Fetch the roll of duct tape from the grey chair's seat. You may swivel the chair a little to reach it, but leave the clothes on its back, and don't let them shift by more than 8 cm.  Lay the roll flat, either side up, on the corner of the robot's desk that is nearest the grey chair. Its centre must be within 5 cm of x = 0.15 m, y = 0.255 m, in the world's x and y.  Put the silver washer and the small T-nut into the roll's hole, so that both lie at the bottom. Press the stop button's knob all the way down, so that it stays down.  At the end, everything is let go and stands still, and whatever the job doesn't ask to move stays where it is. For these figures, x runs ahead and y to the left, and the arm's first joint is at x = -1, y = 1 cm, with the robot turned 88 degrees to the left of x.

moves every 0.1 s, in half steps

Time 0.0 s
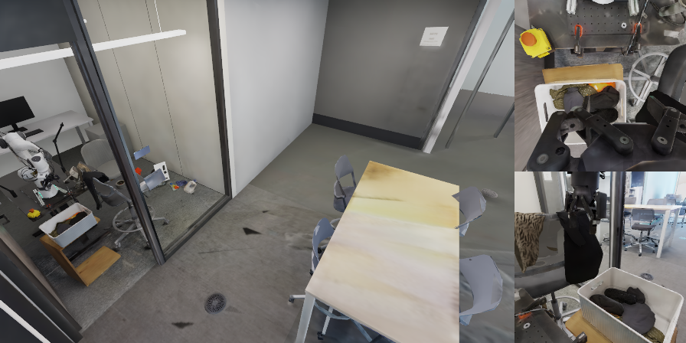C537 R005906731490599511556496583088e000809787

R508494512498490499500
R514488524498482496500
R528476544497466495500
R537466559495456491500
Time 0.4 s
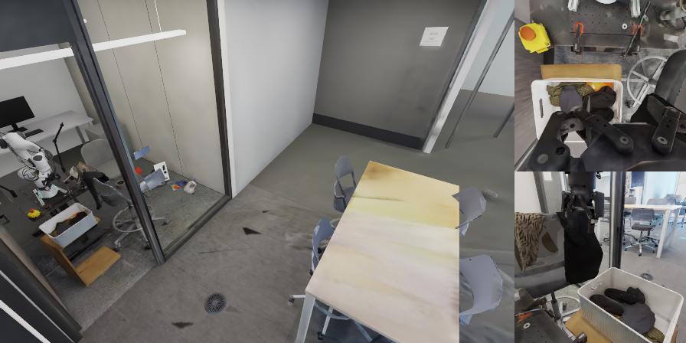C537 R007905734490599510548496588088e000809786

R543458570496448489500
R545452574497446487500
R545452574497444487500
R546452575500444487500
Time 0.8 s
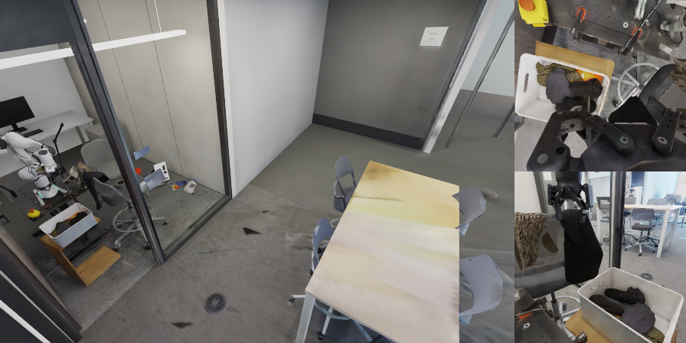C537 R014900744494600505523497597088e000810785

R546452575502444488500
R548452577503444490500
R551452576502444491495
R554454576504444493495
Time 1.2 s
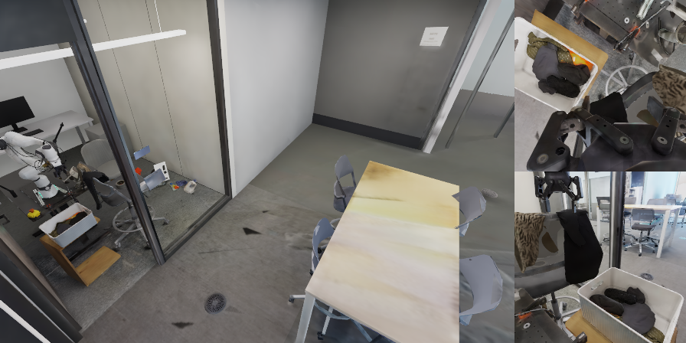C537 R022894754499600503495497600086e000810783

R556456576505444494492
R559460576505444497500
R563464574505444497495
R568466575507442498500
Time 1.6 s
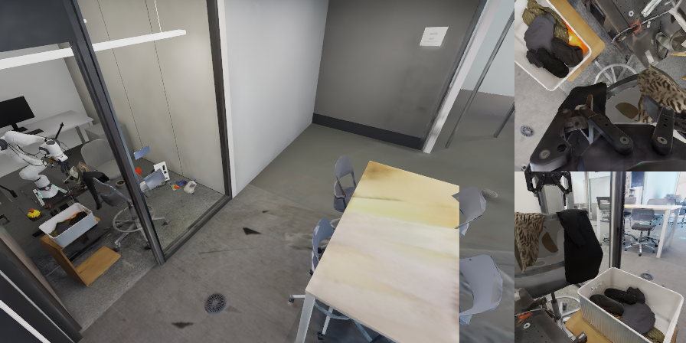C537 R030888764502600503468498595079e000809780

R571470575507442498500
R575474576506442499500
R555482556504460501500
R558488556504460501495
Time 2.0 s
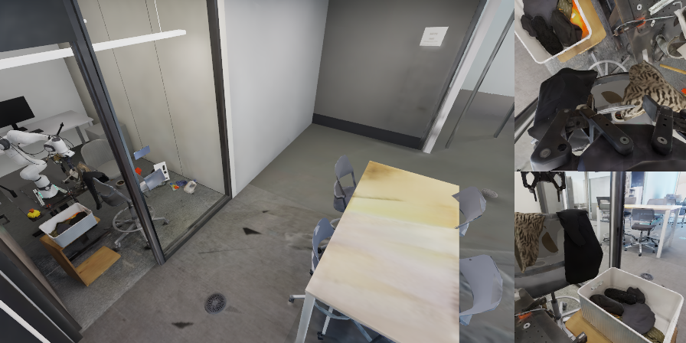C537 R039885774503600505446498584077e000807777

R561490558506456499495
R548492548506464499500
R557498553506462499500
R565504560506456499500
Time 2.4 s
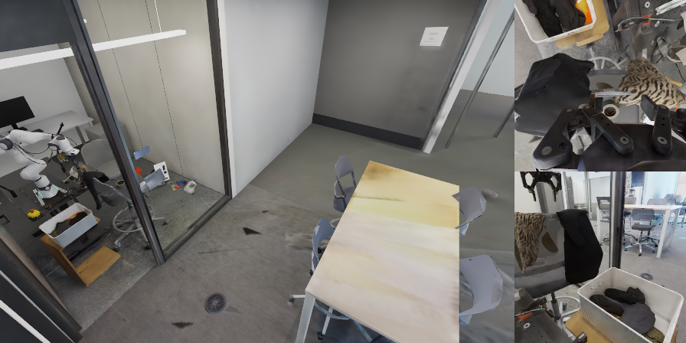C537 R045885780502600506431497572073e000806776

R555504549506464499500
R563514555506462499494
R569524558507460498494
R561522551505464497495
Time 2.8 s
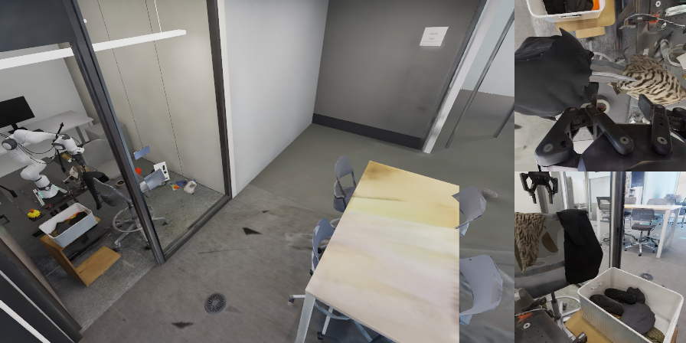C537 R052888787500600507419496558067e000805775

R566532555505464497500
R567540556504462498500
R564540554504464498500
R565550557504464498493
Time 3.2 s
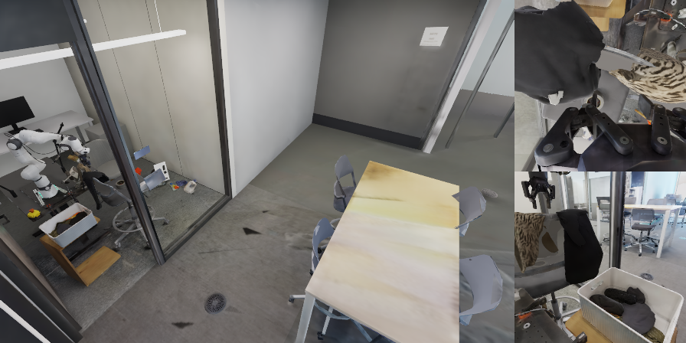C537 R060893794499600508410495543066e000805775

R567556556503464497493
R569560558501462498495
R553544542501472498500
R553546539498474499500
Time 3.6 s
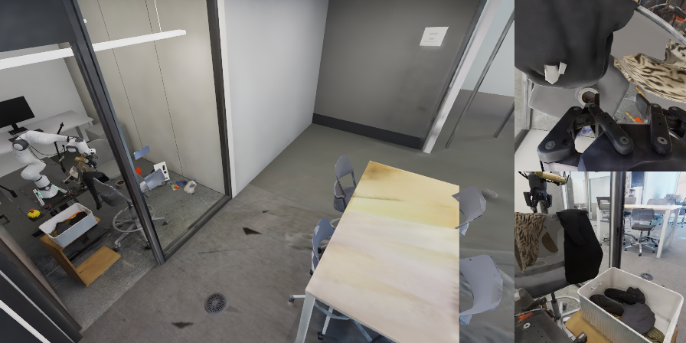C537 R066902802497600509404494528060e000807776

R554552538497472497500
R559560544495470496500
R550548537495476496500
R550554540495476496493
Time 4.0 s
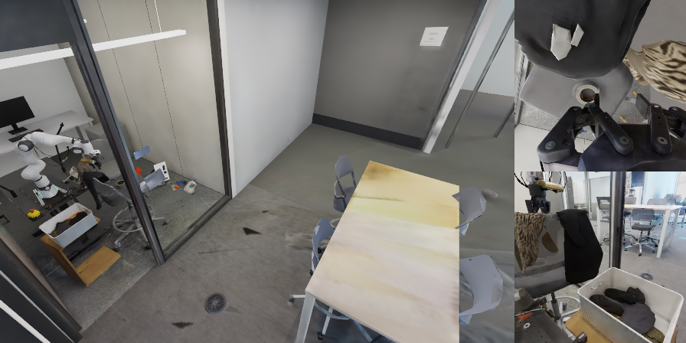C537 R072910808496600508402495517059e000810777

R552556541493474496493
R557562545493472496495
R547550537495478496500
R549554541494478495500
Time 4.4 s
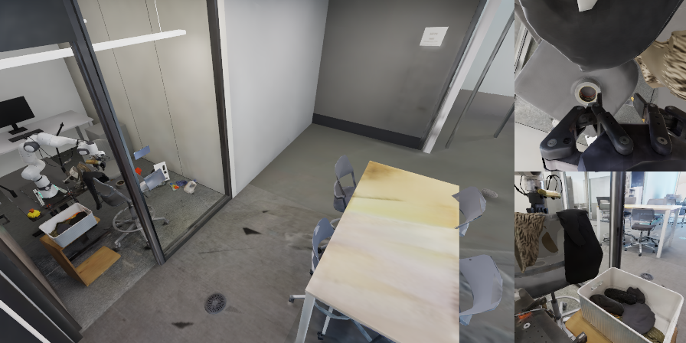C537 R077918814495600504400495506053e000813779

R552558541493476496500
R557564547491474495500
R548550540493478496500
R549554544493480496500
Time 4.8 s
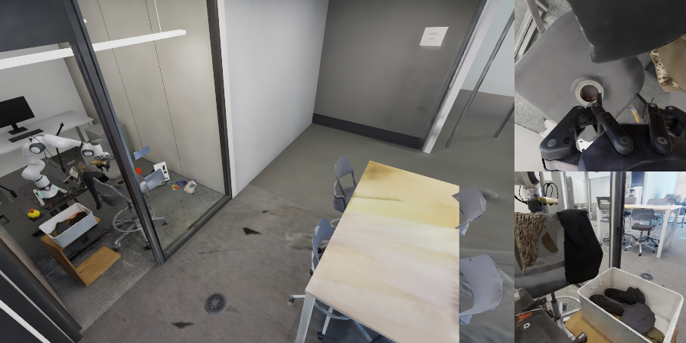C537 R082927819496600500400496496053e000818781

R551558545491478495500
R557564550490476494500
R546552541492480494500
R548556545492480494500
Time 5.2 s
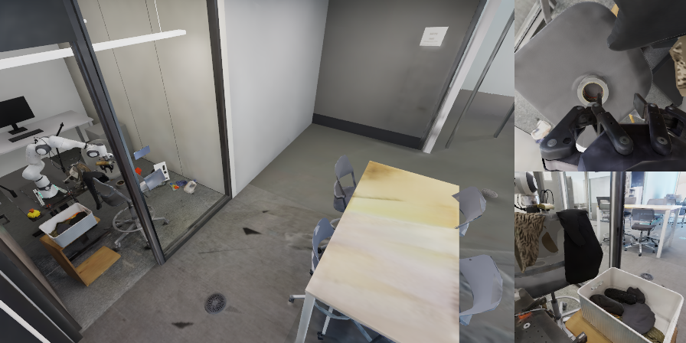C537 R086935826497600495401496487053e000824785

R551560545491480495500
R554566551490478494500
R546552541492482494500
R548558543492482494500
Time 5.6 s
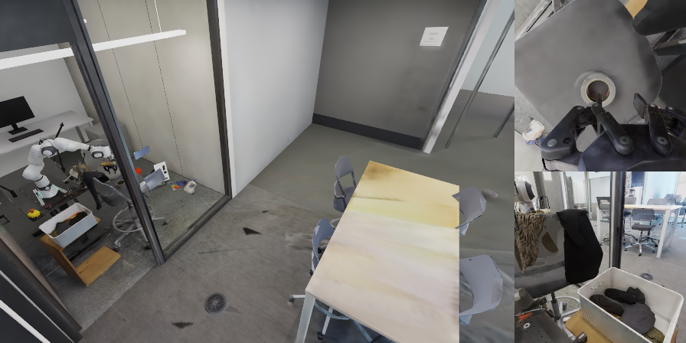C537 R091944832499600491402497478053e000830789

R551562542491482492500
R555568546488480493500
R546556538491484492500
R546562538491486492500
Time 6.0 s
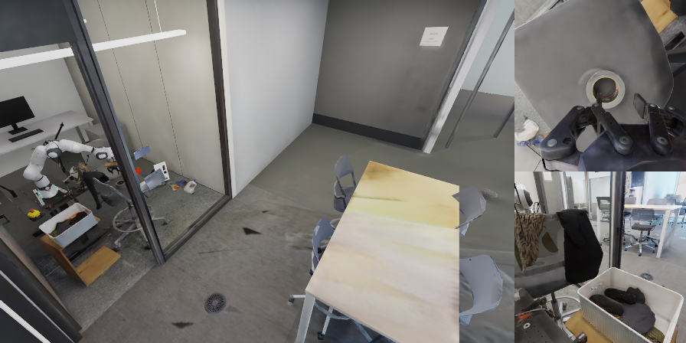C537 R095952838501599487404497471053e000838793

R549566538489484491500
R550570540488484490500
R544560534489486491500
R538558529494490492500
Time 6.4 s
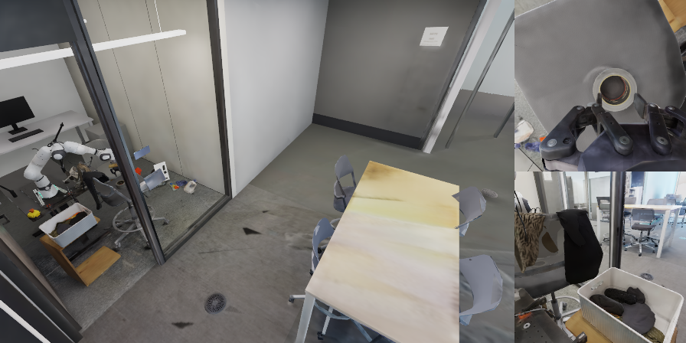C537 R098962843504598483407498464053e002846798

R536552520495492493500
R534544513495494493500
R529538509495496493500
R526532509495496493500
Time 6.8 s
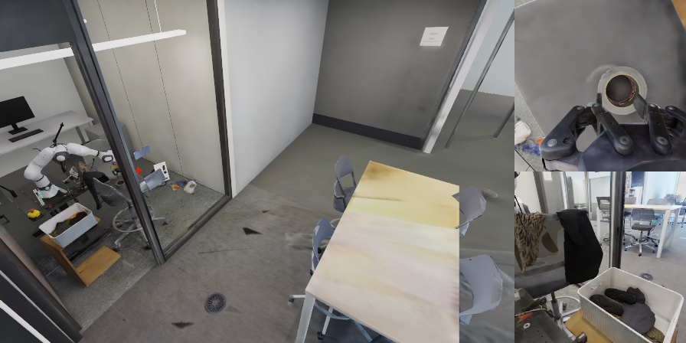C537 R100968845505598481408498462053e005852801

R524528509496496492500
R521524510496496492500
R519522508498496493500
R518520507497498495500
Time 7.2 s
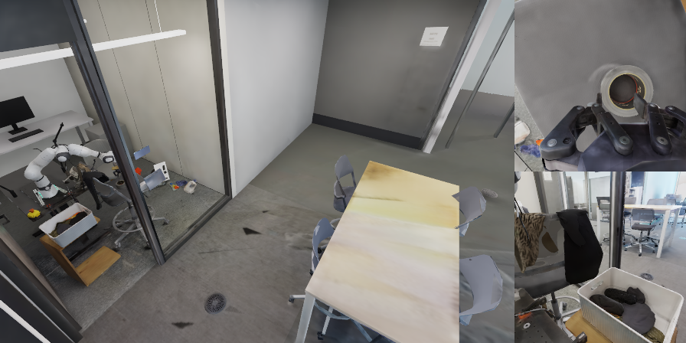C537 R101972846507598481408498461053e006855802

R519520505497498495500
R517514504497498495500
R516510503497498495500
R514506502497498495500
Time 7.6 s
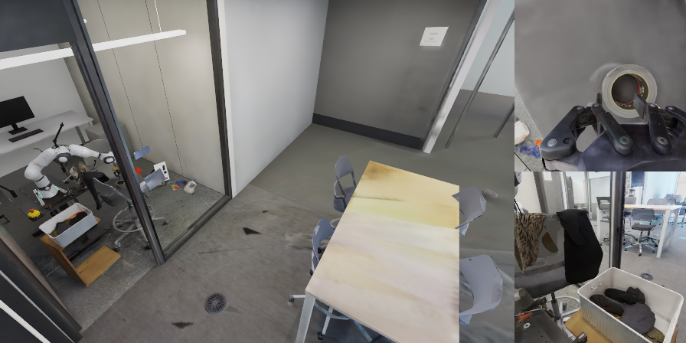C537 R102974847507598481408498460053e006857803

R516502500497498495500
R514502499497498495500
R510502501
R507502501
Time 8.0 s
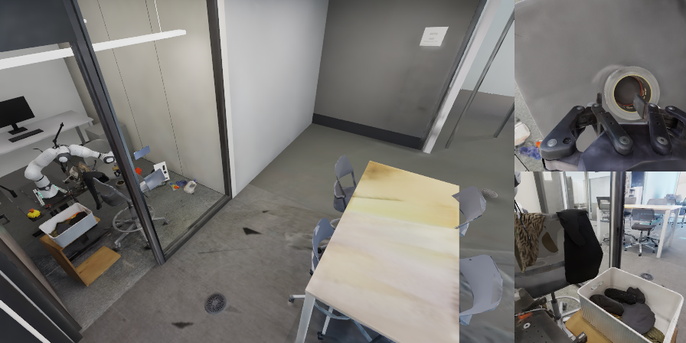C537 R103974847509597480409500459053e006858803

R504502501
hold
hold
hold
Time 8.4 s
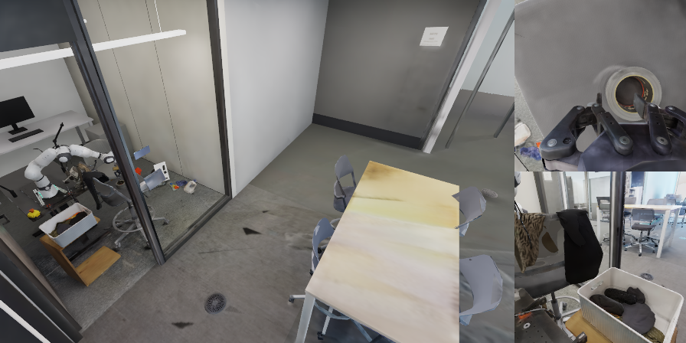C537 R104974847509597479409500459053e006858804

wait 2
R503518500
R507534501
R507552501
R507558501
R507556501
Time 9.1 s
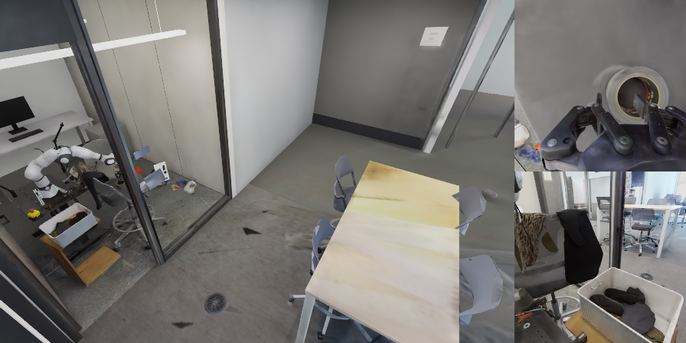C537 R104981847509597479409500459053e007862804

R507544504
R507532504
R506524502
R506520502
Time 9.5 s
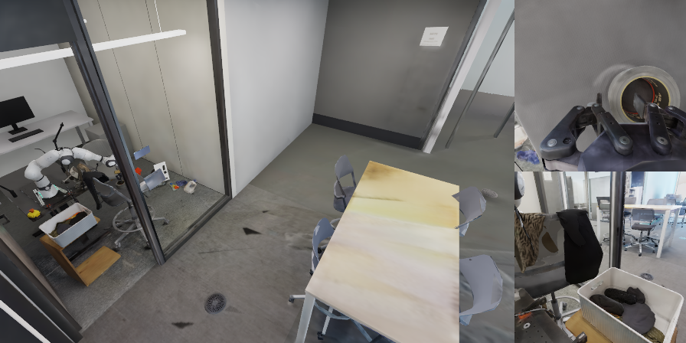C537 R105986847509597479409500459053e009866805

R503518503
R503518503
R502520501
R503518500
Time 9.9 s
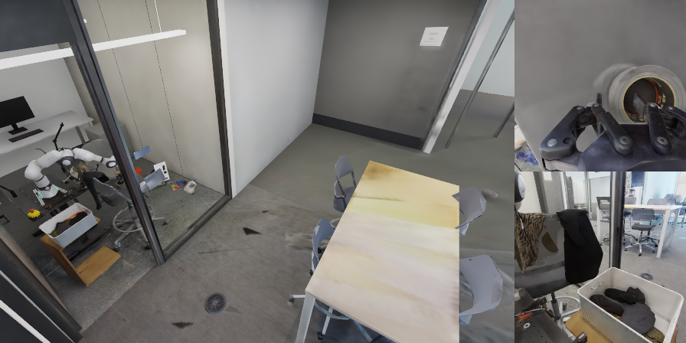C537 R105989847509597479409500459053e009868805

R503512500500502500460
R503506500500502500460
R502502501500500500460
R502500501500500500460
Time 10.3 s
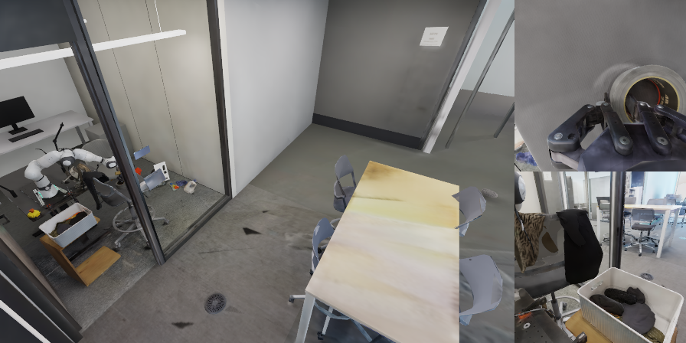C537 R105990847509597479408500460027e009870805

R502498501500500500469
R500500500500500500477
R498502499500500500479
R498502499500500500479
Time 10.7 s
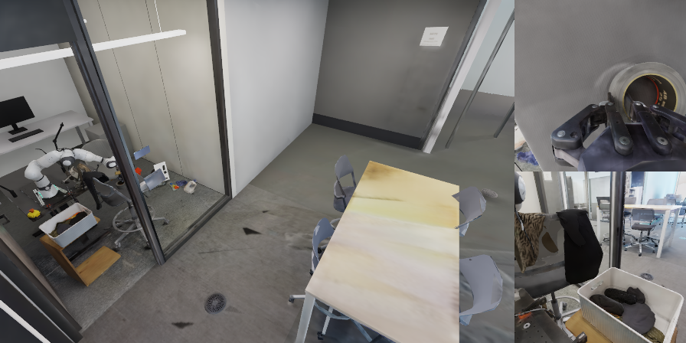C537 R105990847509597480408500460021e009869805

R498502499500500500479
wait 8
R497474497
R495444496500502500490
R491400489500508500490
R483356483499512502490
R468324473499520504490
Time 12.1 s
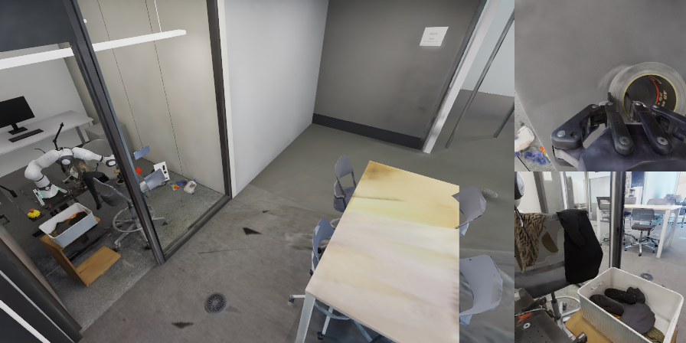C537 R107981847511597479407503463021e008865805

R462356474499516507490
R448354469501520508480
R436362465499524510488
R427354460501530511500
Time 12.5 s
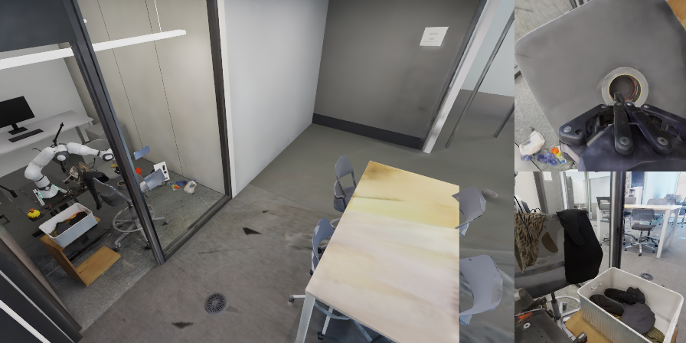C537 R105961843510597477404503472000e004852802

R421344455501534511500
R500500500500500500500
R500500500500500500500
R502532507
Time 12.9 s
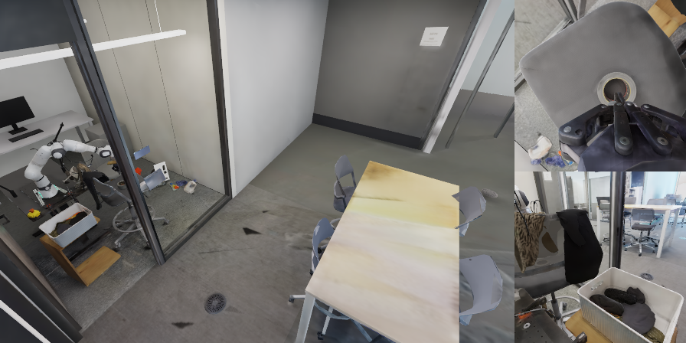C537 R103953840509597476402503479000e001845800

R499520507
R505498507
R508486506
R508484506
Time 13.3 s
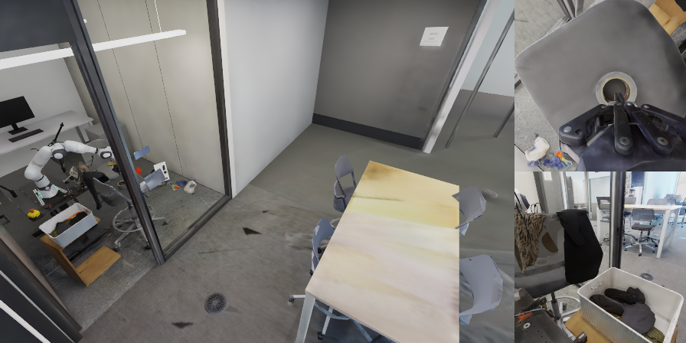C537 R103955841508597476402503478000e001846801

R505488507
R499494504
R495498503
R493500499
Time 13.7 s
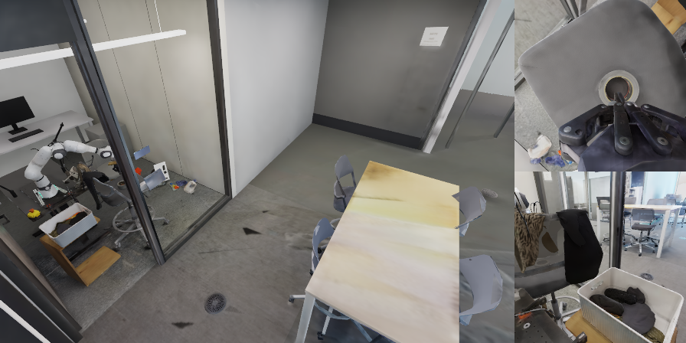C537 R104954842509597477403504478000e001846801

R495500496
R494500495
R495500496
R497500497
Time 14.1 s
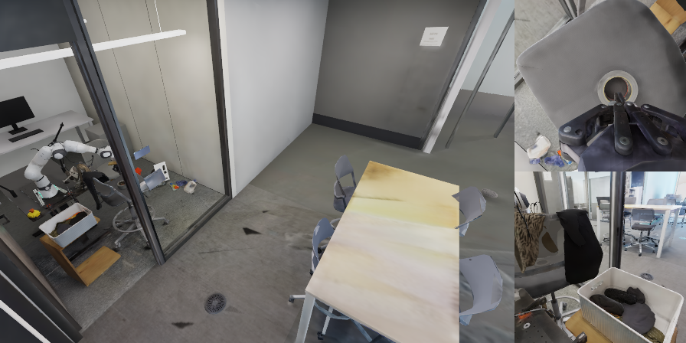C537 R104954841508597477402503478000e002846800

hold
hold
hold
R506516505500490500540
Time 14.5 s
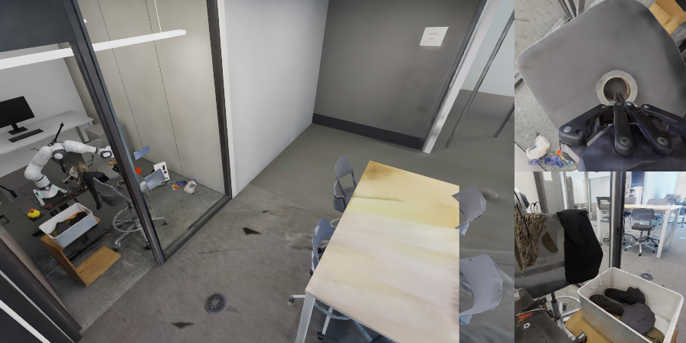C537 R104954841508597477402503478002e002847800

R511534512500480503540
R519558521502466504540
R528570526503460503540
R531564526504464501532
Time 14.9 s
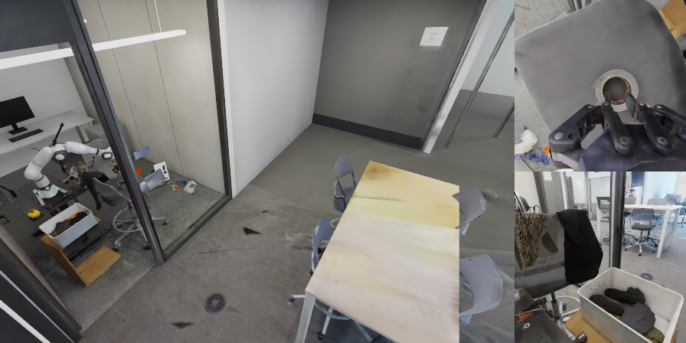C537 R104960843508597476407499464035e003850801

R530560523506470499523
R529550522506476499514
R527544520507480498505
R524538518505482497500
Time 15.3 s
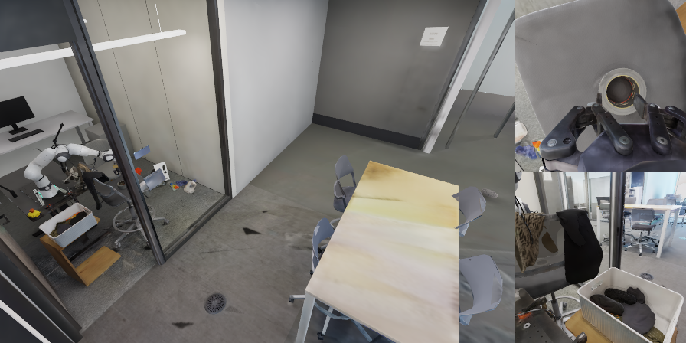C537 R106967844509597478411498454053e006855801

R523532516505484497500
R520528517505486497500
R520526517505488497500
R518526515505490497500
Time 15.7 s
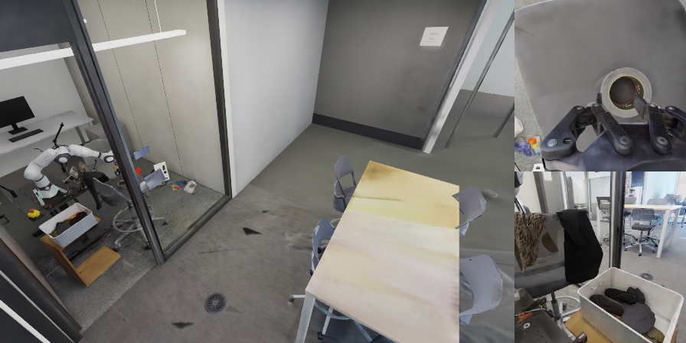C537 R107970845510597479414498450053e007858802

R518526515505490497500
R518522513505492497500
R517516511505492497500
R515512510505494497500
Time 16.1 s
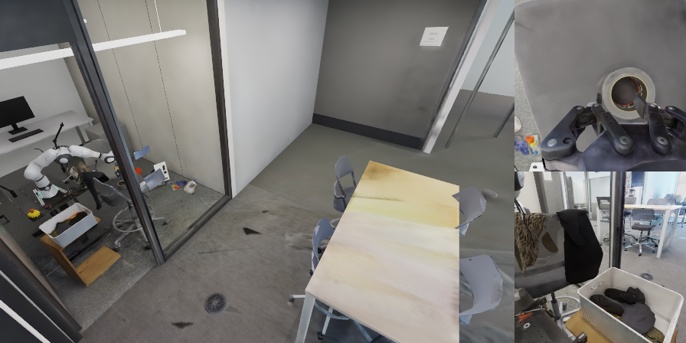C537 R107972846510597479415498448053e007859802

R514508512505496497500
R512508510505496497500
R512508510504496495500
R509508508
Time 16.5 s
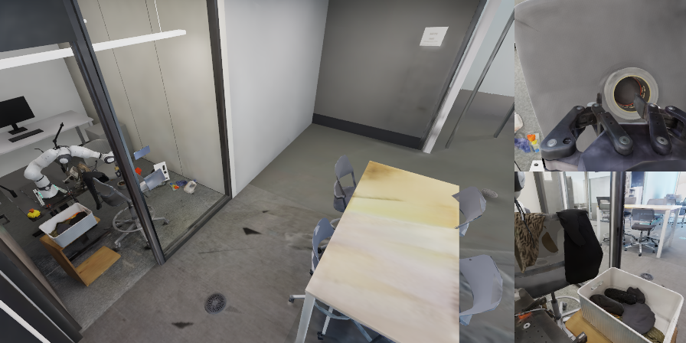C537 R108973846511597481416499446053e008860802

R506506505
R504504501
hold
hold
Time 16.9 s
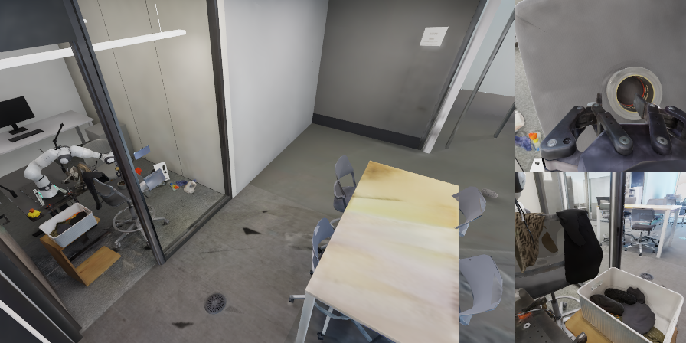C537 R109974847512597481416500446053e008861802

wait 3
R500518500
R501536498
R501556498
R503564500
R504562501
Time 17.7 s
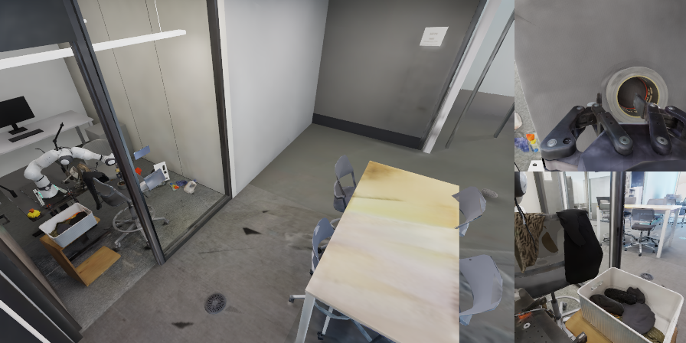C537 R108980847512598482416500445053e009864802

R506548502
R507536504
R507526504
R506520505
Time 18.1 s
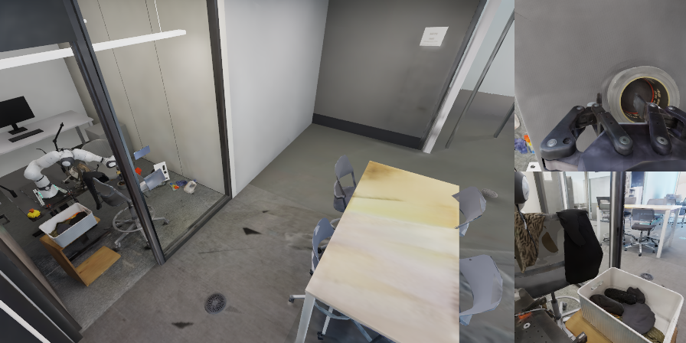C537 R109987846512598482416500445053e010869802

R505520504
R505514504
R503514503
R503516503
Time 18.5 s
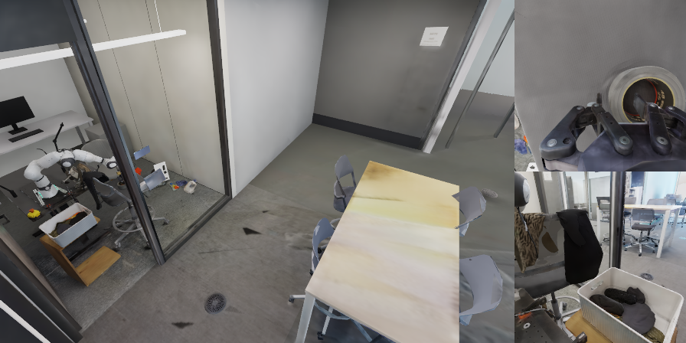C537 R109989847512598482416500445053e010871803

R503516503
R502512504498502499460
R502508504498502499460
R502502504498502499460
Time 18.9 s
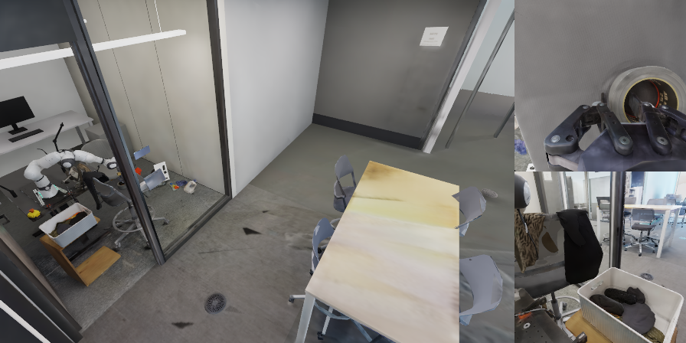C537 R109991846511598482416500445036e011872803

R502500504498502499460
R500500503498502499469
R500500503498502499479
R499502502498502499481
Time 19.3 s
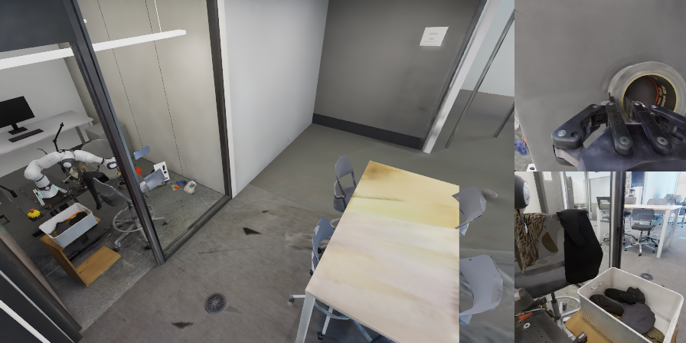C537 R109991847512598482416500445019e011872803

R499502502498502499481
R497502500500504500481
hold
hold
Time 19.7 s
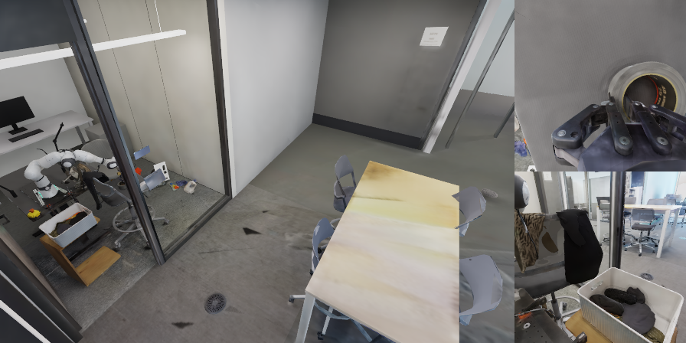C537 R109990847513597481416500446019e010872804

hold
hold
hold
hold
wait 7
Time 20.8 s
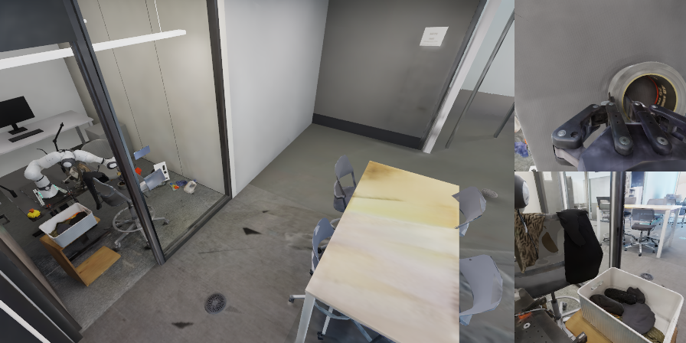C537 R109991847512597481415500447019e010872804

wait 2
R497474500
R496446499
R490402494499506502490
R483360486497510500490
R472328471496516502490
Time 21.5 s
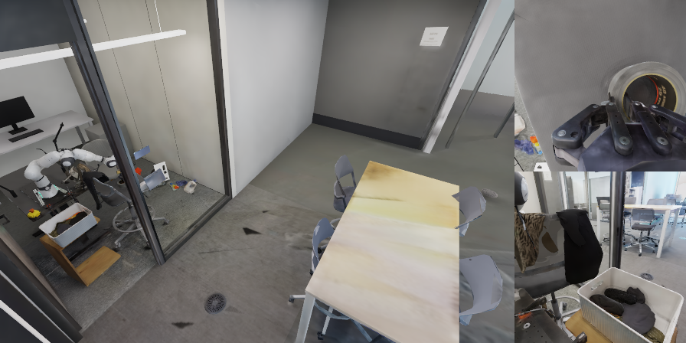C537 R110983848512598482414501450019e009868803

R472354468496514502490
R461352459495516503490
R450354450495522503490
R444346445495528503490
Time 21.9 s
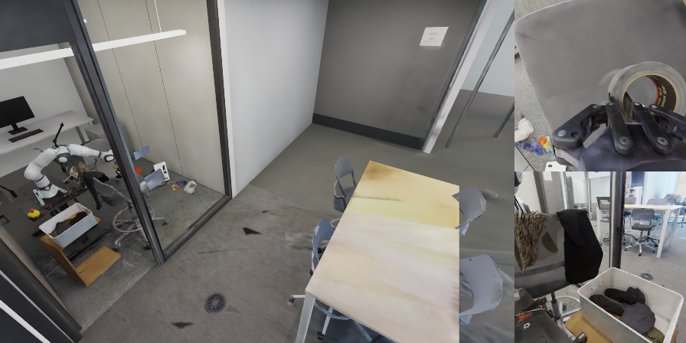C537 R107965846510598481409501458019e006855802

R452376452496520502490
R447368448494522501490
R441364443494528501490
R433352436493534502490
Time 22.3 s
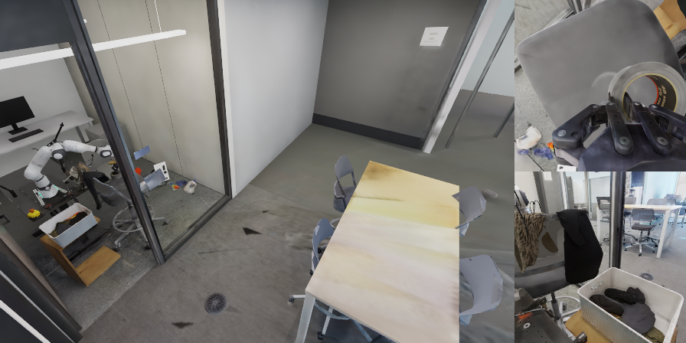C537 R102949842507597478404500470019e001844799

R444378445496526502490
R441372443496526502490
R436370439494530501490
R429358433494536501490
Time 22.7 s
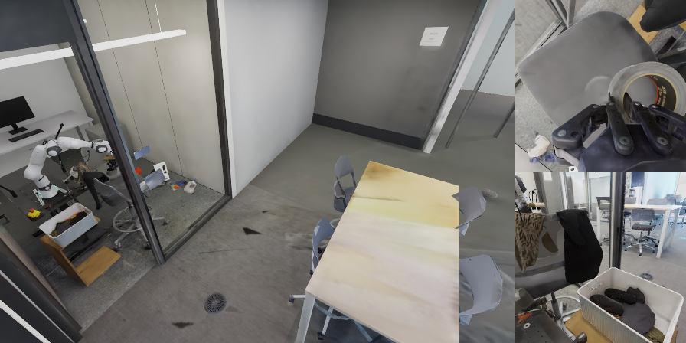C537 R096933837502597477401499485019e000834796

R441384443494526501490
R436380439496528499490
R432376435494530501490
R423366427494536501490
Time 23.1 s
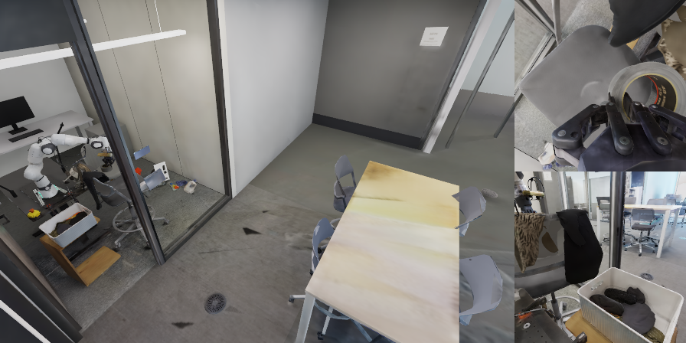C537 R089919832497597476400497500019e000826793

R416354422494538501490
R433386436496528499490
R429388433494528498490
R421390429494532498490
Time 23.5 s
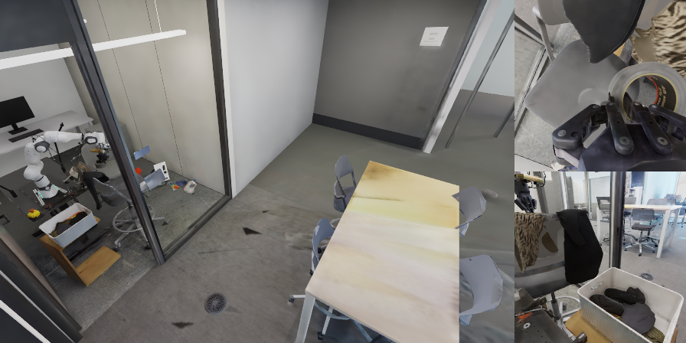C537 R081903825493597476401497516019e000819789

R409384419496536499490
R400374411496538499490
R421402426496528499490
R414408423494530498490
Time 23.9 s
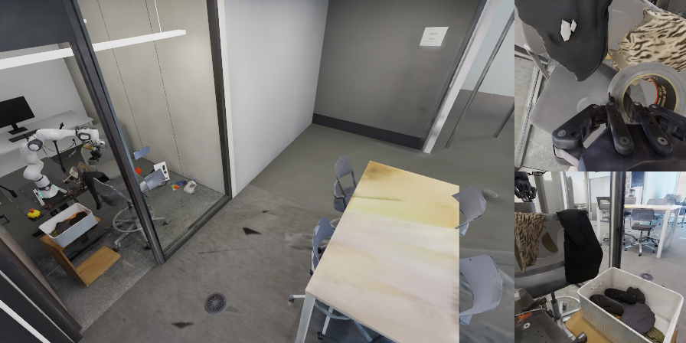C537 R071889817488596476405496532019e000813785

R405414420494532498490
R400424417496534499490
R399428415497532497490
R400434417497532497490
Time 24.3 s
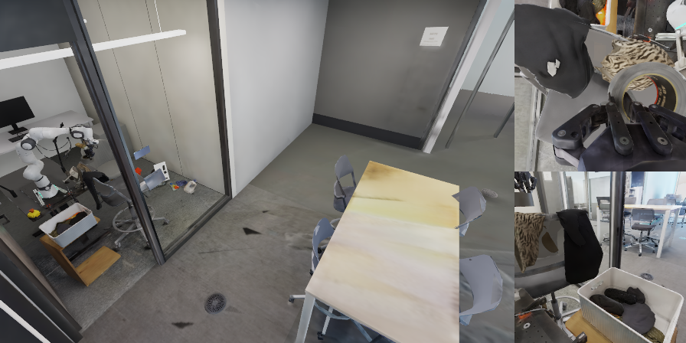C537 R060879809484596478412496547019e000809781

R422452435497522497490
R420464436497522497490
R417472434497524497490
R408474426497528497490
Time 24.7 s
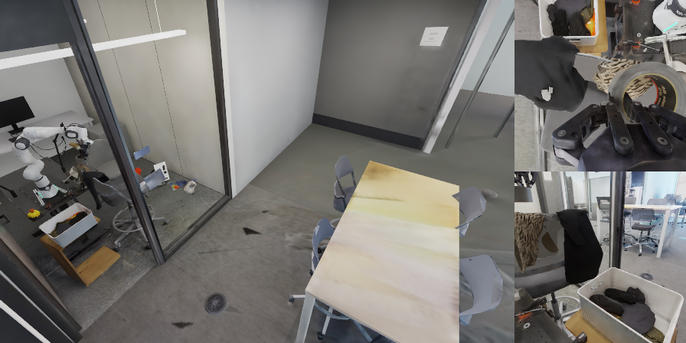C537 R051875802481596479417496556019e000806778

R425476437497522497490
R422482435497522495490
R416490435497524495490
R407496427497526495490
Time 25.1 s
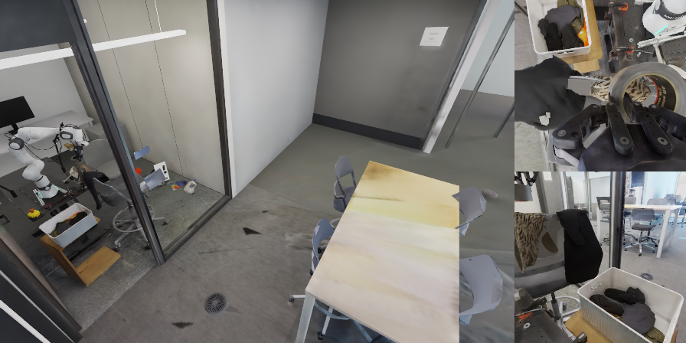C537 R042875795479596481424496565019e000805776

R425496440498520496490
R424504439498520496490
R422514440497524495490
R416522435497526495490
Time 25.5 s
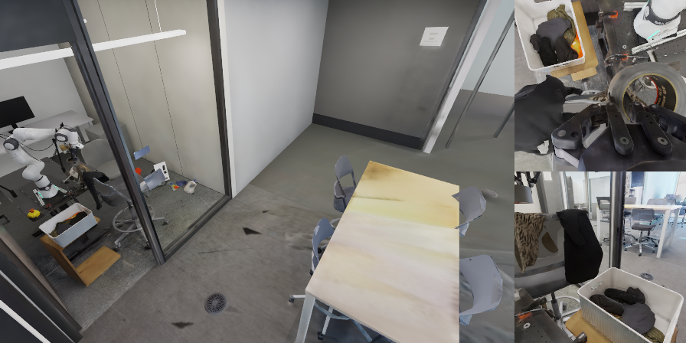C537 R032877788476595483432496573019e000805774

R434516448498520493490
R436524449498520490490
R437534450498522490490
R430546447496526489490
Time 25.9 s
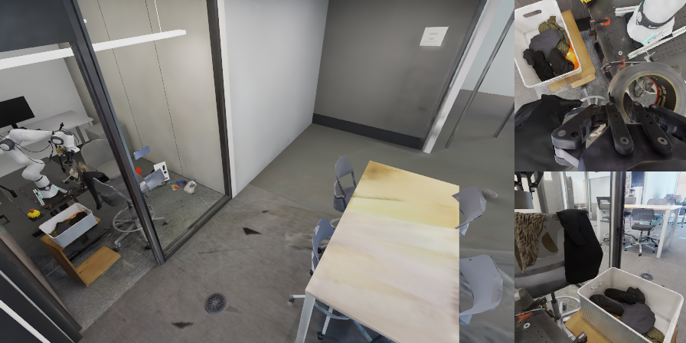C537 R023882782473595485439496579019e000806773

R445534457498520490490
R447542458498520490490
R447548461496520489490
R444560458495522491490
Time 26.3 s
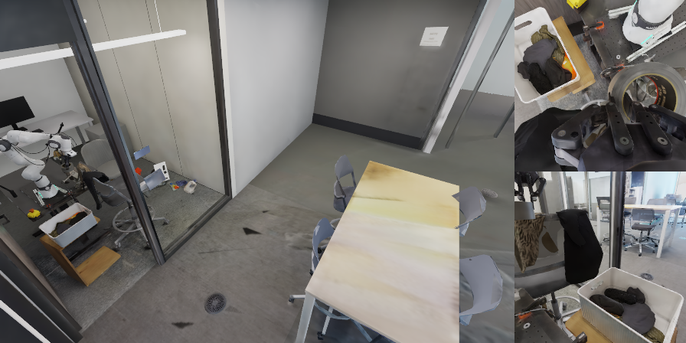C537 R016889778472595486448497585019e000807772

R454546464496518492490
R457550467496518492490
R458556470495520491490
R456568468495522491490
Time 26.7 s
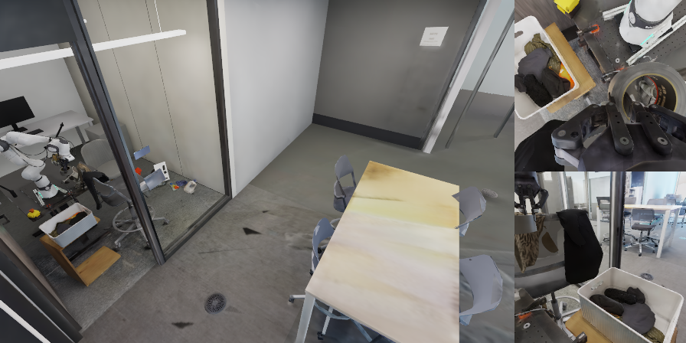C537 R010899775470595488456498590019e000808772

R465552473496516492490
R465556476496518492490
R467560477495520493490
R464572478494522492490
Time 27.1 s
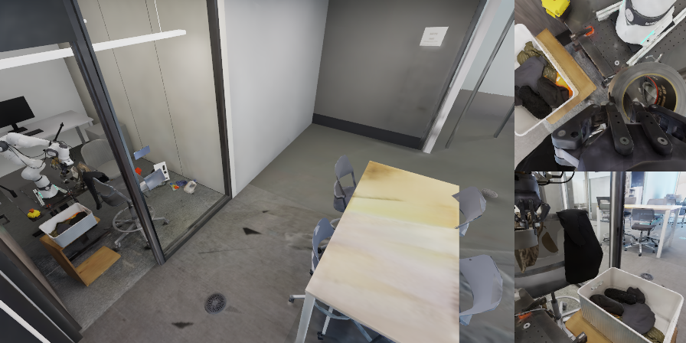C537 R005909773469594489464499593019e000809773

R471554478495516493490
R473558483495518493490
R475562487495520493490
R473576488494522492490
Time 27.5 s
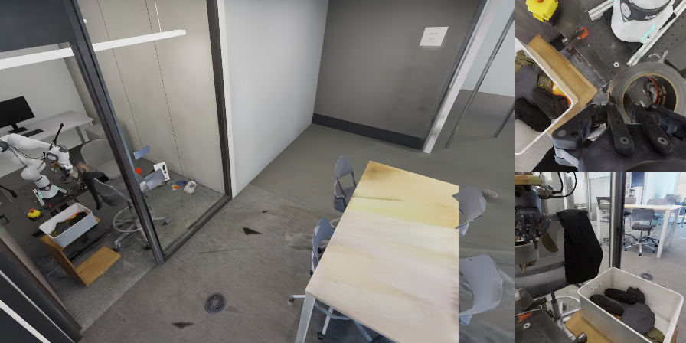C537 R000919772468594491473499596019e000809773

R479558488495516493490
R481562492495518493490
R484568494494522495490
R484580497494526495490
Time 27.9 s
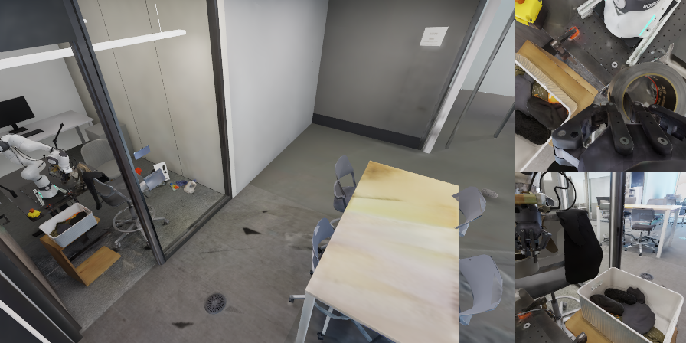C537 R000930773468595494483500599019e000808774

R488562495494520495490
R490564502495522496490
R495568512495528493490
R494570516495530493490
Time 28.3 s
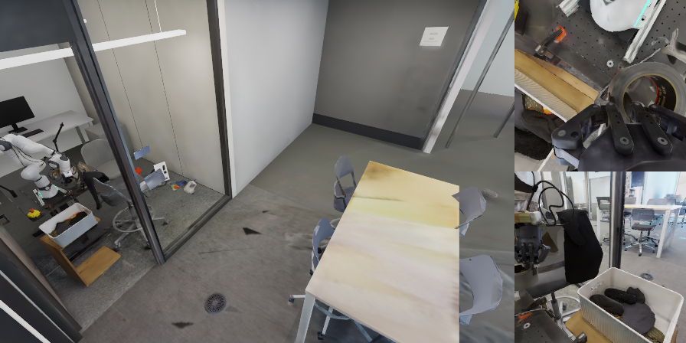C537 R000940776468595498496501600019e000807774

R498574527495536493490
R500574537496542492490
R505552528496532492490
R509550536498532490490
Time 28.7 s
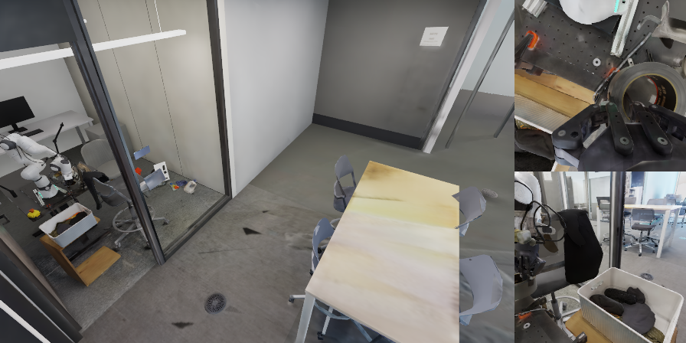C537 R000951781470595504516501599019e000805775

R515546541496532489490
R515540541496528489490
R512540536496522492490
R510538529496514492490
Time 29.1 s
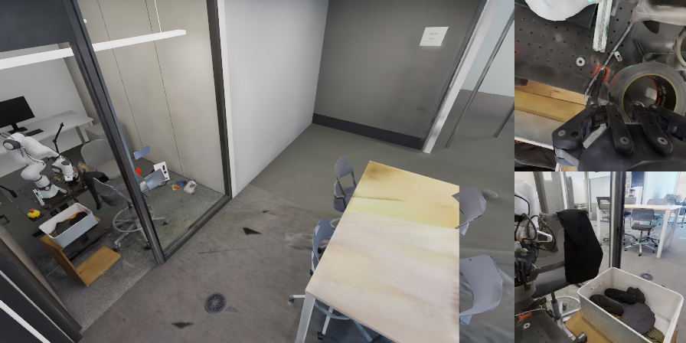C537 R000957787474596507530501595019e000805776

R510536522498510493490
R510532519498508493490
R507528516497506495490
R508522515497504495490
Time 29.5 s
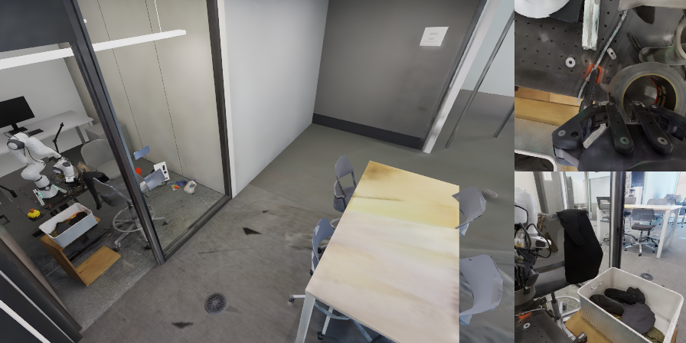C537 R000962790476597508536501593019e000805776

R507518514497502495490
R510514513
R510512513499500494490
R511510512
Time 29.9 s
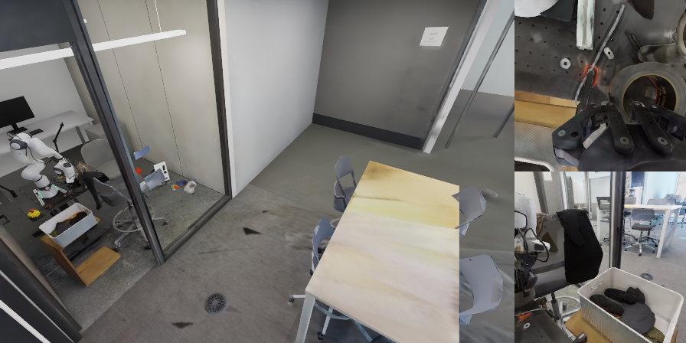C537 R000966791477597508538501593019e000806777

R511506509
R511500509
R510496506
R510494506499498494490
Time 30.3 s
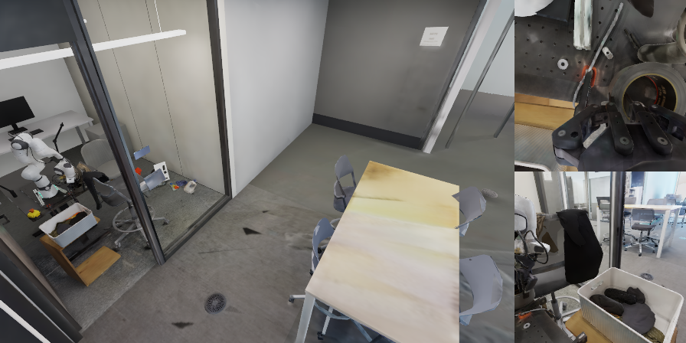C537 R000967792477597509539501592019e000806777

R510492506499498494490
R509492505499498494490
R507494504
R506494502
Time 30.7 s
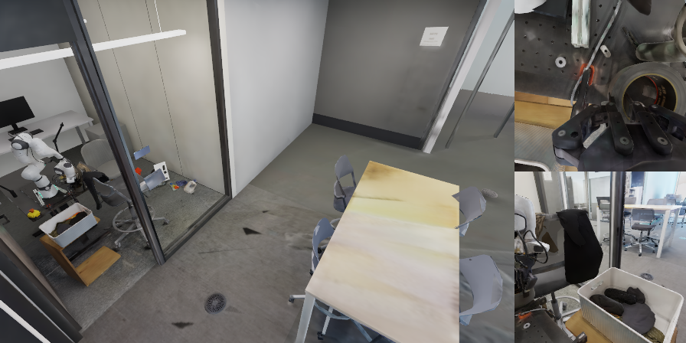C537 R000967792478597509538500593019e000806777

R503494500
R501494498
R500494497
R498496499
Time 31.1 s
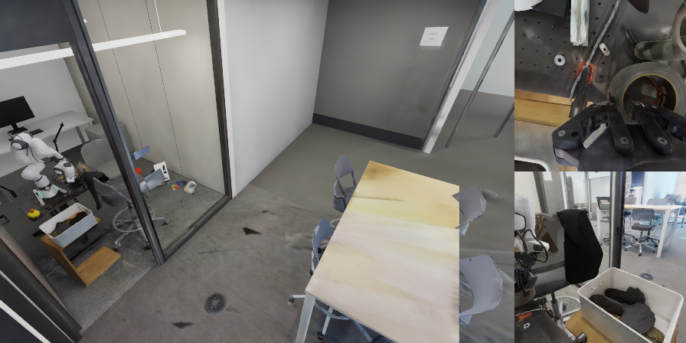C537 R000966793479597508538500593019e000806777

R496498499
R494500498
R493500499
R493500499
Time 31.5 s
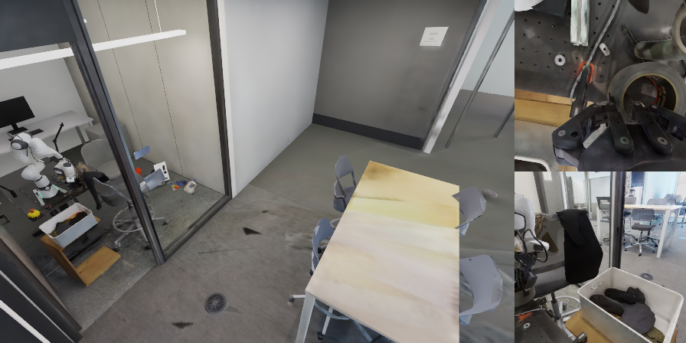C537 R000966792479597508538500593019e000806777

R496500499
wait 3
R499504502
R499508502
R499512502
R500516503
R502518501
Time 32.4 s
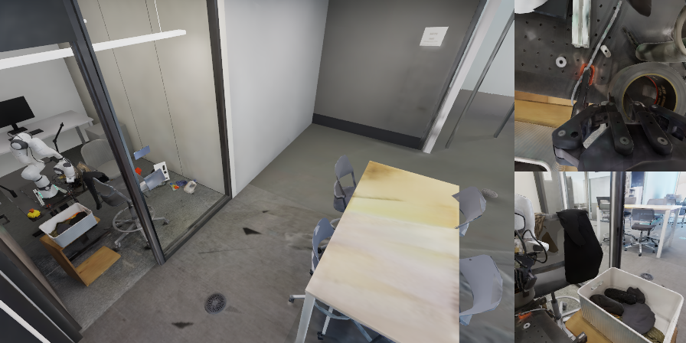C537 R000966792479597508538500593019e000806777

R503520503
R504522501
R506524502
R506524502
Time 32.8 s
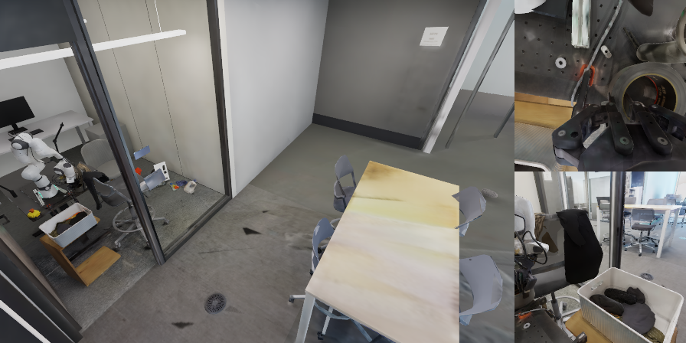C537 R000967792479597508538501592019e000806777

R506522502
R506522502
R509522502
R509522502
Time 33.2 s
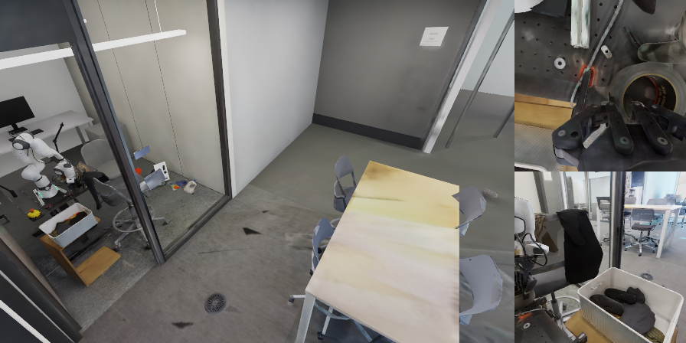C537 R000969792479597508538501592019e000806777

R509522502
R509522502
R509522502
R509522502
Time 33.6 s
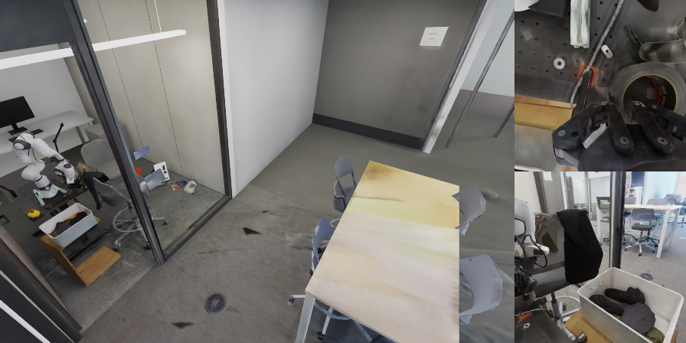C537 R000970792479597508539501592019e000807777

R510522503
R510522503
R510524503
R500500500500500500490
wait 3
R500500500500500500514
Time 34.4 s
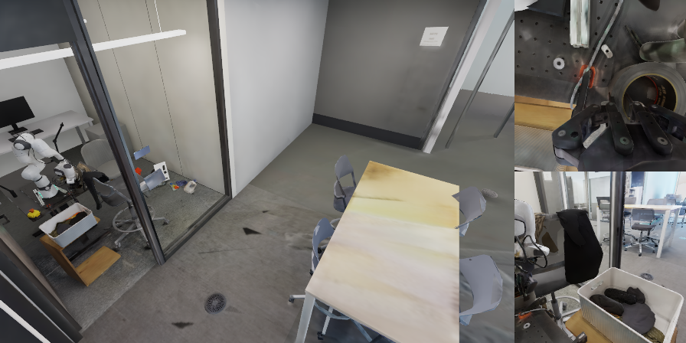C537 R000970792479597508539501592019e000807777

R500500500500500500513
R500500500500500500513
R500500500500500500506
hold
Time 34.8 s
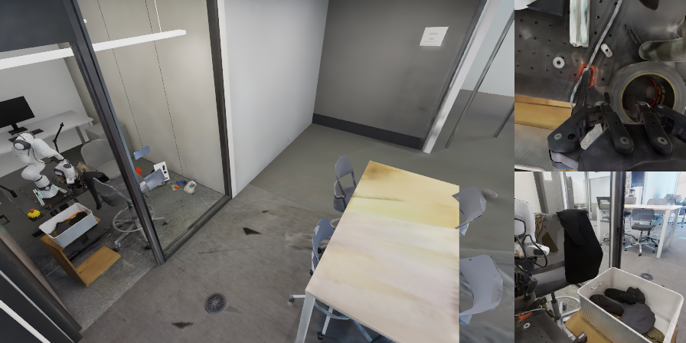C537 R000970792479597508539501592032e000807777

R497502500
R496502499
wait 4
R503490500
R503478500
R501448493502504504500
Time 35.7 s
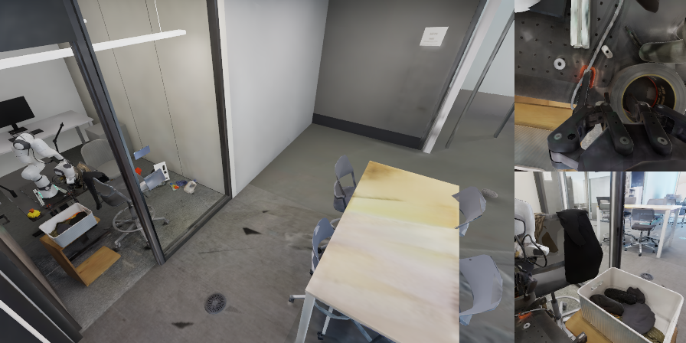C537 R000969792478597508539501592032e000806777

R499420486503506505500
R484422466508516515500
R470432446512526520500
R456460432518534525500
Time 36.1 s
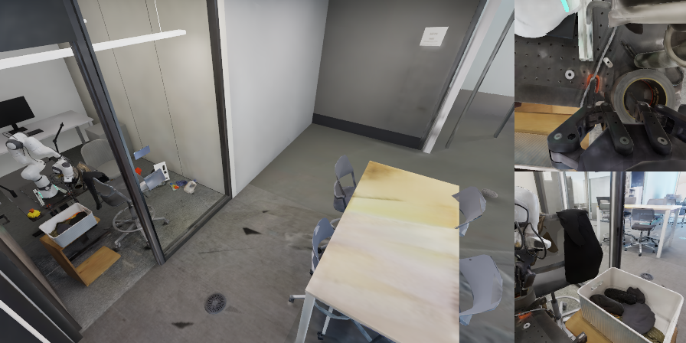C537 R000960790471595514547501588032e000805775

R448484425521536528500
R444508424524536528500
R442522426525536529500
R445536428527534527500
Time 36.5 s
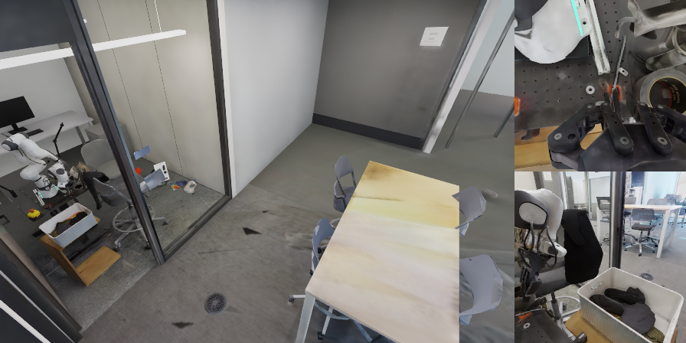C537 R000959780464588530563500577032e000805772

R450546435525530526500
R462544445523524522500
R474546465517516517500
R481544482514510512500
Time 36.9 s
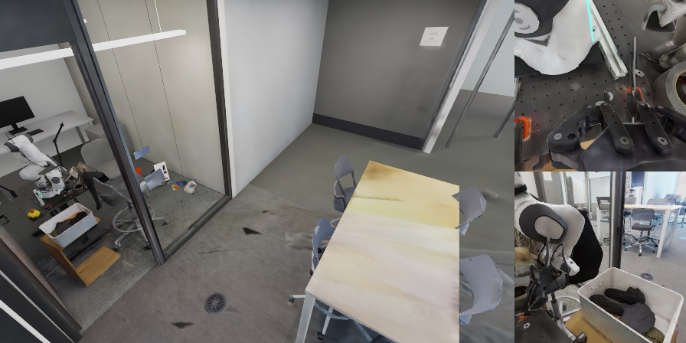C537 R000964774460581543573499568032e000806767

R486542491509506508500
R490540494507504504500
R496534489
R497532487
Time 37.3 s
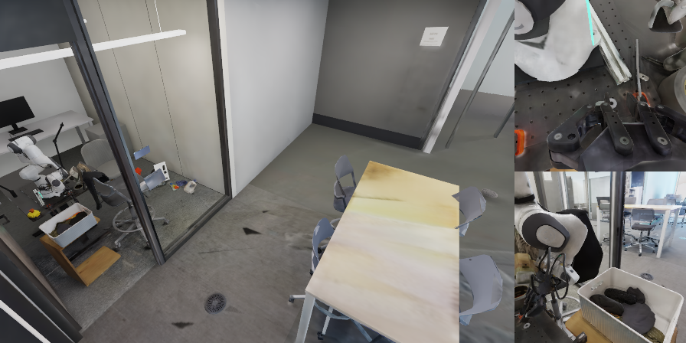C537 R000967776458578547575499567032e000808765

R500530487
R501530490
R499530492
R498530493
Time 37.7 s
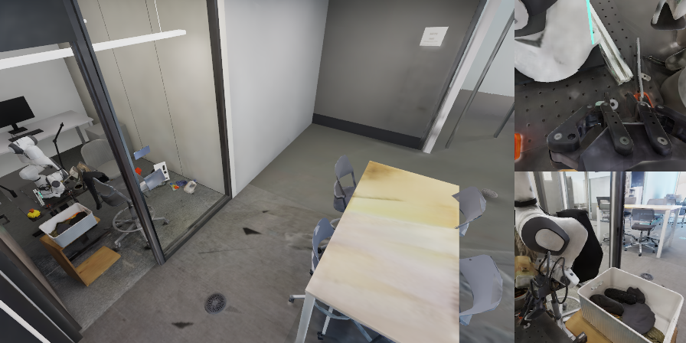C537 R000969776459577548575499566032e000809765

R499526492
R501522490
R502518488
R502516488
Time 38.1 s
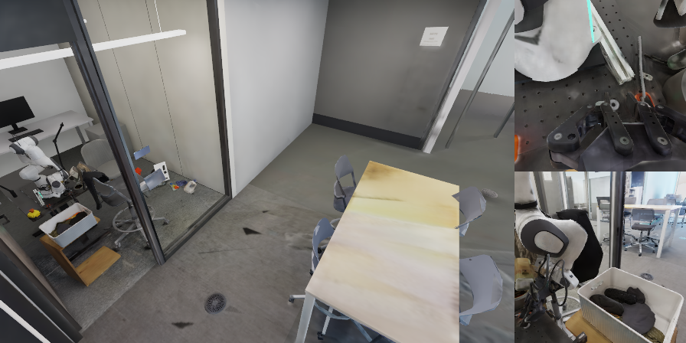C537 R000971776459578548575499566032e000809764

R501514490
R501510493
R501504496
R503502497
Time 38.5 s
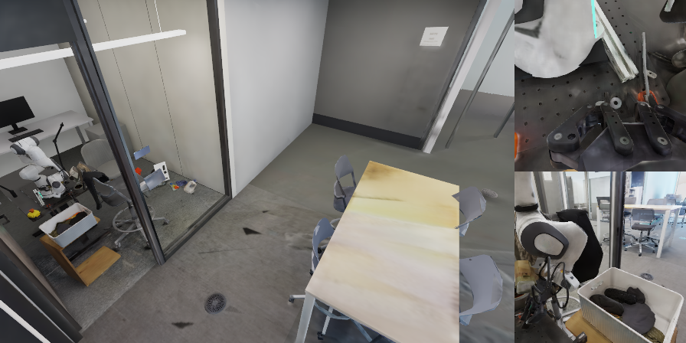C537 R000972776459578547574499567032e000810764

R504498498
R503498497
hold
hold
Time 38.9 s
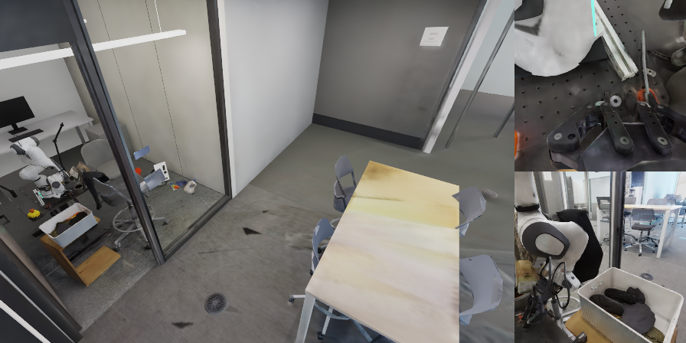C537 R000972775459578547575498567032e000810764

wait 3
R497500503500498503500
R495502506
R495504506
R495506503
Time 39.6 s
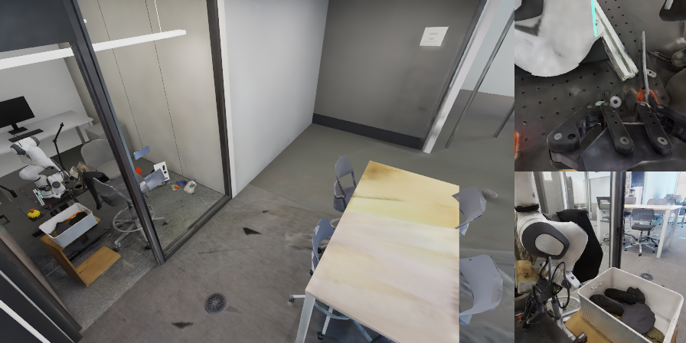C537 R000973776459578547574499567032e000810764

R496506502
R499508502
R500508500
R502510501
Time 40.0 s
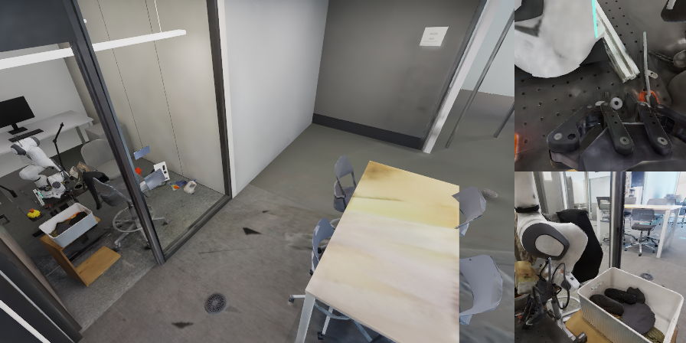C537 R000973776458578547574499567032e000810763

R502510501
R503512500
R501512498
R501512498
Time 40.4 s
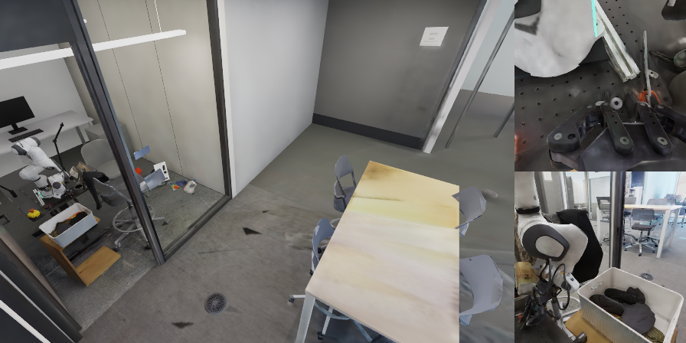C537 R000974776458577547574499567032e000811763

R501512498
R501512498
R503512500
R503512500
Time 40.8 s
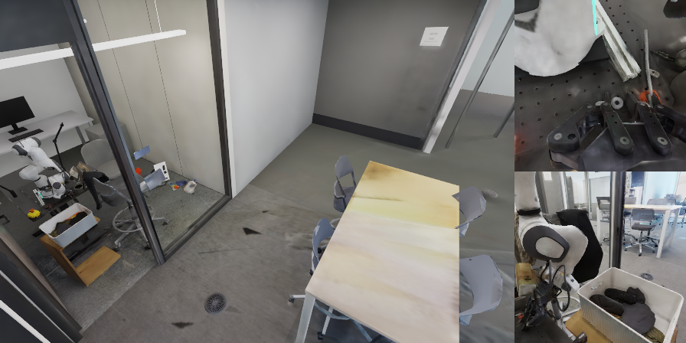C537 R000975776458577547574499567032e000811763

R503512500
R500500500
hold
R500498500
R498496499
R498494499
R498492499
R498492499
R498494499500500500468
R498498499500500500468
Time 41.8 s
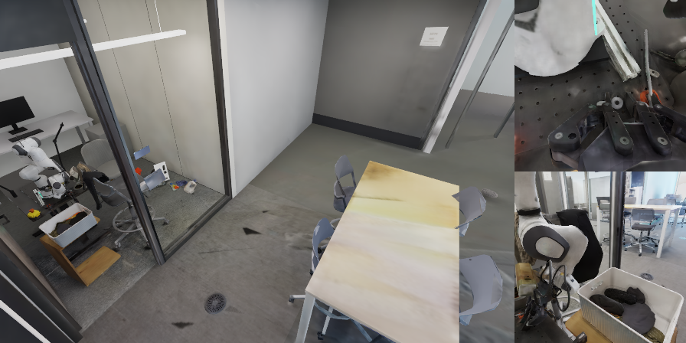C537 R000975776458577547574499567024e000811763

R498496496500500500471
R497490495500500500481
R497490495500500500482
R497490495500500500482
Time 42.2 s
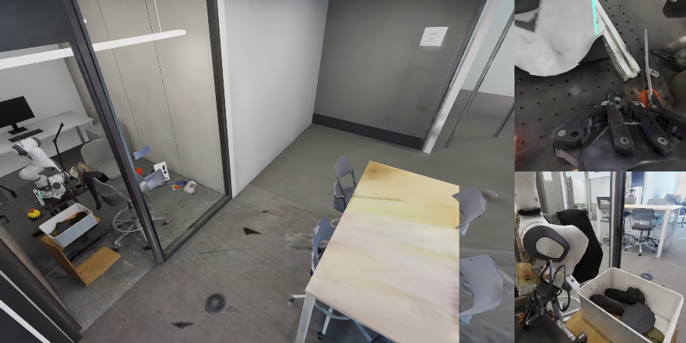C537 R000974776458577548574499567018e000811763

R497490495500500500482
R497490495
R495492496
R496492499
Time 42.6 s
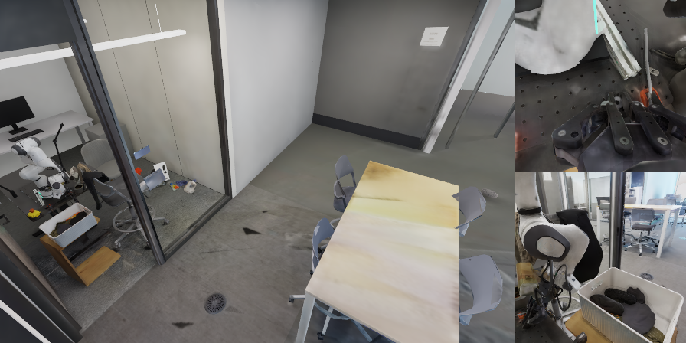C537 R000974775459578547574499567018e000811763

R494494501
R493496502
R496498502
hold
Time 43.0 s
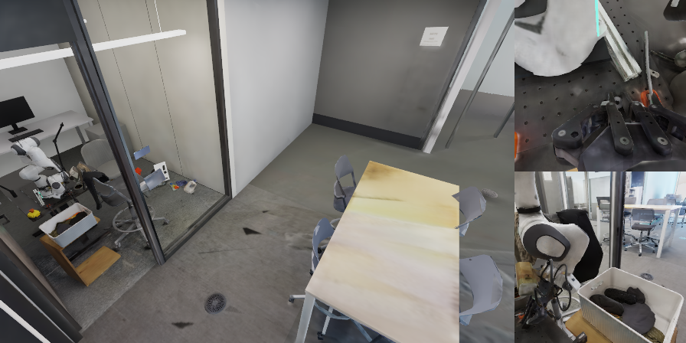C537 R000973775458577548574498567018e000811763

hold
hold
hold
hold
hold
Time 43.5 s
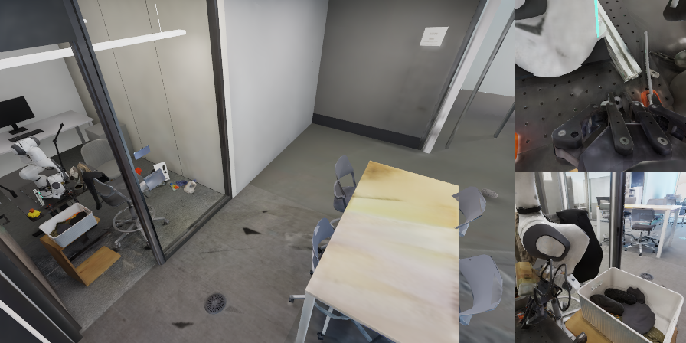C537 R000973775458577548574499567018e000811763

R504500501
R509498502498498499490
R509498502
R509498502
R509498502500498500514
R507500504500498500508
R507500504500498500508
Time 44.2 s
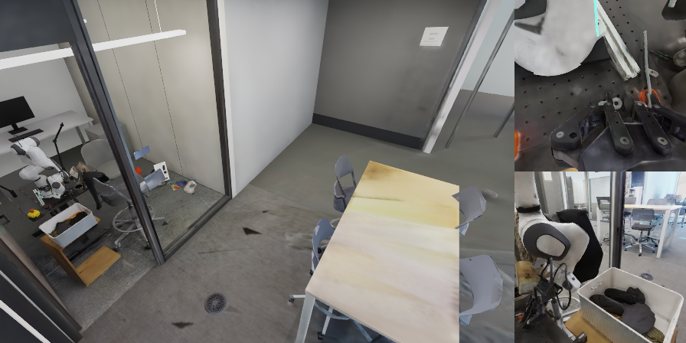C537 R000973775459578547574499567025e000810763

R505500504
R503500503
hold
hold
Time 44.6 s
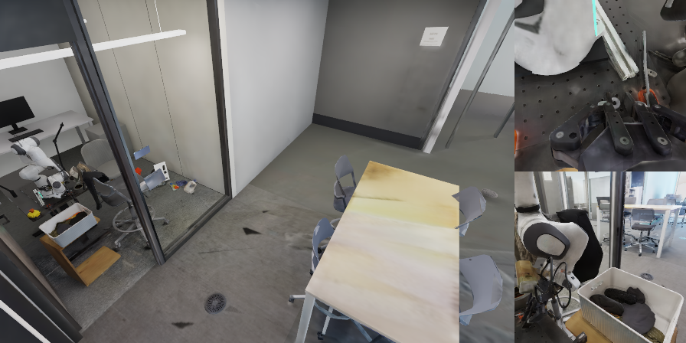C537 R000973775458578547574499568026e000810763

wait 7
R498504499502498501500
R497506497
R497508497
R495510496
R497512497
R498512496
R498514496
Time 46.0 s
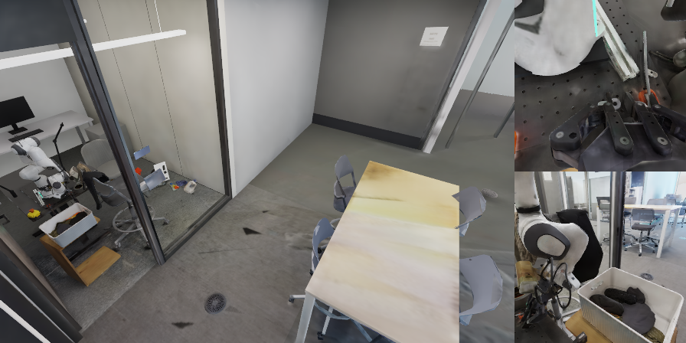C537 R000973775458577547574499568026e000811763

R498514496
R500516497
R500516497
R501516496
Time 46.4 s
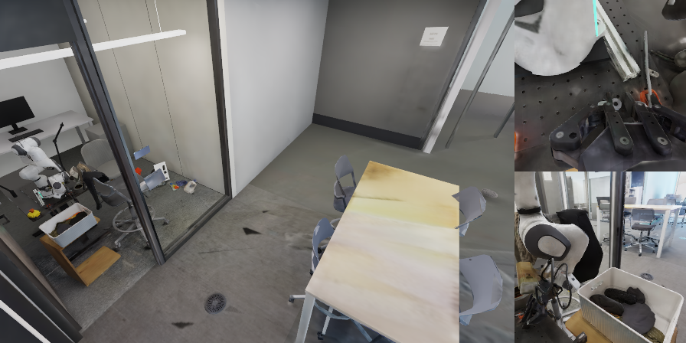C537 R000974775457577547574500568026e000811763

R501518496
R501518496
R503518497
R503520497
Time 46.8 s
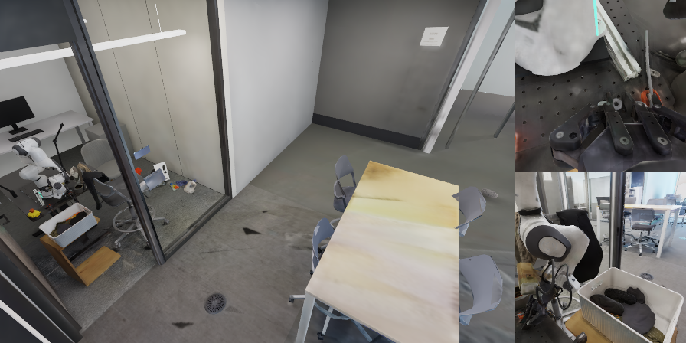C537 R000974775456576547573500568026e000812763

R504520495
R504520495
R504522495
R504524495
R504524495
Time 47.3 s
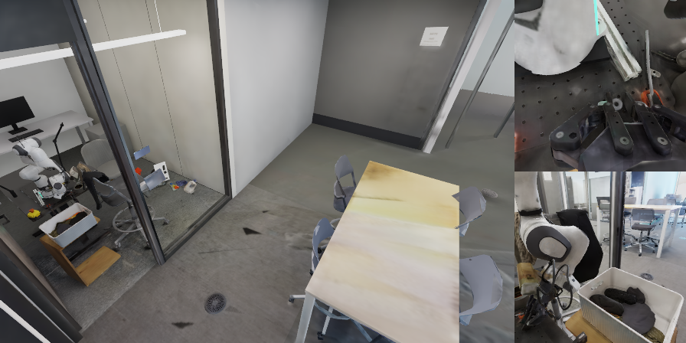C537 R000974775456576547573500568026e000812763

R500500500500500500500
hold
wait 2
R500502500500500500474
R500506500500500500474
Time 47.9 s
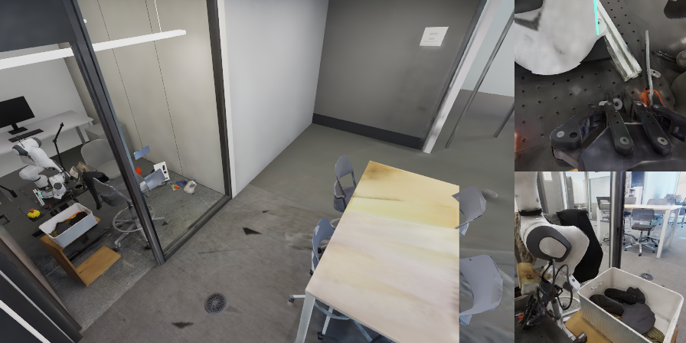C537 R000974776456576547573500568021e000812763

R500506500500500500477
R500506500500500500482
R500506500500500500482
R500506500500500500482
R500506500
R500506500
R500506500
R500506500
R500506500
R500506500
R506490492
R513474485
R529438475500494497490
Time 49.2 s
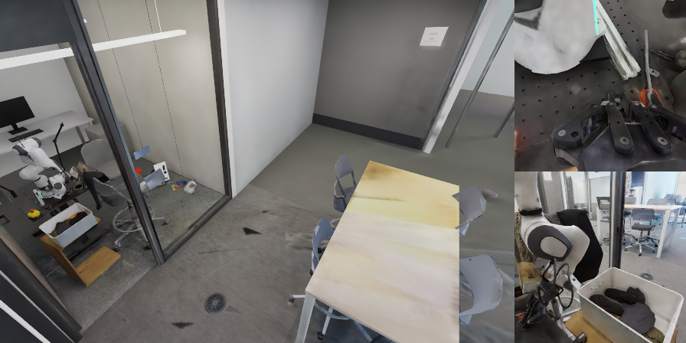C537 R000974775455576547572500569018e000811763

R542402465499488494490
R544400479497478487490
R535412498497468479490
R522436521496462473490
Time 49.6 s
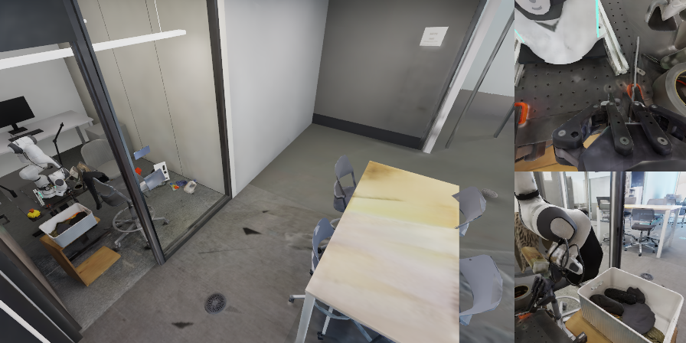C537 R000963772454578542564497576018e000808766

R512458539496456473490
R507472548497452472490
R508482546500450469490
R518488544501452464490
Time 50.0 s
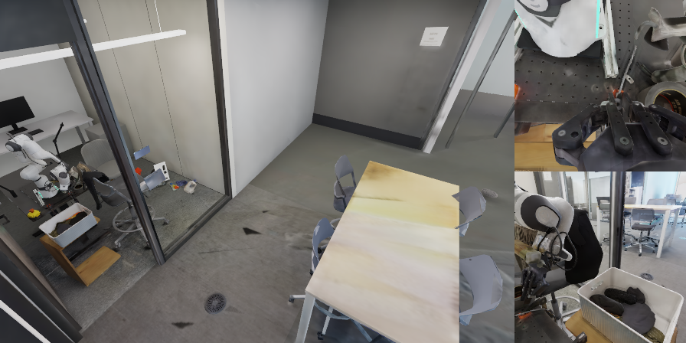C537 R000959780454583531545491589018e000806770

R527492543504454461490
R535494545506458458490
R541494547509460455490
R547496550512462455490
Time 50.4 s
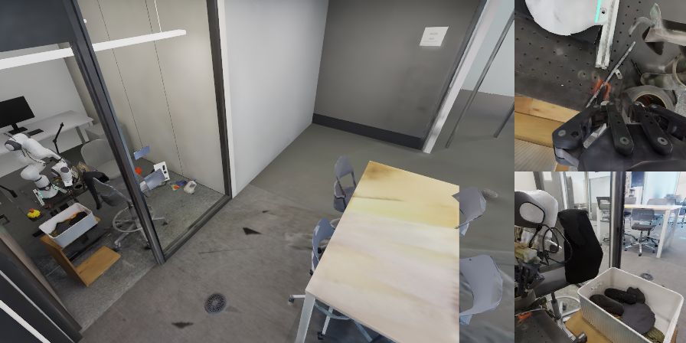C537 R000958787463590524523483596018e000805773

R550496550513462456490
R551498551514462455490
R551500551516464456490
R540518552514468462490
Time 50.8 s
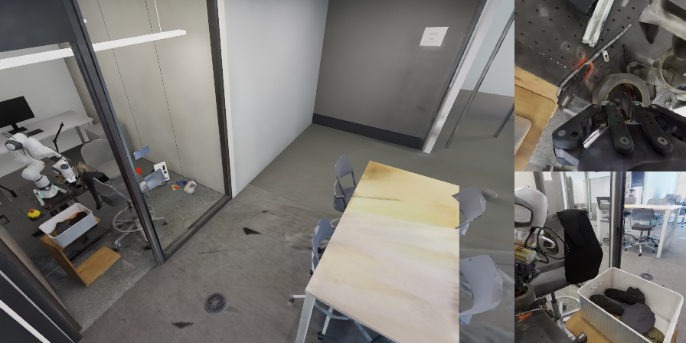C537 R000958796476594526502474596018e000805774

R526532547513474469490
R511536533508482478490
R502544517503488487490
R499546504499492492490
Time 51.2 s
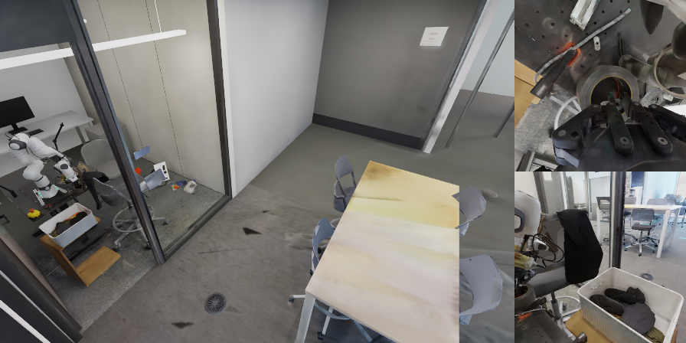C537 R000962802483594529491469595018e000805776

R500544500498496493490
R503540500498496493490
R507530498498496493490
R508524496497496495490
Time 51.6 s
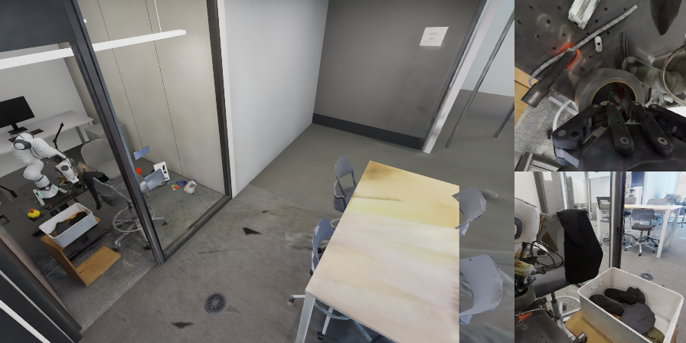C537 R000967803483594529490469595018e000806778

R509522495497498495490
R508522496498498493490
R508524496498498493490
R507524495498498493490
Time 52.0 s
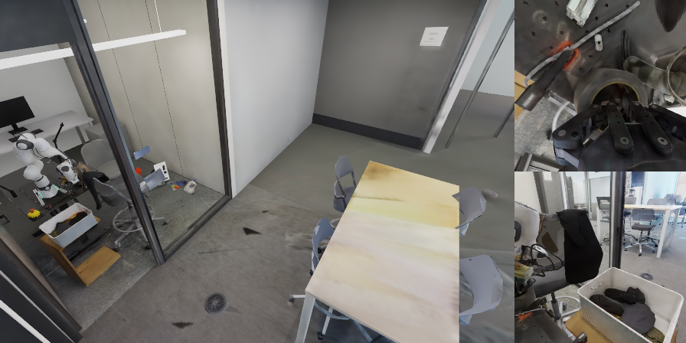C537 R000970804483594529491469595018e000807779

R508518494497498495514
R509514492497498495506
R509508492497498495506
R509504492498498493500
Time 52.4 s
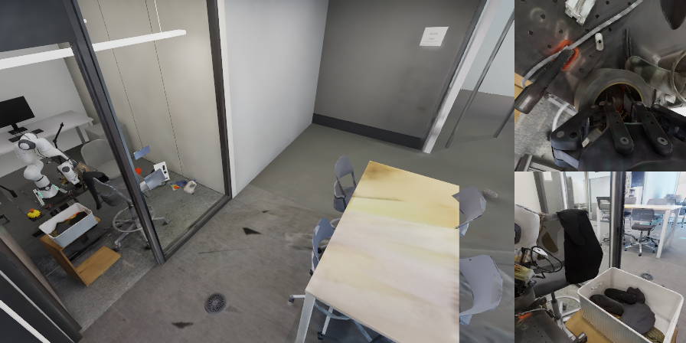C537 R000972804483594529491469595024e000808780

R508502491498498493500
R508502491498498493500
R505502491
R501502493
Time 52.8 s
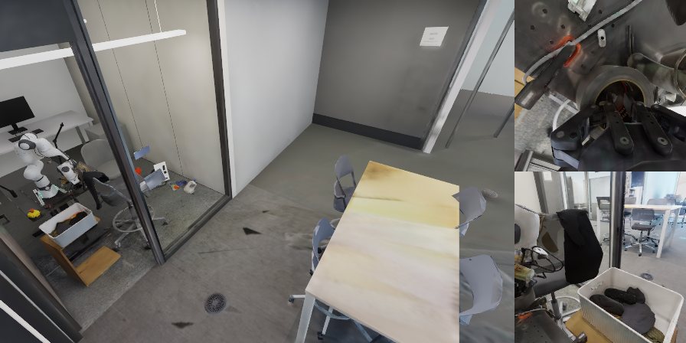C537 R000972804485595529490470595024e000808780

R498502496
R497500497
R496500499
hold
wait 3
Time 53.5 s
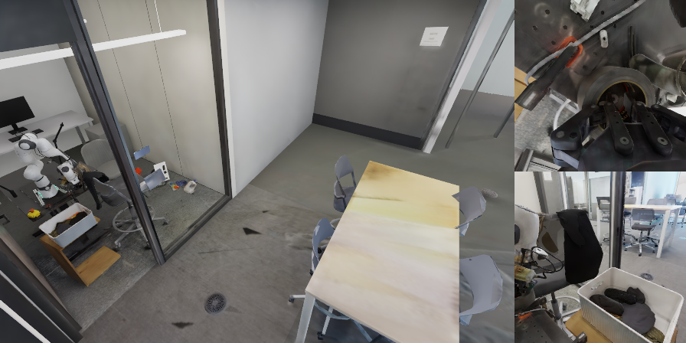C537 R000972803485595528489470595024e000808780

hold
R503484497
R504470493
R502444486496506505476
R496420476494514508476
R481422476492526516479
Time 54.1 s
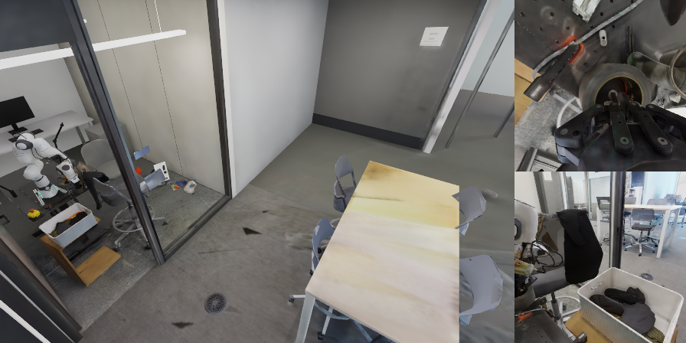C537 R000967802484595525491473596007e000807778

R468432473488536521489
R452452473485542527500
R444468474482544531500
R440480476482544534500
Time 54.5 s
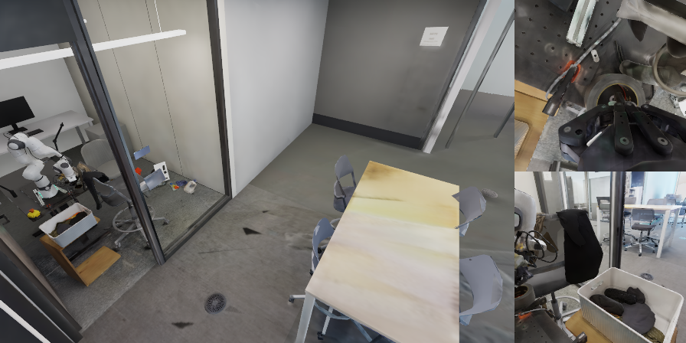C537 R000961800478595523512479597000e000805775

R440486476482544537500
R435492475485544540500
R434496473487544541500
R430510478489540538500
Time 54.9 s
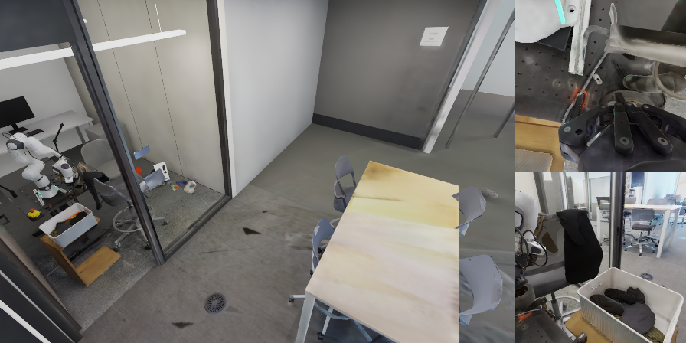C537 R000961798468592523535489593000e000805775

R433522483490534534500
R441526487493528528500
R453532497496520523500
R467532501497514516500
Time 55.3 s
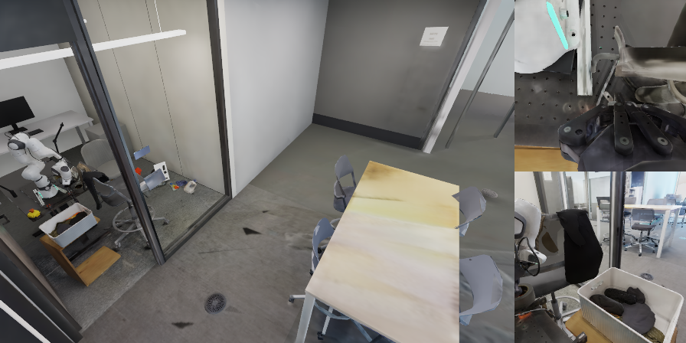C537 R000965797461588525547496588000e000805776

R480532502498510512500
R487530503498506509500
R492524504499504507500
R496522505
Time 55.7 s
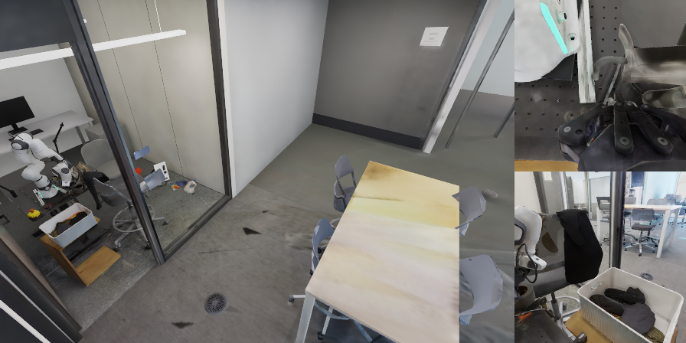C537 R000968797459587525550498587000e000806776

R499520507
R501520508
R501522511
R502518510
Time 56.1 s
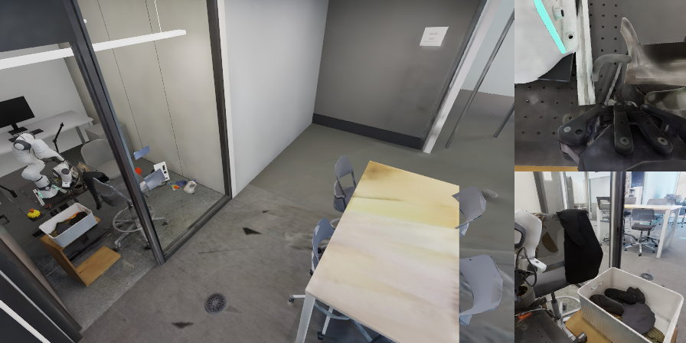C537 R000971798459587526550498587000e000807777

R502512507
R503508505
R505504504
R505502504
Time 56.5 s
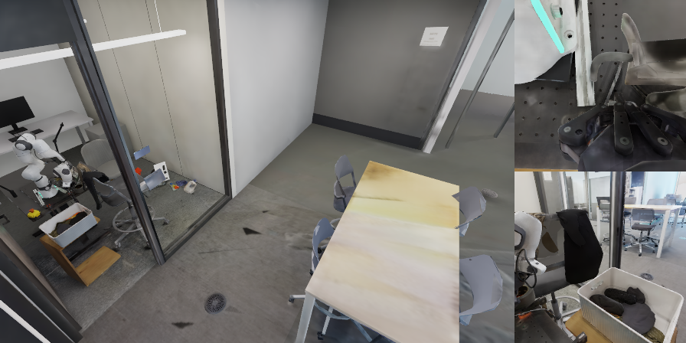C537 R000972798458587525550499587000e000807777

R505502504
R505502504
R502502504
hold
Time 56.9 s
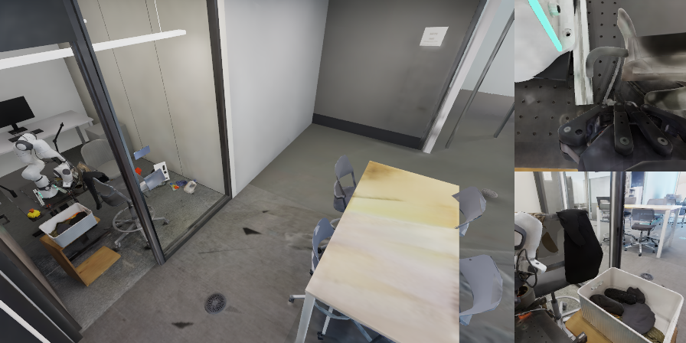C537 R000972799458587526550499587000e000808778

hold
hold
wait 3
R498500499
R495502496
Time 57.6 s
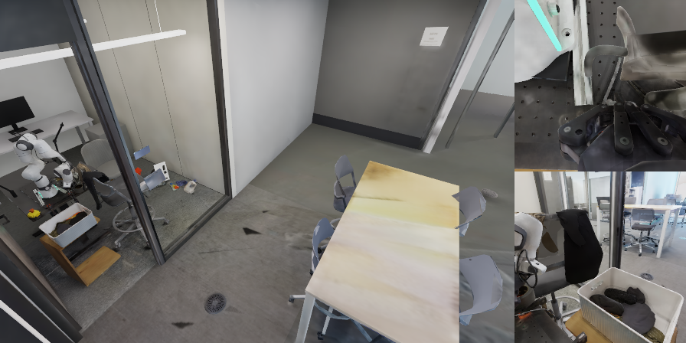C537 R000972799457587526550499587000e000808778

R495504496
R495506496
R495508496
R498510496
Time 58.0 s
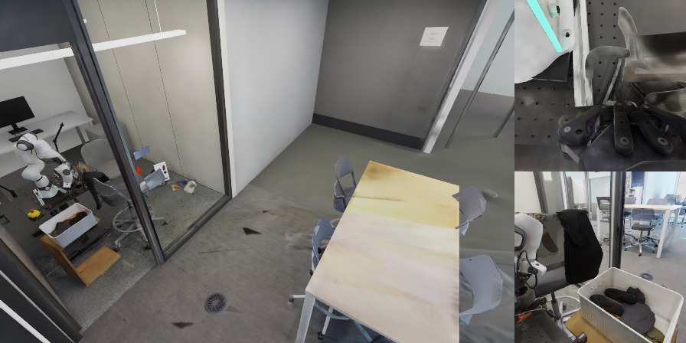C537 R000973799457586526550499587000e000808778

R499510494
R502510494
R504508495
R505506494
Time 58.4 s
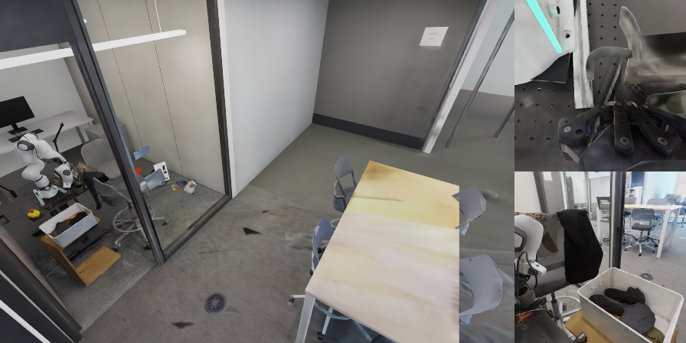C537 R000973799456586527550499587000e000808778

R505506494
R505506494
R502504494
R501504496
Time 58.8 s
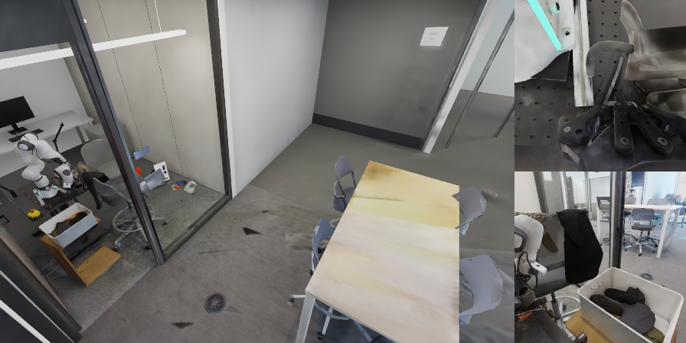C537 R000974799457587526550499587000e000808778

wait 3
R500504497
R500506497
R501508498
R503510500
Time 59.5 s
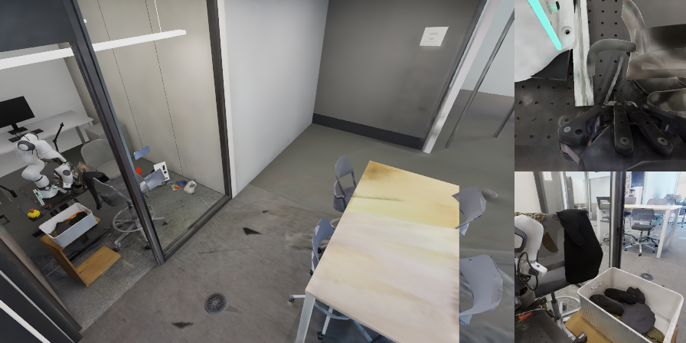C537 R000974798457587526550499587000e000809778

R504508501
R507508501
R512508502
R513508503
R517508504
R519508505
R519508505
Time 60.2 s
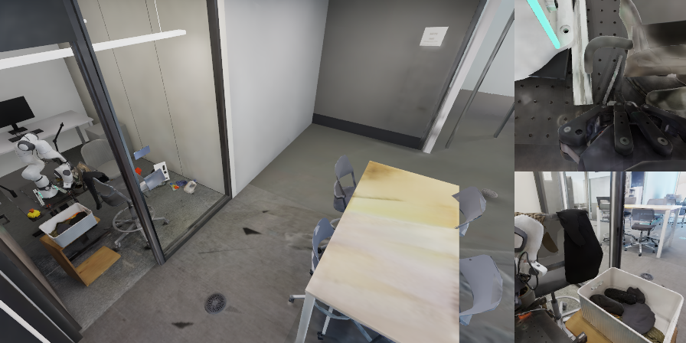C537 R000974799458587526550498587000e000809778

R515508504
R512508505
R510508503
R510508503
R510508503
R510508503
R510508503
R513508506
R516508506
R518508507
R516508508
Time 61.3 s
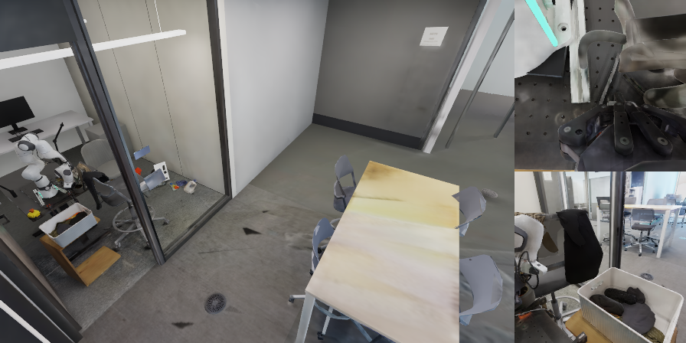C537 R000974799458587526550498587000e000809778

R515508507
R515508507
R513508506
R513508506
R512508505
R512508505
R512508505
R512508505
R507504504
R505500504
R503494503
R502490501
R503488500495486496500
R504488495492472491500
R505488494490460487500
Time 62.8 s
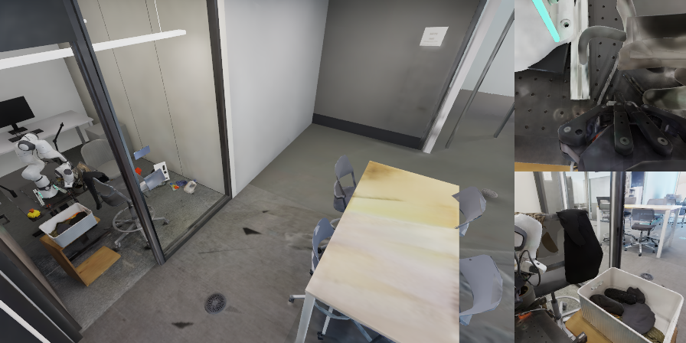C537 R000974799458588523543497590000e000809778

R504490493490454484500
R501490493492452485500
R496490492492450485500
R495490488493450486519
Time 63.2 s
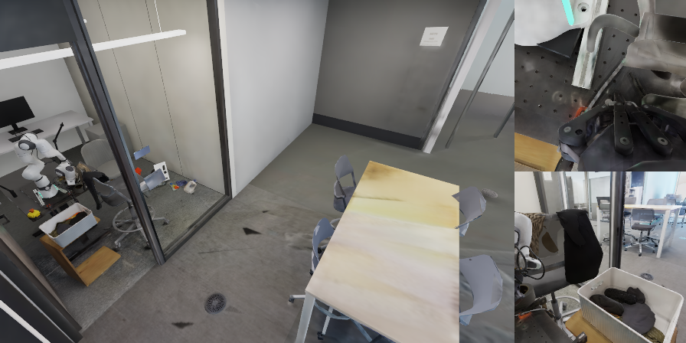C537 R000974799460591511521498598001e000808780

R495490488495448488519
R496490486496448492517
R497490487498448493507
R499490486498448493500
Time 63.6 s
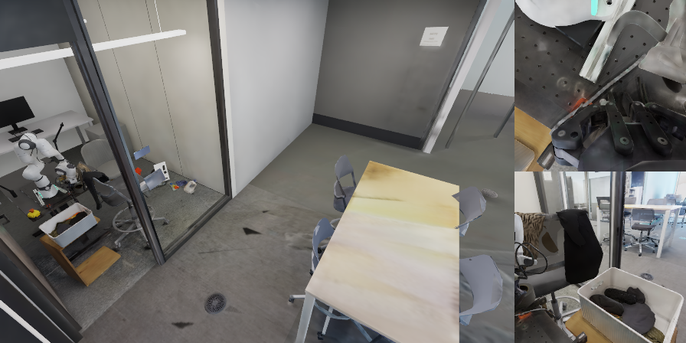C537 R000974798462592500496498600020e000808781

R500490487498448493500
R501490490498462496500
R499490492498476496500
R499490492497486497500
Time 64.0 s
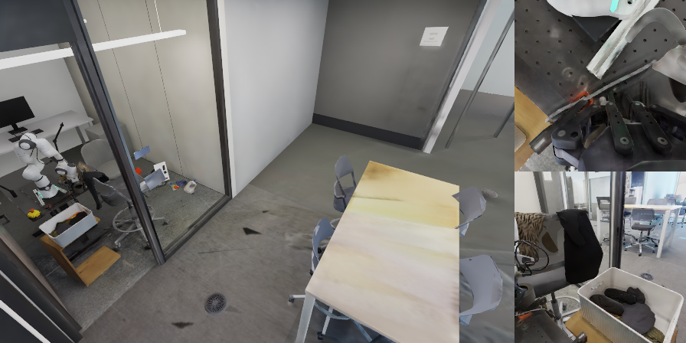C537 R000974797463593495480498598020e000808781

R499490492497492497500
R499490492497494497500
R501490493497494497500
R498490493
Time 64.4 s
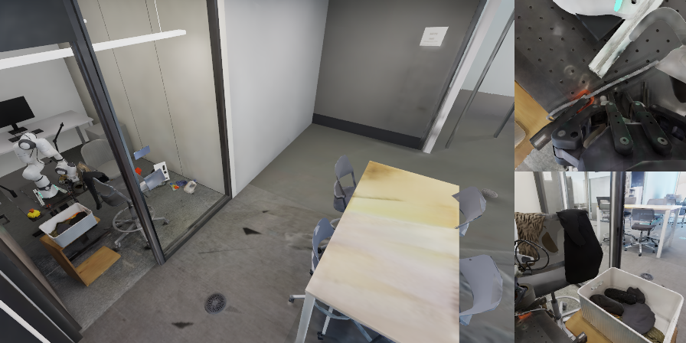C537 R000974797464593493477498597020e000808781

R497490495
R495492496
R495494496
R497498497
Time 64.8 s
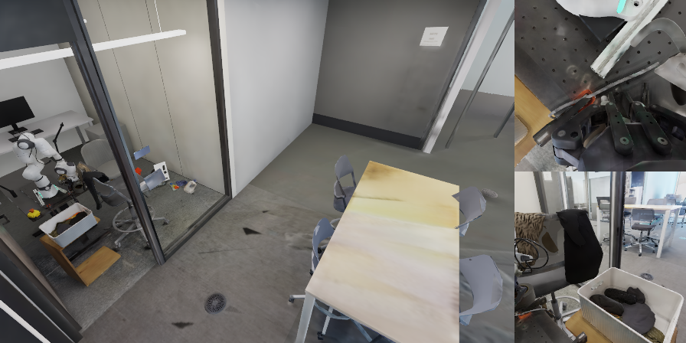C537 R000973796465594492475499597020e000807781

hold
hold
hold
hold
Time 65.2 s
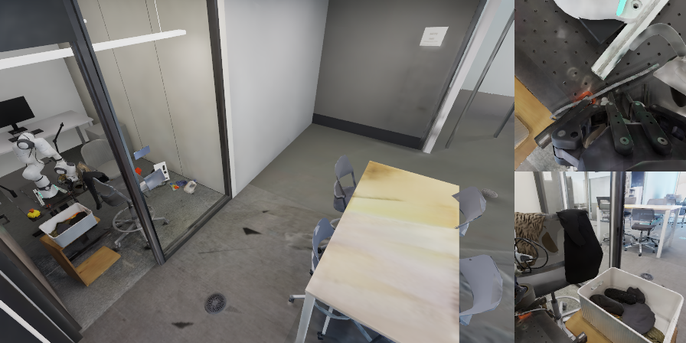C537 R000973796465593492476499597020e000807781

hold
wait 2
R506498499500500500481
R507494495500500500481
R511494491500500500484
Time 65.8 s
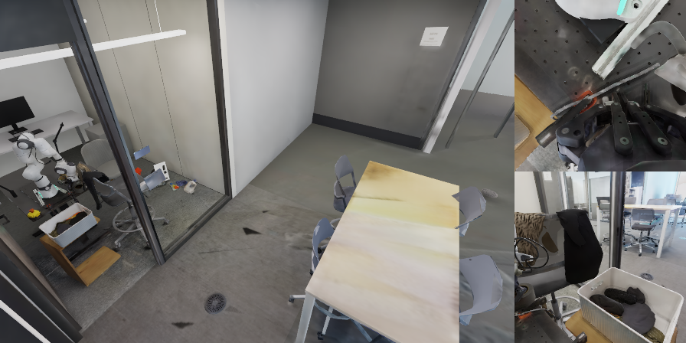C537 R000973796465593492476499597004e000807780

R512494486500500500493
R513494485
R511496481
R512498479
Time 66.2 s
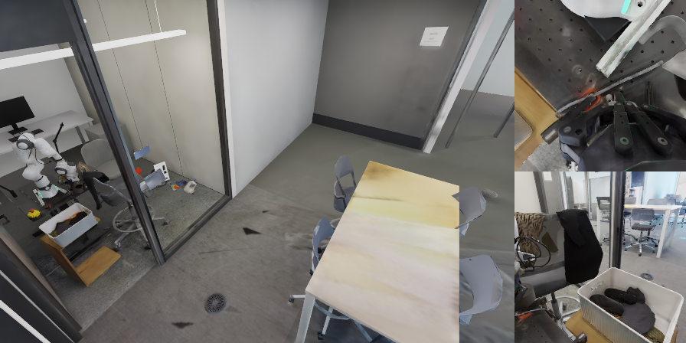C537 R000972794465593491476500597000e000807780

R508500481
R506502487
R503504490
R502504491
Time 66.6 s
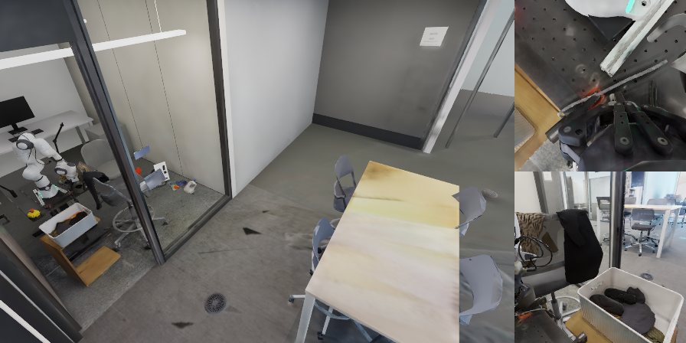C537 R000972793465593491476500597000e000807779

R501504493
R501504493
R501504493
R502504494
R500504497
R500504500
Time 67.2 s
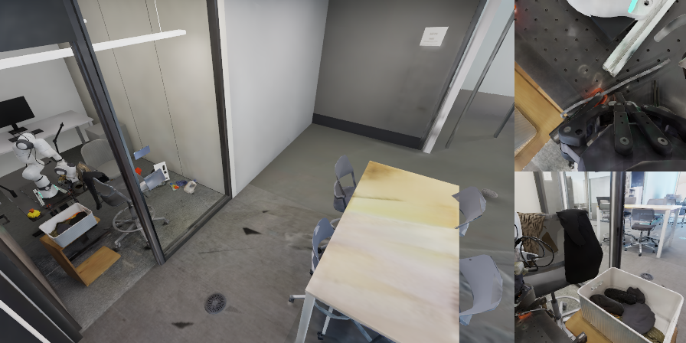C537 R000972792464593492477500597000e000807779

R499504502
R500504503
R502502504
R503502503
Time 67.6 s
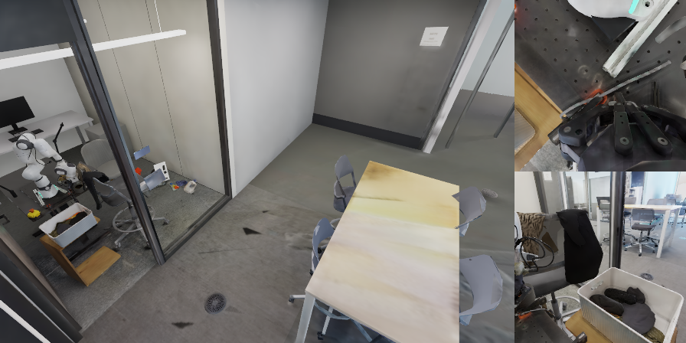C537 R000973792464593492476500597000e000807779

hold
hold
hold
hold
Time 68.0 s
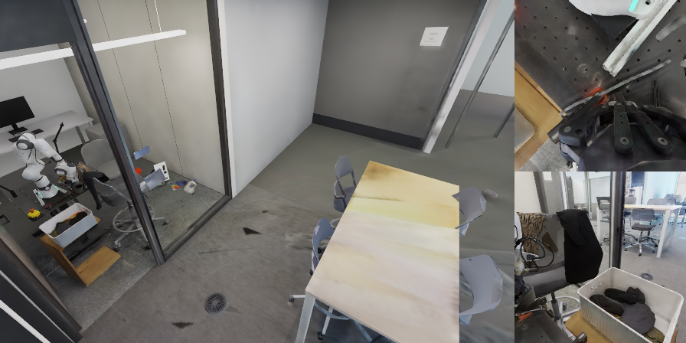C537 R000973792465593492476499597000e000807779

hold
R499502502
R499506502
R499508502
R497510500
R497510500
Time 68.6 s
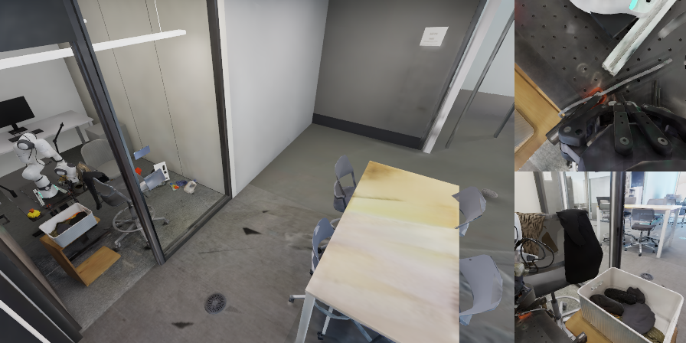C537 R000974792465593492476499597000e000808779

R496510499
R496508499
R496508499
R496508499
R496508499
R496508499
R496508499
R496508499
R496508499
R496508502
R496508505
R494510510
R492510516
R489510522
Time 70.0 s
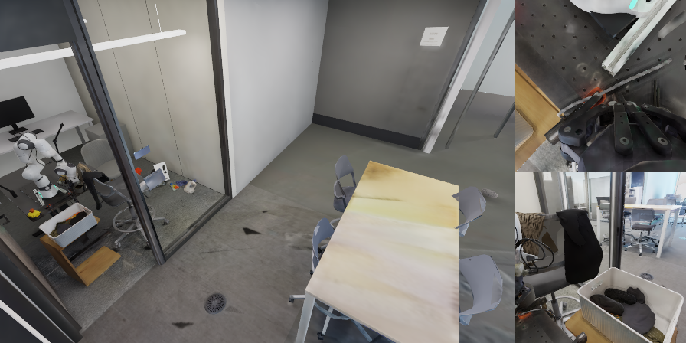C537 R000974793465593492475499597000e000808780

R487508525
R487510525
R484508528
R483508530
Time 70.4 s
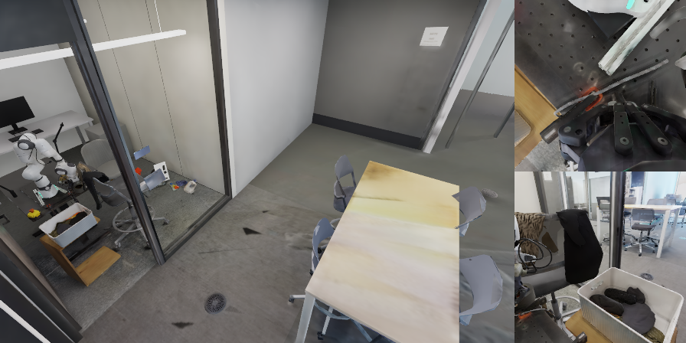C537 R000974794465593492474499597000e000808780

R483508527500506500500
R484508523
R486508520
R486508517
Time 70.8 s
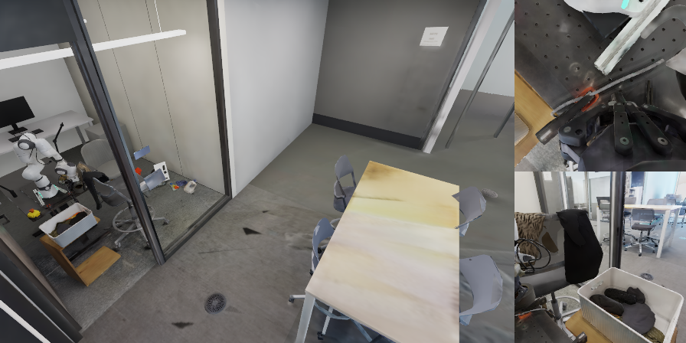C537 R000974795465593492475499597000e000808780

R486508517
R486508517
R486508517
R486508517
R486508517
R483508517
R479508519
R479508519
R477508518
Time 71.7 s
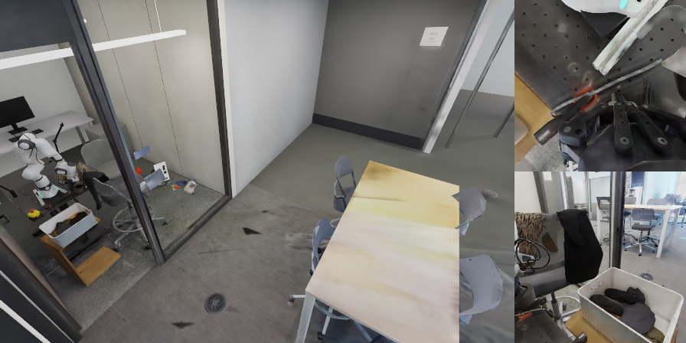C537 R000974796465594493475499597000e000808781

R484504510
R488502505
R492498501
R493498499
R494490498499500502500
R497484495499496502500
R497484495
R497486495
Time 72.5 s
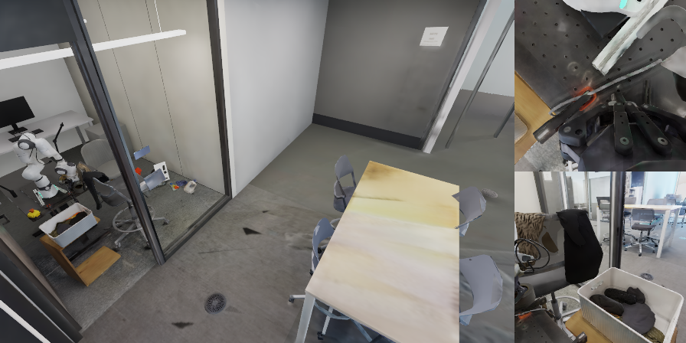C537 R000974796466594493474498597000e000808781

R494486495
R494488495
R494488495499500502519
R494488495499500502519
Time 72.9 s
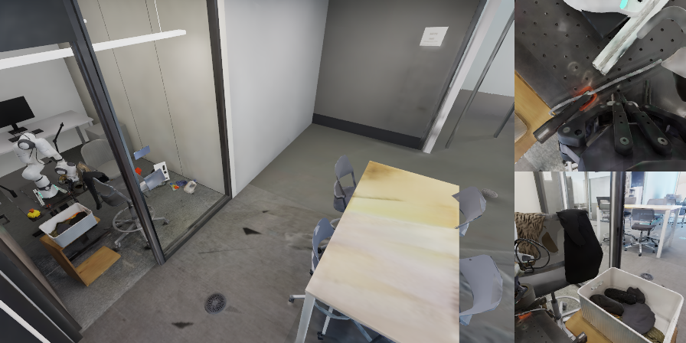C537 R000974796466594493474498597008e000807781

R494488495499500502516
R497490497499500502507
R497492500
hold
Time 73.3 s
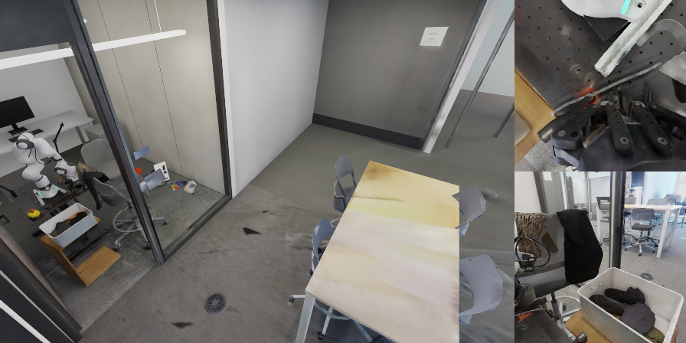C537 R000972795465593492474499596020e000807780

hold
hold
hold
hold
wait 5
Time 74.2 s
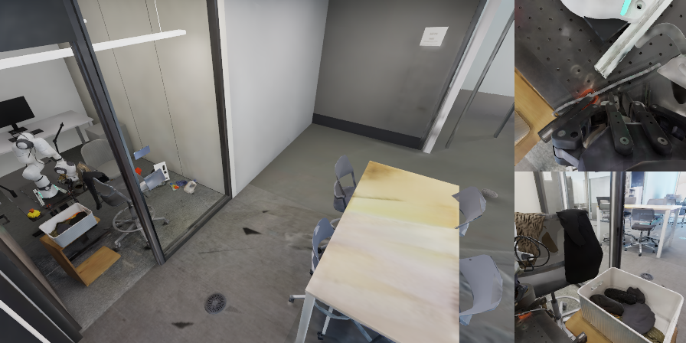C537 R000972795465593492474499596020e000807780

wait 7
R504502501
R504502501
R504502501
hold
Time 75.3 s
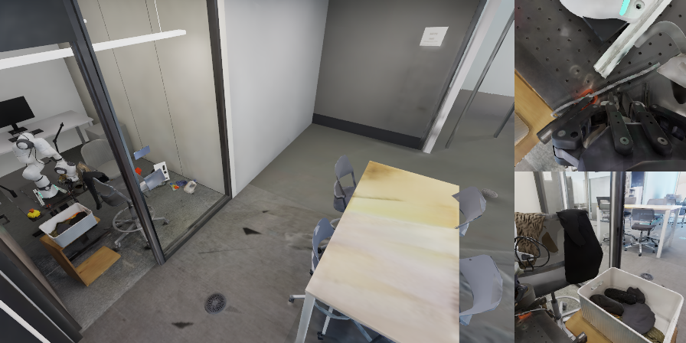C537 R000972796465593492474498597020e000807780

hold
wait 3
R503504497498494499500
R505506497500488497500
R504510495500484497500
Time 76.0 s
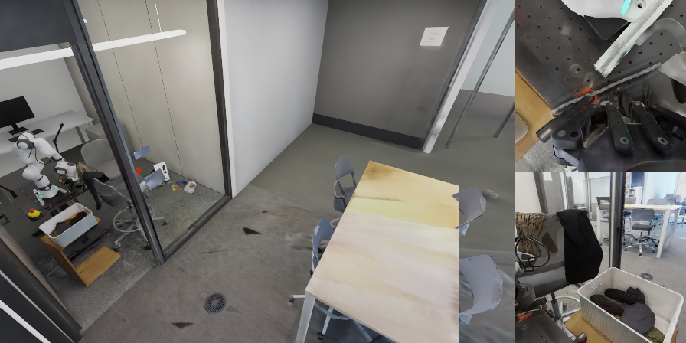C537 R000972796465593491472499596020e000807780

R503512497500484497500
R500512497498488499500
R500510497498490499500
R501510498498494499500
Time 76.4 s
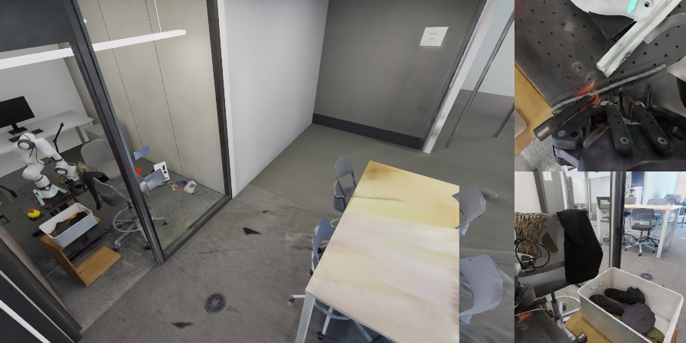C537 R000974795466593490468499595020e000808781

R501508498
R501508498
R501506498
R503508497
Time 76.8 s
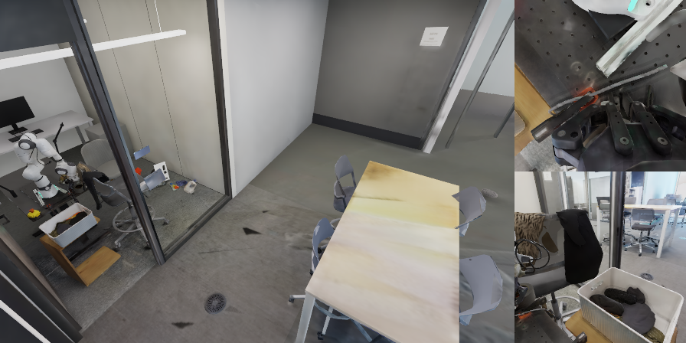C537 R000975795465593489468499595020e000808781

R504508498
R503506497
R503506497
R503506497
R503506497
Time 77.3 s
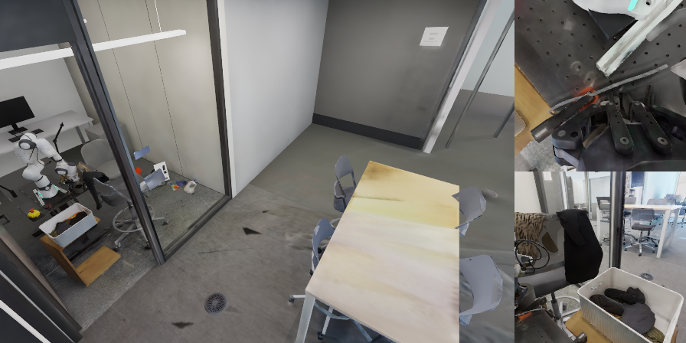C537 R000975795466593489467499595020e000808781

R503506497
R501506498
R501506498
R501506498
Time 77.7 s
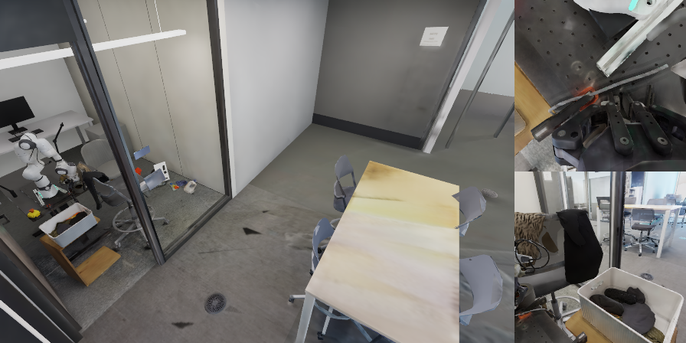C537 R000975795466593489467499594019e000808781

R503504500501498498481
R502502501501498498481
R500502500500498500483
R500496497500498500489
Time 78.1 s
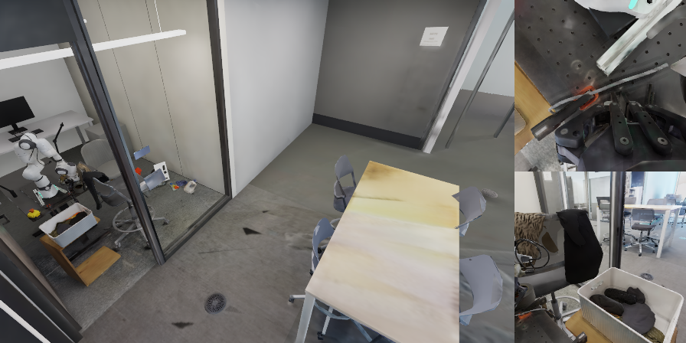C537 R000975795466593489467499594011e000808781

R500496497500498500489
R500496497500498500489
R500496497
R500496497
R500496497
R500496497
R500496497
R500496497
R500496497
R500496497
R500496497
R500496497
R500496497
R498498496
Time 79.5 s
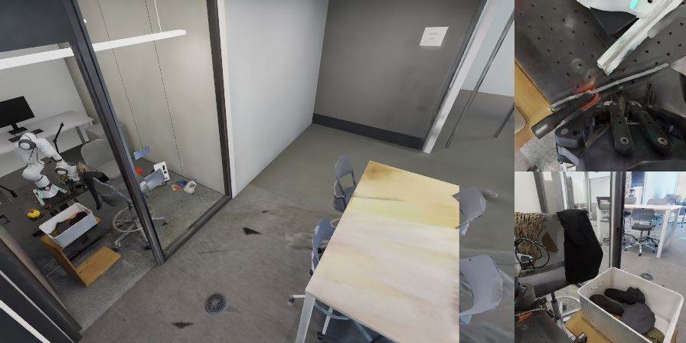C537 R000974795467594489466499594011e000808781

R497498497
R495498496
R495500496
R497500497
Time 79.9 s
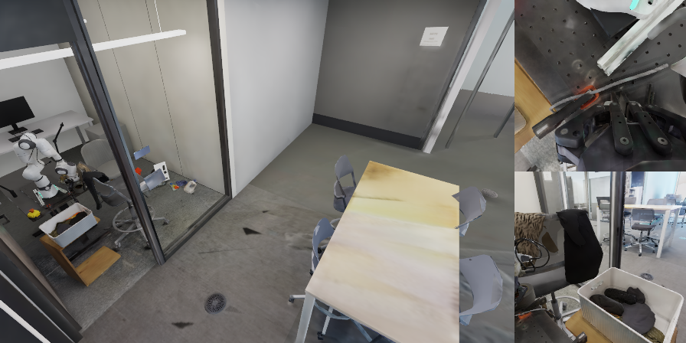C537 R000974795466593489466499594011e000808781

hold
hold
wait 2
R500492500502508501490
R500486500505518504490
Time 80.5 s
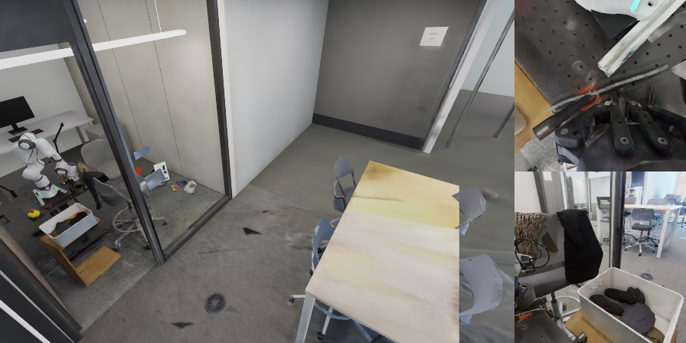C537 R000974795466593489467499594010e000808781

R502472501509532505490
R503462503513540506490
R507450501516546506490
R507444501517548504490
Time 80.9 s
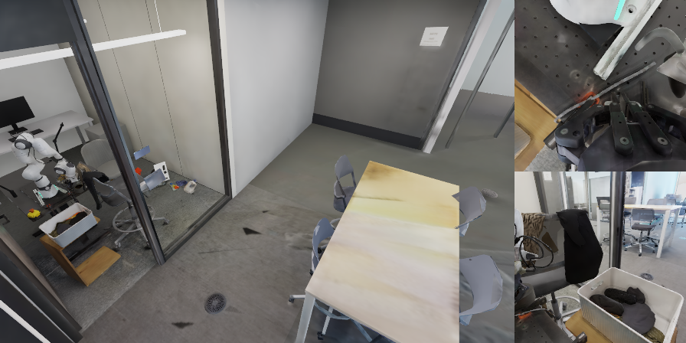C537 R000969795461592500486494599010e000806779

R516434503520546501490
R522428505523546498490
R541436511522538490490
R557446516522530480490
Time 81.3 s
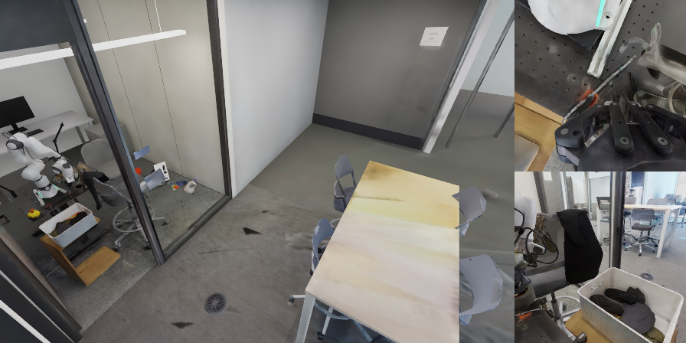C537 R000960794464592516506485599010e000805775

R570468522517522473490
R576486527513516469490
R571518528506512468490
R561540527502508470490
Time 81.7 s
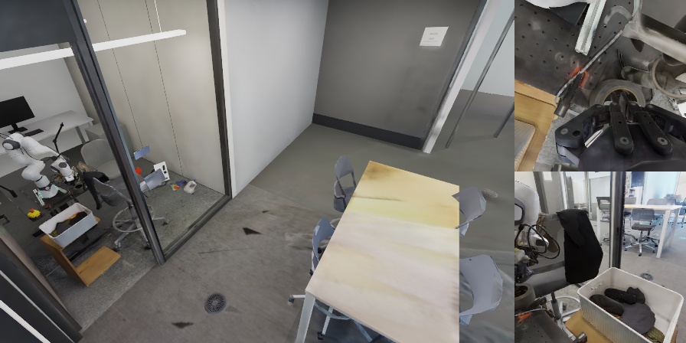C537 R000957798479595525510477597010e000805774

R540546523498506477490
R523554516496504489490
R514556512497504495490
R509554511
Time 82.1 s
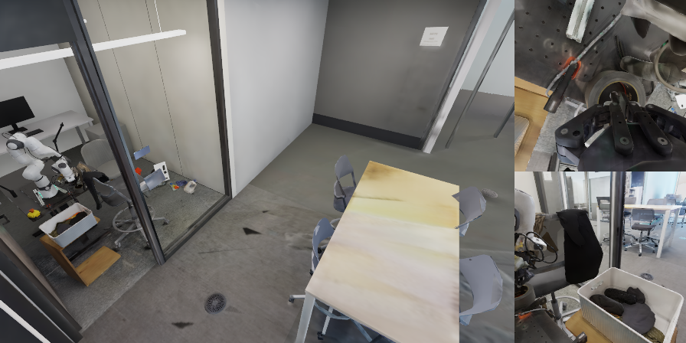C537 R000962800486596525510476597010e000805775

R511550509
R512540507
R513536506
R513534506
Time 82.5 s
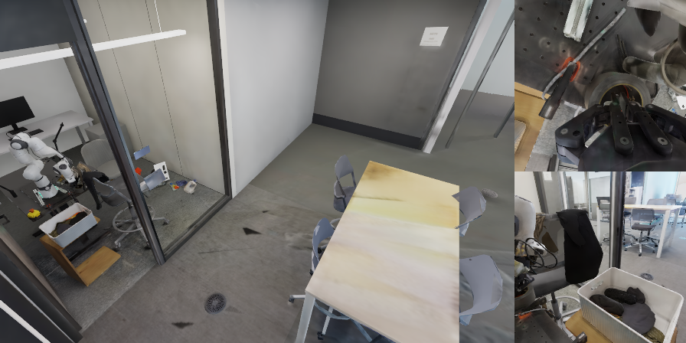C537 R000966800486596525510476597010e000806777

R512534507
R510536506
R510536506
R510530503494502498514
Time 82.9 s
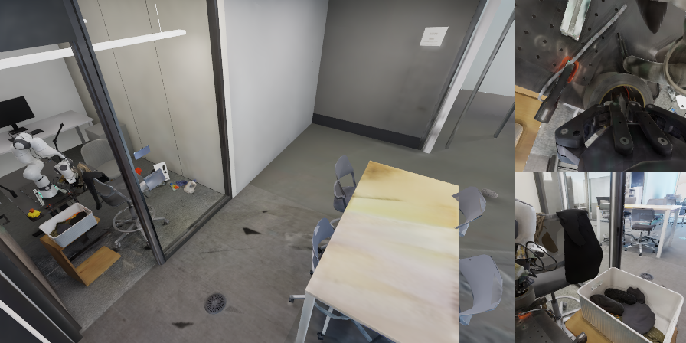C537 R000968801486596526510475596010e000806778

R510526503494502498506
R510520501494502498506
R510518501494502498500
R508518499495504496500
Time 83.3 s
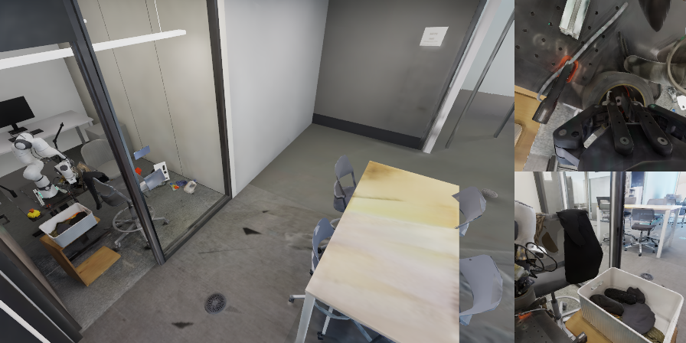C537 R000969801486596525509476597016e000807779

R508516499495504496500
R507516501
R504512501
R504508501
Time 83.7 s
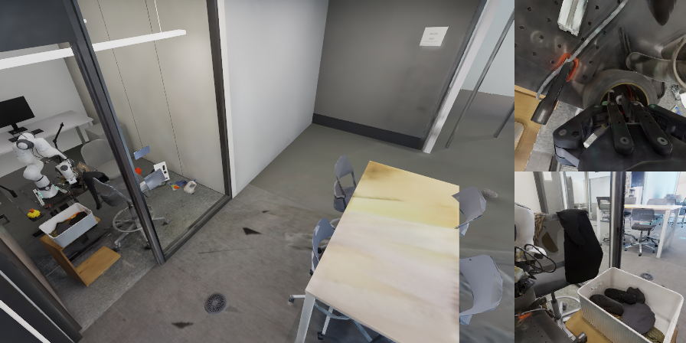C537 R000971801487596524510478597016e000807780

hold
hold
R500496500
R498494499
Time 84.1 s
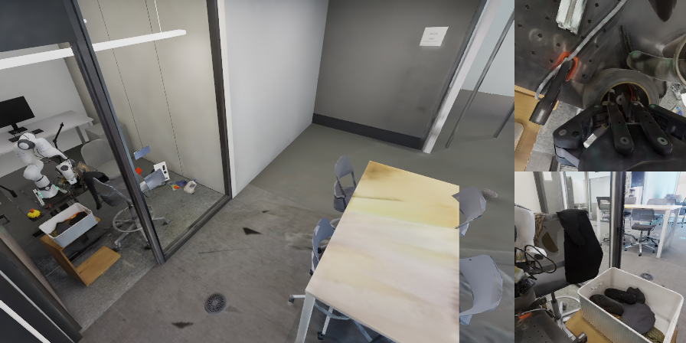C537 R000971801487596523511478597016e000808780

R498494499
R498494499
R498494499
R498494499
R498496499
R497496500
R496498499
R496498499
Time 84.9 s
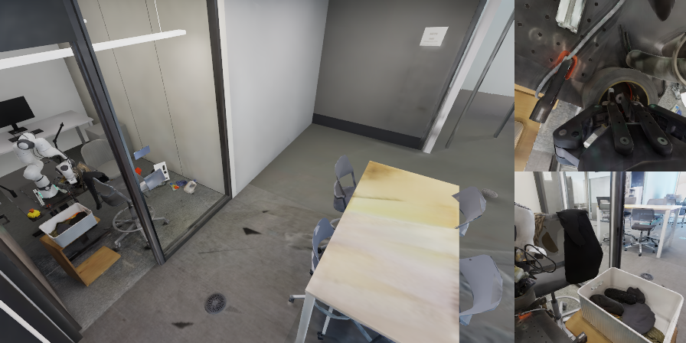C537 R000971801488596524511478597016e000807780

R496498499
hold
hold
hold
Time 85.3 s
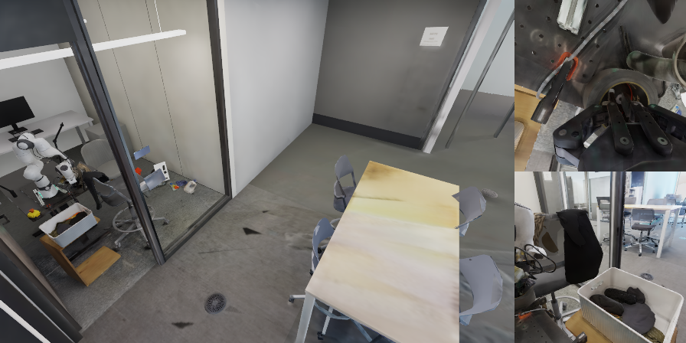C537 R000971801488596524510478597016e000807780

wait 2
R501488498
R502474494
R503444481501496506500
R503420466501496508500
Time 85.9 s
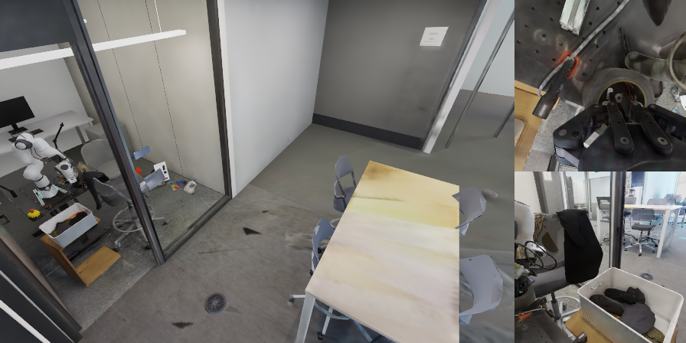C537 R000968801485596523508478597016e000806778

R492420438498488514484
R481430416497482519484
R476452420496482517487
R473466417495484519500
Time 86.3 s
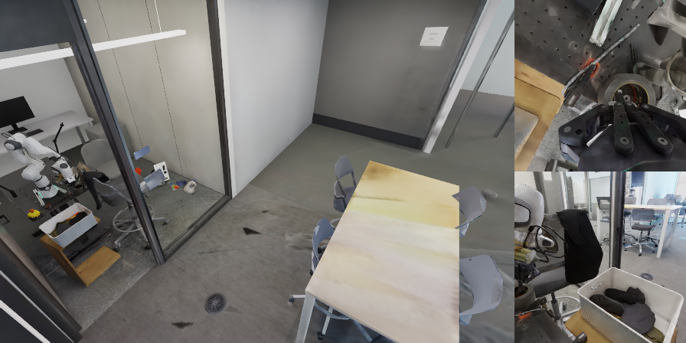C537 R000958791476595520501479598000e000805774

R473474417495484519500
R472476412493482520500
R484480432496486515500
R487478429497490510500
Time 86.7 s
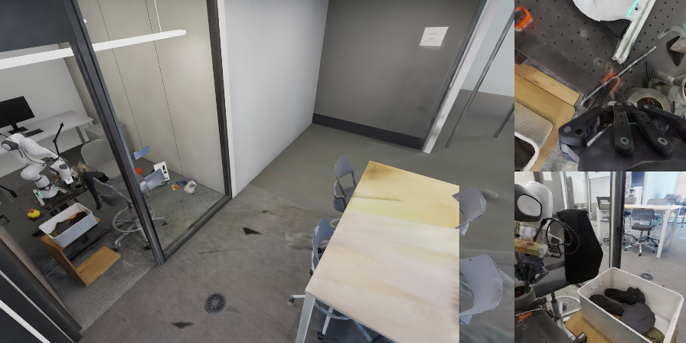C537 R000956780467593515495483598000e000805773

R485474425498494506500
R481468411498494506500
R485472428
R483468426498500499500
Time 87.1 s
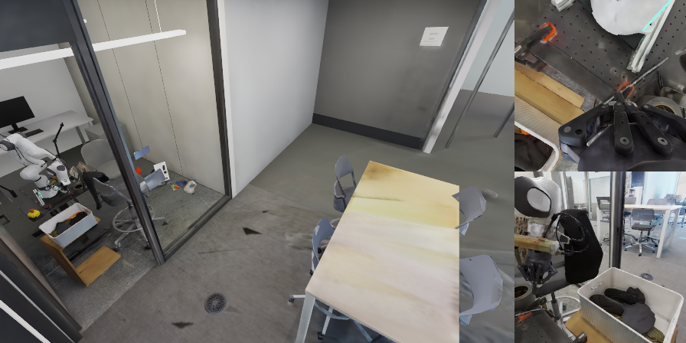C537 R000953770464592513494484599000e000805773

R482466422498502496500
R477462413498504496500
R478468430499504494500
R475468430499506494500
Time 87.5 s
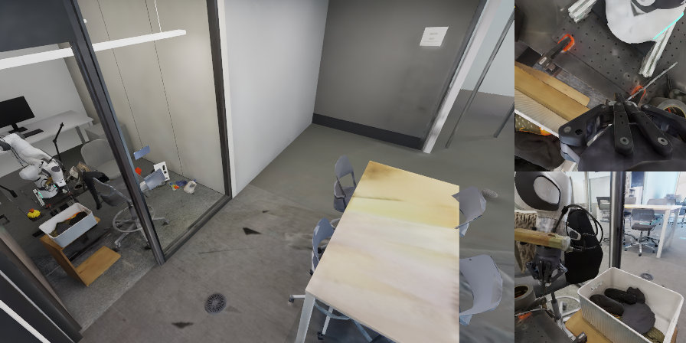C537 R000948759466593513497485599000e000806774

R472468424499506492500
R468466413498508490500
R474472431498506493500
R470474430498506493500
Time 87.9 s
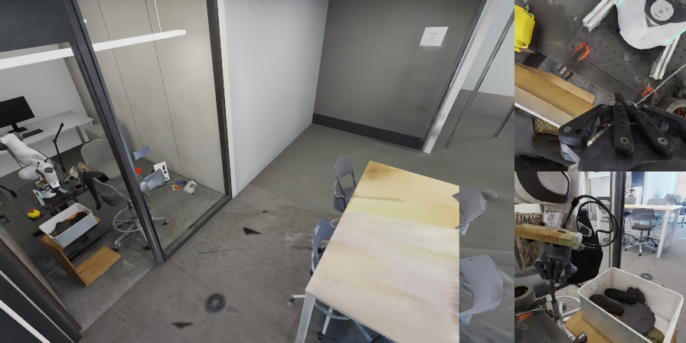C537 R000944749470594513501486599000e000808777

R464476428498506493500
R457476414496506492500
R466480432498504493500
R460486433497504495500
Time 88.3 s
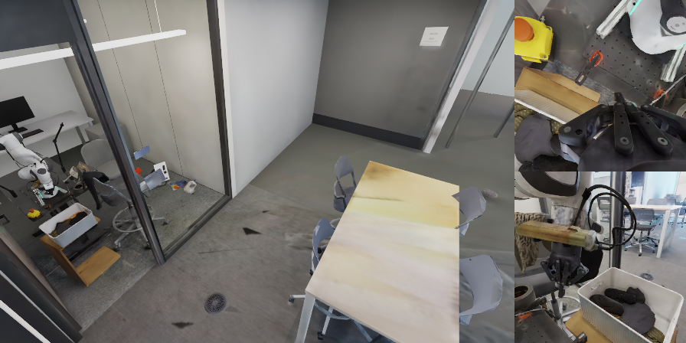C537 R000942739473595513504488599000e000809781

R453490432
R442492420497502497500
R452494436
R450496435497502497500
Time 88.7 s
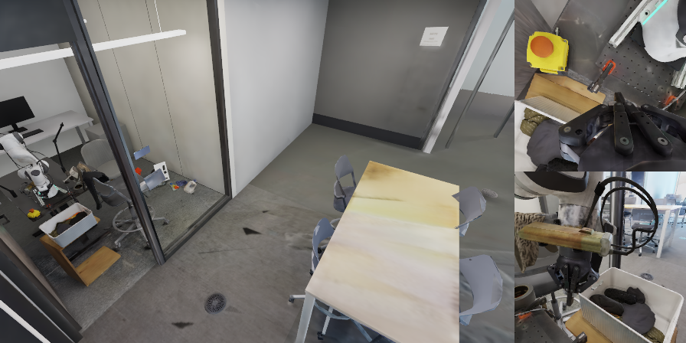C537 R000941730475596512506489599000e000810784

R448496431495500496500
R440498419494500495500
R454498433495500493500
R455498429494502492500
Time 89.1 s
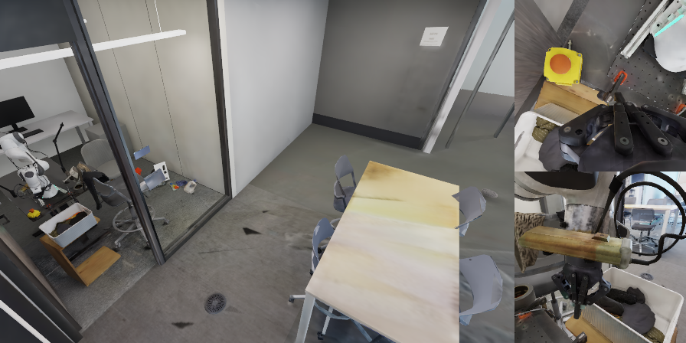C537 R000941722476596511508490599000e000811786

R453500422494502492500
R447500411492502491500
R456500424494502492500
R454506425494502492500
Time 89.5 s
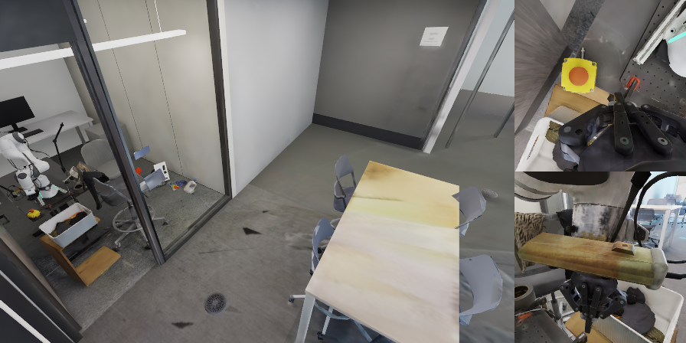C537 R000941714480598509510493599000e000811788

R455512426494502495500
R452516426494500495500
R454518430495500496500e522486458
R462516439e519488459
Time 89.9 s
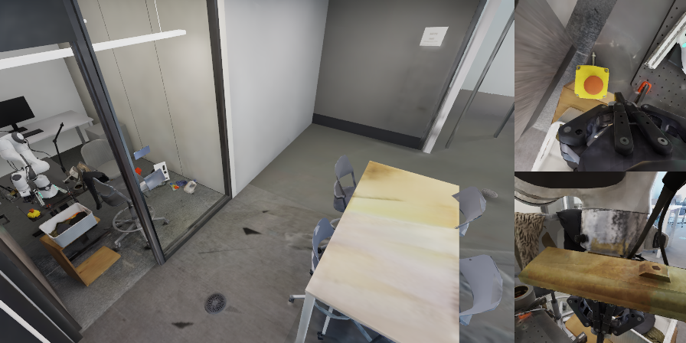C537 R000942707483598507511494599000e000811787

R472522453
R480524462
R486528467
R486528470
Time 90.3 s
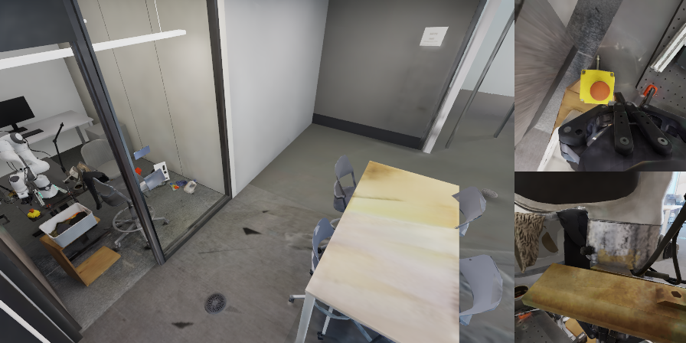C537 R000945705484598507512494599000e000810784

R488528471497498500500
R486526473
R488526474
R488522477
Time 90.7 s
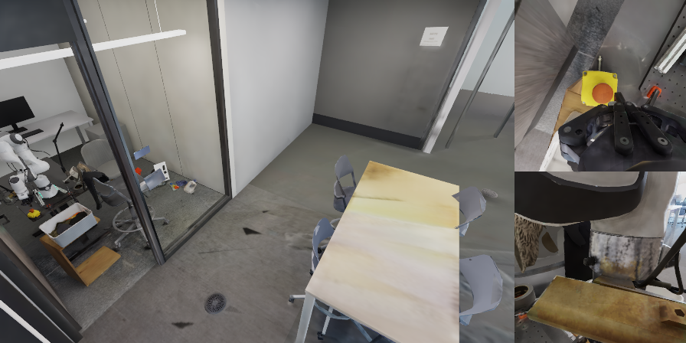C537 R000947704484599507512495599000e000809781

R490518478
R490514478
R491510479
R491508479
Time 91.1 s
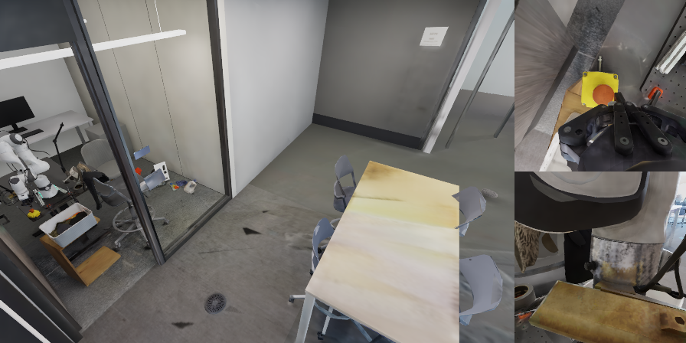C537 R000949704484598507512494599000e000808780

R491506479
R491506479
R491506482
R494504485
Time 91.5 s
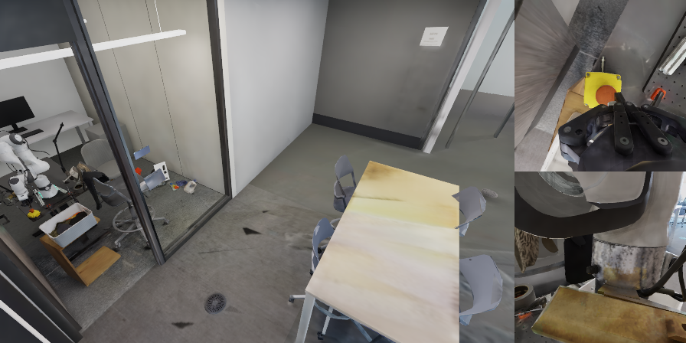C537 R000949703485599506511495599000e000808779

R496502489
R498500493
hold
hold
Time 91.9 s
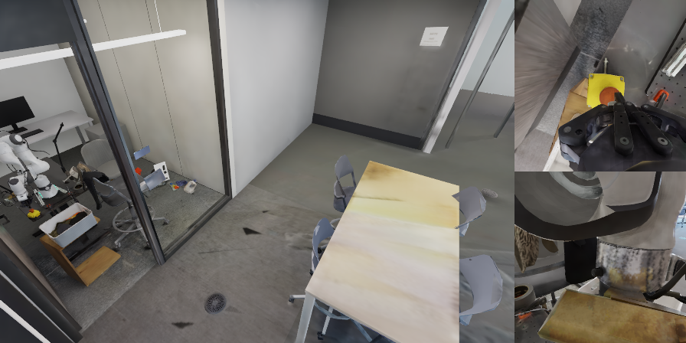C537 R000950701484598506511496599000e000808777

R503498503
R503498503
R503498503
R503498503
R503498503
R503498503
R503498503
R503498503
R503498503
R503498503
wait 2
R499500504
R499500504
R499500504
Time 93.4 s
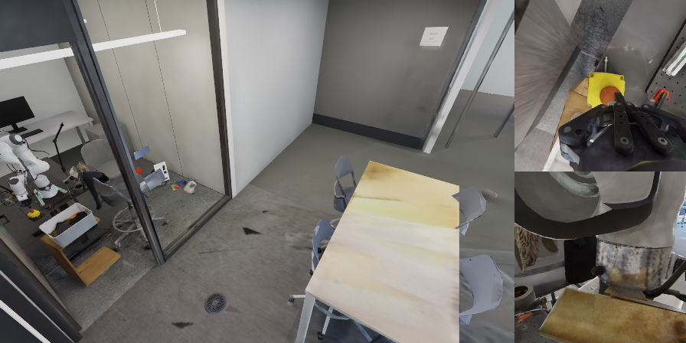C537 R000949701484599506510496599000e000808778

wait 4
R494506501
R490512499
R487516497
R484520494
R485522493
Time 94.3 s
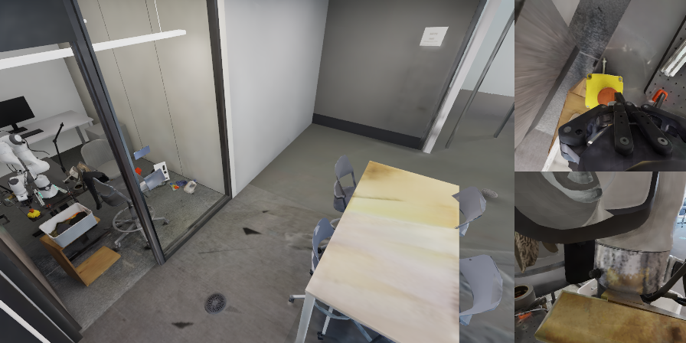C537 R000950702484599507511495599000e000808777

R488524490
R491524489
R493524489
R493524489
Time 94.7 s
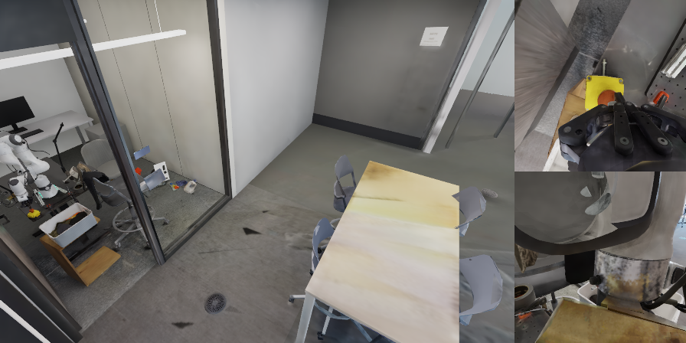C537 R000952702484598507511495599000e000807776

R493524489
R493524489
R495524491
R495524491
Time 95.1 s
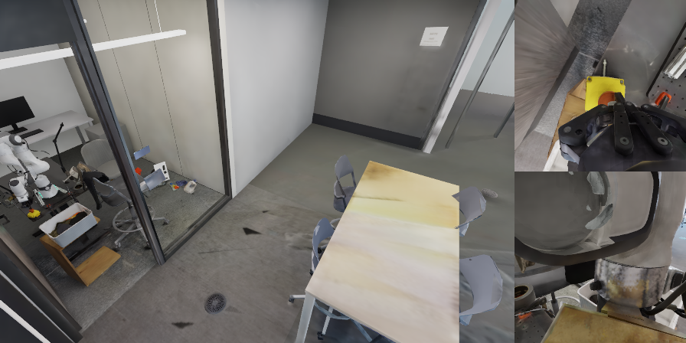C537 R000954702484598507511495599000e000807774

R495524491
R495524491
R495526491
R495526491
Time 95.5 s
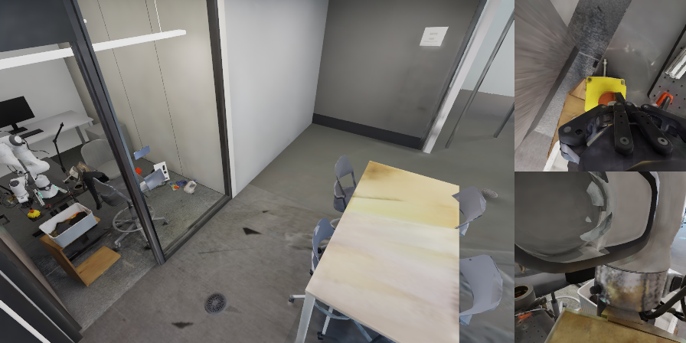C537 R000955702484599507511495599000e000807773

R495526491
R495530491
R495532491
R494536492e528498451
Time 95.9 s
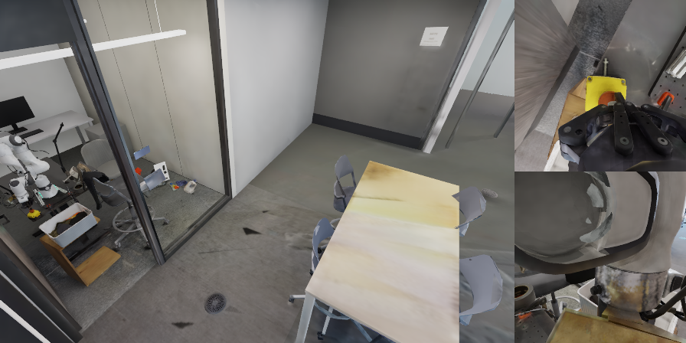C537 R000955702485599506511495599000e000807772

R500500500500500500500
R500500500
hold
hold
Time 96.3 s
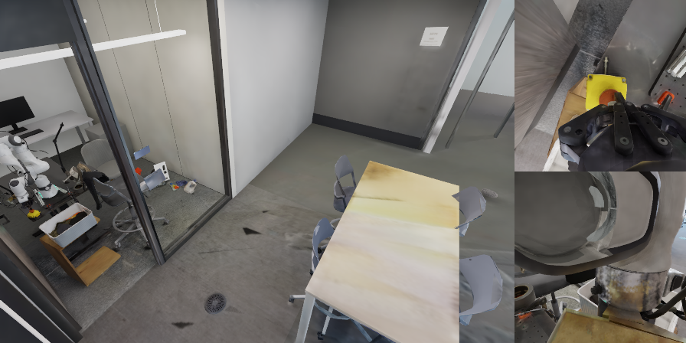C537 R000955701486599506511495599000e000807772

hold
Re508498499
Re510498501
R498474499500500500540
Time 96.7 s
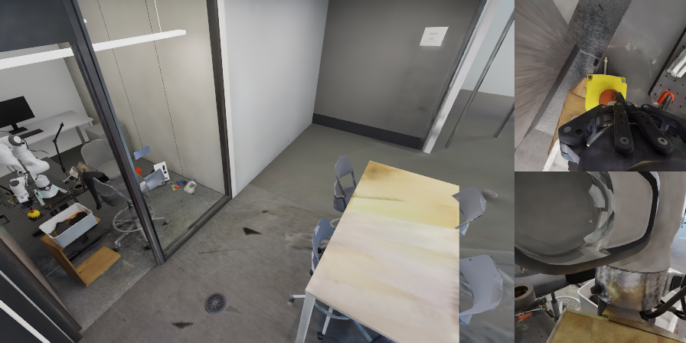C537 R000955702485599506511495599001e000807773

R503448497500500500540
R509406492500502500540
R519372487497502497532
R519394490497502495523
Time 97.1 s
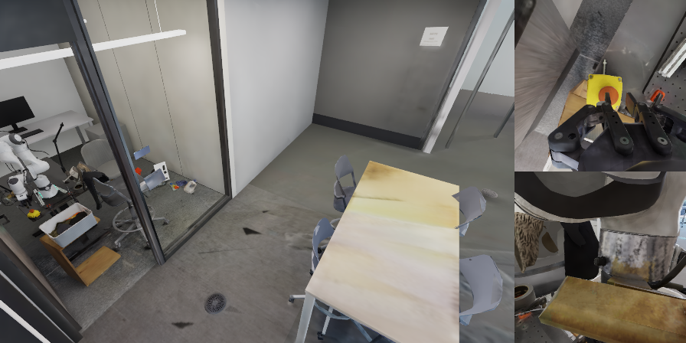C537 R000944701482598507510495599034e000809780

R515428494498502493514
R509466502499502494505
R505488504
R503498503
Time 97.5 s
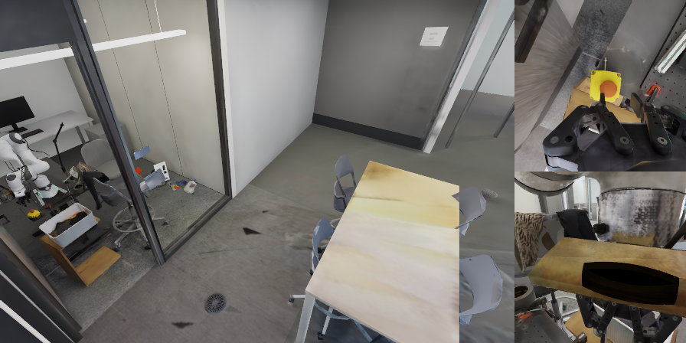C537 R000938700484599505511496599044e000812786

R503500503
hold
hold
hold
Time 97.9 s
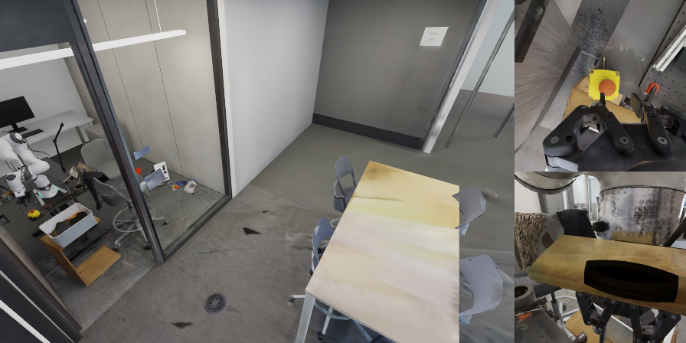C537 R000937701485599506512496599044e000811787

hold
hold
hold
R503500497
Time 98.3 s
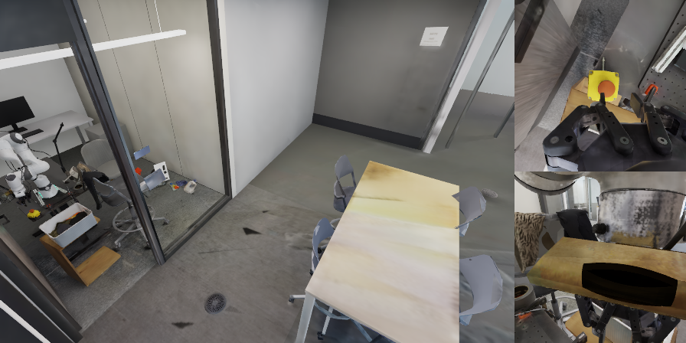C537 R000938701484599507511495599044e000811787

R504500495
R504500495
R504500495
R504500495
R504500495
R504500495
R503500497
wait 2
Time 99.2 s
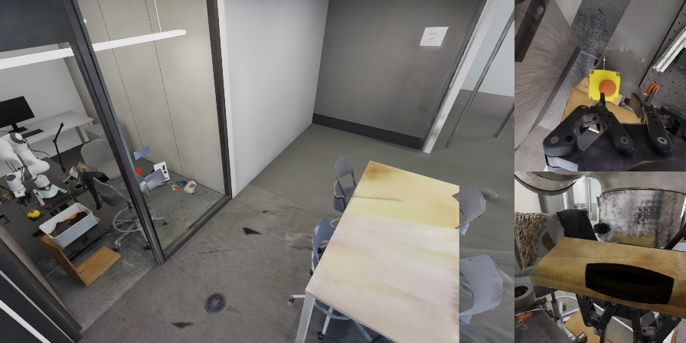C537 R000938700485599506511495599044e000811786

hold
hold
hold
hold
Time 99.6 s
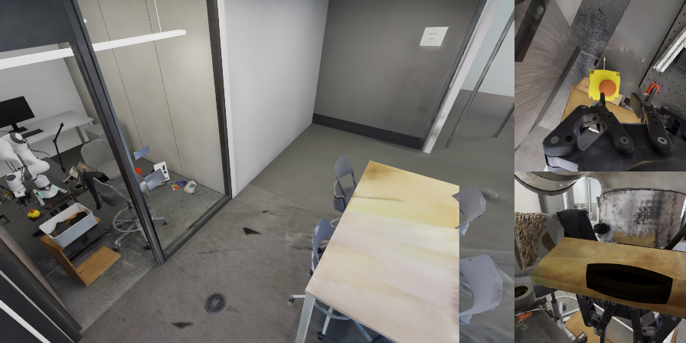C537 R000938700485599506511495599044e000811786

hold
hold
hold
hold
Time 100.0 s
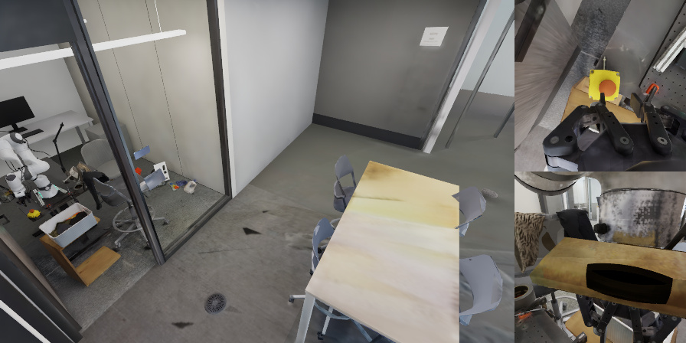C537 R000938700485599506511495599044e000811786

hold
hold
hold
hold
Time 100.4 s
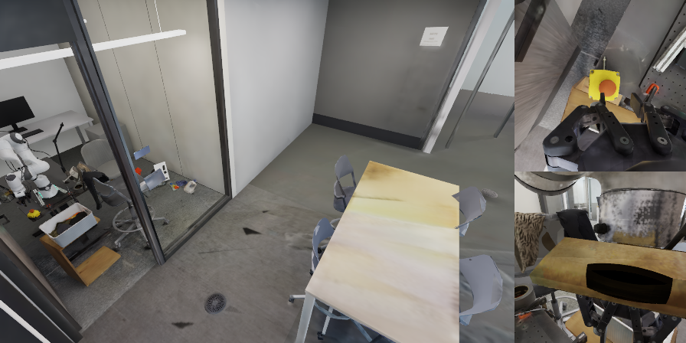C537 R000938700485599506511495599044e000811786

done
